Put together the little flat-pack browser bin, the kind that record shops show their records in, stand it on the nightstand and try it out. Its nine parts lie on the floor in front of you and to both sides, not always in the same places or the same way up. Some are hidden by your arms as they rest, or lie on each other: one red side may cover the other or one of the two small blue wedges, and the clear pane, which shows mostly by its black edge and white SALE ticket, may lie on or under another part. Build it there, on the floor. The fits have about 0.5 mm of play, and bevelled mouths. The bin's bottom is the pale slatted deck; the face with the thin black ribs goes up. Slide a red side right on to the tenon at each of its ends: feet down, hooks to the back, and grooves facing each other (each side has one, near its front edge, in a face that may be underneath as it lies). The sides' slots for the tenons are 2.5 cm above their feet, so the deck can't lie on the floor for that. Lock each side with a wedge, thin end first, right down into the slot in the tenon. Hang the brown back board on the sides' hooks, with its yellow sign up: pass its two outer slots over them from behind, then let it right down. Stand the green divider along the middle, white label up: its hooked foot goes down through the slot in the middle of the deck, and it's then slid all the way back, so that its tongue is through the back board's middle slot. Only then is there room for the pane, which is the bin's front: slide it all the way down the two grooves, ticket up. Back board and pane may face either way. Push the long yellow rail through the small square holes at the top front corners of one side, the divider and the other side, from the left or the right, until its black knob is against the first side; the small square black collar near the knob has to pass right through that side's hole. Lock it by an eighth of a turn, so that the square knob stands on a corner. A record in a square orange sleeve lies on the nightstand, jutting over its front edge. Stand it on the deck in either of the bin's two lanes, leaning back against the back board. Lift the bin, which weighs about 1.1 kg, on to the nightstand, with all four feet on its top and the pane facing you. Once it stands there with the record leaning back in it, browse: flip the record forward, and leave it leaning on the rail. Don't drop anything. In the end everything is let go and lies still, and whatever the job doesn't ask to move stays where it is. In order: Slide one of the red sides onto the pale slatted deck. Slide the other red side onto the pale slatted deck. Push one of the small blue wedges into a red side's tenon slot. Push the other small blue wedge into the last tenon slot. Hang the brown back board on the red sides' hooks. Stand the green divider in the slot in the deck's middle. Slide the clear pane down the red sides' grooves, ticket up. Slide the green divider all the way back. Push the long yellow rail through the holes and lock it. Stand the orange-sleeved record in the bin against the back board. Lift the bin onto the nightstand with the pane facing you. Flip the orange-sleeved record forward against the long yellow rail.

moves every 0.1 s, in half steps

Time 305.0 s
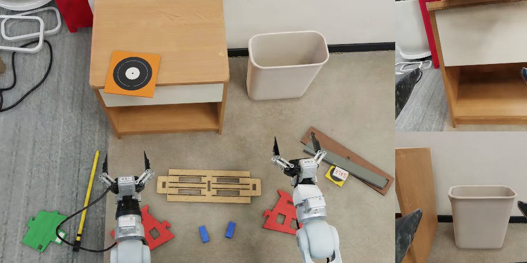C567 R565765366493506600599493507102e583760199 L447769354488507599599510512102e463760188

R523508490492496497500 L481508488492504499500
R546518480482490496500 L462514476482510500500
R581524469473488491500e622462485 L433516462474514504500e380464467
R598526463469484489500e642448487 L420518453470518503500e361450465
R604526459467482485500 L412522448465520507500
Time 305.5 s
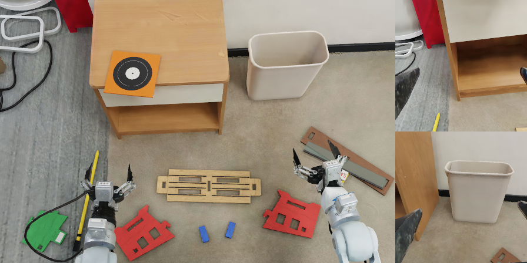C567 R580772360482528594597492521102e604752197 L435775346500529596599511497102e443753183

R608530460465484485500 L408524447463518507500
R610530460467484483500 L406522447465518511500
R612532460468484481500 L404524447465520511500
R614538458466484481500 L403530445463518511500
R612536460468484479500 L398530447465516515500
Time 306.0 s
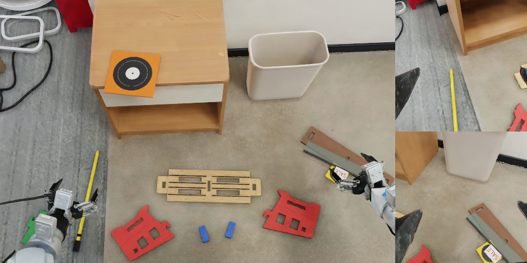C567 R606781349474558577591487540102e629736199 L413782332513559580596514474102e417737182

R610536460468486479500e592406524 L408530447467516515500
R606536459470488479500e586404528 L412530450467516513500e412406518
R585530468476490482500 L429524461475512510500e430418518
R565526474481492488500 L445520469481508510500
R535514487491496493500 L474514482489504505500
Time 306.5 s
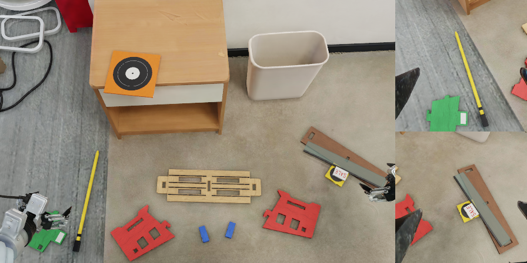C567 R625788341476576561584484552102e644719205 L397788323515576563591515460102e401719185

R516506495 L488504495
hold
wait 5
R478514502500494502490 L525514492503512508490
R453530506500488502490 L547526486507524517490
R427548507498480504483 L581548473506540525483
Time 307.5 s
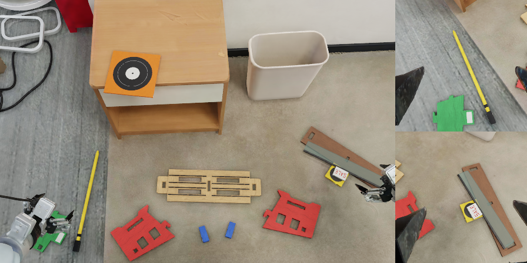C567 R622791341474576559582484555094e645718206 L400790322515576564585523453094e400718184

R411558510498474504488 L595560470507548533488
R405566509498474504484e522498564 L604572465503552538483
R403568509498474504489e518504570 L604576465498552542488
R401568507496472504484 L597580467494552546483
R401566511496472504489 L593586466492554545488
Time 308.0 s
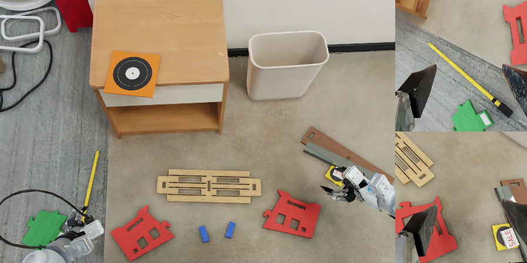C567 R598807343459576550567488573072e650720221 L421808314511581558542549424071e393709190

R400564513498472504484 L587586472488552547483
R402562513498474504489 L581588473486550549488
R402564513498474504484 L582584477486550547483
R402562515498474504489 L582584479486548547488
R402562515496474504485 L580582481488546549491
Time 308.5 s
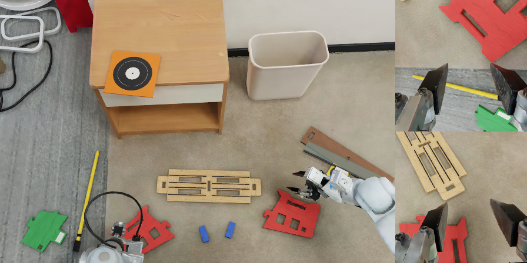C567 R572823345446576537547491588049e642735237 L438830307494589545479543412046e391722209

R402562517496474504490 L580580479488546549500e564616544
R404562517498474504493 L579574475491544551500e577612535
R404564515498474502500 L577570473493542554500
R406564514496474502500 L573562470497540554500
R404562515496474502500 L567552474501536554500
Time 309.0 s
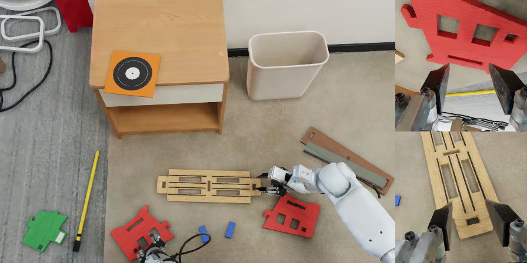C567 R546839347437575520524495597039e627749255 L455847302468581548431515429043e410748220

R410564516496474500500 L549540474500528544500e587564492
R412562514496474500500 L536528479499520532500e573546474
R437548512496482500500 L510518481499506516500
R457538510496488500500 L505510490
R484522505498494500500
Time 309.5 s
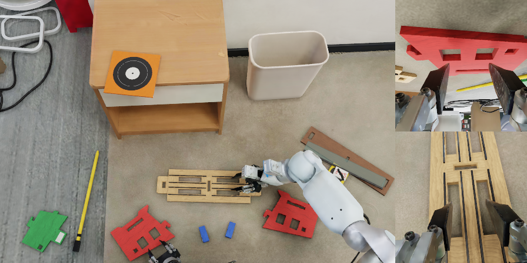C567 R527852349434575505505498600039e608755272 L462853298456572554420497440043e424758218

R498508502 Le507502487
R506502503 Le507502487
R504500502
hold
hold
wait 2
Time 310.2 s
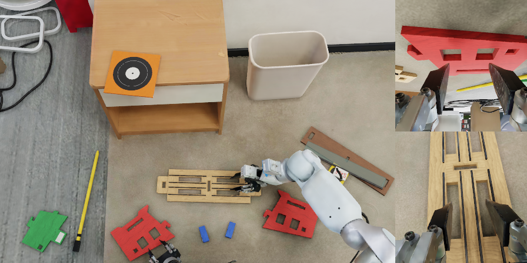C567 R526853350434575505505498600039e607755273 L462853298456572554420497440043e425758217

hold
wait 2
R492510501 L493508507
R484520503 L484516517502500498500
R476528502 L476524526
R474532502 L467528531504500500500e509504493
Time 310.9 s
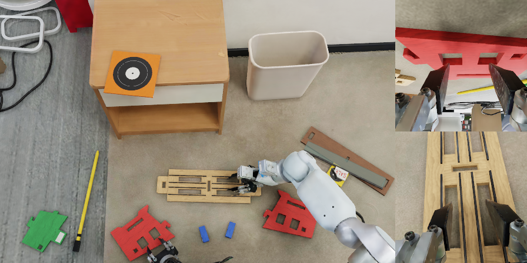C567 R523857350434575505505498600039e603756275 L460857302458572556420499440043e425758217

R476532502 L469526531e513506491
R480528500 L472528518
R486522501 L481524514
R486518501 L486518517
R490512501 L491510513
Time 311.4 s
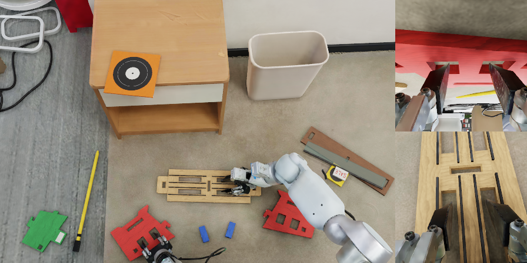C567 R518862350434575505505498600039e597757277 L455862306458571556420499440043e427759217

R494508499 L493506509
R498506500500500498461 L495502506502498498460
R498502500500500498461 L497500506502498498460
R498500500500500500473 L500500502500500500469
R498500500500500500473 L500500500500500500479
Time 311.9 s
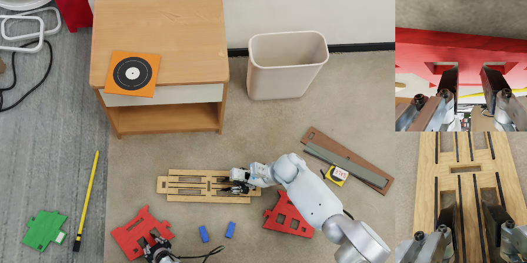C567 R518863350434575505505498600028e596757278 L455863307458571556420500440022e427760217

R498500500500500500473 L500500500500500500479
L500500500500500500479
R498488500 L500490500
R498476500 L500482500
R498466502 L502466502
R496460504 L502456500
R494472503 L502462504e493494483
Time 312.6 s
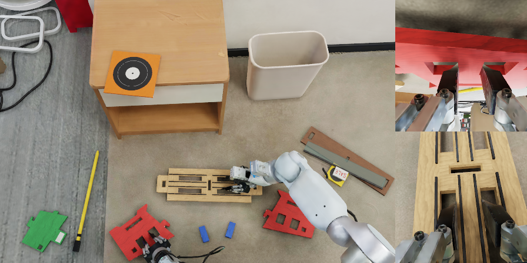C567 R518858350435576504505498600028e599757276 L454857307457571556420499440022e425758217

R496486502 L502474504e502498482
R498494500 L502482500
R498496502 L502482500
R498496502 L500488502
R498496502 L498494502
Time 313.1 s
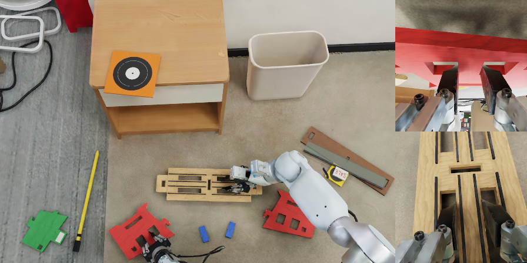C567 R518857350435575504505498600028e600757276 L455853307458571556420500440022e424757214

R498496502 L498496502
L500496502
hold
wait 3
R508498481500486500490 L497488508493496489490
R516496461500474498490 L497474514488490479490
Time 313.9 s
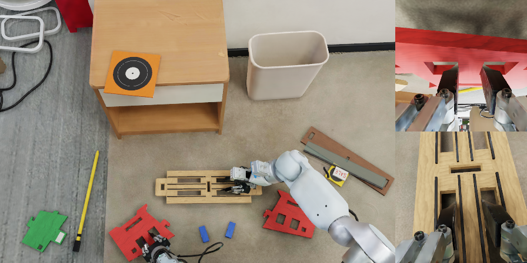C567 R518856347434575500498498600028e600756276 L454853307460576552422501438022e422756215

R516502475500484496490 L495452536485484467490
R507502493 L498444542482482458490
L491436553482482456490
L493442550480480456490
R502504498 L491448551480478458490e487494529
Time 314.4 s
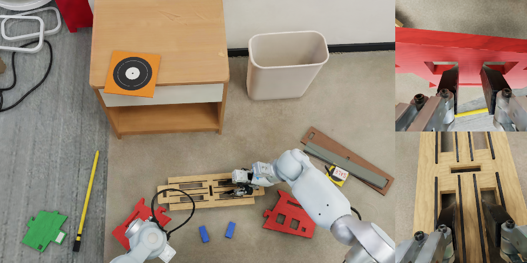C567 R519856345434575497494498600028e602756276 L455843312484594530434513426022e415752219

R502504498 L491456549482476458490
L489464555482470460490
L487466559481468464490
L491468574483464464490e500500568
L495472580485460467490e495494574
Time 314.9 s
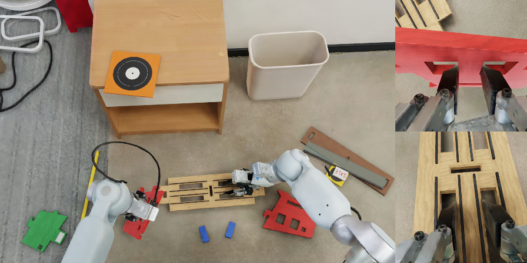C567 R519856345435576497494498600028e602756276 L456833326518598511465517408022e415753232

L493482580487462465490
L499494572486466459490
L499512556484472454490e505494559
L500522546484474452490e501486560
L493538532482478456490
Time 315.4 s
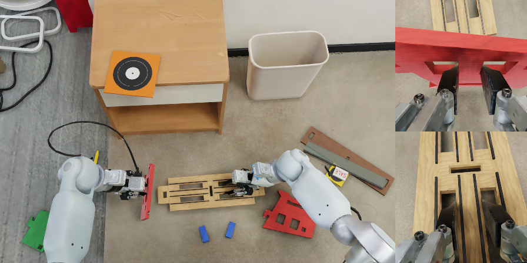C567 R519856345435576497494498600028e602756276 L458832340550586508493513401022e417752245

L500546524482478456490
L503540516485482465490
L497532512488486475490e509486553
L499514510493492487490e497484532
L492508503
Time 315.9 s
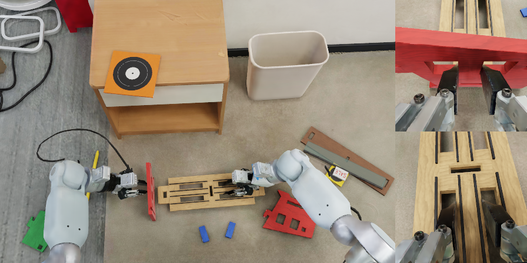C567 R519856345435576497494498600028e602756276 L459840343571571507508502400022e422751258

hold
hold
hold
R500496500
R500494502
R498494502
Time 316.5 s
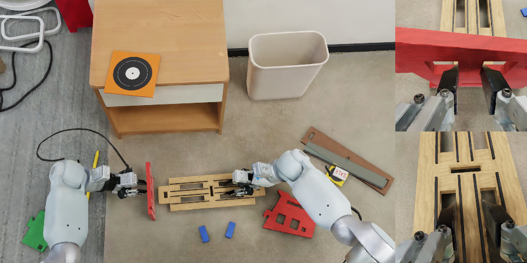C567 R520856345435576497494498600028e602756276 L459840343570571507508502400022e422751258

R498496502
R498496502
R498496502
R498496502
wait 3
L504502500
L508504501
L512506501
L516508499500500498490
L516506499e489492505
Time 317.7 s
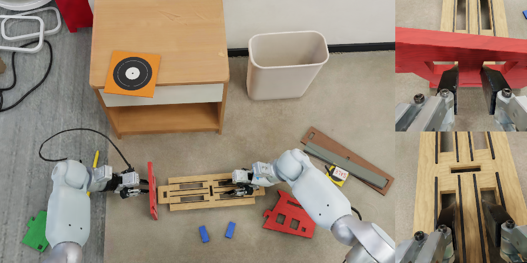C567 R520855345435576497494498600028e602756276 L461841344571570508509502400022e422751258

L516504499e486488503
L511504495
L514500499
L518500500
L522502498
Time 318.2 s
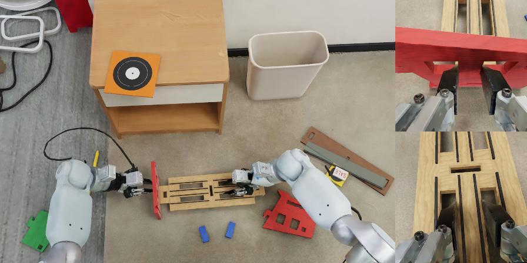C567 R520855345435576497494498600028e602756276 L463841345571570508509502400022e420750258

L528502499e494496501
L528500499e492494503
L516502497
L516500499
L518500500
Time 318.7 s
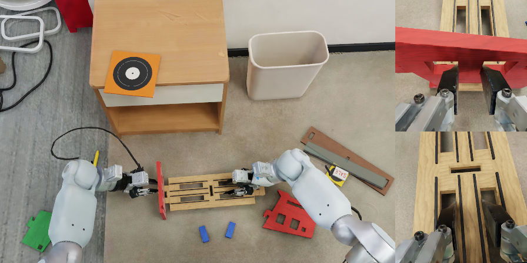C567 R520855345435576497494498600028e602756276 L468841345571570507509502400022e420749258

L522500500
L514500497
L514500497e494494503
L516502497e494494503
L510502497
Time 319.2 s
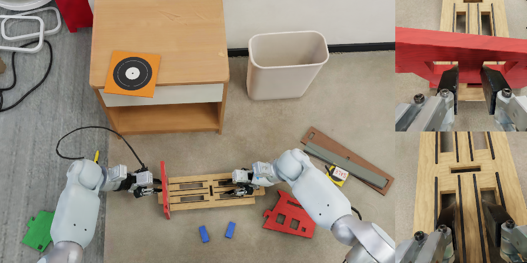C567 R520855345435576497494498600028e602756276 L472841345571570507509502400022e419749259

L508500499
L508500501
L508500501
L506500501
L504500500
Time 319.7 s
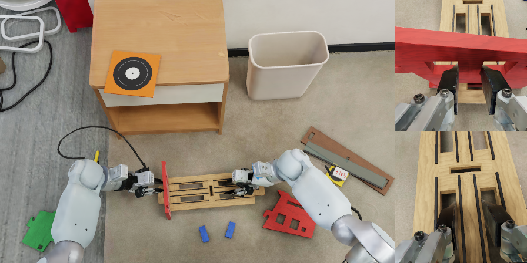C567 R520855345435576497494498600028e602756276 L472841345571570507508502400022e419749259

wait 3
R500502500 L502500500
R500504500 L502502500
L502502500500502500517
L502500500500502500517
L500502498500500500514
L494504495500500500505
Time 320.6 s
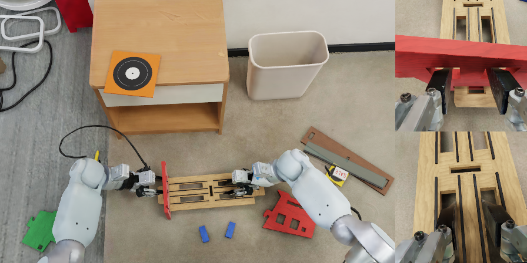C567 R519856345435576497494498600028e602756276 L473841345571570507508502400037e420749259

L496504496
hold
hold
L490494499
L484486499
L468470499
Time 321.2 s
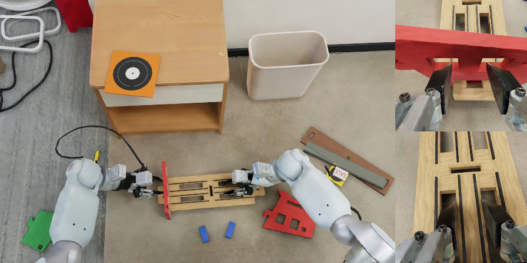C567 R519856345435576497494498600028e602756276 L470840344571570507508502400038e418748258

L458458496
L454440498e449466481
L458428498500500504500e444460479
L492420497501502512500
L532412503501502516500
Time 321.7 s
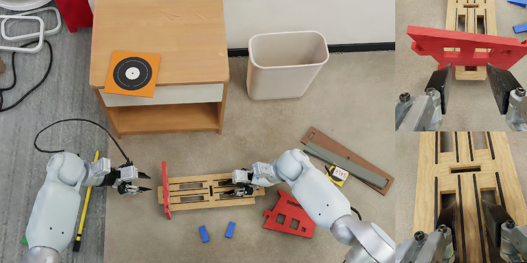C567 R519856345435576497494498600028e602756277 L462824344567574507510500400038e408741254

L578434499500506522500
L598460501501506530500
L610502500501506530500e521504538
L608534500501506530500e539514552
L585570496498504526500
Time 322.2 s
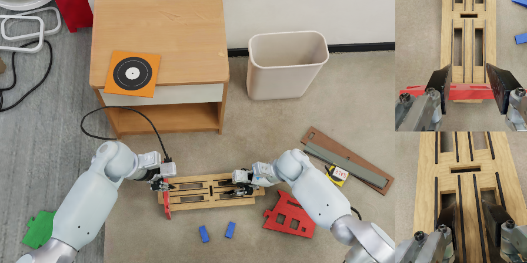C567 R519856345435576497494498600028e602756277 L483824344545589505508501400038e410741259

L570582498498504518500
L536578499499500514500
L520560498497500508500
L506532501
L500512502
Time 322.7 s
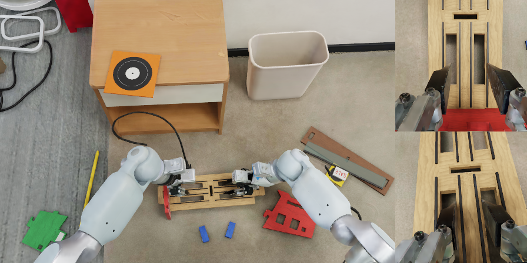C567 R519856345435576497494498600028e602756277 L491839343538593502507500400038e420746264

L499500506
L500498504
L502498504
L502498504
hold
hold
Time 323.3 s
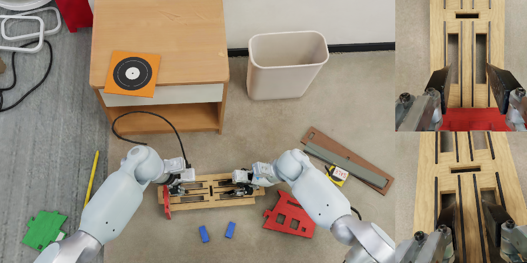C567 R519856345435576497494498600028e602756277 L491839344537593503507500400038e420747265

hold
L506512501
L510524501
L514540497
L514550495500500500500
L509536491
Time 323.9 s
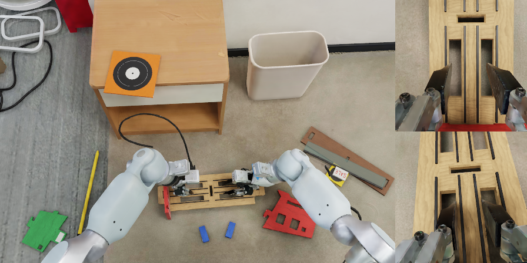C567 R519856345435576497494498600028e602756277 L495845344538592504506502400038e424749266

L505532492
L508532499
L509528495
L505524494
L504524496
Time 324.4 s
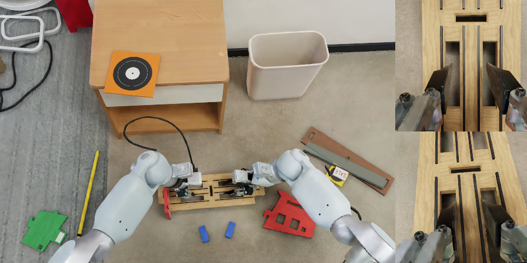C567 R519856345435576497494498600028e602756277 L497851345538592504507502400038e427750266

L507522495
L503516494
L501514494
L503516494
L505518494
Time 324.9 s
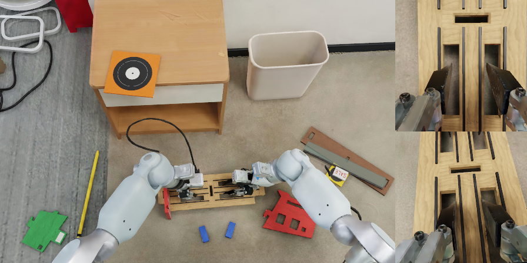C567 R519856345435576497494498600028e602756277 L498854345538592504507502400038e429751267

L503516494
L500512496
L500508496500500502462
L500506496500500502463
L498502498500500500473
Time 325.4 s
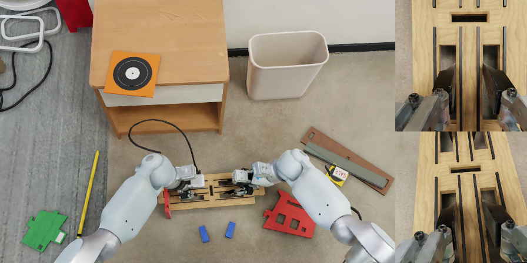C567 R520856345435576498494498600028e602756277 L499856344537593504506502400028e431752267

L498502498500500500473
L498502498500500500473
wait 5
R498500500500500502514
R498500500500500502511
R500500500500500500509
hold
hold
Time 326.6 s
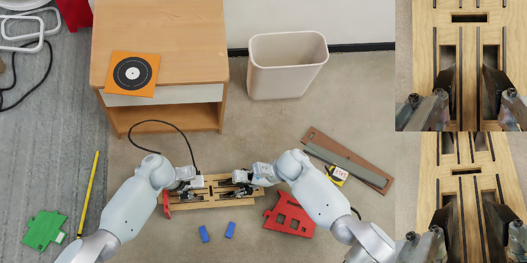C567 R519856345434575497494498600038e602755276 L498856344537593504506502400028e431752267

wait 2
R508492501
R514484501
R528468503
R536454501
R547450490502496496500
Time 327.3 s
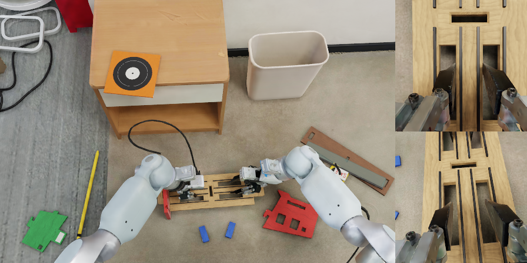C567 R527849345435576497493498600038e609753274 L498856344537593504506501400028e431752267

R548450476503494492500
R545470442504484482500
R544488416505476472500
R540502395507468463500
R540506391512462457500
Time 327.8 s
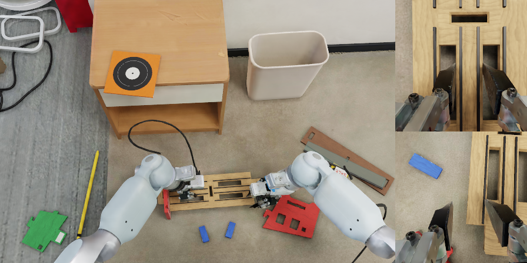C567 R540846331454589492479497598038e622748268 L498856344537593504506501400028e431752267

R541506399516458453500
R544508410519456449500
R543508424524456452500
R540506433528454454500
R544508438530454455500
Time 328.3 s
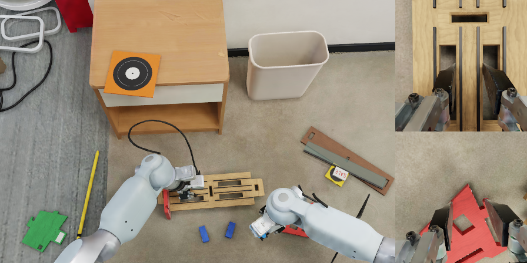C567 R558850312505600508439497579038e629743267 L498856344537593504506501400028e431752267

R541510442534456459500
R545512452538456461500
R546516454537456463500
R542516478539458467500
R540518498539460469500e499522448
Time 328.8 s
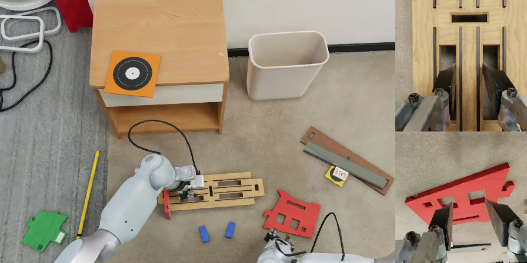C567 R570851309525581552412496548038e629744264 L498856344537593504506501400028e431752267

R537518513532468477500e501522440
R534522505520480484500
R519510510511490493500
R510506501e501504486
R502502496e499504488
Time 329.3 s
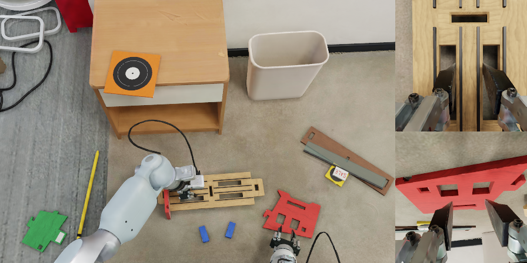C567 R575853311524571566407499535038e629747256 L498856344537593504506501400028e431752267

R502502496
hold
hold
R505510509 L500498500
R509518517 L500496500500500496490
R512528527502502500500e490516473
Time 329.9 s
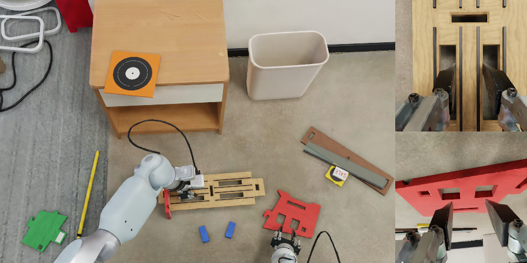C567 R575856314524571566406499535038e629747256 L499856344538592504506502400028e430752267

R513532533e485520465
R520534524 L500502496
R518530522 L500502496
R510524519e488514481
R508518519e488514475
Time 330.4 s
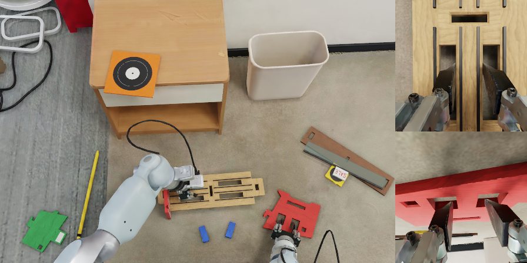C567 R578862320524571567407498536038e626751251 L498856344539592504506501400028e430752267

R509514507
R506508505
R502504502500502500462
R500502500500502500462e495504489
R500500500500500500474e497504490
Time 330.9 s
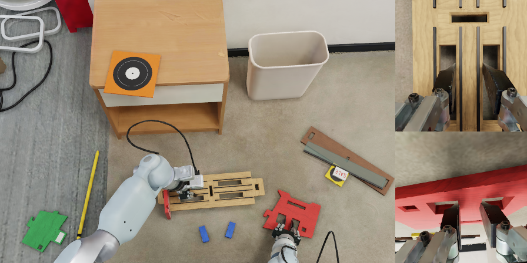C567 R579864321525571566407499537022e625752248 L498856344539592504506501400028e430752267

R500502498500500500479
R500502500500500500479
R500500500500500500479
R500492498
R500482498
R498472502
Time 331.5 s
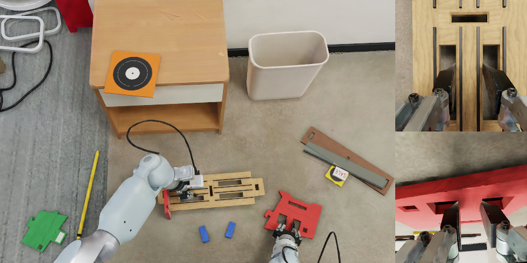C567 R579862320526571566407499537022e626751247 L498856344539592504506501400028e430752267

R496470504e510494481
R495472506e508496477
R500478500
R500484502
R498486504
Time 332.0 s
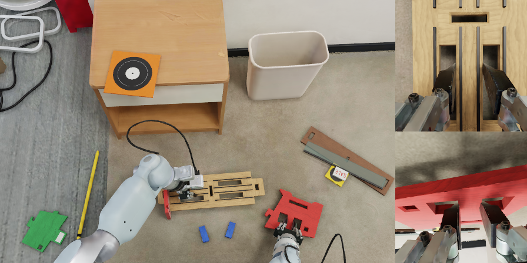C567 R579857320525571566407499537022e628750245 L498856344539592504506501400028e430752267

R498484504
R500480504e504498482
R500480504e504498480
R498488502
R498494502
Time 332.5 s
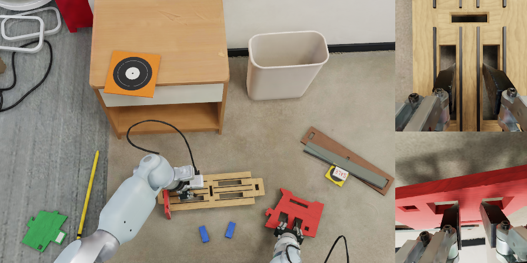C567 R579855320525571566407499537022e628750243 L498856344539592504506501400028e430752267

R500496504
R500496504
R500496504
R500496504
R498496502
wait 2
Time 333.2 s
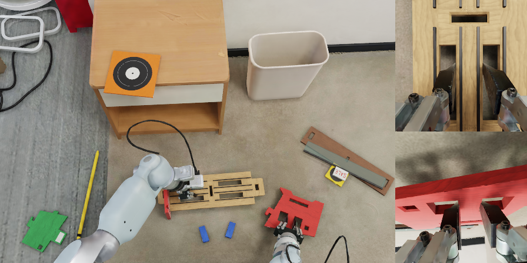C567 R579854321525571566407499537022e628750243 L498856344539592504506501400028e430752267

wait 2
R494482503487504507490
R485464507477508514490
R475444530472518524490
R469442533467524529490
R474446544471530532490
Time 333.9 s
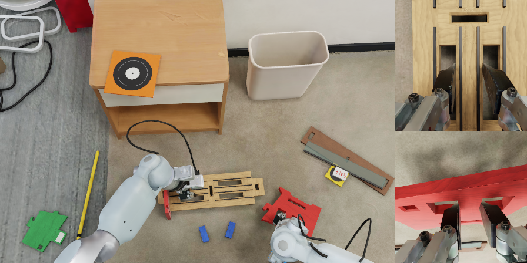C567 R574847321519589541414495551022e631746248 L498856344539592504506501400028e430752267

R480456542473536532490
R486466541475538532490
R488472541477540532490
R494476540479542532490
R493478537479544532490
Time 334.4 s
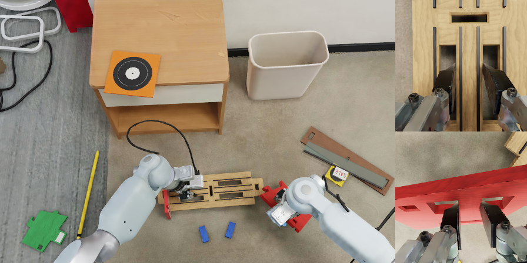C567 R569839328499599515440488579022e630747253 L498856344539592504506501400028e430752267

R493480537481542534490
R490482541483542537490e506490519
R492484543482540541490e510486521
R498486546482536541490
R497496550482532543490
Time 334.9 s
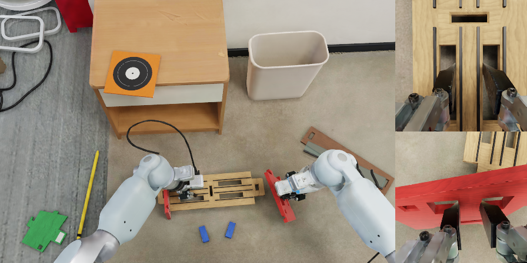C567 R564834336466594502474488596022e628747257 L498856344539592504506501400028e430752267

R491504553482530547490
R493520560482524549490e469510549
R496532562482518549490e457506574
R505538551483514535490
R505534539486510527490
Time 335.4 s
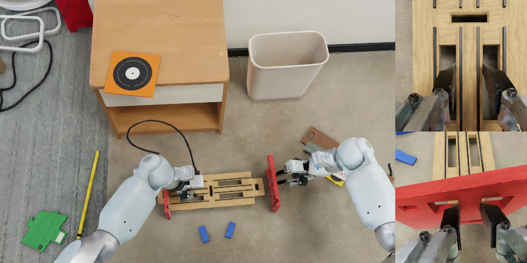C567 R560839349432574497491496600022e619750269 L498856344539592504506501400028e430752267

R502518522493506513490
R505506512498504504490
R502500504
hold
R496498504
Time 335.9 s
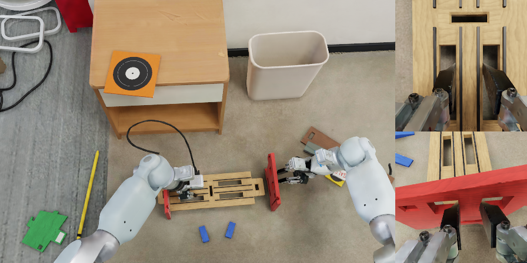C567 R561841350430571497493498600022e616750273 L498856344539592504506501400028e430752267

R496496504
R498498502
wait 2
R496500500
R492500499
R486500499500500498490
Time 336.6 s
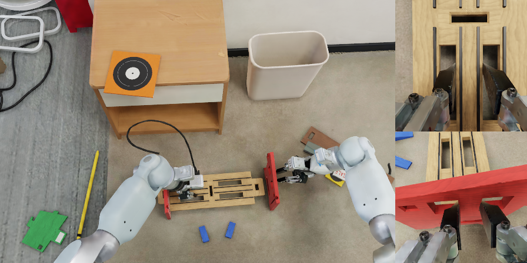C567 R561840351429571497494498600022e616750274 L498856344539592504506501400028e430752267

R484502499
R484502497e514490501
R486502495e516488501
R492502495
R488500497
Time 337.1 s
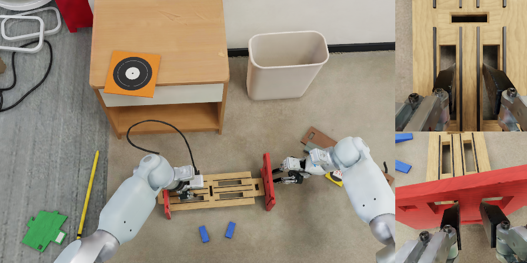C567 R557841350430571497494498600022e617749274 L498856344539592504506501400028e430752267

R486500499
R484500499
R480502496e508494503
R476500496e508494503
R476500496
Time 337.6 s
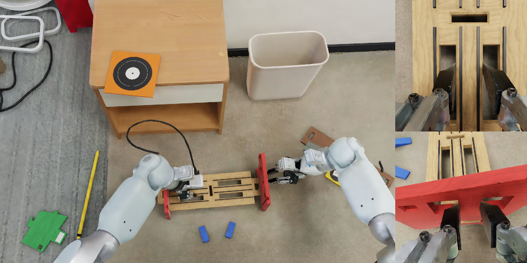C567 R553841350430571497494498600022e618748274 L498856344539592504507502400028e430752267

R478500498
R482500496
R486500497
R486500497
R484500497
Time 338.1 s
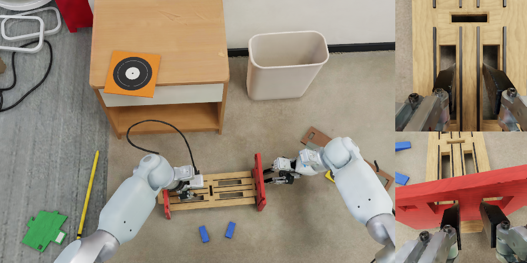C567 R550840350430571497494498600022e617749274 L498855344539592504507502400028e430752267

R484502497e506494503
R484502497e506494505
R492502497
R494500499
R496498500
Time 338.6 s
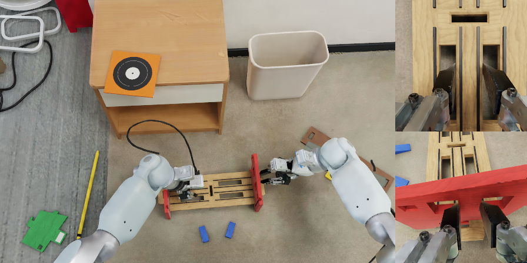C567 R547841350430571497494498600022e617748275 L499856344539592504506502400028e430752267

hold
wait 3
R498502500 L500504500
R498504500 L500506500
R498506500 L500506500500500502514
R498506500 L500504500500500502511
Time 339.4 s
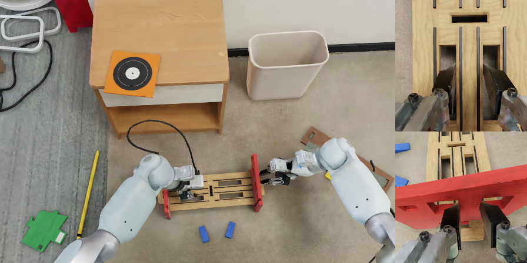C567 R547841350430571497494498600022e617748275 L499856344539592504506501400032e430752267

R498504500500500500517 L496494500500500500509
R500502502498502498517 L488484501
R510494503498502498514 L478464502
R516486501500500500505 L476448500
R536472503 L472432503
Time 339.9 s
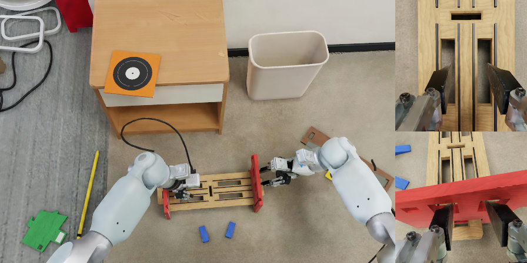C567 R548839350430571497494498600037e619747274 L495849343539592503506500400037e425750265

R548460502 L472424503
R557458493505498494500e554466485 L475436506
R558462483509494493500e560460479 L482452504
R547494448518480482500 L492474501
R535522423529470472500 L496490504
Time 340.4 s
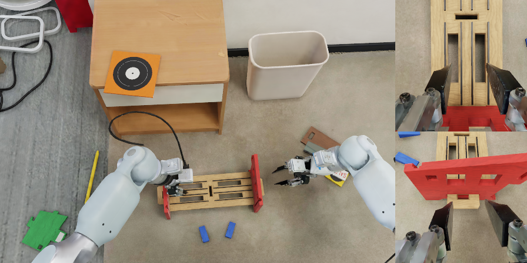C567 R561832346437578500485488598037e632739268 L490837343539592504506501400037e418746263

R518540395535464465500
R510548386540462461500
R493546383542460462505
R482546384544462460505
R466538384544468460505
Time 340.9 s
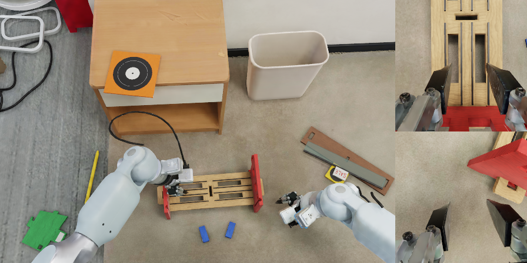C567 R565845324469593521447465577042e643732251 L490837343539592504506501400037e418746263

R455534379544472462500
R439520380541480466500
R429512377535488469500
R415500392523492468500e430586447
R414494410515496463500e400602449
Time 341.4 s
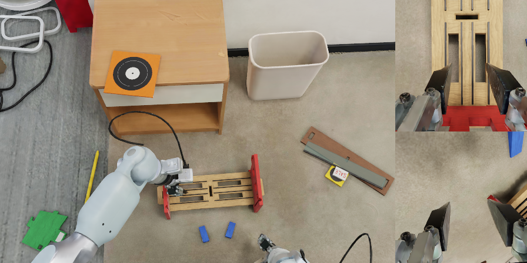C567 R552847300497586550425465556043e633744241 L490837343539592504506501400037e418746263

R407496457512492459500
R409510490509482451500
R412516540512472453500e355580509
R413524556510468459500e365560504
R446526543507480468500
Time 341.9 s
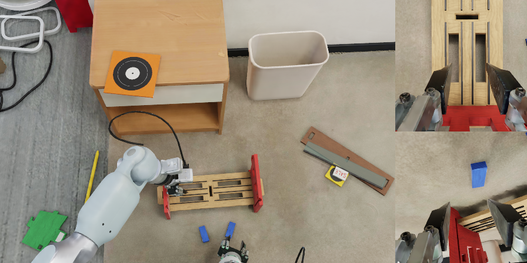C567 R529849304517578560407492537043e601765240 L490837343539592504506501400037e418746263

R463518537506484478500
R486512521503492488500
R499504510e487504489
R506504501e498502482
R506506497
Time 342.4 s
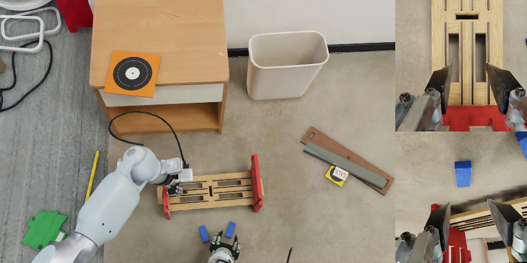C567 R525850307519576563405497532043e593767241 L490837343539592504506501400037e418746263

R506504499
R504502500
R504502500
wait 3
R502514500
R502530500
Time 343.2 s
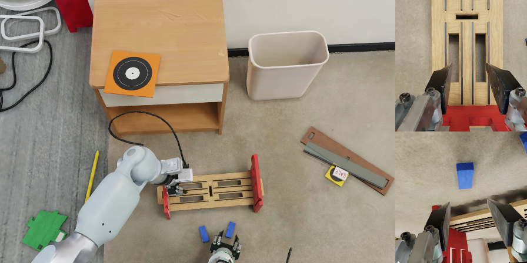C567 R526852308519575563405498532043e593768241 L490837343539592504506501400037e418746263

R502544498
R502550496e478506476
R504544496e480504474
R505536494
R502522500
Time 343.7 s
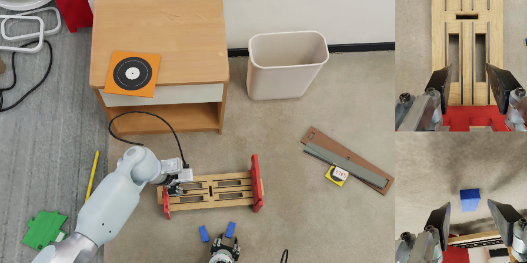C567 R526862307520575563405498532043e590768238 L490837343539592504506501400037e418746263

R500514500
R500506500498500500460
R498502500498500500460
R498500502500500500468
R498498502500500500479
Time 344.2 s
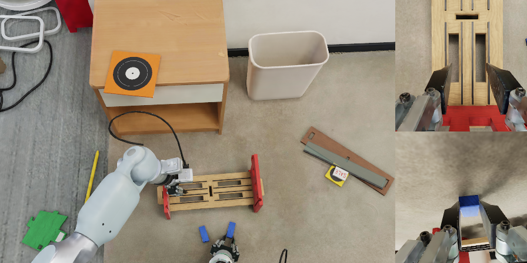C567 R526863307520576562405499532022e589768238 L490837343539592504506501400037e418746263

R498498502500500500479
R498498502500500500479
R496490502
R498480502
R498462502
R500450502e512498477
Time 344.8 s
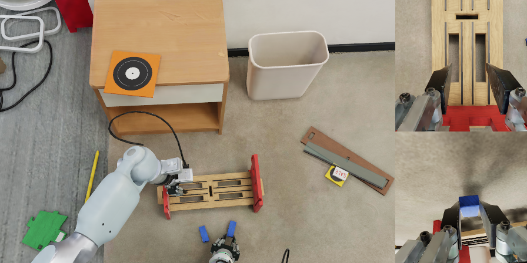C567 R526858308520576562405499532022e590768238 L490837343539592504506501400037e418746263

R496452500e507498470
R499464494
R498480498
R500492500
hold
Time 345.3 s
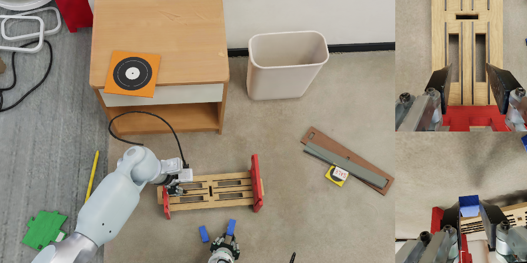C567 R526852307520576562405498532022e593767234 L490837343539592504506501400037e417745263

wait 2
R517496488495504512490 L503488486510514505500
R534492477490510525490 L507478470519528510500
R553486471484516539490 L520468452531544513500
R557480467482518549490e614446444 L528466438539554518500
R565474474481518551490e620432445 L532474433544556520505
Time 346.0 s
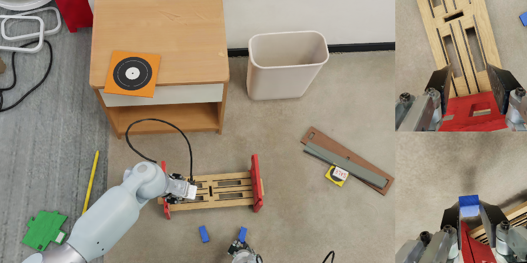C567 R535851300501587550413475543022e612759227 L490831337529594518474526407038e410741257

R562474480479518550490 L536484431546554520505
R558472497481520551490 L537510425544550522506
R559470511483520551490 L539528423546546524500
R564464530488526545490 L540558415543540530500
R568460546490532539490 L539578407539536534500
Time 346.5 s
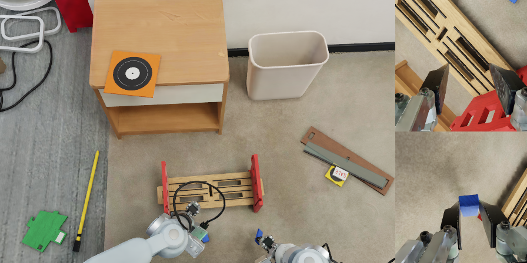C567 R547844299470587539438452562022e635741220 L495834326518586547436547440044e405740250

R560454566489534535490 L543582403528532543500
R563452580485536529490 L537582405519526554500e586578486
R550460591476530526490 L541554421509524557500e603580493
R536472590467522527490 L533540425499522560500
R521482600463516531490 L526516458498518548500
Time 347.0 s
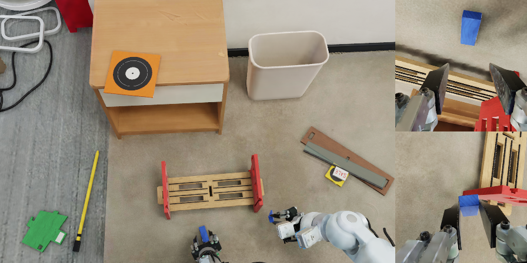C567 R557834317452583527475458587022e638739227 L504849305489580560406512467044e426757250

R509494597459512534490 L520506474495516534500e562530502
R499504602459510534490 L507500493498508518500e530518485
R491512604457512532490 L505504492
R483518599459512530490 L500504496
R481522595461512529490
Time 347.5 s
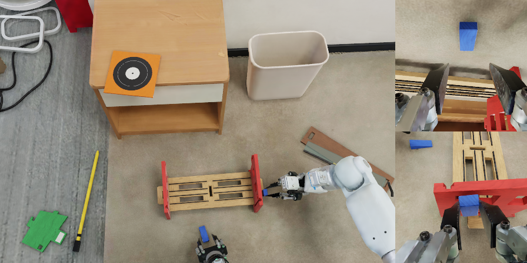C567 R553834337430572503489486598022e624751253 L505850304483579559404501471044e433760249

R488528569472510520490 L502500496e502506478
R494530546483508511490e462492583 L502500496e503508472
R500526518491504505490e490486547 L503502494
R503524506
R502512500
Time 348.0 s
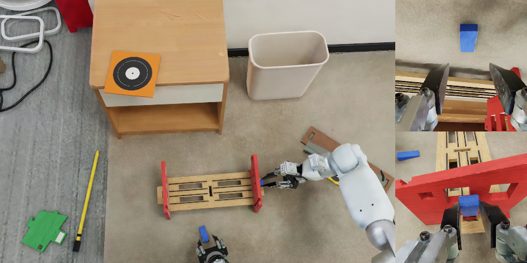C567 R551839347423564497495499600022e615752271 L506850303483579559404501471044e434761247

Le501504484
Le501504484
hold
hold
hold
hold
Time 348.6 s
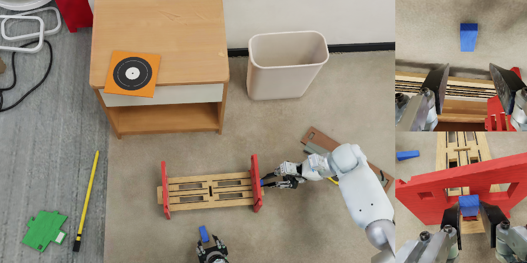C567 R551840347423564497495499600022e615752271 L506850303483579559404501471044e434762245

hold
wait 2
R498506500 L500514500
R498510502 L498530502
R496516500498498500490 L494544501498500502500
R498520500 L492552501e520512480
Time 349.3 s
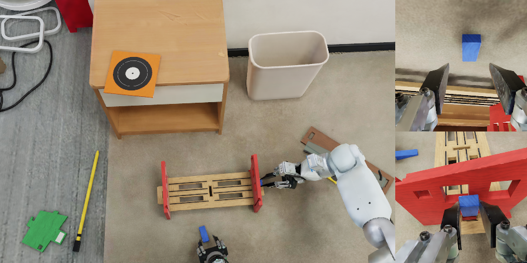C567 R550842347423564496495500600022e613752273 L507856304484579559404502472044e436762244

R500520500e498492520 L494544501e518512476
R502520500e500490518 L490538495
R502516498 L494524497
R502516498 L494516499
R503516494 L496508500500500502460
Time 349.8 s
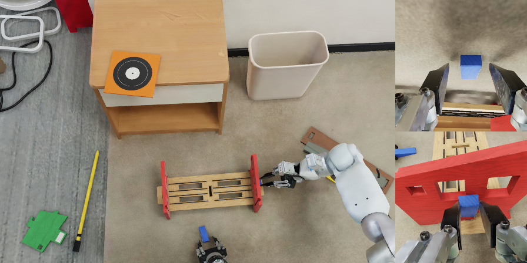C567 R550843348423563496494499600021e613751276 L506862304484579559404501472038e438764241

R503516492 L496504500500500502460
R505516492 L498500500500500502468
R505516492 L496500500500500500479
R503516492 L498502500500500500480
R503516492 L498502500500500500479
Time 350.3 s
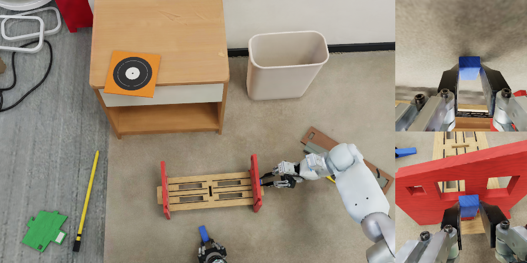C567 R550843348423563496494499600021e613751276 L506862304483579559404500472022e438764241

R505516492 L500490500
R505516492 L500480500
R503516492 L500470502e493500485
R503516492 L502468504e494500481
R505516492e508492505 L500472498
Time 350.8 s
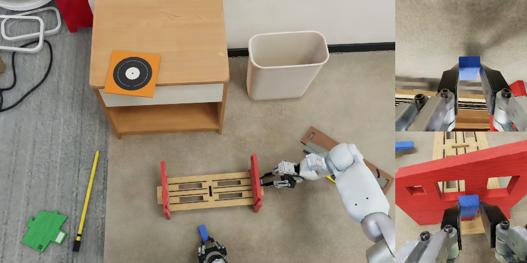C567 R550843348422563496494499600021e613750276 L506857304483579559404500472022e437764239

R505516492e509490507 L500476498
R505516492 L500484502
R505516492 L500488502e502502482
R505516492 L500486502e502504478
R505516492 L500486498
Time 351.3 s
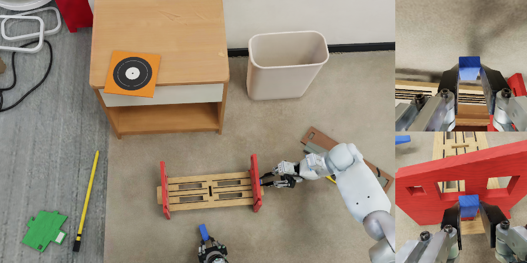C567 R550843348422563496494499600021e614749277 L506853304483579559404500472022e436764236

R505516492 L500484500
R505516492 L498486502
R505516492 L500492502e503502484
R505516492e506496503 L498496502e505504484
R505516492e506496503
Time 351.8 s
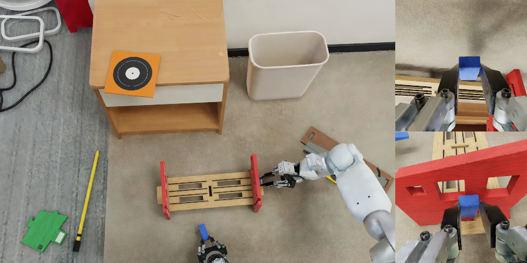C567 R550843348422563496494499600021e614749277 L505851304483579559404500472022e435764234

R505516492
R505516492
R505516492
R505516492
R505516492
R505516492
R505516492
R505516492
R505516492
R505516492
R505512492 L481488492495494489490
R505508492 L461476482490490481490
R505500492500502498490 L436458478483484468490
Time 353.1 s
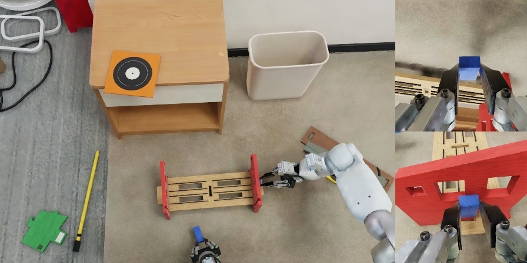C567 R550843348423563496495499600021e615748277 L500849301489584553406508467021e427759231

R505494492 L430446472480480458490
R503486492502500500490 L421438481480478458490e384416447
R498482498 L427440483478476456490e394408448
R498486498 L430446494480474458490
R498490498 L428450501480474460490
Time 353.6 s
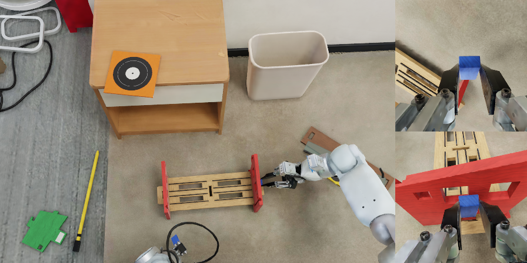C567 R550841347423564497495498600021e619748274 L482837294516593533424533444021e400738221

R498494498e512490503 L433460508477472462490
Re512490505 L430466520477468466490
L431478530478462472490
L426486539480458478490
L431494550482456480490
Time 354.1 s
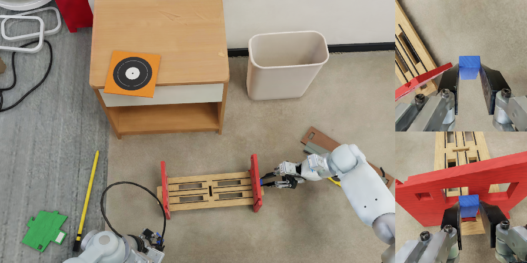C567 R550840347423564497495499600021e620746275 L468829299535591522458537417021e390723219

L428500562484452482490
L439504575484456478490
L448506586482460474490
L469508596479470466490
L487512599478480460490
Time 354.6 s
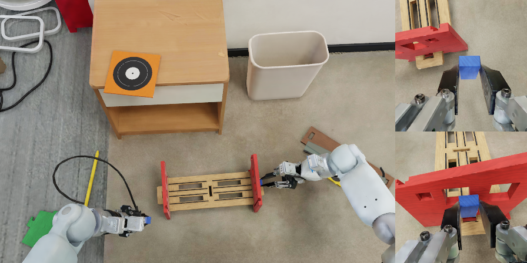C567 R550840347423564497495498600021e620746275 L459830317553583518494525403021e395731225

L509518605478484458490
L520524606476488460490
L530530593477492464490
Re508492505 L528532585479492470490
Re507490507 L517534558484494480490
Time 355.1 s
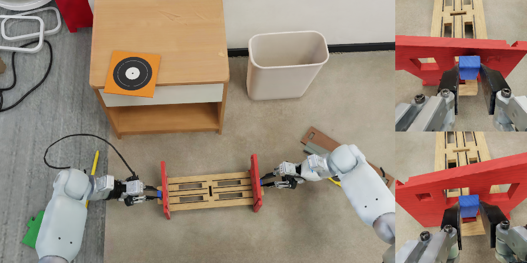C567 R550840347423563497495498600021e620746275 L467834337575565508505507400021e412747250

L507532537491496489490
L497526514496496496490
L497518506
L498510502e497492512
Le495492510
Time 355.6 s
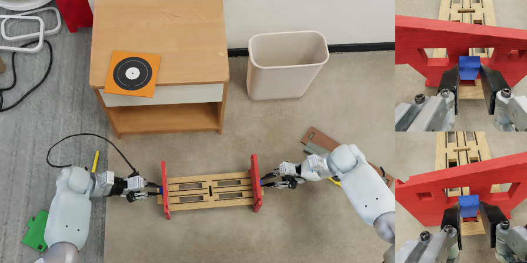C567 R550840347423564497495499600021e621745276 L468840342579561508508503400021e418748259

hold
hold
hold
R500504500 L502504502
R500508502502500502490 L502508502
R500514500 L504512500
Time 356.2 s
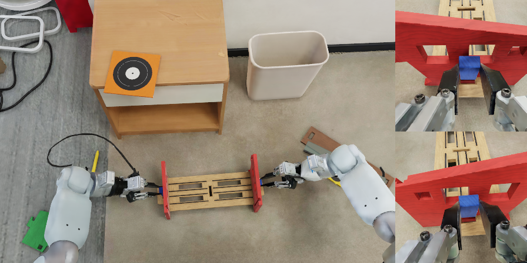C567 R550841347422563498495497600021e620745276 L468841342578562508508503400021e419748260

R500518500 L502514500
R500514500 L502512500
R502514500 L502512502
R502516500 L502512502e501494516
R502514498 L502510502e499492514
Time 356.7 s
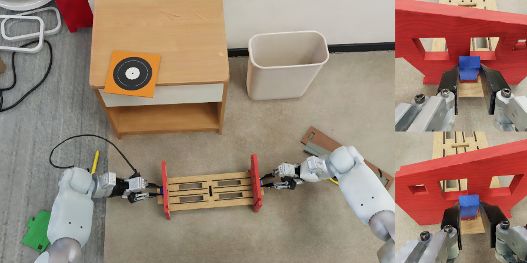C567 R550844347422563498495497600021e618746277 L469844342579561508508503400021e420748262

R500510498 L498510498498502502490
R500512498 L498510500
R502508498 L498510500
R502506498 L498510498
L498510498
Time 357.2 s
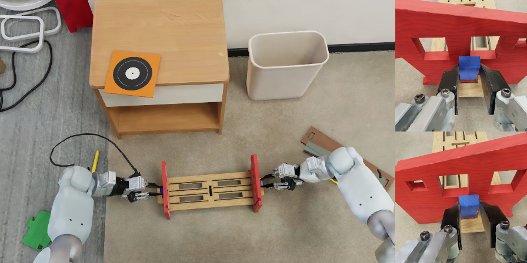C567 R550845347422563498495497600021e617747278 L469844342579561507506503400021e420747264

L498510498
L498510498
L498510498
L498510498
L498510496
L498510496
L498510496
L498510496
L498510496
L498510496
R500504500502498500490 L498506498
R498508500 L498502498
R498514500 L500494496
R500516502 L500488496
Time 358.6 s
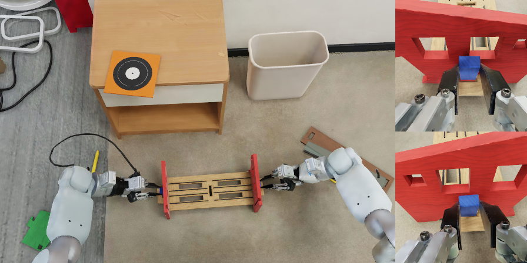C567 R550847347422563497494497600022e615747279 L468843342578562507507502400021e419747263

R500512502 L502490498
R500508502 L504490500
R500510502 L502488500
R500508502 L500488500
R500508502 L502492498e486492495
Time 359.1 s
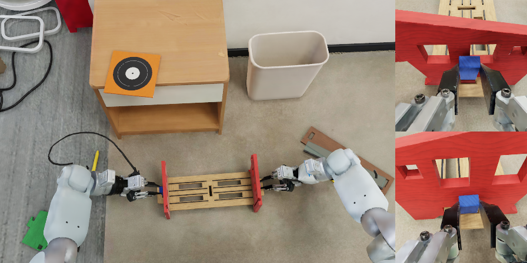C567 R550850347422563497494497600022e613748280 L468841342578562507507503400021e418746261

R500508502 L502494496e486490495
R500508502 L500496498
R500510500 L502496502
R502510500 L504496502
R502508498
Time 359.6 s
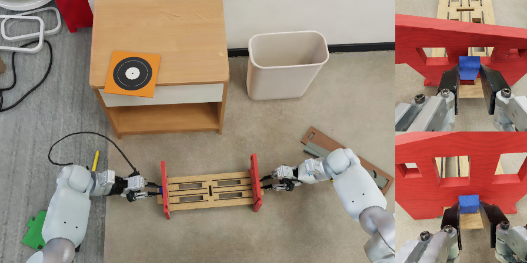C567 R550850348422562497493496600021e611748281 L468840342578562507507502400021e416745261

R502508498
R502508498
R502508498
R502508498
R502508498
R502508498
R502508498
R502508498
R502508498
R502508498
R502508498
R502504498 L500506500500498498490
R502500498 L500510498
R502500498498502500519 L500518496
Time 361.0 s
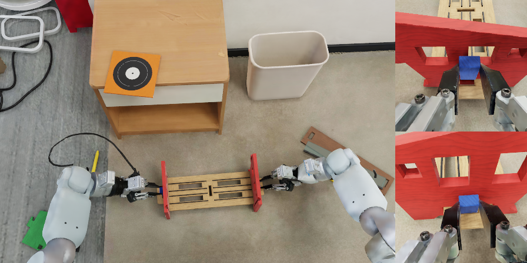C567 R550850348422563497494497600022e612748281 L469841341579561508508502400021e417746261

R502500498498500500519 L500520498
R510494501500500500516 L500520500
R516486505500502500506 L500518504502498500490
R534470505 L500516504
R546460504 L498518502
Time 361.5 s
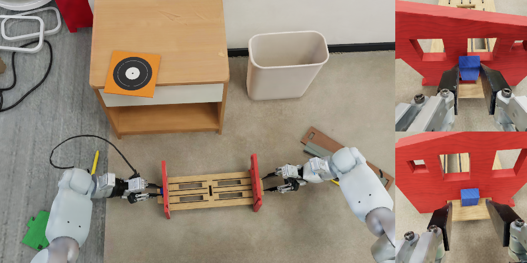C567 R555847347423563497494498600039e617746279 L469843342579560508508504400022e419747263

R556442501502500498500 L498518500
R557430495502500496500 L498516498
R546412478501500490493 L498516496
R531400465501498484493 L498516496
R518390455503496484494 L498516496
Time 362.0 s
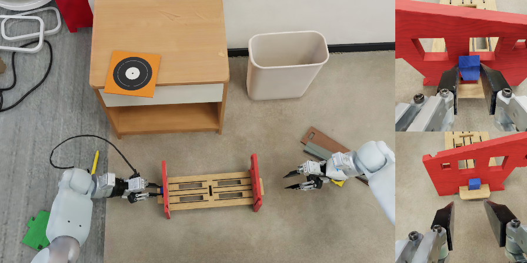C567 R570828343430571498495499600034e636735268 L469844342580560509508504400022e419747263

R512390453503496484500 L498516496
R508414461501496486500 L498514496
R501434470501496490500 L498514496e498496504
R495466484 L498516496e498496504
R496486496 L498516496
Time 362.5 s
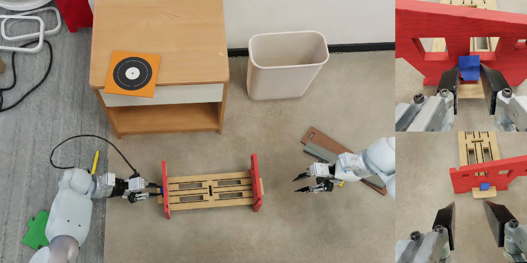C567 R572812336437578497493498600033e647722260 L469844342580560509508504400022e419746264

R496498498 L496514496
R496498500 L496514496
R496498500 L496514496
R496498500 L496514496
L496514496
L496514496
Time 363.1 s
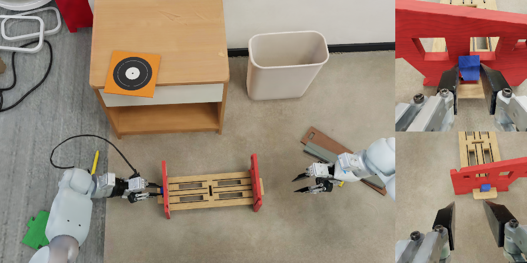C567 R572812336437577497493499600033e647722260 L469844342580560509508504400022e418746263

L496514496
L496514496
L496514496
L496514496
L496514496
L496510496502500504490
L496506496506500503490
L496498496508500503490
L501488494510500501490
L500482498510502501490
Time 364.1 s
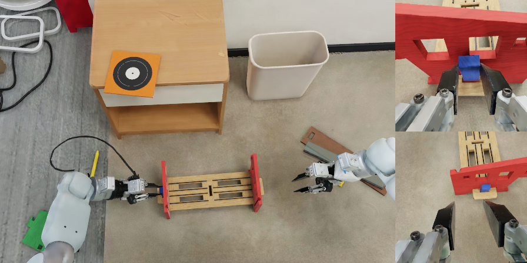C567 R572812336437577497493499600032e647722260 L468843342578561513509510401022e415745259

L502480496508502499490
L502482502
L502490500
L502494502
hold
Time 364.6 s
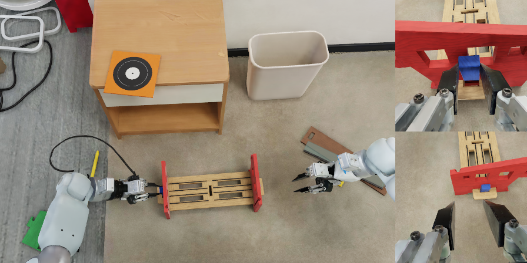C567 R572812336437577497493499600032e647722260 L469840342579560514508513401022e413745257

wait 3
L500504498
L502508498
L504514496
L504518498
L502514498
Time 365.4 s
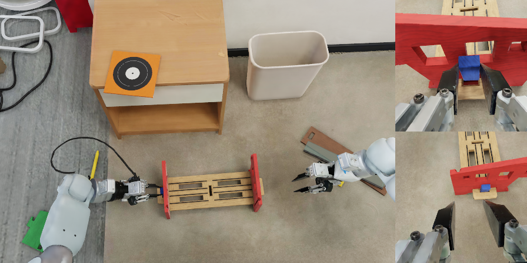C567 R572812336437577497493499600032e647722260 L469842341579560515508513401022e414746258

L500514500
L500512502
L500512502
L500510500
L500512498
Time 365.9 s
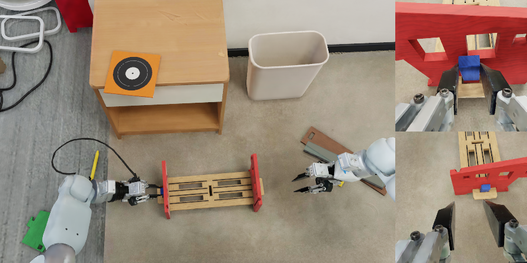C567 R572812336437577497493499600032e647722260 L469844342579559515509513401022e416746259

L500508498
L500504498
hold
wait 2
L500508500
L500512500498502502490
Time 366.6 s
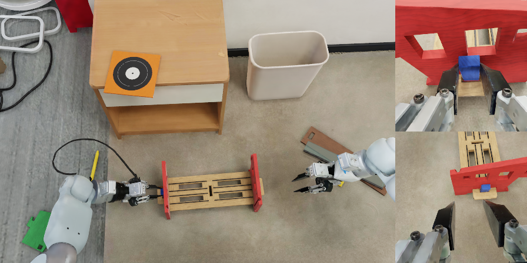C567 R572812336437577497493499600032e647722260 L469846342579560514508513401022e417747260

L500516500
L498516502
L498512502
L498510502500500502490
L498512502
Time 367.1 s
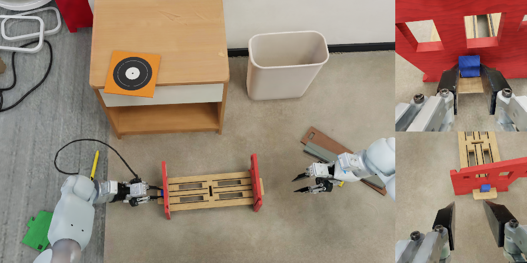C567 R572812336437577497493499600032e647722260 L469849342578561513507512401022e420747263

L498512502
L496512502
L496510500498500502490
L496512500
L496510498
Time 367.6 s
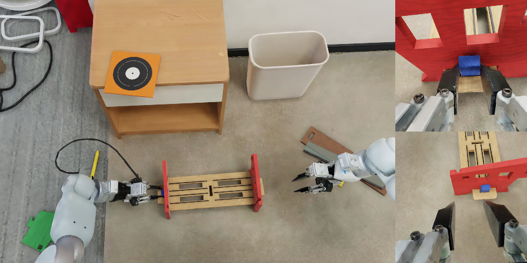C567 R572812336437577497493499600032e647722260 L469850342579561513506513401022e422748265

L496510498
L496508498
L496508498
L496508498
L496508498
L496508498
L496508498
L496508498
L496508498
L496508498
L496508498
L496508498
R521514508503490486509 L496504498
R543530514505478472509 L496500498
R562542526510468459516 L496500498500498502519
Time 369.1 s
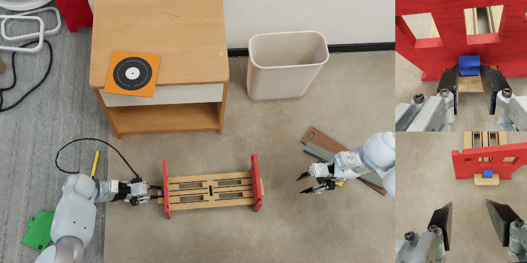C567 R579817337450586493482498598041e646723264 L469850342578561513507512401023e421747264

R575554533515460449511 L496502498500498502519
R581556535519456447516 L488494497500500500516
R579556533521456448511 L484486497500500500505
R582558530527456448516 L464472497
R576558529530454453511e501492508 L452460496
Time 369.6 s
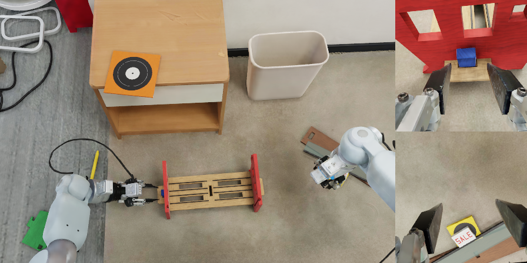C567 R602832347498600503444496583063e642723271 L463847341577562512507512401039e416745260

R576560523532456455508e509492495 L445444489500498502500
R580560523536456457500 L445430483498498504500
R577562517538456461500 L463410470495500510493
R577564511537458463500 L479396464493502515493
R560554503528468474500 L494386459492504517494
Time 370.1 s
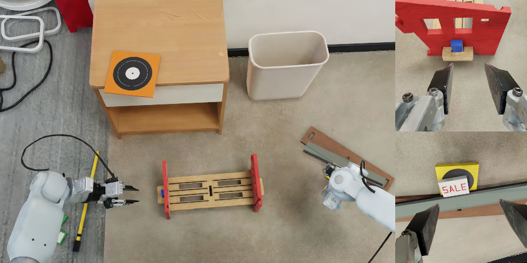C567 R621845356523588541417496556069e644723267 L451830335571569511509506401034e400735248

R549544496520478482500 L498386458492504517500
R530520501511490489500 L501410464493504513500e459446460
R513512493 L504434474495502510500e474464474
L505466486
L502486496
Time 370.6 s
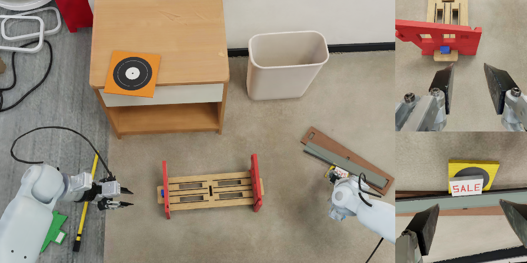C567 R627850356526583550412498548069e644724265 L449812327563578505507501400033e390722239

L504498498
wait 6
R501510506
R505520512
R511532517
R516538522498498500500
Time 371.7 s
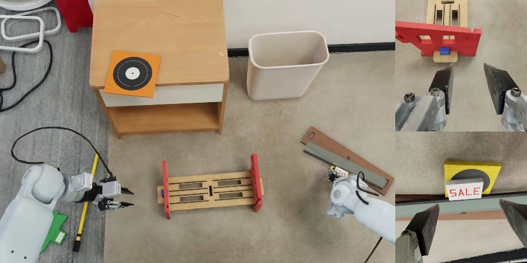C567 R628855359525583551412498547069e642727267 L449811327563578505507501400033e390722239

R518536520
R520530518
R515524513
R511520511
R507512507
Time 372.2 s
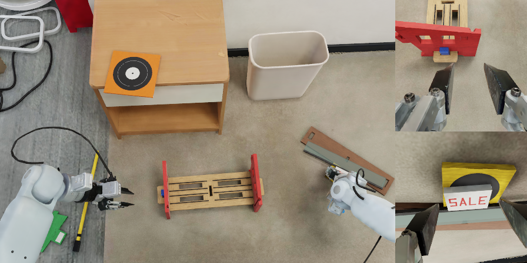C567 R631861363525583550412498547069e638731270 L449811327563578505507501400033e390722239

R506508505
R502504502500500500460
R500502500500500500460
R500500500500500500460
R500500500500500500460
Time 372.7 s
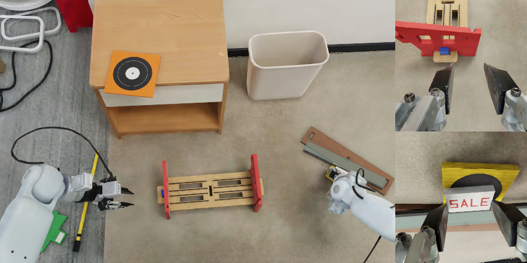C567 R631862363525583550412498547048e637732270 L449811327563578505507501400033e390722239

R500500500500500500460
R500500500500500500460
R500492500
R500484500
R500470500
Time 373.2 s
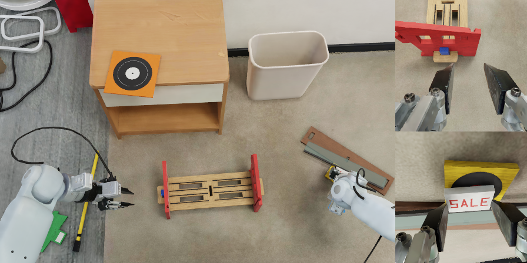C567 R631861362526583550412499547048e638731270 L449811327563578505507501400033e390722239

R500460502
R497462506
R495468506
R495480506
R497490506
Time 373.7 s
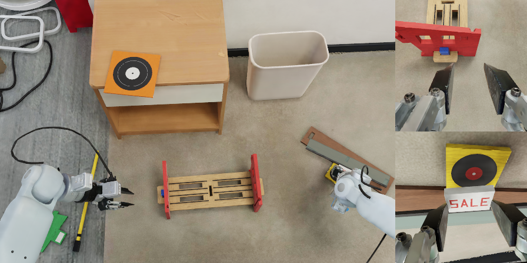C567 R631854363525583550412499547048e641727269 L449811327563578505507501400033e390722239

R498496504
R498496502
R498496502
R500496502
hold
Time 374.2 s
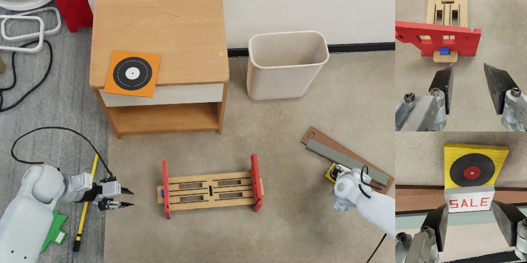C567 R631854363525583550412498547048e641727269 L449811327563578505507501400033e390722239

hold
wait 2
R481492492500502500490
R461486482500504500490
R428488469500504502490
R411494458500506502490
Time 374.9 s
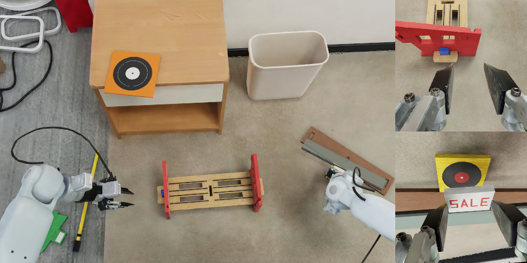C567 R623851359528582550414499551048e641728268 L449811327563578505507501400033e390722239

R398506453498506502490
R394516452498504502490
R402528455500504502490
R410538454500504502490
R433546462
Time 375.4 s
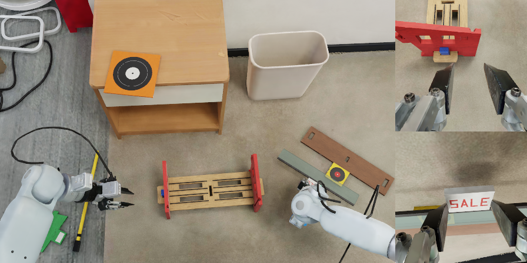C567 R602855350530582548417498556048e634736270 L449811327563578505507501400033e390722239

R452548472498502500490
R483540484
R495534491
R504522496e489516491
R502516496e491512491
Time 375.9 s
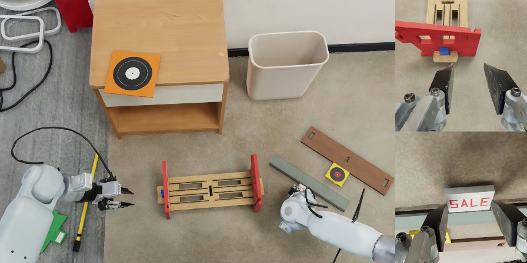C567 R596863347530583547418498557048e628743270 L449811327563578505507501400033e390722239

R500510496
R502504498
R500502498
R500502498
R500502498
R500502498
R500502498
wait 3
R500502500500500500516 L479514492499506512507
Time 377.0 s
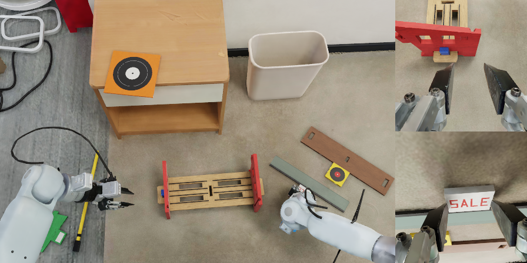C567 R596864346531583547418498557048e627743269 L449811327563578505507501400032e390722239

R500502500500500500516 L457530484500510526507
R496492496500500500514 L436544476500514540512
R493486489500500500505 L424552471500518548509
R486470483 L421556467501520550513
R482460474 L421558467503522553509
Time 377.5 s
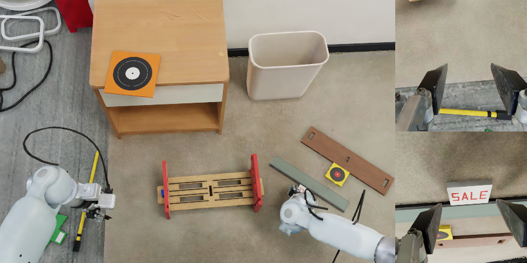C567 R595860345531582547418498557063e629742268 L428826320525597499492501400050e388719240

R494458481500500502509 L419558465505522553513
R507460491500500500509 L423558465507520551509
R543474512500502500517 L419560459507520553511
R563484534502502500513 L424564455507520551507
R592492547504504496515 L426564457510520549500
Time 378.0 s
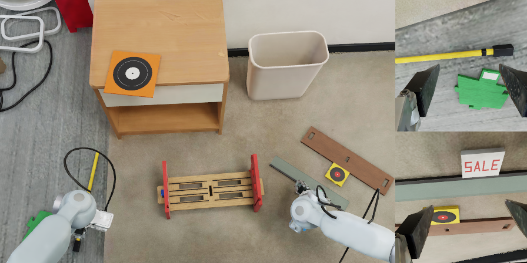C567 R603853347531582548418498557082e636736267 L405840313476597509474502404065e389719238

R598498549502504496509 L424566455512520549500
R598500547502504496506 L426566453514520549500
R596498551504504498500 L424566451512518547500
R573500535 L442554459509514535500
R560498526500504498500 L453540468506510527500e522542474
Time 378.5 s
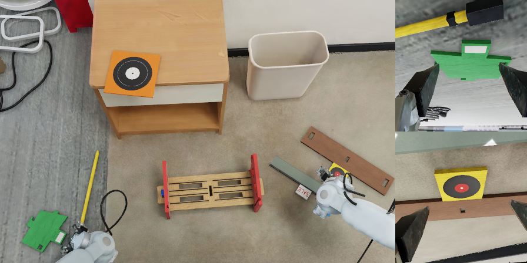C567 R624853358533580549419498559089e639731267 L387853306444578527458501409065e392727236

R527500512e498504496 L473520484503504514500e516528477
R510498505e498506496 L491512485
R500502498 L496500500
R498504496
R498502498
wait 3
R506512505
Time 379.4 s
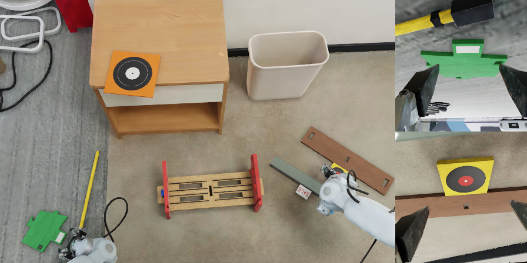C567 R626853359534580549419498559089e638732267 L385855304441576527458499409065e394730233

R509524511
R516534518
R520538522
R522534520
R520530520
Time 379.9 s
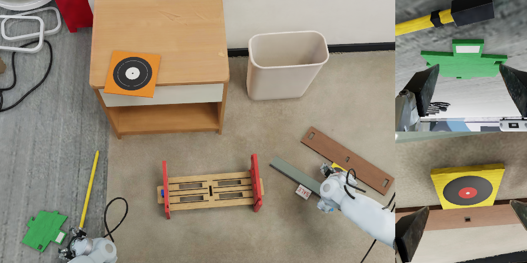C567 R629862363534581549420498559089e634737269 L385855304441576527458499409065e394730233

R516522518
R513518513
R509510511
R507506509
R503500506500500498460
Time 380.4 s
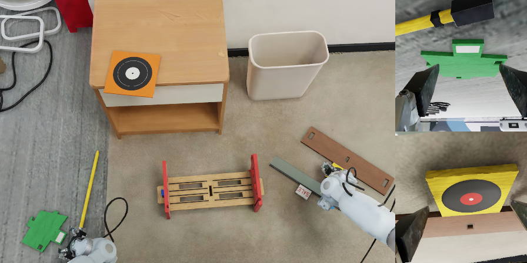C567 R632865365534580548420498560084e631739271 L385855304441576527458499409065e394730233

R502498504500500498460
R500498504502500500460
R502500500500500500460
R502500500500500500460
R502500500500500500460
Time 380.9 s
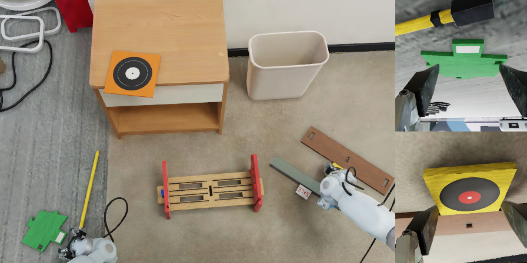C567 R631865366535580549420498560068e631739271 L385855304441576527458499409065e394730233

R502492500
R502482500
R498466502
R494454503
R493454507
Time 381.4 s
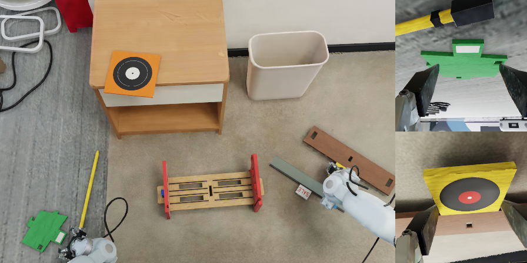C567 R633859364535580548420499560068e634736270 L385855304441576527458499409065e394730233

R493460509
R491476509
R493488507
R495494506
R497496506
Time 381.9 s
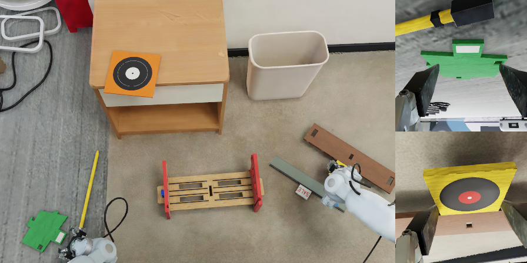C567 R632856365535580548420499560068e636733270 L385855304441576527458499409065e394730233

R497496506
R497494506
R497496506
R498498504
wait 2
R491476509505502512490 L492510503
R480452516510504525490 L483520507
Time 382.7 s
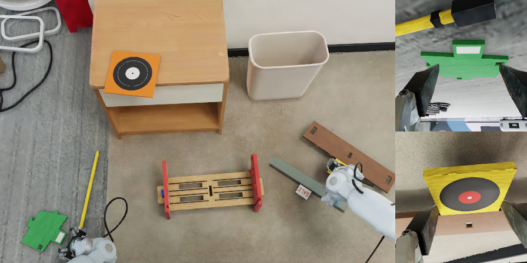C567 R630852367530581550421492561068e638731268 L384857304441576528457500410065e395731233

R476422524517506538490 L473530510
R464410525518506548490 L469536513e519528492
R461406527517508552490 L469534513e521530490
R459410526519508554490 L469530507
R460422522519508554490 L473524506
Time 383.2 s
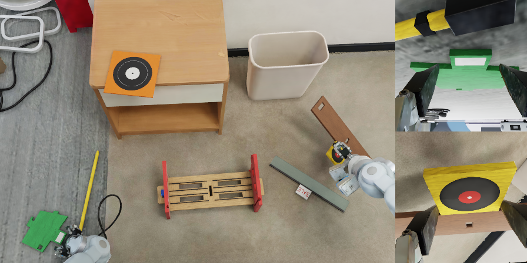C567 R621832374500579561437453561068e649719259 L378864307441576528457500410065e399737233

R464432517515510552490 L481518506
R461440512515512552490 L489510507
R459444512515514552490 L493506507e507510491
R453450506516516550490 L495502506502500498460e507508487
R451448508516518550490 L500502500500500498460
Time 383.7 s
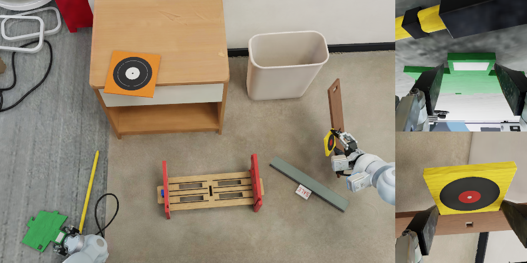C567 R608814379473559576480420556068e652715252 L375867308441576528457500409049e401739232

R439442505518520550490 L498490498500500500460
R433438504518522546490e495524469 L500482500500500500460
R418436501516524544490e489534469 L500466502500500500460
R412430500516528542490 L502456504500500498460
R402428499514528539490 L503458506e484480480
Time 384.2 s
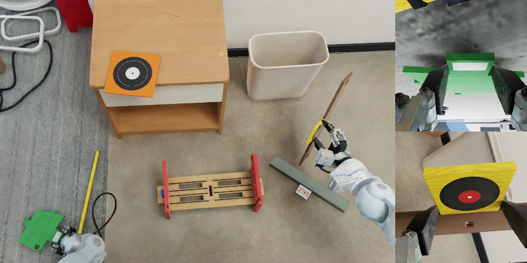C567 R591796382474535590526413541068e650722246 L375860307441576527458499409044e398735231

R396428499513526537490 L506466505e490488479
R392432500511524535490 L506484501
R392436500509522535490 L502492502
R386450500503520536490
R384458499499520538490
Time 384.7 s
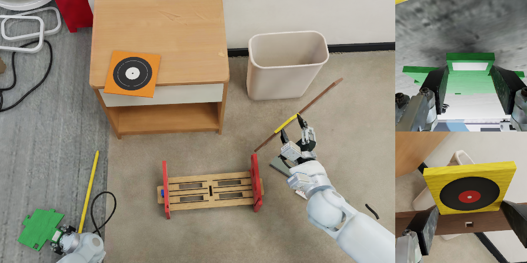C567 R565783382487524596559424527068e636741244 L376857307441576527458500409044e397734228

R382472499494520540490e396600497
R380488497490518541490e382596495
R386512496486518543490 Le505508490
R392528496484516543490 Le507510489
R402554491480516540490
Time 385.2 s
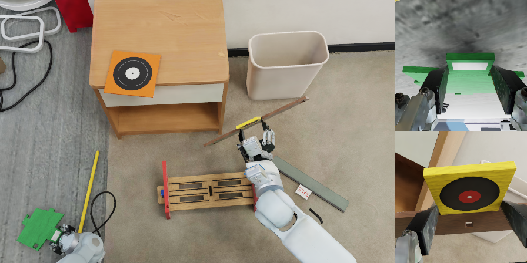C567 R536785381493532595586455522068e607762243 L375857308441576527458500409044e397735227

R411566488479516536490
R421580485477516534490
R425590483477514534490
R433598482477514530490e435512504
R438602480477514528490e449506513
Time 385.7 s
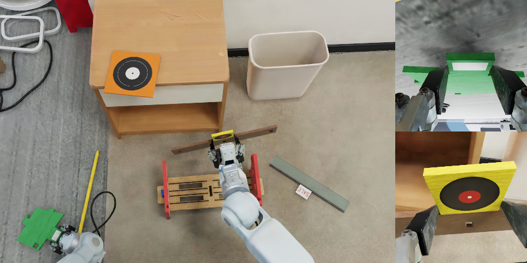C567 R517806378493548587598488515068e584769241 L375857308441576527458500409044e397735227

R441594485482512522490
R445590485482512520490 Le507508491
R465576487487508515490e480500520 Le507508491
R483558492493506509490e507498531
R494534499
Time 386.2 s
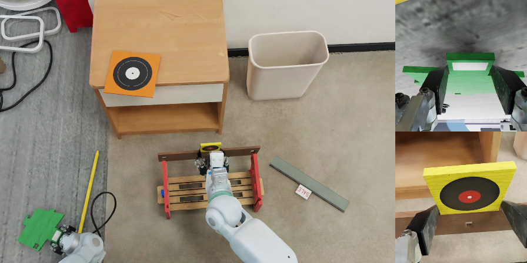C567 R508823375493557582600503507068e577770245 L376857307442576527458500409044e398736226

R492522499
R496510500e514498517
R496502500e515498515
R496496502
R496498500
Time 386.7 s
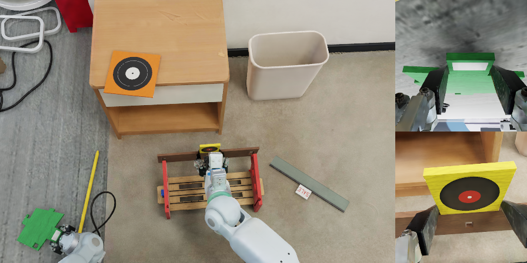C567 R508826375492557582600503507068e578769248 L375857308441576527458500409044e398736226

hold
hold
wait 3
R502500498500500496490
R502498498499502492490
R500498498499502494490e506498519
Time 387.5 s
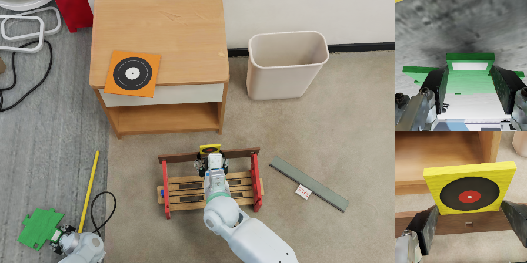C567 R508826375495557582600500506068e578769248 L375857308441576527458500409044e398736225

R496496502e511498517
hold
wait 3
R503502494
R503500490
R501500488e523496512
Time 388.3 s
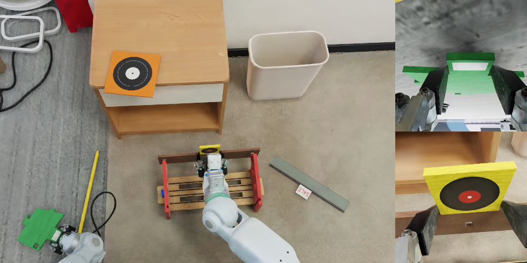C567 R508826374495558582600499506068e579769249 L375857308441576527458500409044e398736225

R499496488e529494517
R497494492
R495494493
R496496496
R498498496e520494522
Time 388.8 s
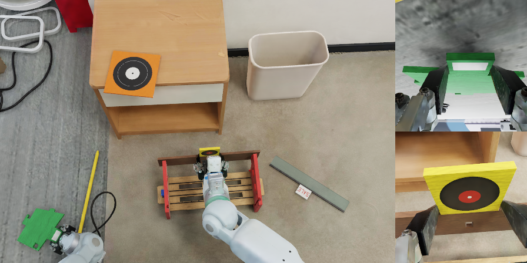C567 R508826372496557582600499506068e583768252 L375857308441576527458500409044e398736225

R500498496e524492526
R500498498
hold
R500498498
R498498498e514494519
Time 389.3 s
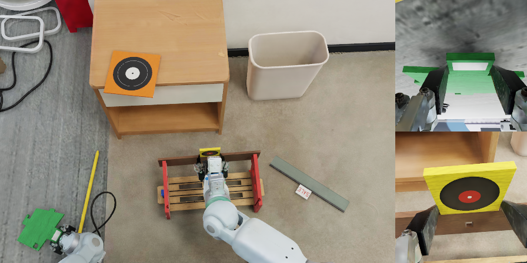C567 R508826371495557582600500506068e586768255 L375857308441576527458500409044e398736225

R498500496e516492524
R496498498
R496498498
R496500496
R498500496
R498500496e514492519
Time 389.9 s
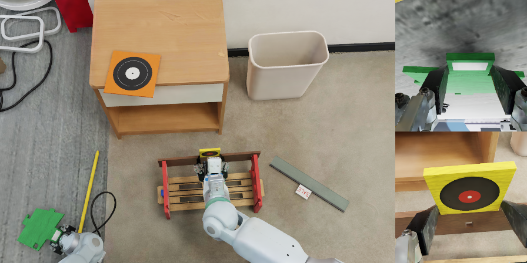C567 R508826371495557582600499506068e587767257 L375857308441576527458500409044e398736225

R501502494e516492524
R498502498496500500490
R498504500492500499490
R500504502484500499490
R500504502478500498490
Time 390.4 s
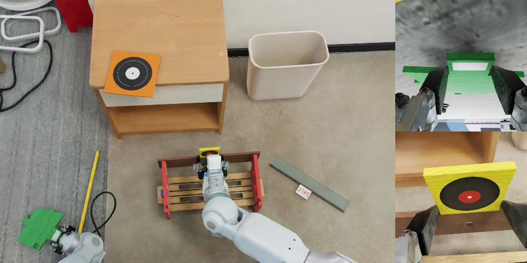C567 R508826371496563577600499506068e588765261 L375857308441576527458500409044e398736225

R500504502476500498490e499490536
R500504502478500498490e500486540
R500504502482500498490
R500504500486500499490
R500502498494500499490
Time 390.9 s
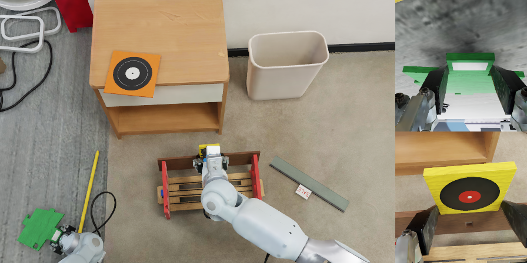C567 R508826372497574567600499506068e587764268 L375857308441576527458500409044e398736225

Re509492515
R500504498e511492513
hold
R500502498
R500502498
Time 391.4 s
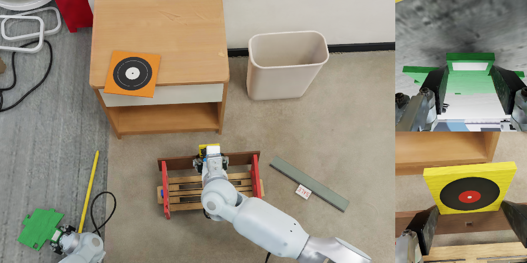C567 R508826372497574567600499506068e588763269 L375857308441576527458500409044e398736225

R500502498
hold
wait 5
R501502494
R501502492498500500490
R501502488
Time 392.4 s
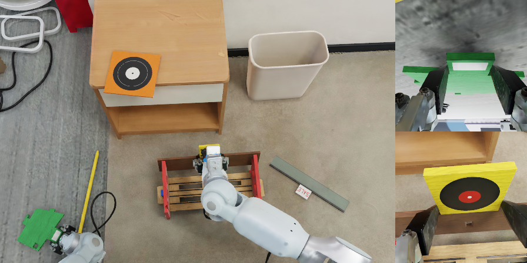C567 R508826371497575567600499506068e588763269 L375857308441576527458500409044e398736225

R501504486496500500490e515490515
R501504486e516488520
R499502488
R501500494
R500500496
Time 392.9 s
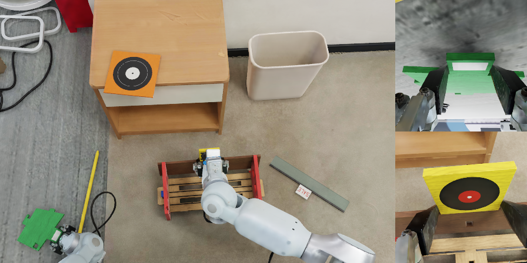C567 R508828368497576565600499506068e590762272 L375857308441576527458500409044e398736225

R500504496
R500508496e509492511
R500510498e509492515
R500508502
R502508502
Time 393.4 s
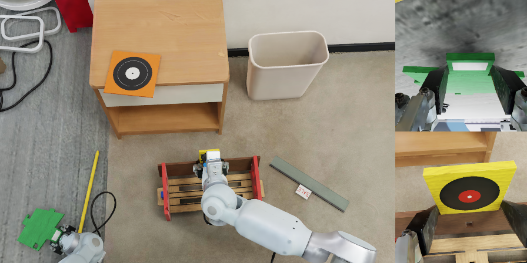C567 R508829368497576565600499506068e591761273 L375857308441576527458500409044e398736225

R502508500
R502508498
R502508498
R500508496
R500508496
R502508496
R502508496
R500508496
R500508496
R502508496
R502508496
R500508496
R500508496
R502508496
R502504496 L524488498498502498490
R502502496 L548474498495502493490
R502502496498500500520 L580458499491506487490
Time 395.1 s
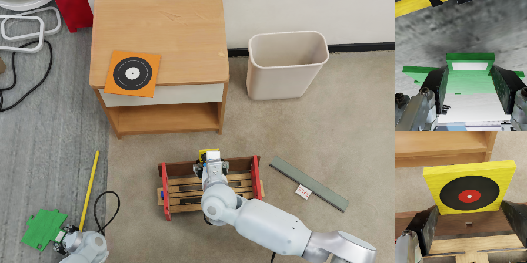C567 R508829368497576565600499506068e591761273 L381854306444579525457498410044e397734225

R500502498498500500520 L598450501489506483490
R503494492500500500518 L610444508490504481490
R503484490502500500506e514494503 L613444512490504479490
R502468476e520496500 L611440518492500475490
R501452468 L607440518492496473490
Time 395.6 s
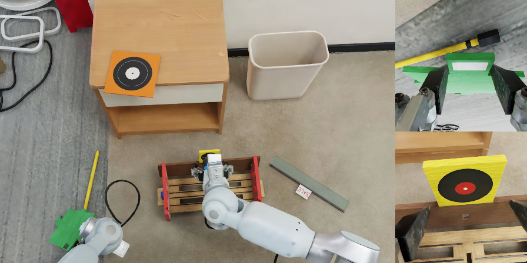C567 R509826364497576565600498506087e595760273 L408841305460590515456496410044e394731227

R507440465 L600432525496494474490
R518436461504498502500 L598428527499490472490
R547438486510496501500 L596422531503486470490
R570444502512494499500 L589418532505484472490
R595456517514496497493 L586414530505484472490
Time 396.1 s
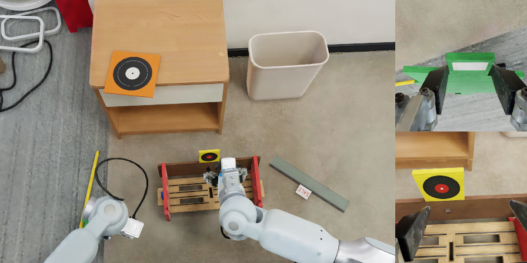C567 R520813359496572569600497509086e609756268 L432824310483598510467504406044e394731230

R601464519516496497493e594462464 L585412532507484470490e488480521
R609486512516498497492e591460454 L585414534509484471490e486476525
R612500504514500499500 L581416534508486475490
R611518494508504499495 L588420530507486472490
R609526492506508499500 L591422532507486470490
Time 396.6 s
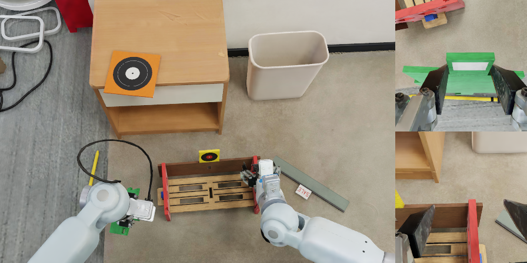C567 R547813360496565576599495509077e629746258 L455804316507599513484514402044e394730235

R604538485502514500495 L593430535507486468490e504500526
R606546484500520500500e525488450 L597436535505488466490e503500530
R600554479498530500495e505508450 L595450537503490468490
R602558477498538500500 L605462538501490466490
R589564470502544500500 L605484542497492464490
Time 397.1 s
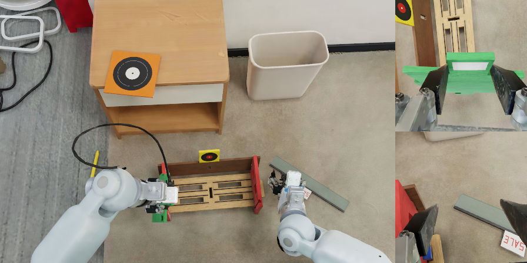C567 R573826355515564575599496484071e632745248 L481791324535592517499518402044e399736241

R585570468506548497500 L600500545495494461490e539540532
R562584455511546495500 L590528546491494463490e543540530
R555590451515546493500 L582550546489496465490
R537596441514538495500e408562455 L574574543487498465490
R527594442515530493500e404556455 L558590543485498467490
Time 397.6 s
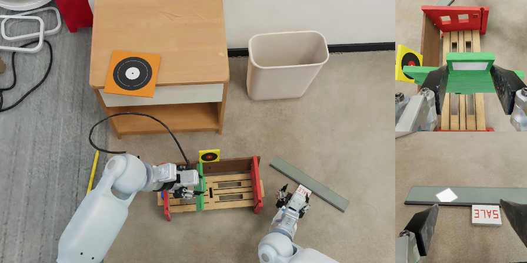C567 R586846344544554572586498448070e615759240 L505800335564576511505510401044e413748247

R523578450511524495500 L541598540484498472490
R519558464507516495500 L533596537486498477490e553526535
R515524485504508496500 L520576528491498485490e535514529
R508506497e481506484 L507564517493498491490
R504496504e486504483 L503538508
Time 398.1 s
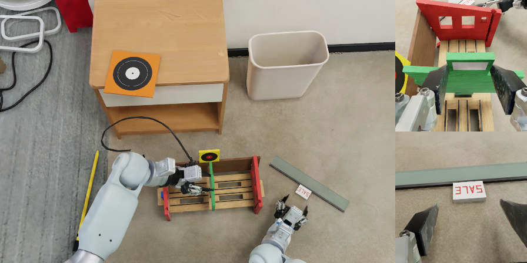C567 R588855338552550569580499441070e604764236 L512819342575565506506501400044e424754253

R504500500 L500524504
R506498501 L500506504
R504498502
R502498502 L502498504
hold
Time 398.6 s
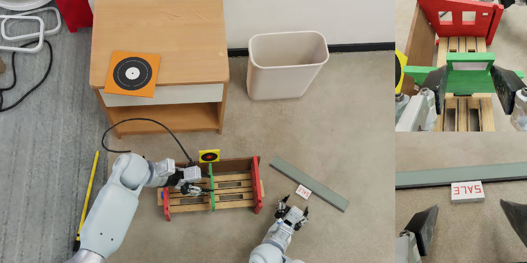C567 R588855338552550569580499440070e603764234 L511821342576565505507500400044e425755254

hold
hold
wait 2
R507506509 L500504500
R514512519 L500508498502498502490
R523516530 L500512498
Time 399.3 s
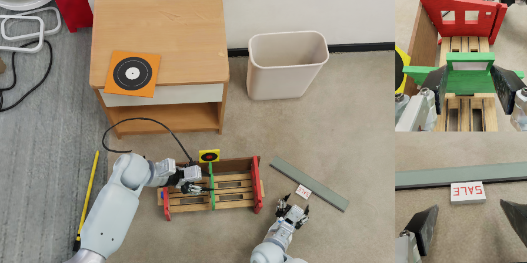C567 R590857340552550569580499441070e602765235 L512822343575566507508502400044e425755254

R527518537 L501514492
R527518533e485506513 L498516496
R526518528e483506509 L498518496
R520516522 L498518496
R516512518 L498516496
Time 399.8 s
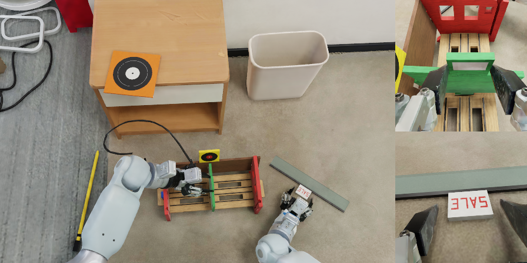C567 R595862347552550569580499440070e600766239 L512825342575566507508502400044e426755254

R509506513 L498512496
R507504509 L500510496
R503502506502500500460 L498510498
R502500504502500500460 L498510498
R500500502500500500460 L498504498
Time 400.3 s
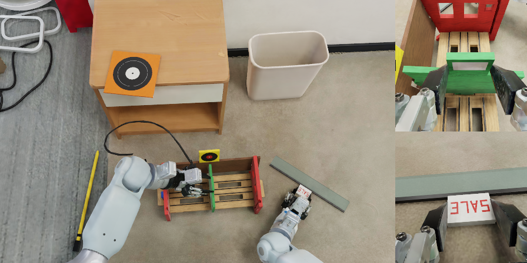C567 R596862348552549570580499440048e599766240 L512826342575566507508502400044e426756254

R500498502500500500460
R500498502500500500460
R500498502500500500460
R500490502
R500480502
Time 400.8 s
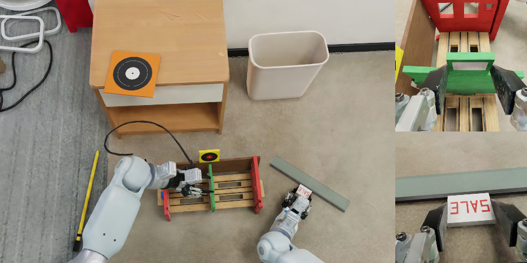C567 R597861348552550569580499440048e600766240 L512826342575566507508502400044e427756254

R500472500
R498470500
R498474502e506498482
R498478504e501500484
R498486500
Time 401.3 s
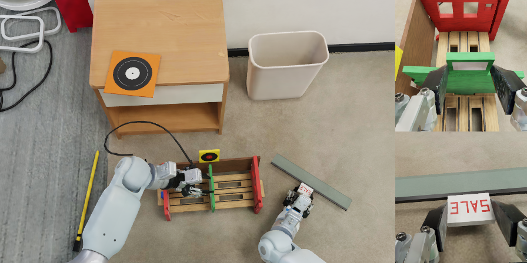C567 R596856348552550569580499440048e603765237 L512826342575566507508502400044e427756254

R498486500
R502484500
R502482502
R500480502
R500486502
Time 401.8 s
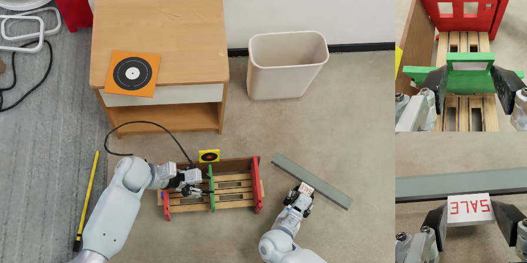C567 R596853348552550569580499440048e604764236 L512826342575566507508502400044e427756254

R500494502
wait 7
L500504500
L500506500
L500510500
L502512500
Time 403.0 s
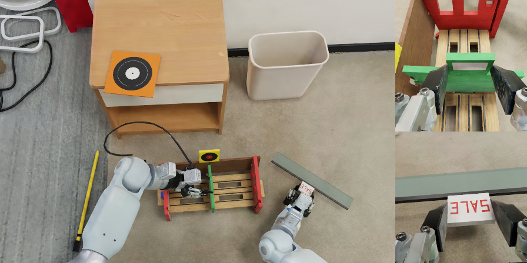C567 R596852348552549570580499440048e604764236 L511827342575566507508502400044e427756254

L502508500
L502504500500500498490
L504502500502500498514
L504502500500500498513
L504500500500500498511
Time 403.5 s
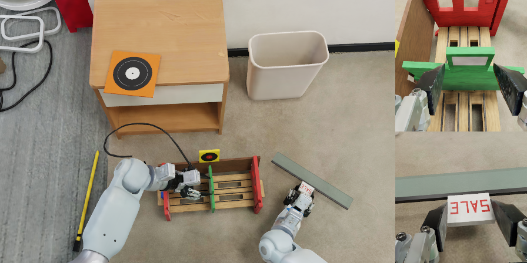C567 R596852348552549570580499440048e604764236 L510829342575566507508502400054e427756254

L506496501
L508494503
L508494503
L506496503
L501496506
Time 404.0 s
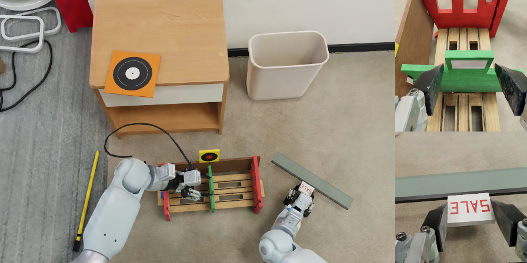C567 R596852348552549570580499440048e604764236 L511829342575565507508502400055e427756254

L501498510
L501498514
L501498514
L499498514
L499500514
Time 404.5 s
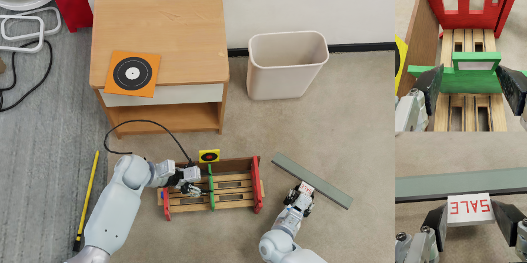C567 R596852348552549570580499440048e604764236 L511828345576565507508502400055e428756256

L499500514
L499500514
L499500510
L499502508
L500502504
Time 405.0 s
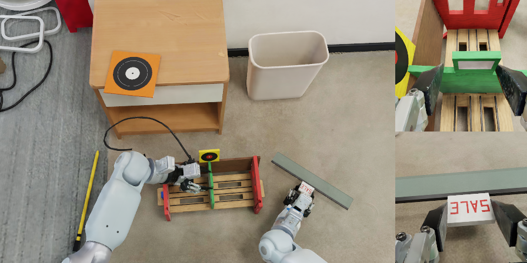C567 R596852348552549570580499440048e605764235 L511828347576565507508502400056e429755258

hold
hold
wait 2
R502480502503488508490 L500498498
R502460504507478515490 L499496494
R510434503510466523490 L491488491
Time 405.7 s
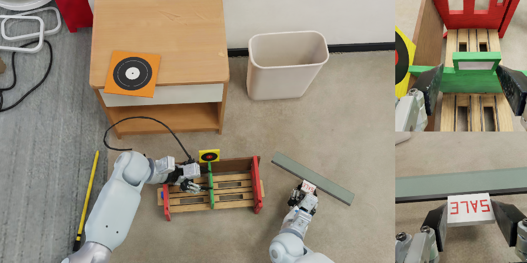C567 R596847349540551577587507450048e614758232 L510828347575565507508502400056e428755258

R499418508513458529490 L483480488
R503410506518454528490 L467468489
R498416504518452526490 L455458490
R500426500518450522490e574416477 L435454486500504502500
R500430502520450518490e552434483 L424454479499508506500
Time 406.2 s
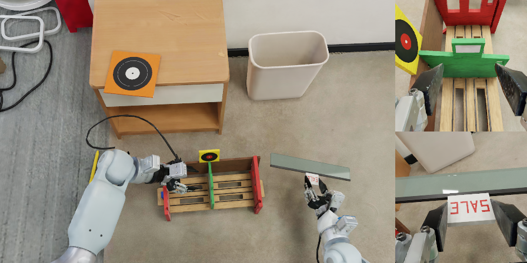C567 R593827351489541591594534496048e639737226 L498819344575566505506501400056e420751254

R504440498521452514490 L411464468499514510500
R508446499521452508490 L405472461501518512500e432446492
R500452500524452502490 L400482455503522514495e428438493
R498452504526452498490e499506516 L396490448504526518495
R492454503525452494490e492514519 L400496447506532521494
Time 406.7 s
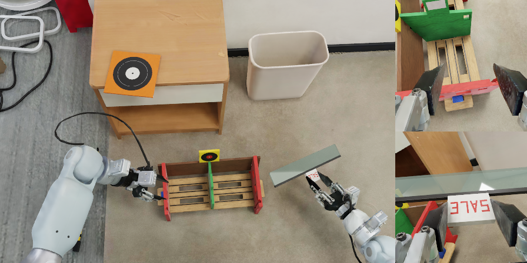C567 R588812348445521581581535547048e645731229 L473814333565575494487503401052e405738252

R491454505527454490490 L398502449510536523500
R483450507528456482490 L400514451514540527500e450438495
R477448506526458476490 L400526451517544530500e450434493
R466446499525458472490 L404540451519548532495
R458444496525460468490e518472518 L410550450521548532495
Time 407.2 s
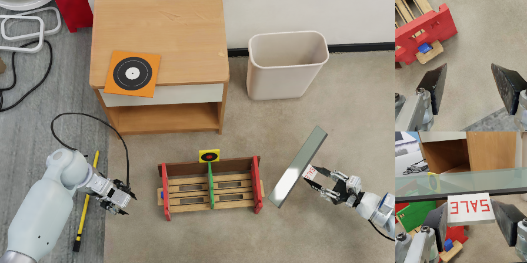C567 R581801346420520556558506581048e648727237 L446821322538591487449510415047e394726249

R450440495523464464490e523458508 L416554450521548530495
R448434497522468462490 L419560446521548530500e473466465
R444436493520468458490 L421562447520548526500e475466464
R437440488520466458490 L421564443518548526500
R435442488520468458490e520444518 L417562442516546524500
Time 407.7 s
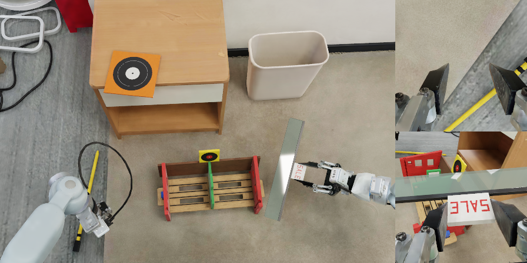C567 R569791343419545537527473593048e654713241 L422836313509600499416506447044e388718240

R437448490520470456490 L419558440514548519500
R435452490522470456490 L413554440511550517500
R435454490522470458490 L411550438507550515500
R435464484522470458490 L417544444503552506500
R435468486522470458490 L421540447500556502500e488464497
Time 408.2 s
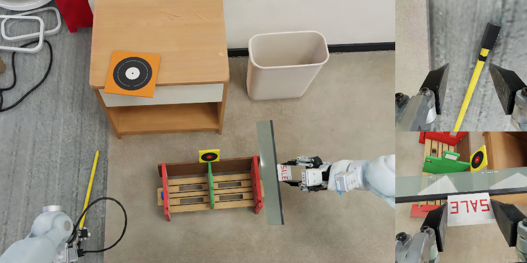C567 R558785340434570528490455589048e656708246 L402847303499600508401500488044e385712232

R431476486522468460490 L441530461498544500500e491474507
R429480488522468460490 L460520476496532498500
R429488486522468460490 L483510492498516498500
R429492484524464462490 L492504497
R429504482522464462490
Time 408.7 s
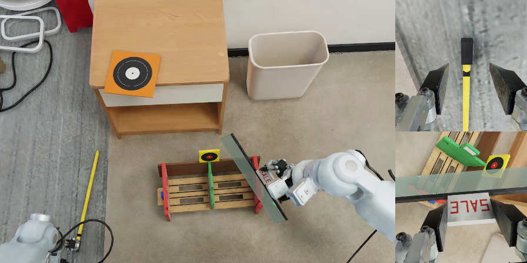C567 R545785336459587528447452570048e647723261 L393852297502600507401501513044e384708234

R432514480522464462490
R428524477521460464490
R430534476519460464490 Le497490512
R430544474517458463490e428514590 Le497488514
R430550474517458463490e426504590
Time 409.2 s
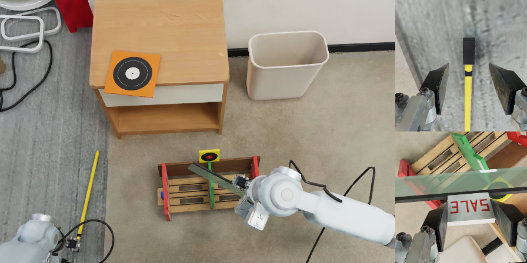C567 R528794332482591537411469534048e627734283 L394852297502600507401501513044e384707235

R436560478517456463490
R432570474515454465490
R442574477513458469490e418506559
R446572479511462471490e421498557
R467558491510474477490
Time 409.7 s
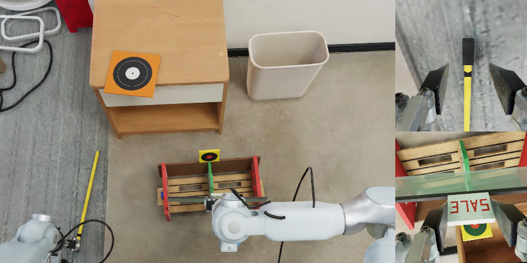C567 R513810328492589545400493497048e608736298 L394852297502600507401501513044e384707236

R481550492505484486490
R494536495501494494490 Le499490512
R498524496e490484519 Le499488512
R500510500e496480520
R502500504
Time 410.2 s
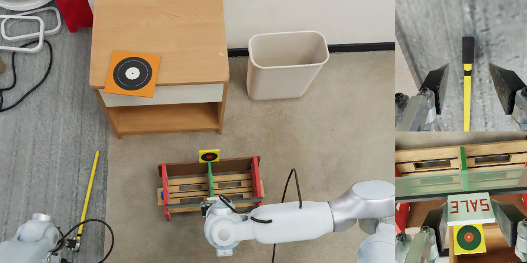C567 R512816327494589546400498492048e603736301 L394852297502600507401501513044e383706237

hold
hold
hold
hold
hold
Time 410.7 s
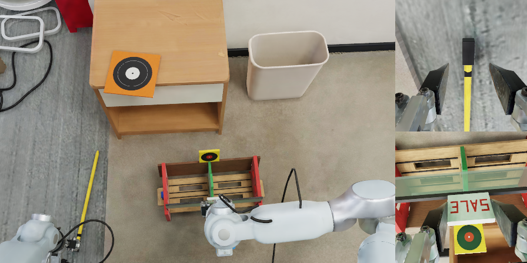C567 R512816327494589546400498492048e603735301 L394852297502600507401501513044e384706237

hold
R500506500 L498512500
R500510500 L498526502
R500516500 L500542500500500502500
R500518500e492484517 L498550496
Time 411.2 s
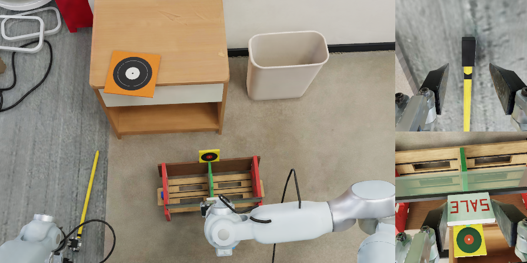C567 R511818327494589545400497492048e603735301 L394857298502600508401500513044e385709239

R500518498e492480521 L499548494
R504514504 L495542493
R502516500 L496534496
R502516500 L496528496
R500512500e493486515 L498518496e505506516
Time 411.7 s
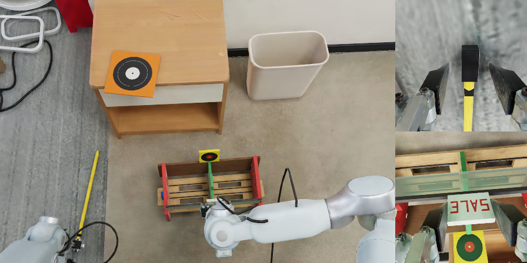C567 R511822327494589545400497492048e601733304 L394865298501600508401500513044e387715243

R502510500e490480519 L499514494e503500514
R502504502 L496506500500500502460
L498502500500498500460
L500500500500500500468
L500500500500500500483
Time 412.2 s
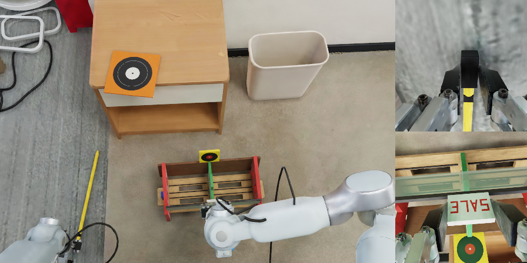C567 R511823327494589545400497492048e600731306 L394867298501600507401500512018e388715244

L500500500500500500483
L500500500500500500483
L500490500
L500480500
L502468502
Re492480517 L504466504
Re490474521 L505468507
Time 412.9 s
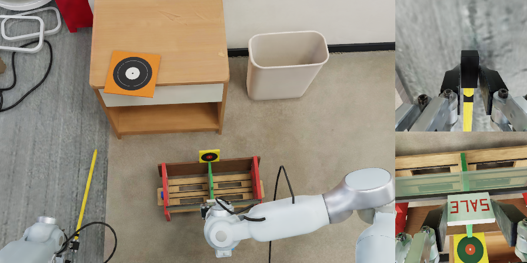C567 R511823327494589545400497492048e600729307 L393861297500600507401500512018e386711242

L504474504
L504482504
L504486502
Re488474521 L504486502e495484506
Re486470525 L502484504e495482506
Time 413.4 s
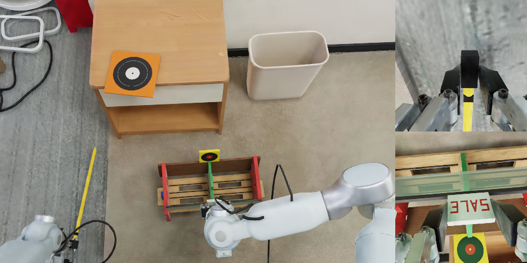C567 R511823327494589545400497492048e598727309 L394857298501600507401500512018e385708241

L500484502
L500484500
L502490498
Re489478515 L502496500
Re489480515
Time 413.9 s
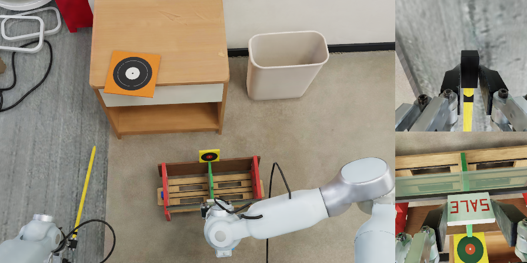C567 R511823327494589545400497492048e597724311 L393854298501600507401500512018e384705241

hold
hold
hold
R500506498
R500512498
R500520500
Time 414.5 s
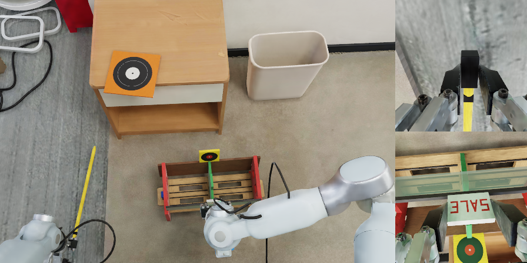C567 R511824327494589546400497492048e596723312 L394854298501600507401500512018e384705241

R502524498e485494509
R502530498e483494509
R502532500
R502538500
R502540498
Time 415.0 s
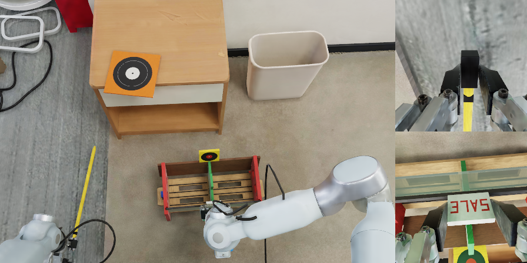C567 R511831327494589546400497492048e594724312 L394854298501600507401500512018e384705241

R502542498
R502544498
R502528498
R502524496
R502526496
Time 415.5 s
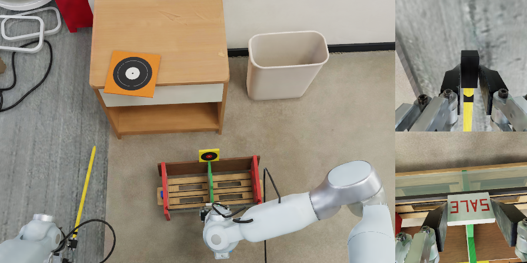C567 R511838327494589546400497492048e592728311 L394854298501600507401500512018e384705241

R502526496
R502522496
R502520496
R502516498
R502516498
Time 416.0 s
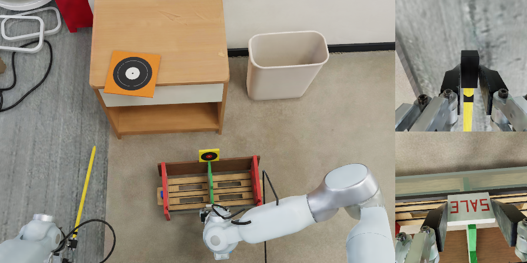C567 R511842327494589546400497492048e591730310 L394854298501600507401500512018e384705241

R502518496
R502514496
R502510496
R502510496
R502510496
R502510496e503510492
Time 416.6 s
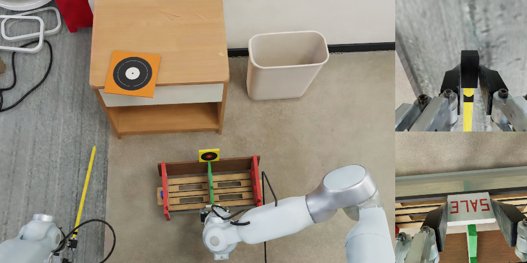C567 R511844327494589546400497492048e591731309 L394854298501600507401500512018e384705241

R502508496e505510492
R502508496
R502508496
R502510496
R502510496
R502508496
R502508496
R502508496
R502510496
R502508496
R502508496
R502506496 L486486503496512496490
R502502496 L469472505493524493490
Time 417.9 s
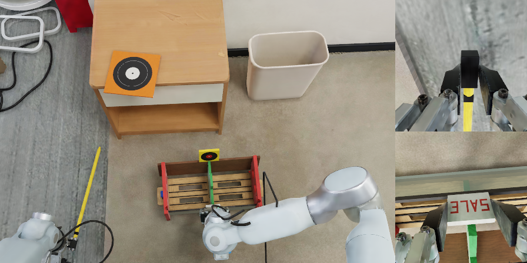C567 R511844327494589546400497492048e591731308 L394853297503600506401502517018e384705241

R502504496498498500518 L441456513489536493490
R502504496498498500518 L433448512485544491490
R503494492498500498516 L430446520485546489490
R505484486498500498506 L434448524487548489490
R500464476 L439454527487550491490
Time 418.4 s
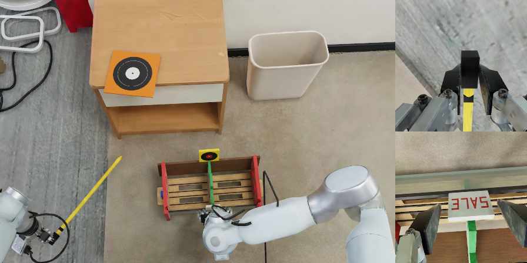C567 R512841326495589545400498491065e592730309 L379840301514598488420518558018e384701249

R503448470 L443458529489550493490
R507428468496506502500 L449470535494552499490
R515416469490512501500 L448478539499552506490
R530412485478528504490 L462492543507548511490
R540412500469542505490 L472500546515546515490e502472522
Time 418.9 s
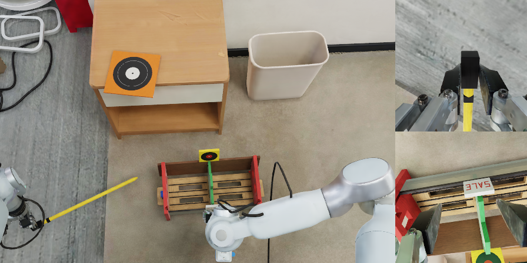C567 R518823320501594534400498507060e600723311 L367834311502599484454515587018e387700258

R551426519465550507486 L504504543519546508490e497464510
R554442523463554511491e569446496 L527500537520548498490
R564466528463560515488e578450483 L548502528517542488490
R565478536464560519492 L558504523512538483490
R568494528464560523489 L549512516507526487490e506490521
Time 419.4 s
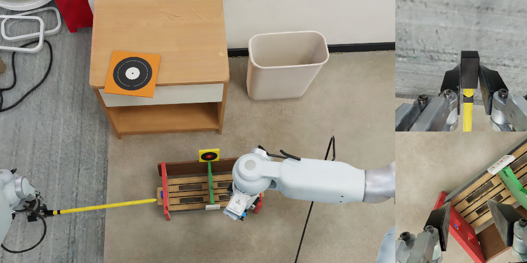C567 R531812323496600500417496555043e619714305 L376835320506600499489501599018e386695258

R566500526466560525492 L529520509505514492490e511492531
R568510522469560527491e583492431 L508520499500508498490
R568516524473560532494e577492425 L496516496
R570530520475560534500 L494510495
R570542520479560536500 L497508494e508488523
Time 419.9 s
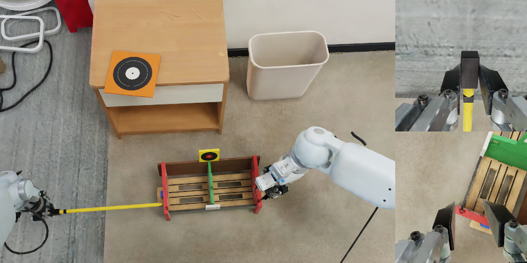C567 R544813329465593486452495588032e637713288 L379838322508600501494500600018e388695262

R569564516483558535500 L499504494e509482529
R569580514485556533500 L494500495
R554576505488542525500 L494500495
R546566504492530517500
R520534502497514510500 Le508488519
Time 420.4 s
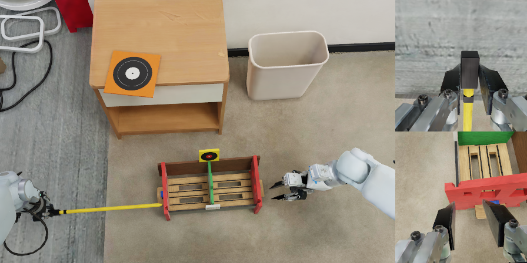C567 R556827334437578497492497600032e644717274 L379838321508600501494500600018e389692266

R510516497 Le508488519
L494498499
hold
hold
hold
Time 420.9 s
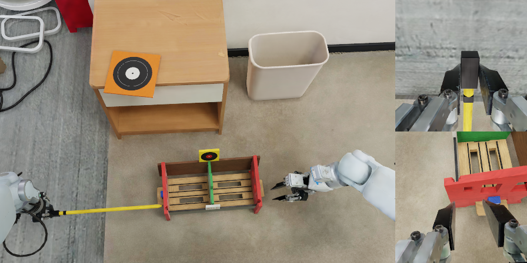C567 R558829334436577498494498600032e644718274 L378839321508600500494501600018e390691268

hold
hold
hold
hold
R494508499
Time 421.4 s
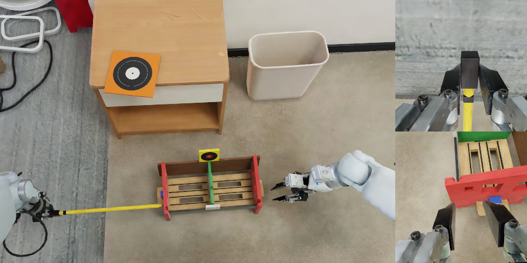C567 R557829334436577498494498600032e644718274 L378839321508600500494500600018e390691268

R488514499
R482522496
R482528494
R488522495
R492518495
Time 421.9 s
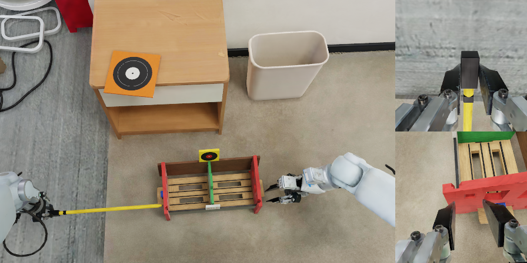C567 R553833333436577498494498600032e641722275 L378839321508600500494500600018e390691268

R492516499498500498500
R490516497
R494512497
R496512498
R494514497
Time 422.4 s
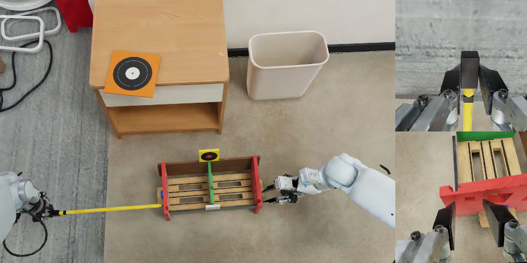C567 R551836333436577497494499600032e640723277 L378839321508600500494500600018e390691268

R494512495
R498508498
R498508498
R500506498
R500504496
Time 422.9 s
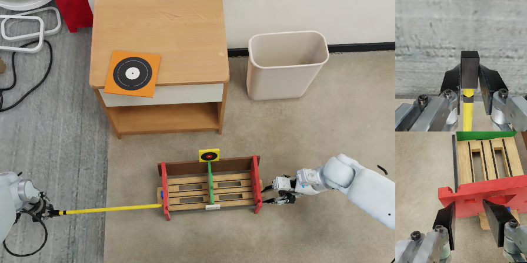C567 R550838333437577497494499600032e639724277 L378839321508600500494500600018e390691268

R500502496
R500502496
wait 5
L506500501
L510500501
L518502502
L520502502e508488519
L522502500e510486523
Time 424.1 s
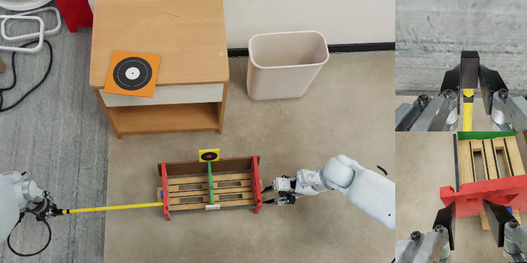C567 R550838333437577497494499600032e639725277 L382839322508600501493500600018e391690270

L516500497
L516500495
L518500500
L514500499
L512500499e509490515
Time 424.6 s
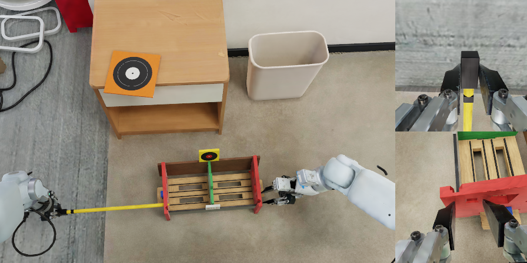C567 R550838333437577497494499600032e639725277 L385839321508600500494500600018e391688271

L514500499e510488519
L512500501
L508500499
L508502497
L506502499
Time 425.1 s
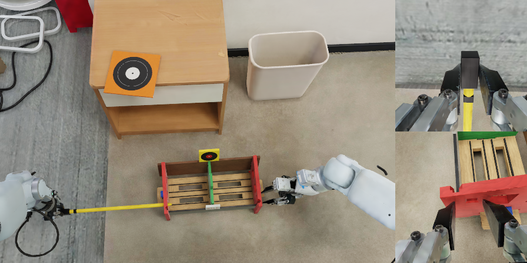C567 R550838333437577497494499600032e639725277 L387839322508600500494500600018e393687274

L504500498
hold
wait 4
L514500499
L530500501
L552500503
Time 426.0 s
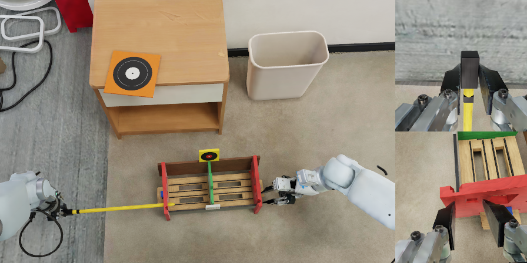C567 R550838333437577497494499600032e639725277 L390839321507600500493501600018e393686274

L566500506
L576498507
L576498507
L576498507
L574500507500500498490
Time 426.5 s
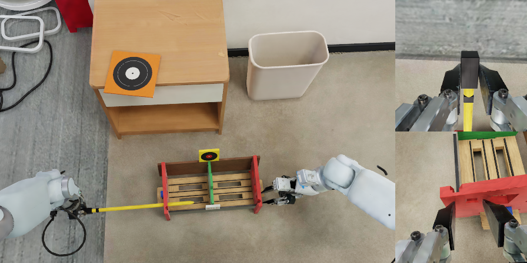C567 R550838333437577497494499600032e639725277 L405839322507600500493501600018e395685277

L572500507
L566498506
L544498504
L534500503
L534500505
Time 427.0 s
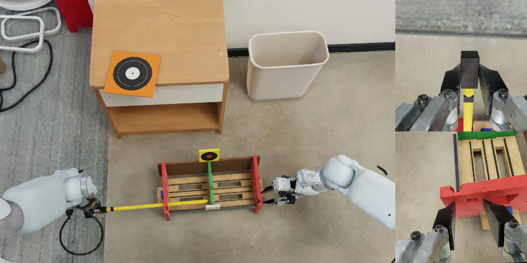C567 R550838333437577497494499600032e639725277 L417838323508600500493501600018e397685280

L530500505
L526500502
L524500502
L524500502
L520502502
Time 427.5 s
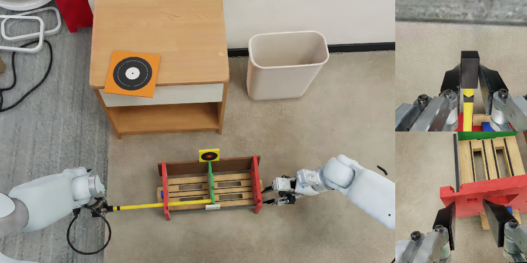C567 R550838333437577497494499600032e639725277 L423838324507600500493501600018e398685281

L522502502
L526500502
L526500502
L528500503
L530498505
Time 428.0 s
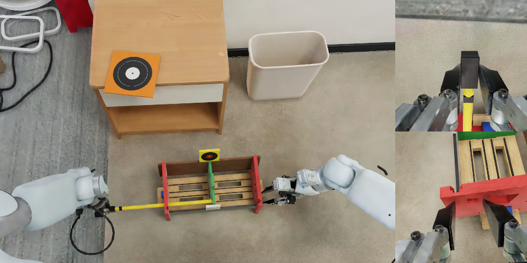C567 R550838333437578497494499600032e639724277 L424838324506600500493501600018e399685282

L528498505
L528498505
L526498504501502494490
L526498504501502494490
L522498504
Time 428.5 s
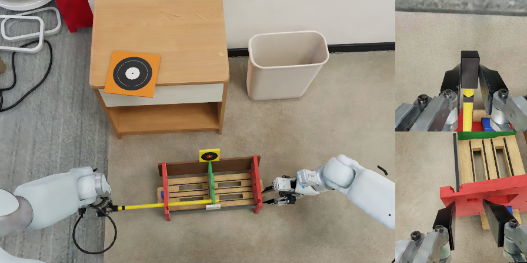C567 R550838333437578497494499600032e639724277 L427838324508600500493501600018e399686283

L508500501
L504500500
hold
hold
L516500501
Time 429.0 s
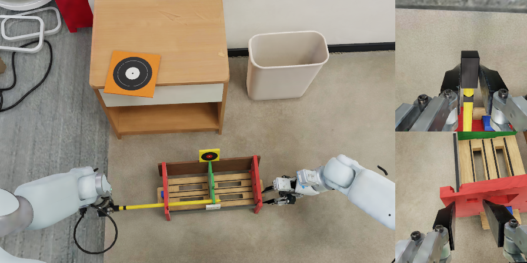C567 R550838333437578497494499600032e639724277 L428838324508600500493501600018e400686283

L532500503
L554500505
L564500506
L570500504
L570498504
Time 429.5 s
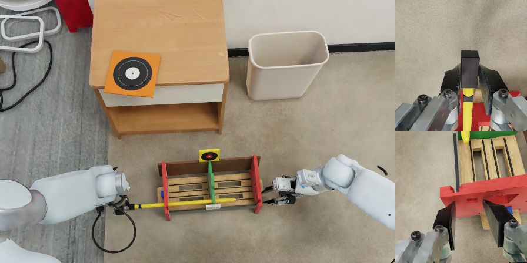C567 R550838333437578497494499600032e639725277 L442838326508600500493501600018e404687288

L566498504
L566500506
L556500505
L546500504
L532500505
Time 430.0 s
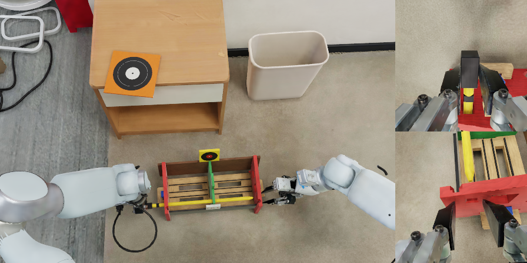C567 R550838333437578497494499600032e639725277 L456838326509600500493501600018e409690293

L526500504
L522500504
L524500504
L522500504
L518500504
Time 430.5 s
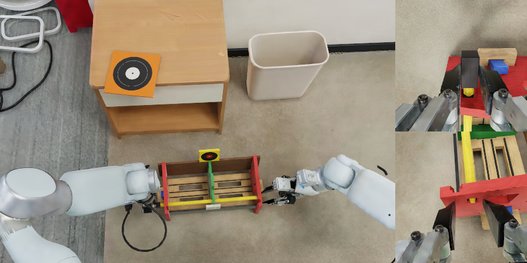C567 R550838333437578497494499600032e639725277 L463838327509600500494501600018e412691295

L510500503
L508500503
L510500503e515492513
L510502503e517492516
L502500504
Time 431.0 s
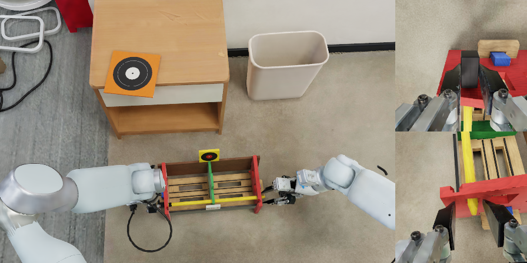C567 R550838333437577497494499600032e639725277 L466839327509600499493501600018e414691297

L504500504
L504500504
L504500504
L504500504
L504500504
L504500504
L504500504
L504500504
L504500504
L504500504
L504500504
L504500504
L504500504
L504500504
L504500504
L504500504510500501490
L504500502520500500490
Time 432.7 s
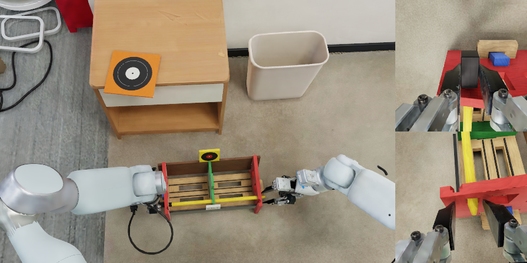C567 R550838333437578497494499600032e639724277 L466839327508600504493497600018e414691297

L504498500528502501490
L506498501534502501490
L506498497536502501490
L507500495534500501490e489520487
L507500495534500501490e499524494
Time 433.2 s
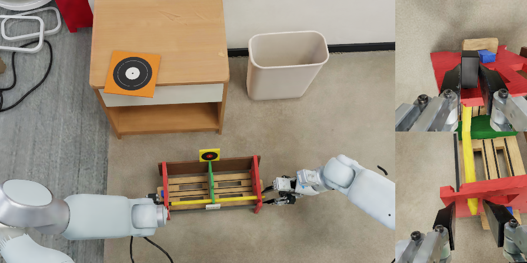C567 R550838333437578497494499600032e639724277 L466839328505594535493466594018e408697291

L505498494536502503490
L505500492536502503490
L507502493534502501490
L505502490532502501490e513550493
L505500494534502503490e520550498
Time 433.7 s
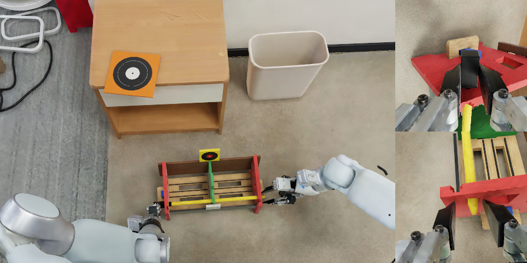C567 R550838333437578497494499600032e639724277 L466838329503578563494437578018e408708287

L504502496528504503490
L504504496518502502490
L504500500510502501490
L504498502e511502509
L504498502e509496511
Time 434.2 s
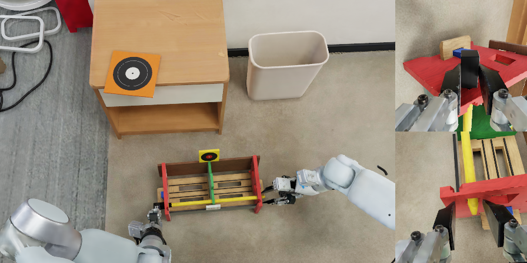C567 R550838333437578497494499600032e639725277 L466839328503570571495429570018e410715286

L504498502
L504498502
L504498502
L504498502
L504498502
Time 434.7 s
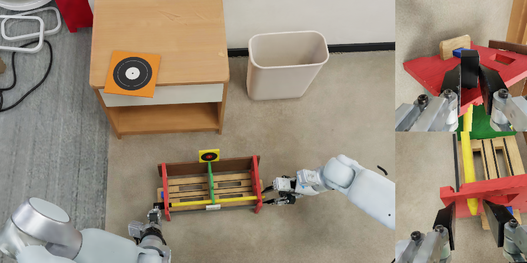C567 R550838333437578497494499600032e639725277 L466839328503570571495429570018e411714287

L504498502
L504498502
L504498502
L504498502
L504498502
R506494501 L504498502500502500520
R512486501 L504498502500502500520
R524472504 L501492494500500500517
R537464509 L486490483500498502505e507486513
R541448514502510500500 L487474467e503478514
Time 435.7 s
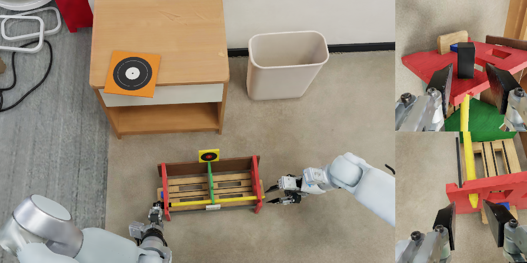C567 R554832333436577497494499600032e642720274 L467835327504569572495428569036e411712288

R537438511502516502500 L490462455
R523432510502534504505 L486450451494492497500
R507432509501548508505 L484442456493484491500
R492446499501556510507 L481432492492468479500e463442485
R486462499503562512500 L474430518489454469500e460430480
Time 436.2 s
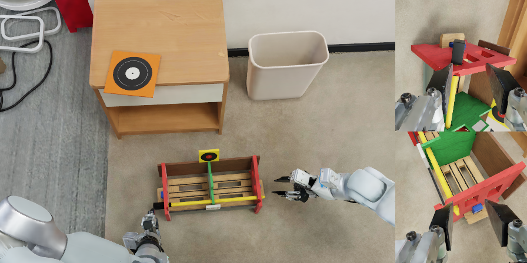C567 R556816338435571526535497594038e652710262 L464822319500573568475434571036e403703284

R481480492503562512506 L474422546491450463500
R483492490503562510500 L471424550490446459500
R481500492505562509505e499528466 L471420558490444457505
R481504492507562509500e489552469 L472418562492444455505
R477512492507564511500 L472416568492448451505
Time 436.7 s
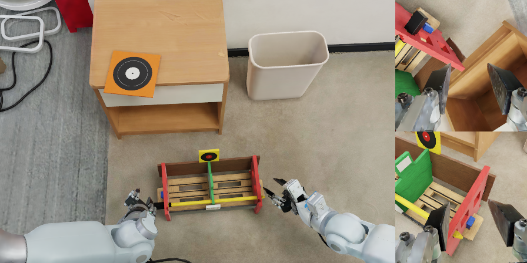C567 R553813341453563562578497562044e653713253 L458805330497580560427458554040e391689271

R478522494507564509500 L470416568493450449500
R478540496510560505500 L461410575493454447500
R482554496510558503500 L461410579491460443500e468482405
R490560495506546503500 L450408584487464441500
R496556498504532500500 L450408586486468438500
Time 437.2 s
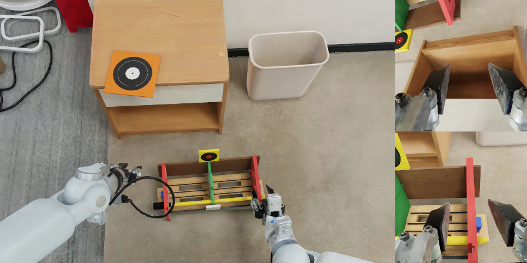C567 R548822341490555583599501511045e635742249 L452782347524583550403515521042e382681248

R508534503502516496500 L446408589486470438500
R510516501500506496500e487514487 L444412585486472438500
R514504503e499502488 L443416579490468439500
R510504501 L445420575490466439500
R510502503 L454428564491464439500
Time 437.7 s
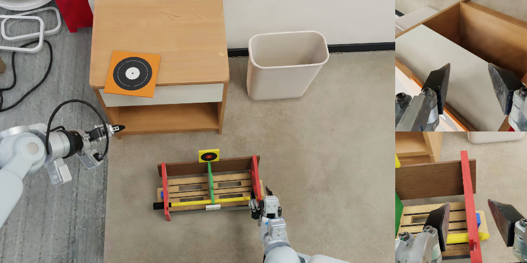C567 R548825341495554584600500506045e631747247 L444759366556565552427568494042e381680245

R508502503 L456434560495460439500
R506502503 L463444549497462442500
R504500502 L466450543497462444500
L475466530498472456500
L480480518499480468500
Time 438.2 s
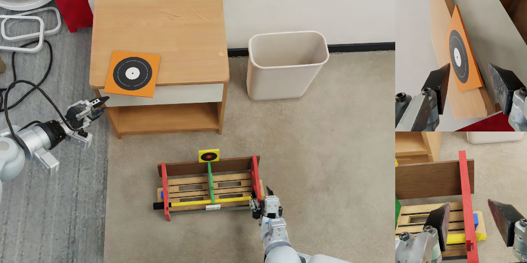C567 R549825342496554584600499506045e631747247 L439744378563536569472593477042e381682243

L487492509499488484500
L490502499
L496502498
L496502498
L496502498
L494502497
L496502500
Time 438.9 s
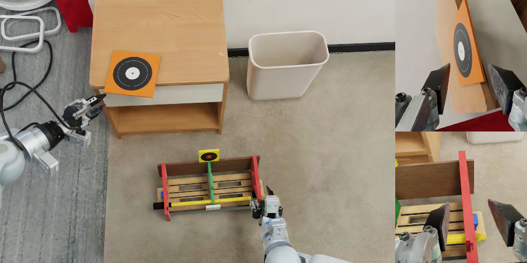C567 R549825342496554584600499506045e631747247 L437743379562533571476594476042e381683244

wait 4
L506508505507500495500
L513516509513500487500
L521536510520500482500
L523544514524500478500
L525550514520500480500
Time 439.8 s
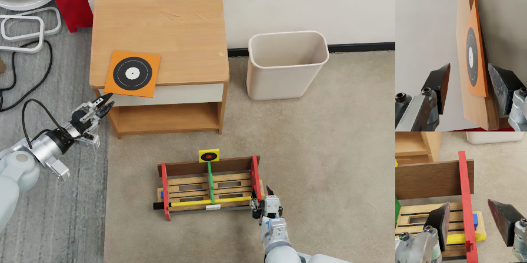C567 R549825342496554584600499506045e631747247 L442745382566512574490599492042e383687250

L520544518518500482500
L520528520511500489500
L518520524504500496500
L520502528
L522500528
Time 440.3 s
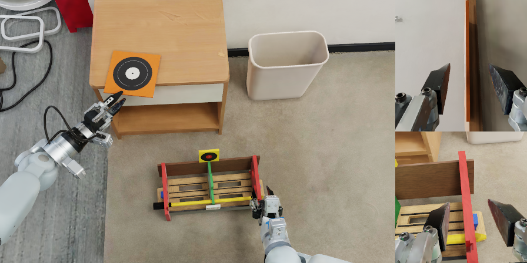C567 R549825342496554584600499506045e631747247 L448751387567499575500600501042e387694262

L520498524
L516498522
L511498515
L507498511
L501498506500498500460
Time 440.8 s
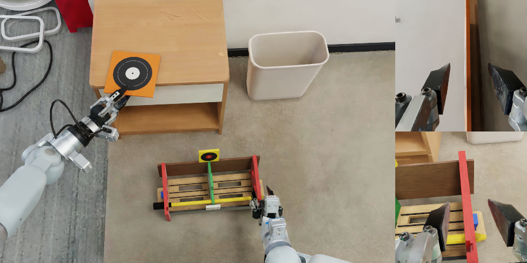C567 R549825342496554584600499506045e631747247 L452751391566499575500600501036e389695266

L502498504500498500460
L502498500502500500470
L500498500502500500490
hold
hold
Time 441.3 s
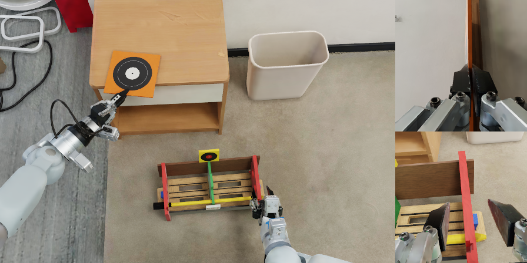C567 R549825342496554584600499506045e631747247 L452751391566499575500600502004e389695265

hold
L500494498
L501486494
L501474490
L503464488
L505464490
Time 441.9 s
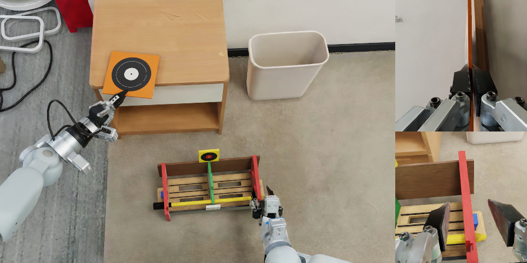C567 R549825342496554584600499506045e631747247 L451748389566500575499600501004e387693262

L505466492
L502476496
L502484500
L502492502
L500492502
L500492502
L500492502
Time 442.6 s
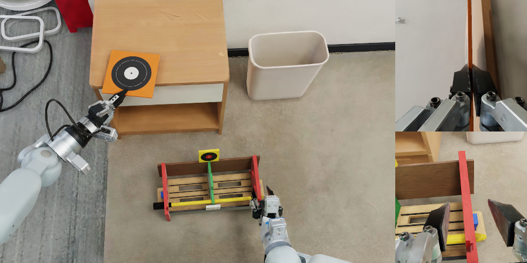C567 R549825342496554584600499506045e631747247 L452745388566500575499600501004e387692260

L500492502
L500494502
hold
hold
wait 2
L515480493488498501497
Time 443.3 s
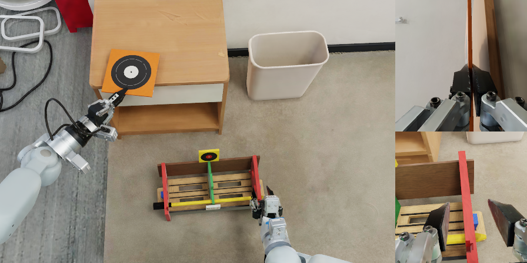C567 R549825342496554584600499506045e631747247 L452744388566499575500600502004e387692261

L527460486478494502497
L553428473470492503497
L570420462459492504497
L583412451459496510497
L585418446460496516497
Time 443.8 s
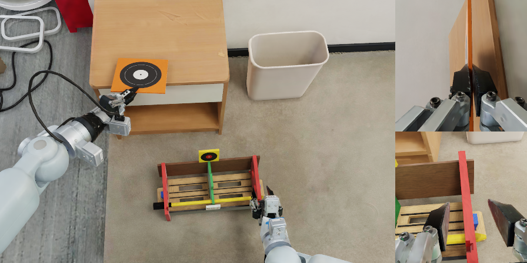C567 R549825342496554584600499506045e631747247 L463732381556533576494593463004e382681247

L582422437468498521497
L581424431474502524497
L575450430470500517497
L575474430469500511497e511484539
L560524435459496504497e514494547
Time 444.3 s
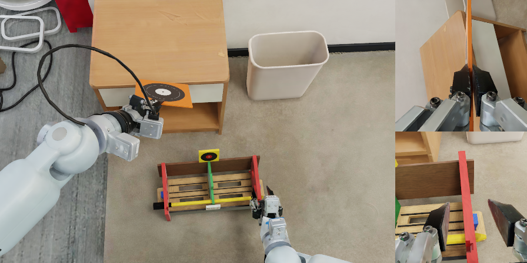C567 R549825342496554584600499506045e631747247 L479721366548561564482578439004e383675250

L551558442452490496497
L534590455450488493497
L521604464453488492497
L509616471455488490497
L504620474457490490497
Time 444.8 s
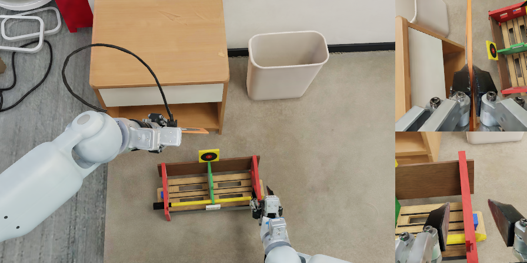C567 R549825342496554584600499506045e631747247 L489744354549579536495544410004e387677263

L500622478459490492497
L500622478461490492497e517550538
L498622480463492491497e517556534
L500622482463492489497
L495612486468492493497
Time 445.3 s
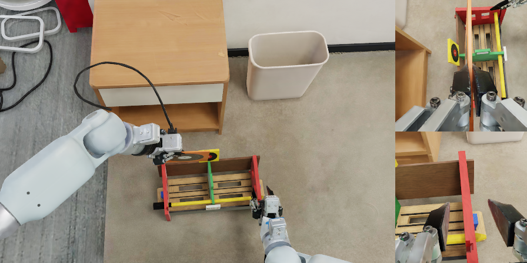C567 R549825342496554584600499506045e631747247 L490769350555582515503516401004e391686271

L493604485472492495497
L495580489482496496497
L495562493490498499497
L497538494e506526503
L499526494e502522498
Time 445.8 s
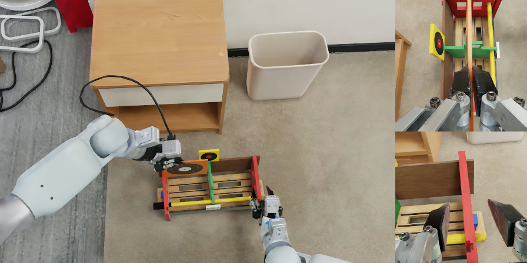C567 R549825342496554584600499506045e631747247 L490787348556582506507502400004e395693276

L498514496
L498508498
L498504498
L498504498
L498504496
L498504496
L500504496
hold
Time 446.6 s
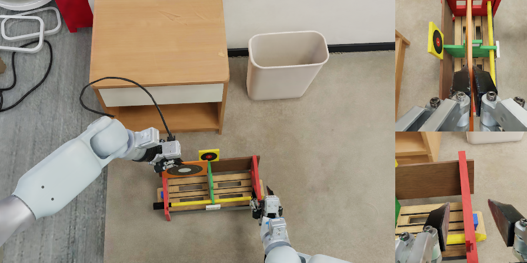C567 R549825342496554584600499506045e631747247 L489788348556582506507502400004e395695276

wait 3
L500506500
L500510500
L498516500
L498522500500498500497
L500522500
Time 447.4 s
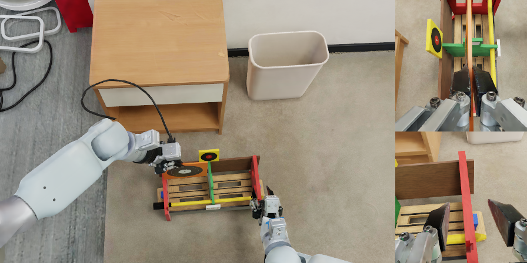C567 R549825342496554584600499506045e631747247 L489792347556582506507502400004e395696276

L502520500
L504516502
L504516502
L508512503
L508512501
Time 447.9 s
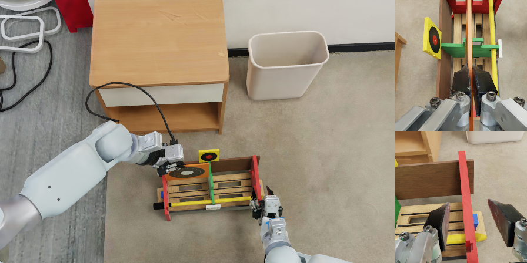C567 R549825342496554584600499506045e631747247 L491795348557582506507502400004e397698277

L506512501
L504514500
L502516502
L500518502
L496514502
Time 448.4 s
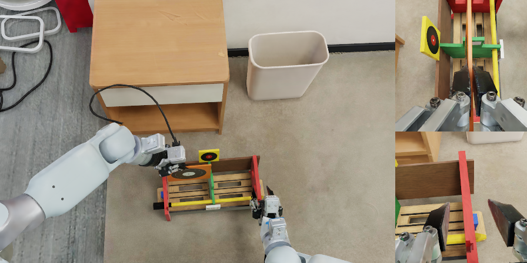C567 R549825342496554584600499506045e631747247 L492798348556582506507502400004e398699278

L496512502
L498514502
L498516500
L498514500
L498512502
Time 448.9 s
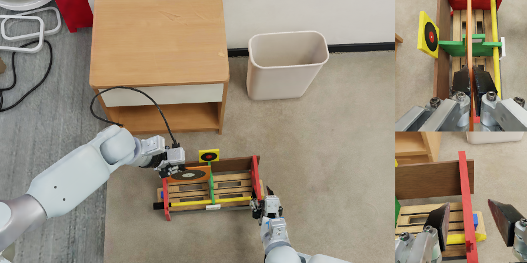C567 R549825342496554584600499506045e631747247 L492801348556582506507502400004e398700279

L500508502
L498504502
hold
hold
L498510502
L496516502
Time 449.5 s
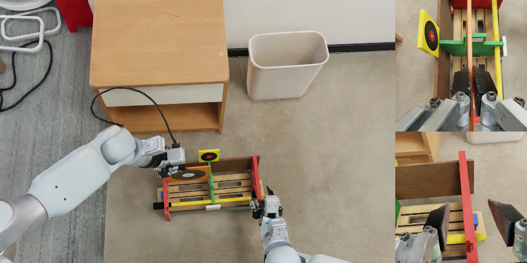C567 R549825342496554584600499506045e631747247 L492802348556582506507502400004e399701279

L496530502
L495538506
L495548508494500499497
L495552512488498499497
L495552516488498501497
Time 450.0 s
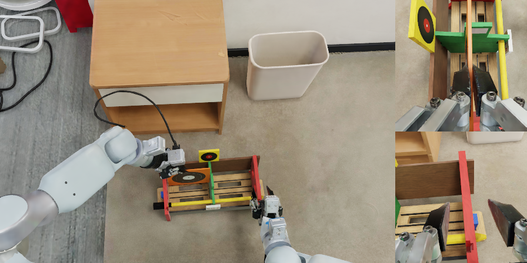C567 R549825342496554584600499506045e631747247 L492811349557582502507498400004e403705283

L493548513490498501497
L495532510494498499497
L493526509494498499497
L495524508492500499497
L497522508494500499497
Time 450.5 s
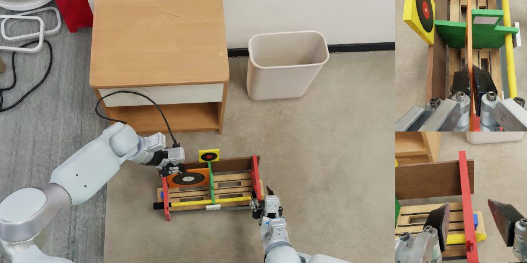C567 R549825342496554584600499506045e631747247 L491819351557582496507491401004e409710287

L495518508496498502497
L495516506496498500497
L500514504496500500497e514518503
L498514504
L501510506498498500497
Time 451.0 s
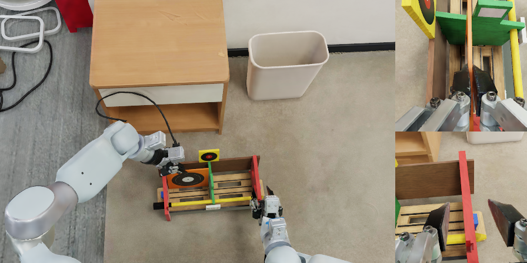C567 R549825342496554584600499506045e631747247 L491824352557582494507488401004e412713289

L500508504
L500506502
hold
hold
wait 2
L500502500500500500540
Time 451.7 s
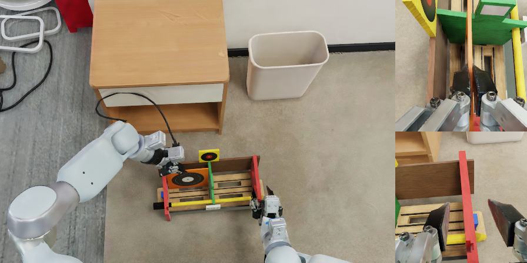C567 R549825342496554584600499506045e631747247 L491825353557582494508487401007e413714289

L500502500500500500540
L500500500500500500540
L498500500500500500540
L498500500500500500537
L500500500500500500525
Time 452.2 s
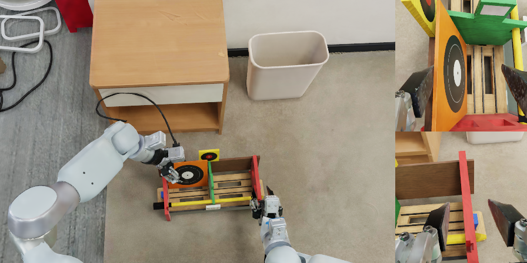C567 R549825342496554584600499506045e631747247 L491825353557582494507487401073e413714289

L498500500500500500510
hold
hold
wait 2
L494490501
L488482501
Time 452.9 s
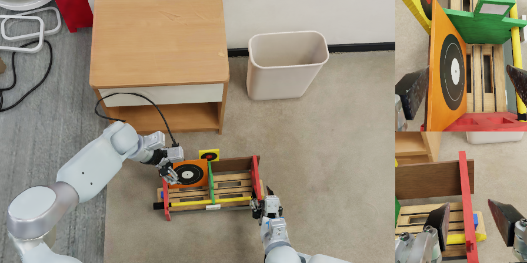C567 R549825342496554584600499506045e631747247 L490824353557582494508487401079e412713288

L480464504500496498500
L476452502500494498500
L474438496505478494491
L481430488507462491491
L489442469509448487485
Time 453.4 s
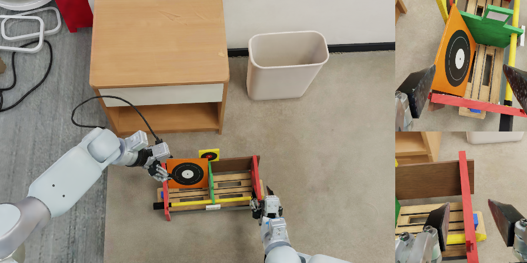C567 R549825342496554584600499506045e631747247 L482813353559580507525489404072e400708278

L502456458511438485490
L503480446511436485486e442512366
L505492448513436485490e461520382
L503506446515434487486
L503512446517434491490
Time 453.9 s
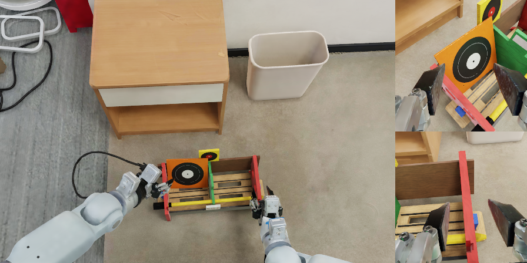C567 R549825342496554584600499506045e631747247 L475809347544568558581498441051e388712248

L505524444515434493493
L503532446515434493500
L503554448514436495500
L499572450514438499500
L498572460510452501500e572610484
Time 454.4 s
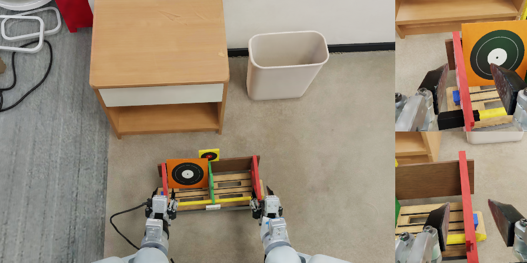C567 R549825342496554584600499506045e631747247 L473819337503555583600501496046e397731244

L497564470506466503500e562586480
L491534489502482502500
L498514496
L496500504
hold
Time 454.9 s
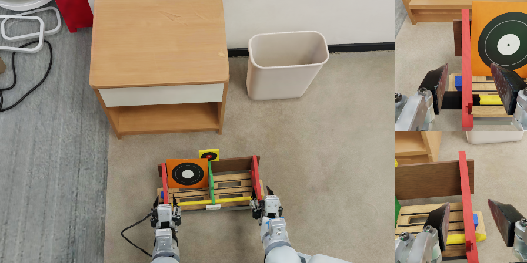C567 R549825342496554584600499506045e631747247 L472825334493554584600502508046e404741242

hold
R499508510 L497504512
R498514520 L496512520
R499518530 L495516532
R501520536500498500500 L497516538502498500500
R501520534 L495516538
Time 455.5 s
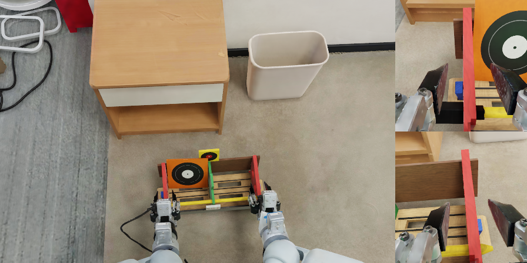C567 R548829347494554584600499507045e629749249 L471829339492554584600502508046e406742244

R503520532 L497514534
R499518528 L495514532
R500516526 L497512530
R500514524 L498510526
R500512520 L498506522
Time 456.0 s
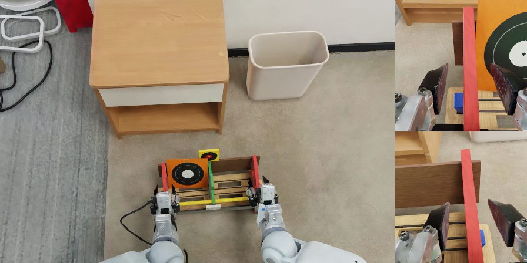C567 R547833353494554584600499507045e626751252 L470833346492554584600502508046e408744247

R503508514 L499504516
R501506510 L499502512
R499504506500502500460 L501500506502500500460
R500502504500502500460 L502498504502500498460
R502500502500500500466 L502498502500500498466
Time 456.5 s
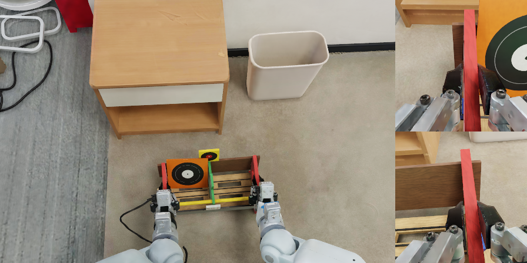C567 R547834355495554584600499507014e625751252 L470833347492553584600501508014e409745248

R502500502500500500485 L502500502500500500485
R500500502500500500489 L502500502500500500489
R500500502500500500489 L502500500500500500489
R500500500500500500489 L500500500500500500489
R500494500 L500494502
R500488500 L500488502
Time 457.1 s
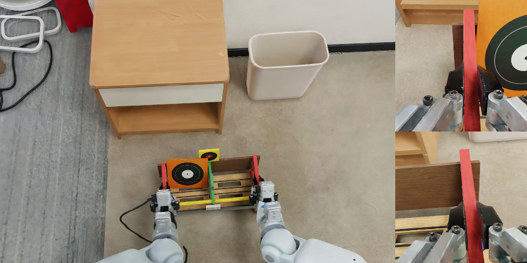C567 R548834354495555584600499507012e625751252 L470833347492554584600501508012e409745247

R500476500 L500474500
R500464502 L500462504
R499462506e509494491 L501460508e489492489
R499466508e507496489 L501462510e491494489
R499476506 L499474506
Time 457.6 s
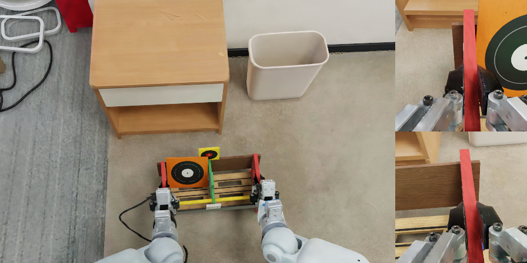C567 R548828354495555583600499507012e627750251 L470828347492554584600502508012e407743246

R500486504 L500484504
R500490504 L502490504
R500490504 L501490506
R500490504 L501490506
R500490504 L501490506
R500494504 L502492504
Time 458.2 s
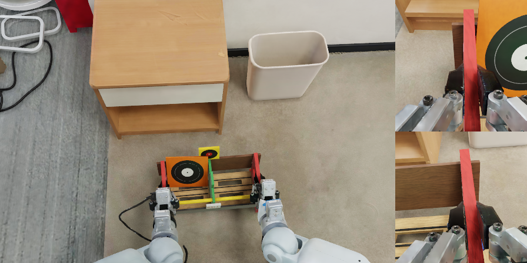C567 R548827354495555584600499507012e627750251 L470827347492554584600502508012e406743246

R500496502 L500494504
L500496502
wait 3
R499478506 L501476506
R499454510 L501454512
R498424520 L500424522
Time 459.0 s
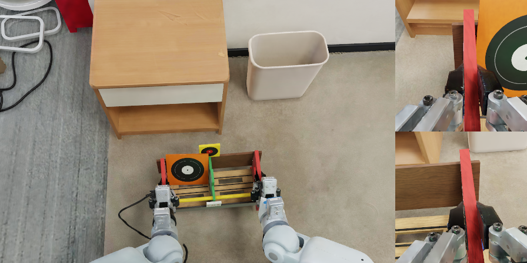C567 R548821355495555584600499507012e629748251 L470821348492554584600502508012e405741246

R498406524 L497406528
R495396528 L497396530
R495396528e510490505 L497394530502502500490
R496396526e506494505 L497396530e480478496
R498396526 L499394530e486482497
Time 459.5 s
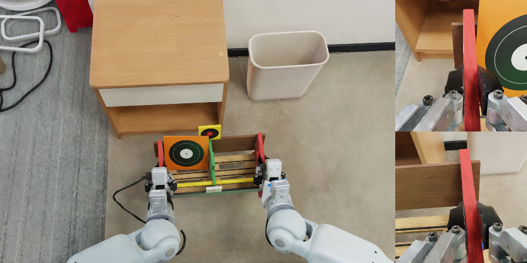C567 R548797361495555583600499506012e632745254 L470797354493554584600502507012e399733248

R496396526 L498396526
R494394526 L497394530
R495392528504502500490 L499392532
R495392528e489502527 L499392530
R493392528 L497392530
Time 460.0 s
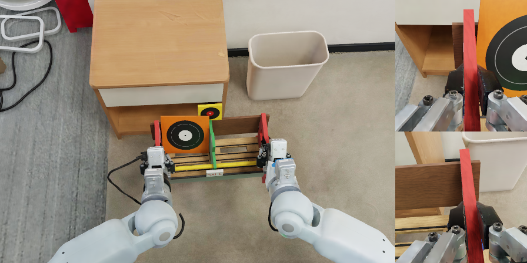C567 R547773367497555583600498505012e632743261 L470772360493555583600502507012e397728252

R495392528 L497392530e499492514
R495390528 L497392530504502498490e503496516
R495390528 L497392530
R495390528e493468572 L497392530
R495390528e497456580 L499390530
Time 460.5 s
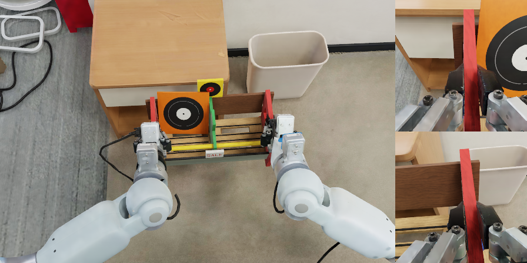C567 R547748372496555583600499505012e629739273 L469748366494555584600501507012e397725258

R495388528 L499388532
R493390528 L499390532
R493394533502500500490e506412587 L497394536e499444554
R491400537e536352594 L494400542e495432554
R485412555 L489414557502502500490
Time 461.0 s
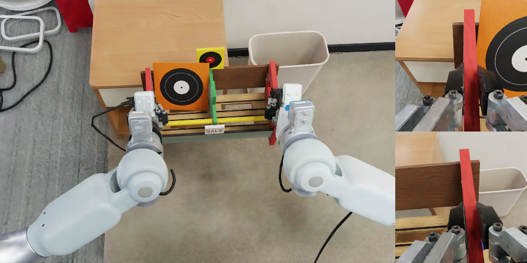C567 R546724380497555584600499504012e629721292 L468723375494554584600501506012e397715270

R482428569 L484430571
R469456579500502500490e466452559 L470454584
R462470585e463448559 L464468589e496450522
R450484586 L452486590500502500490e487446511
R442492583 L444494587
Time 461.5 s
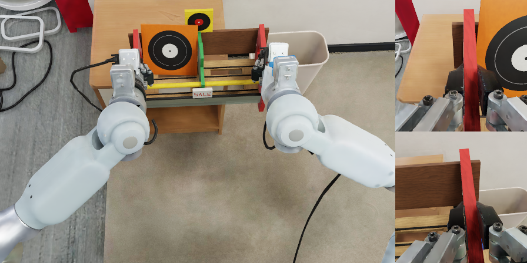C567 R537714400498554584600499503012e619710307 L459714395496553585600501504012e397705276

R436500581498500500490e439464551 L438504585
R436502581e441452549 L438504585
R436500581 L438504585e499458514
R436502581 L436504583e499452516
R437506577e434458536 L437504579
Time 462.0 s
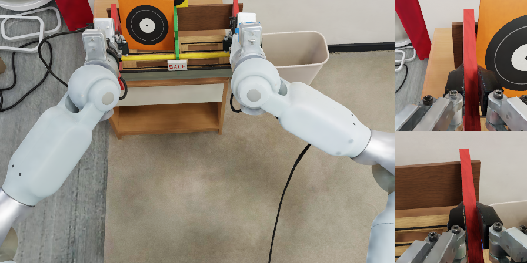C567 R522715420499554584600499502012e604703317 L444715416496553585600501504012e398698279

R441506575e437450532 L441506575498500500490
R452512562 L452514564
R461518551500500500490 L461520553e507468517
R477520532 L477522534e501464510
R484514521e485474509 L484514521
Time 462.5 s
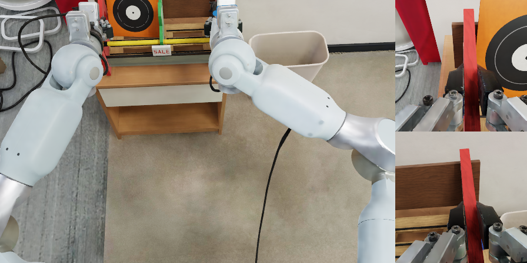C567 R513719432499554584600499502012e593698322 L435719428496554584600502504012e400693283

R491506511e495472506 L495504512
R495496506 L499500506
R498494502 L500496502
R498496500 L500496502
R498496500 L500496502
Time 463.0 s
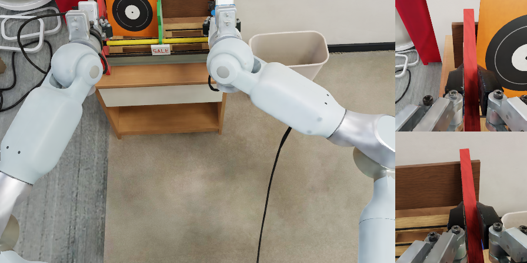C567 R512720433499554584600499502012e592695323 L434720429496554584600502504012e400693283

hold
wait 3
R498504500 L500504500
R498510500 L500510498
R498516498 L500514498
R496520498e502490500 L500518496e494478495
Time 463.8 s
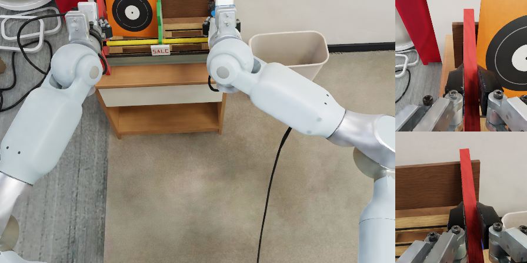C567 R512720433499554584600499502012e592695323 L434720429496554584600501504012e400693283

R498514498e502484502 L500514498e494470497
R498506498 L500506498
R500506498 L502506498
R498508498 L502508498
R498510498 L502510498e498480500
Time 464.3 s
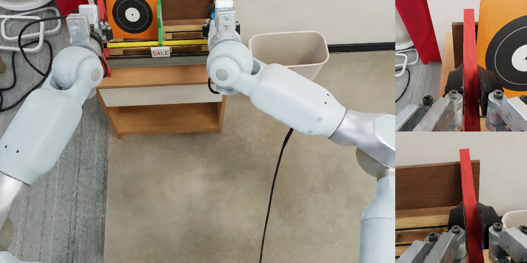C567 R512722433499554584600499502012e593693323 L434722429496553584600501504012e399689283

R498510498e500492502 L502510498e498480500
R498510498e500492502 L500508498
R498510498 L500508496
R498510498 L500508496
R500510498 L502508498
R500508498 L502508498
R500508498 L500508498
R500508498 L500506498
R500508498 L502506498
R500508498 L502506498
R498506498 L500506498
R498506498 L500506498
R500506498 L500506498
R500506498 L500506498
R498506498 L500506498
R498506498 L500504498
R500506498 L500504498
R500506498498500500526 L500504498498500500527
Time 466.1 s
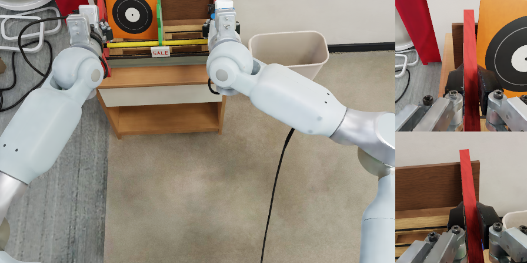C567 R512723433498554584600499503014e593692323 L434723429496554584600501504014e399687282

R498506498498500500526 L500504498498500500527
R502502500498502500522 L500500502500500500522
R506490505500502500507 L496490504502500500506
R508488505 L496492504
R506492505 L494494503
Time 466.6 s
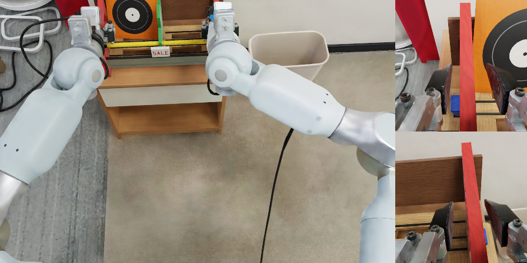C567 R511724433498555583600499503037e593692323 L435724429497554584600501503037e399687282

R504496502 L494494501
L498496502
R501494492 L499492494
R501488484 L499488486
R498482474 L502482474
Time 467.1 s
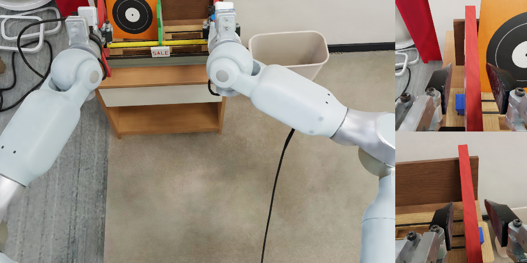C567 R512723432499555583600499502037e594692323 L433722428496554584600501504037e398687281

R497478466 L507478467
R498470454 L508470459e478472472
R499464448 L511466451e477468468
R512454439502498500531 L511456445497492494509
R522450432502498500531e547466486 L519452442493486485509
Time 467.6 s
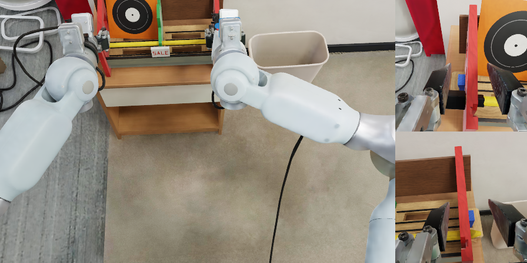C567 R514715420499555583600498502046e599690321 L433716417494556583600499508039e393682275

R547452430502498500540e568462476 L530442457492476473515
R565456430502498500539 L529444468489464465511
R575472430502498500529 L537454493489456463517
R570480432502498500515 L533462511491450463512
R555492445e566474458 L532480529491448463517
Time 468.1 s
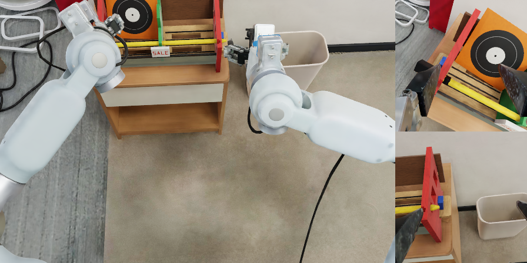C567 R532707402499555584600499502100e619684312 L441705411484567572583470547064e402678285

R540498459e551468465 L528486543493448461512
R518500478 L528496551496450457515
R503502490 L525500555498452456510e571484557
R496502496 L521510558496454451506e570492551
Re504470496 L514514562497456449500
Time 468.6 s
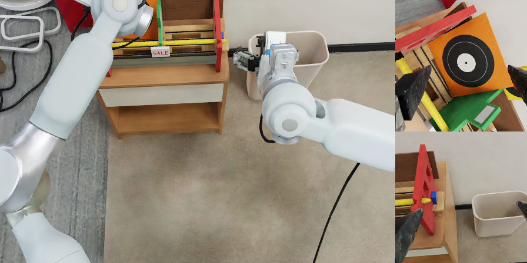C567 R536707398499555584600499502101e625680308 L450705424485577562538447575081e420675301

Re505464494 L508522565495460447500
R504498500 L506532567493464447500
L499530554494472459500
L495526538495478469500e558516525
Re502472496 L496516520497488484500e535518515
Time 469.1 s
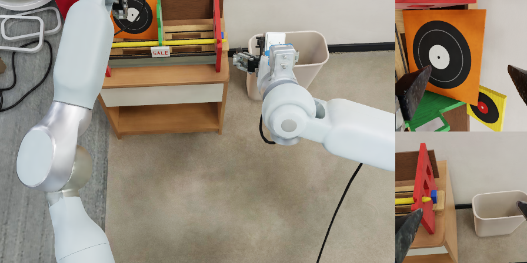C567 R536707398499555584600499502101e625677308 L451709436497582557501443582081e436676310

Re502472496 L506512505499496492500
R502496500 L500506500
hold
hold
hold
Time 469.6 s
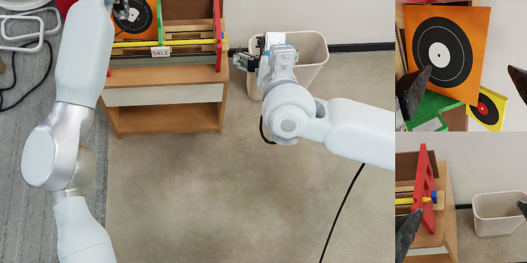C567 R536706398499555584600499502101e625674307 L452711437499582557497443582081e437678310

hold
hold
hold
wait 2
L500508504
L499516508498502500500
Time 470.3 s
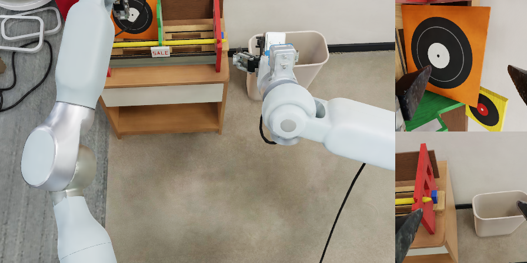C567 R536706398499555584600499502101e625673307 L452712438499582557498443582081e438678311

L499530514
L498536518
L499538514
L499536510496500500500e527514509
L500530504e518516506
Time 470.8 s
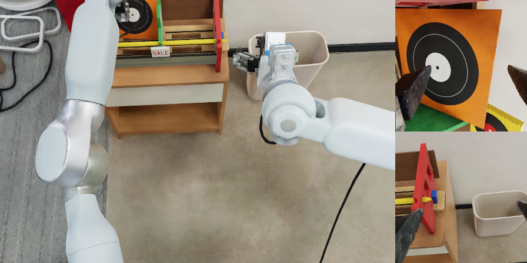C567 R536706398499555584600499502101e625673307 L451719441499583556499444583081e442680312

L506528497
L499514490498498500492
L503502486500500500492
L506486480500502500485
L504482476500502500489
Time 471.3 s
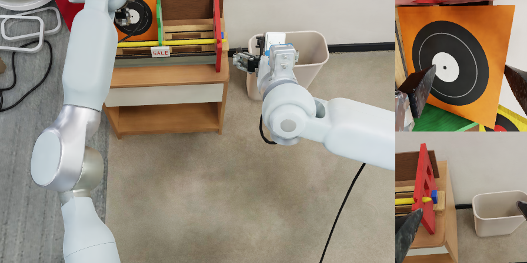C567 R536706398499555584600499502101e625673307 L451720438499583555498445583069e439683311

L506476474500500500481
L509476473500500500486
L509478471500502500480
L507482470500502500486
L505486468500502498482
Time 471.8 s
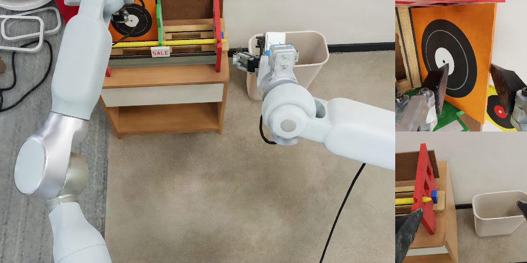C567 R536706398499555584600499502101e625673307 L451714431499583555498445583042e431685308

L507488468500502498488
L505492466500500500491
L509494467
L507500465
L505504464
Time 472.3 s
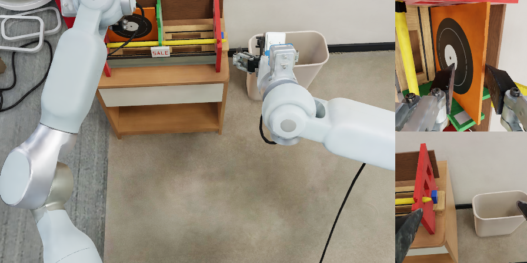C567 R536706398499555584600499502101e625673307 L452713423499583555497445583032e425687305

L505506464
L507508465
L507510467e470502479
L507512467e470502479
L503512468
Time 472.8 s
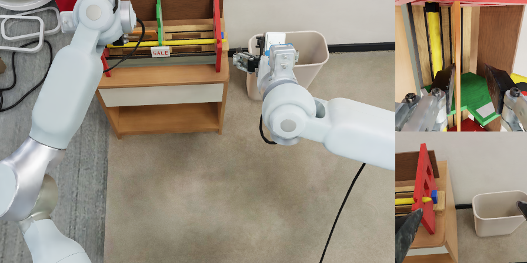C567 R536706398499555584600499502101e625673307 L452715415499583556497444583032e417690300

L507514470
L506516478
L505512484
L503512484
L503512484
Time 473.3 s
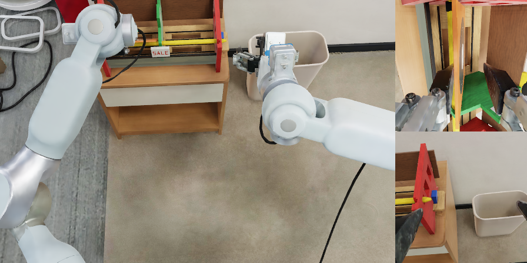C567 R536706398499555584600499502101e625673307 L453718410499583556498444583032e413692296

L503512486
L505508490
L503508490e491494493
L503508488e489494491
L499504492
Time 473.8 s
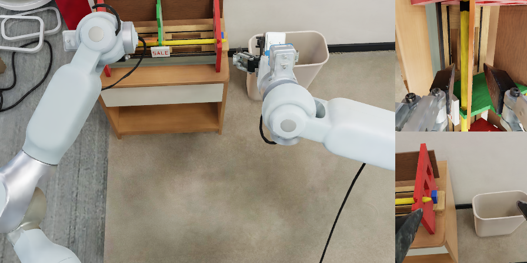C567 R536706398499555584600499502101e625673307 L453720407499583555498445583032e411692295

L502498496
hold
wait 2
L503494494
L501486490
L501472484
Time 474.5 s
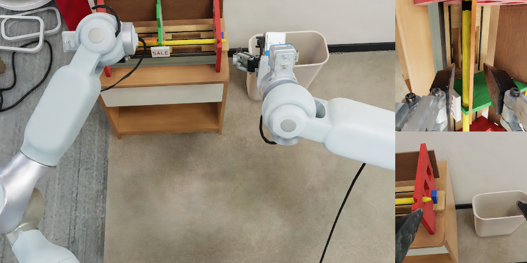C567 R536706398499555584600499502101e625673307 L453719405499583555498445583032e410691294

L502462478
L503446468500502500532
L504436460500502500532
L502426458502500500540
L500424456502500502540
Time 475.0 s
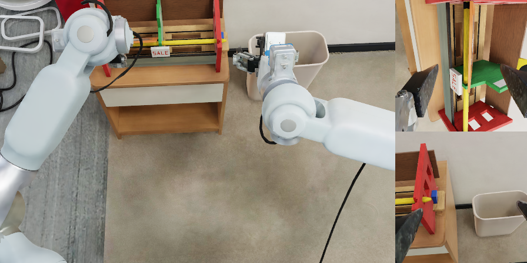C567 R536706398499555584600499502101e625673307 L454707397500584555497445584067e406681291

L499438464502500502534
L496454474502500502520
L499480486500500502507
L498492496
hold
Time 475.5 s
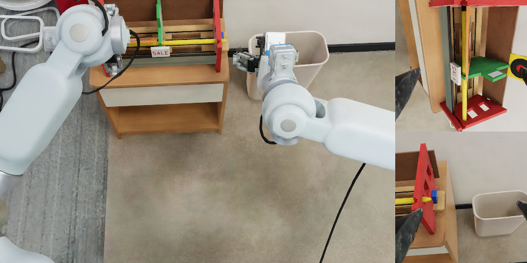C567 R536706398499555584600499502101e625673307 L453697392499583555498445583101e403671286

hold
hold
hold
hold
hold
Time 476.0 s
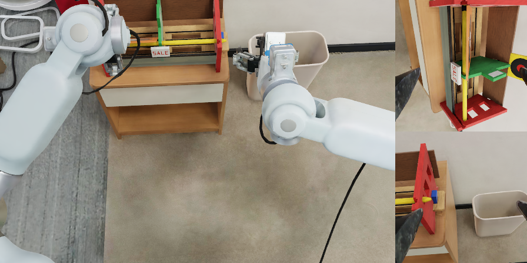C567 R536706398499555584600499502101e625673307 L454697391499583555498445583101e403671286

hold
hold
hold
hold
hold
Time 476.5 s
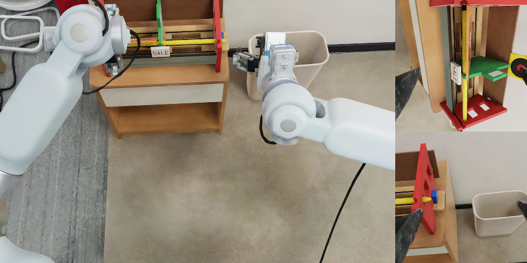C567 R536706398499555584600499502101e625673307 L454697391499583555498445583101e403671286

hold
hold
hold
hold
hold
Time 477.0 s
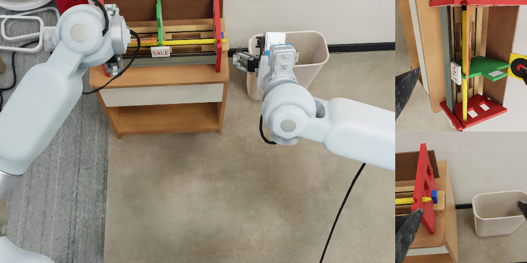C567 R536706398499555584600499502101e625673307 L454697391499583555498445583101e403671286

done
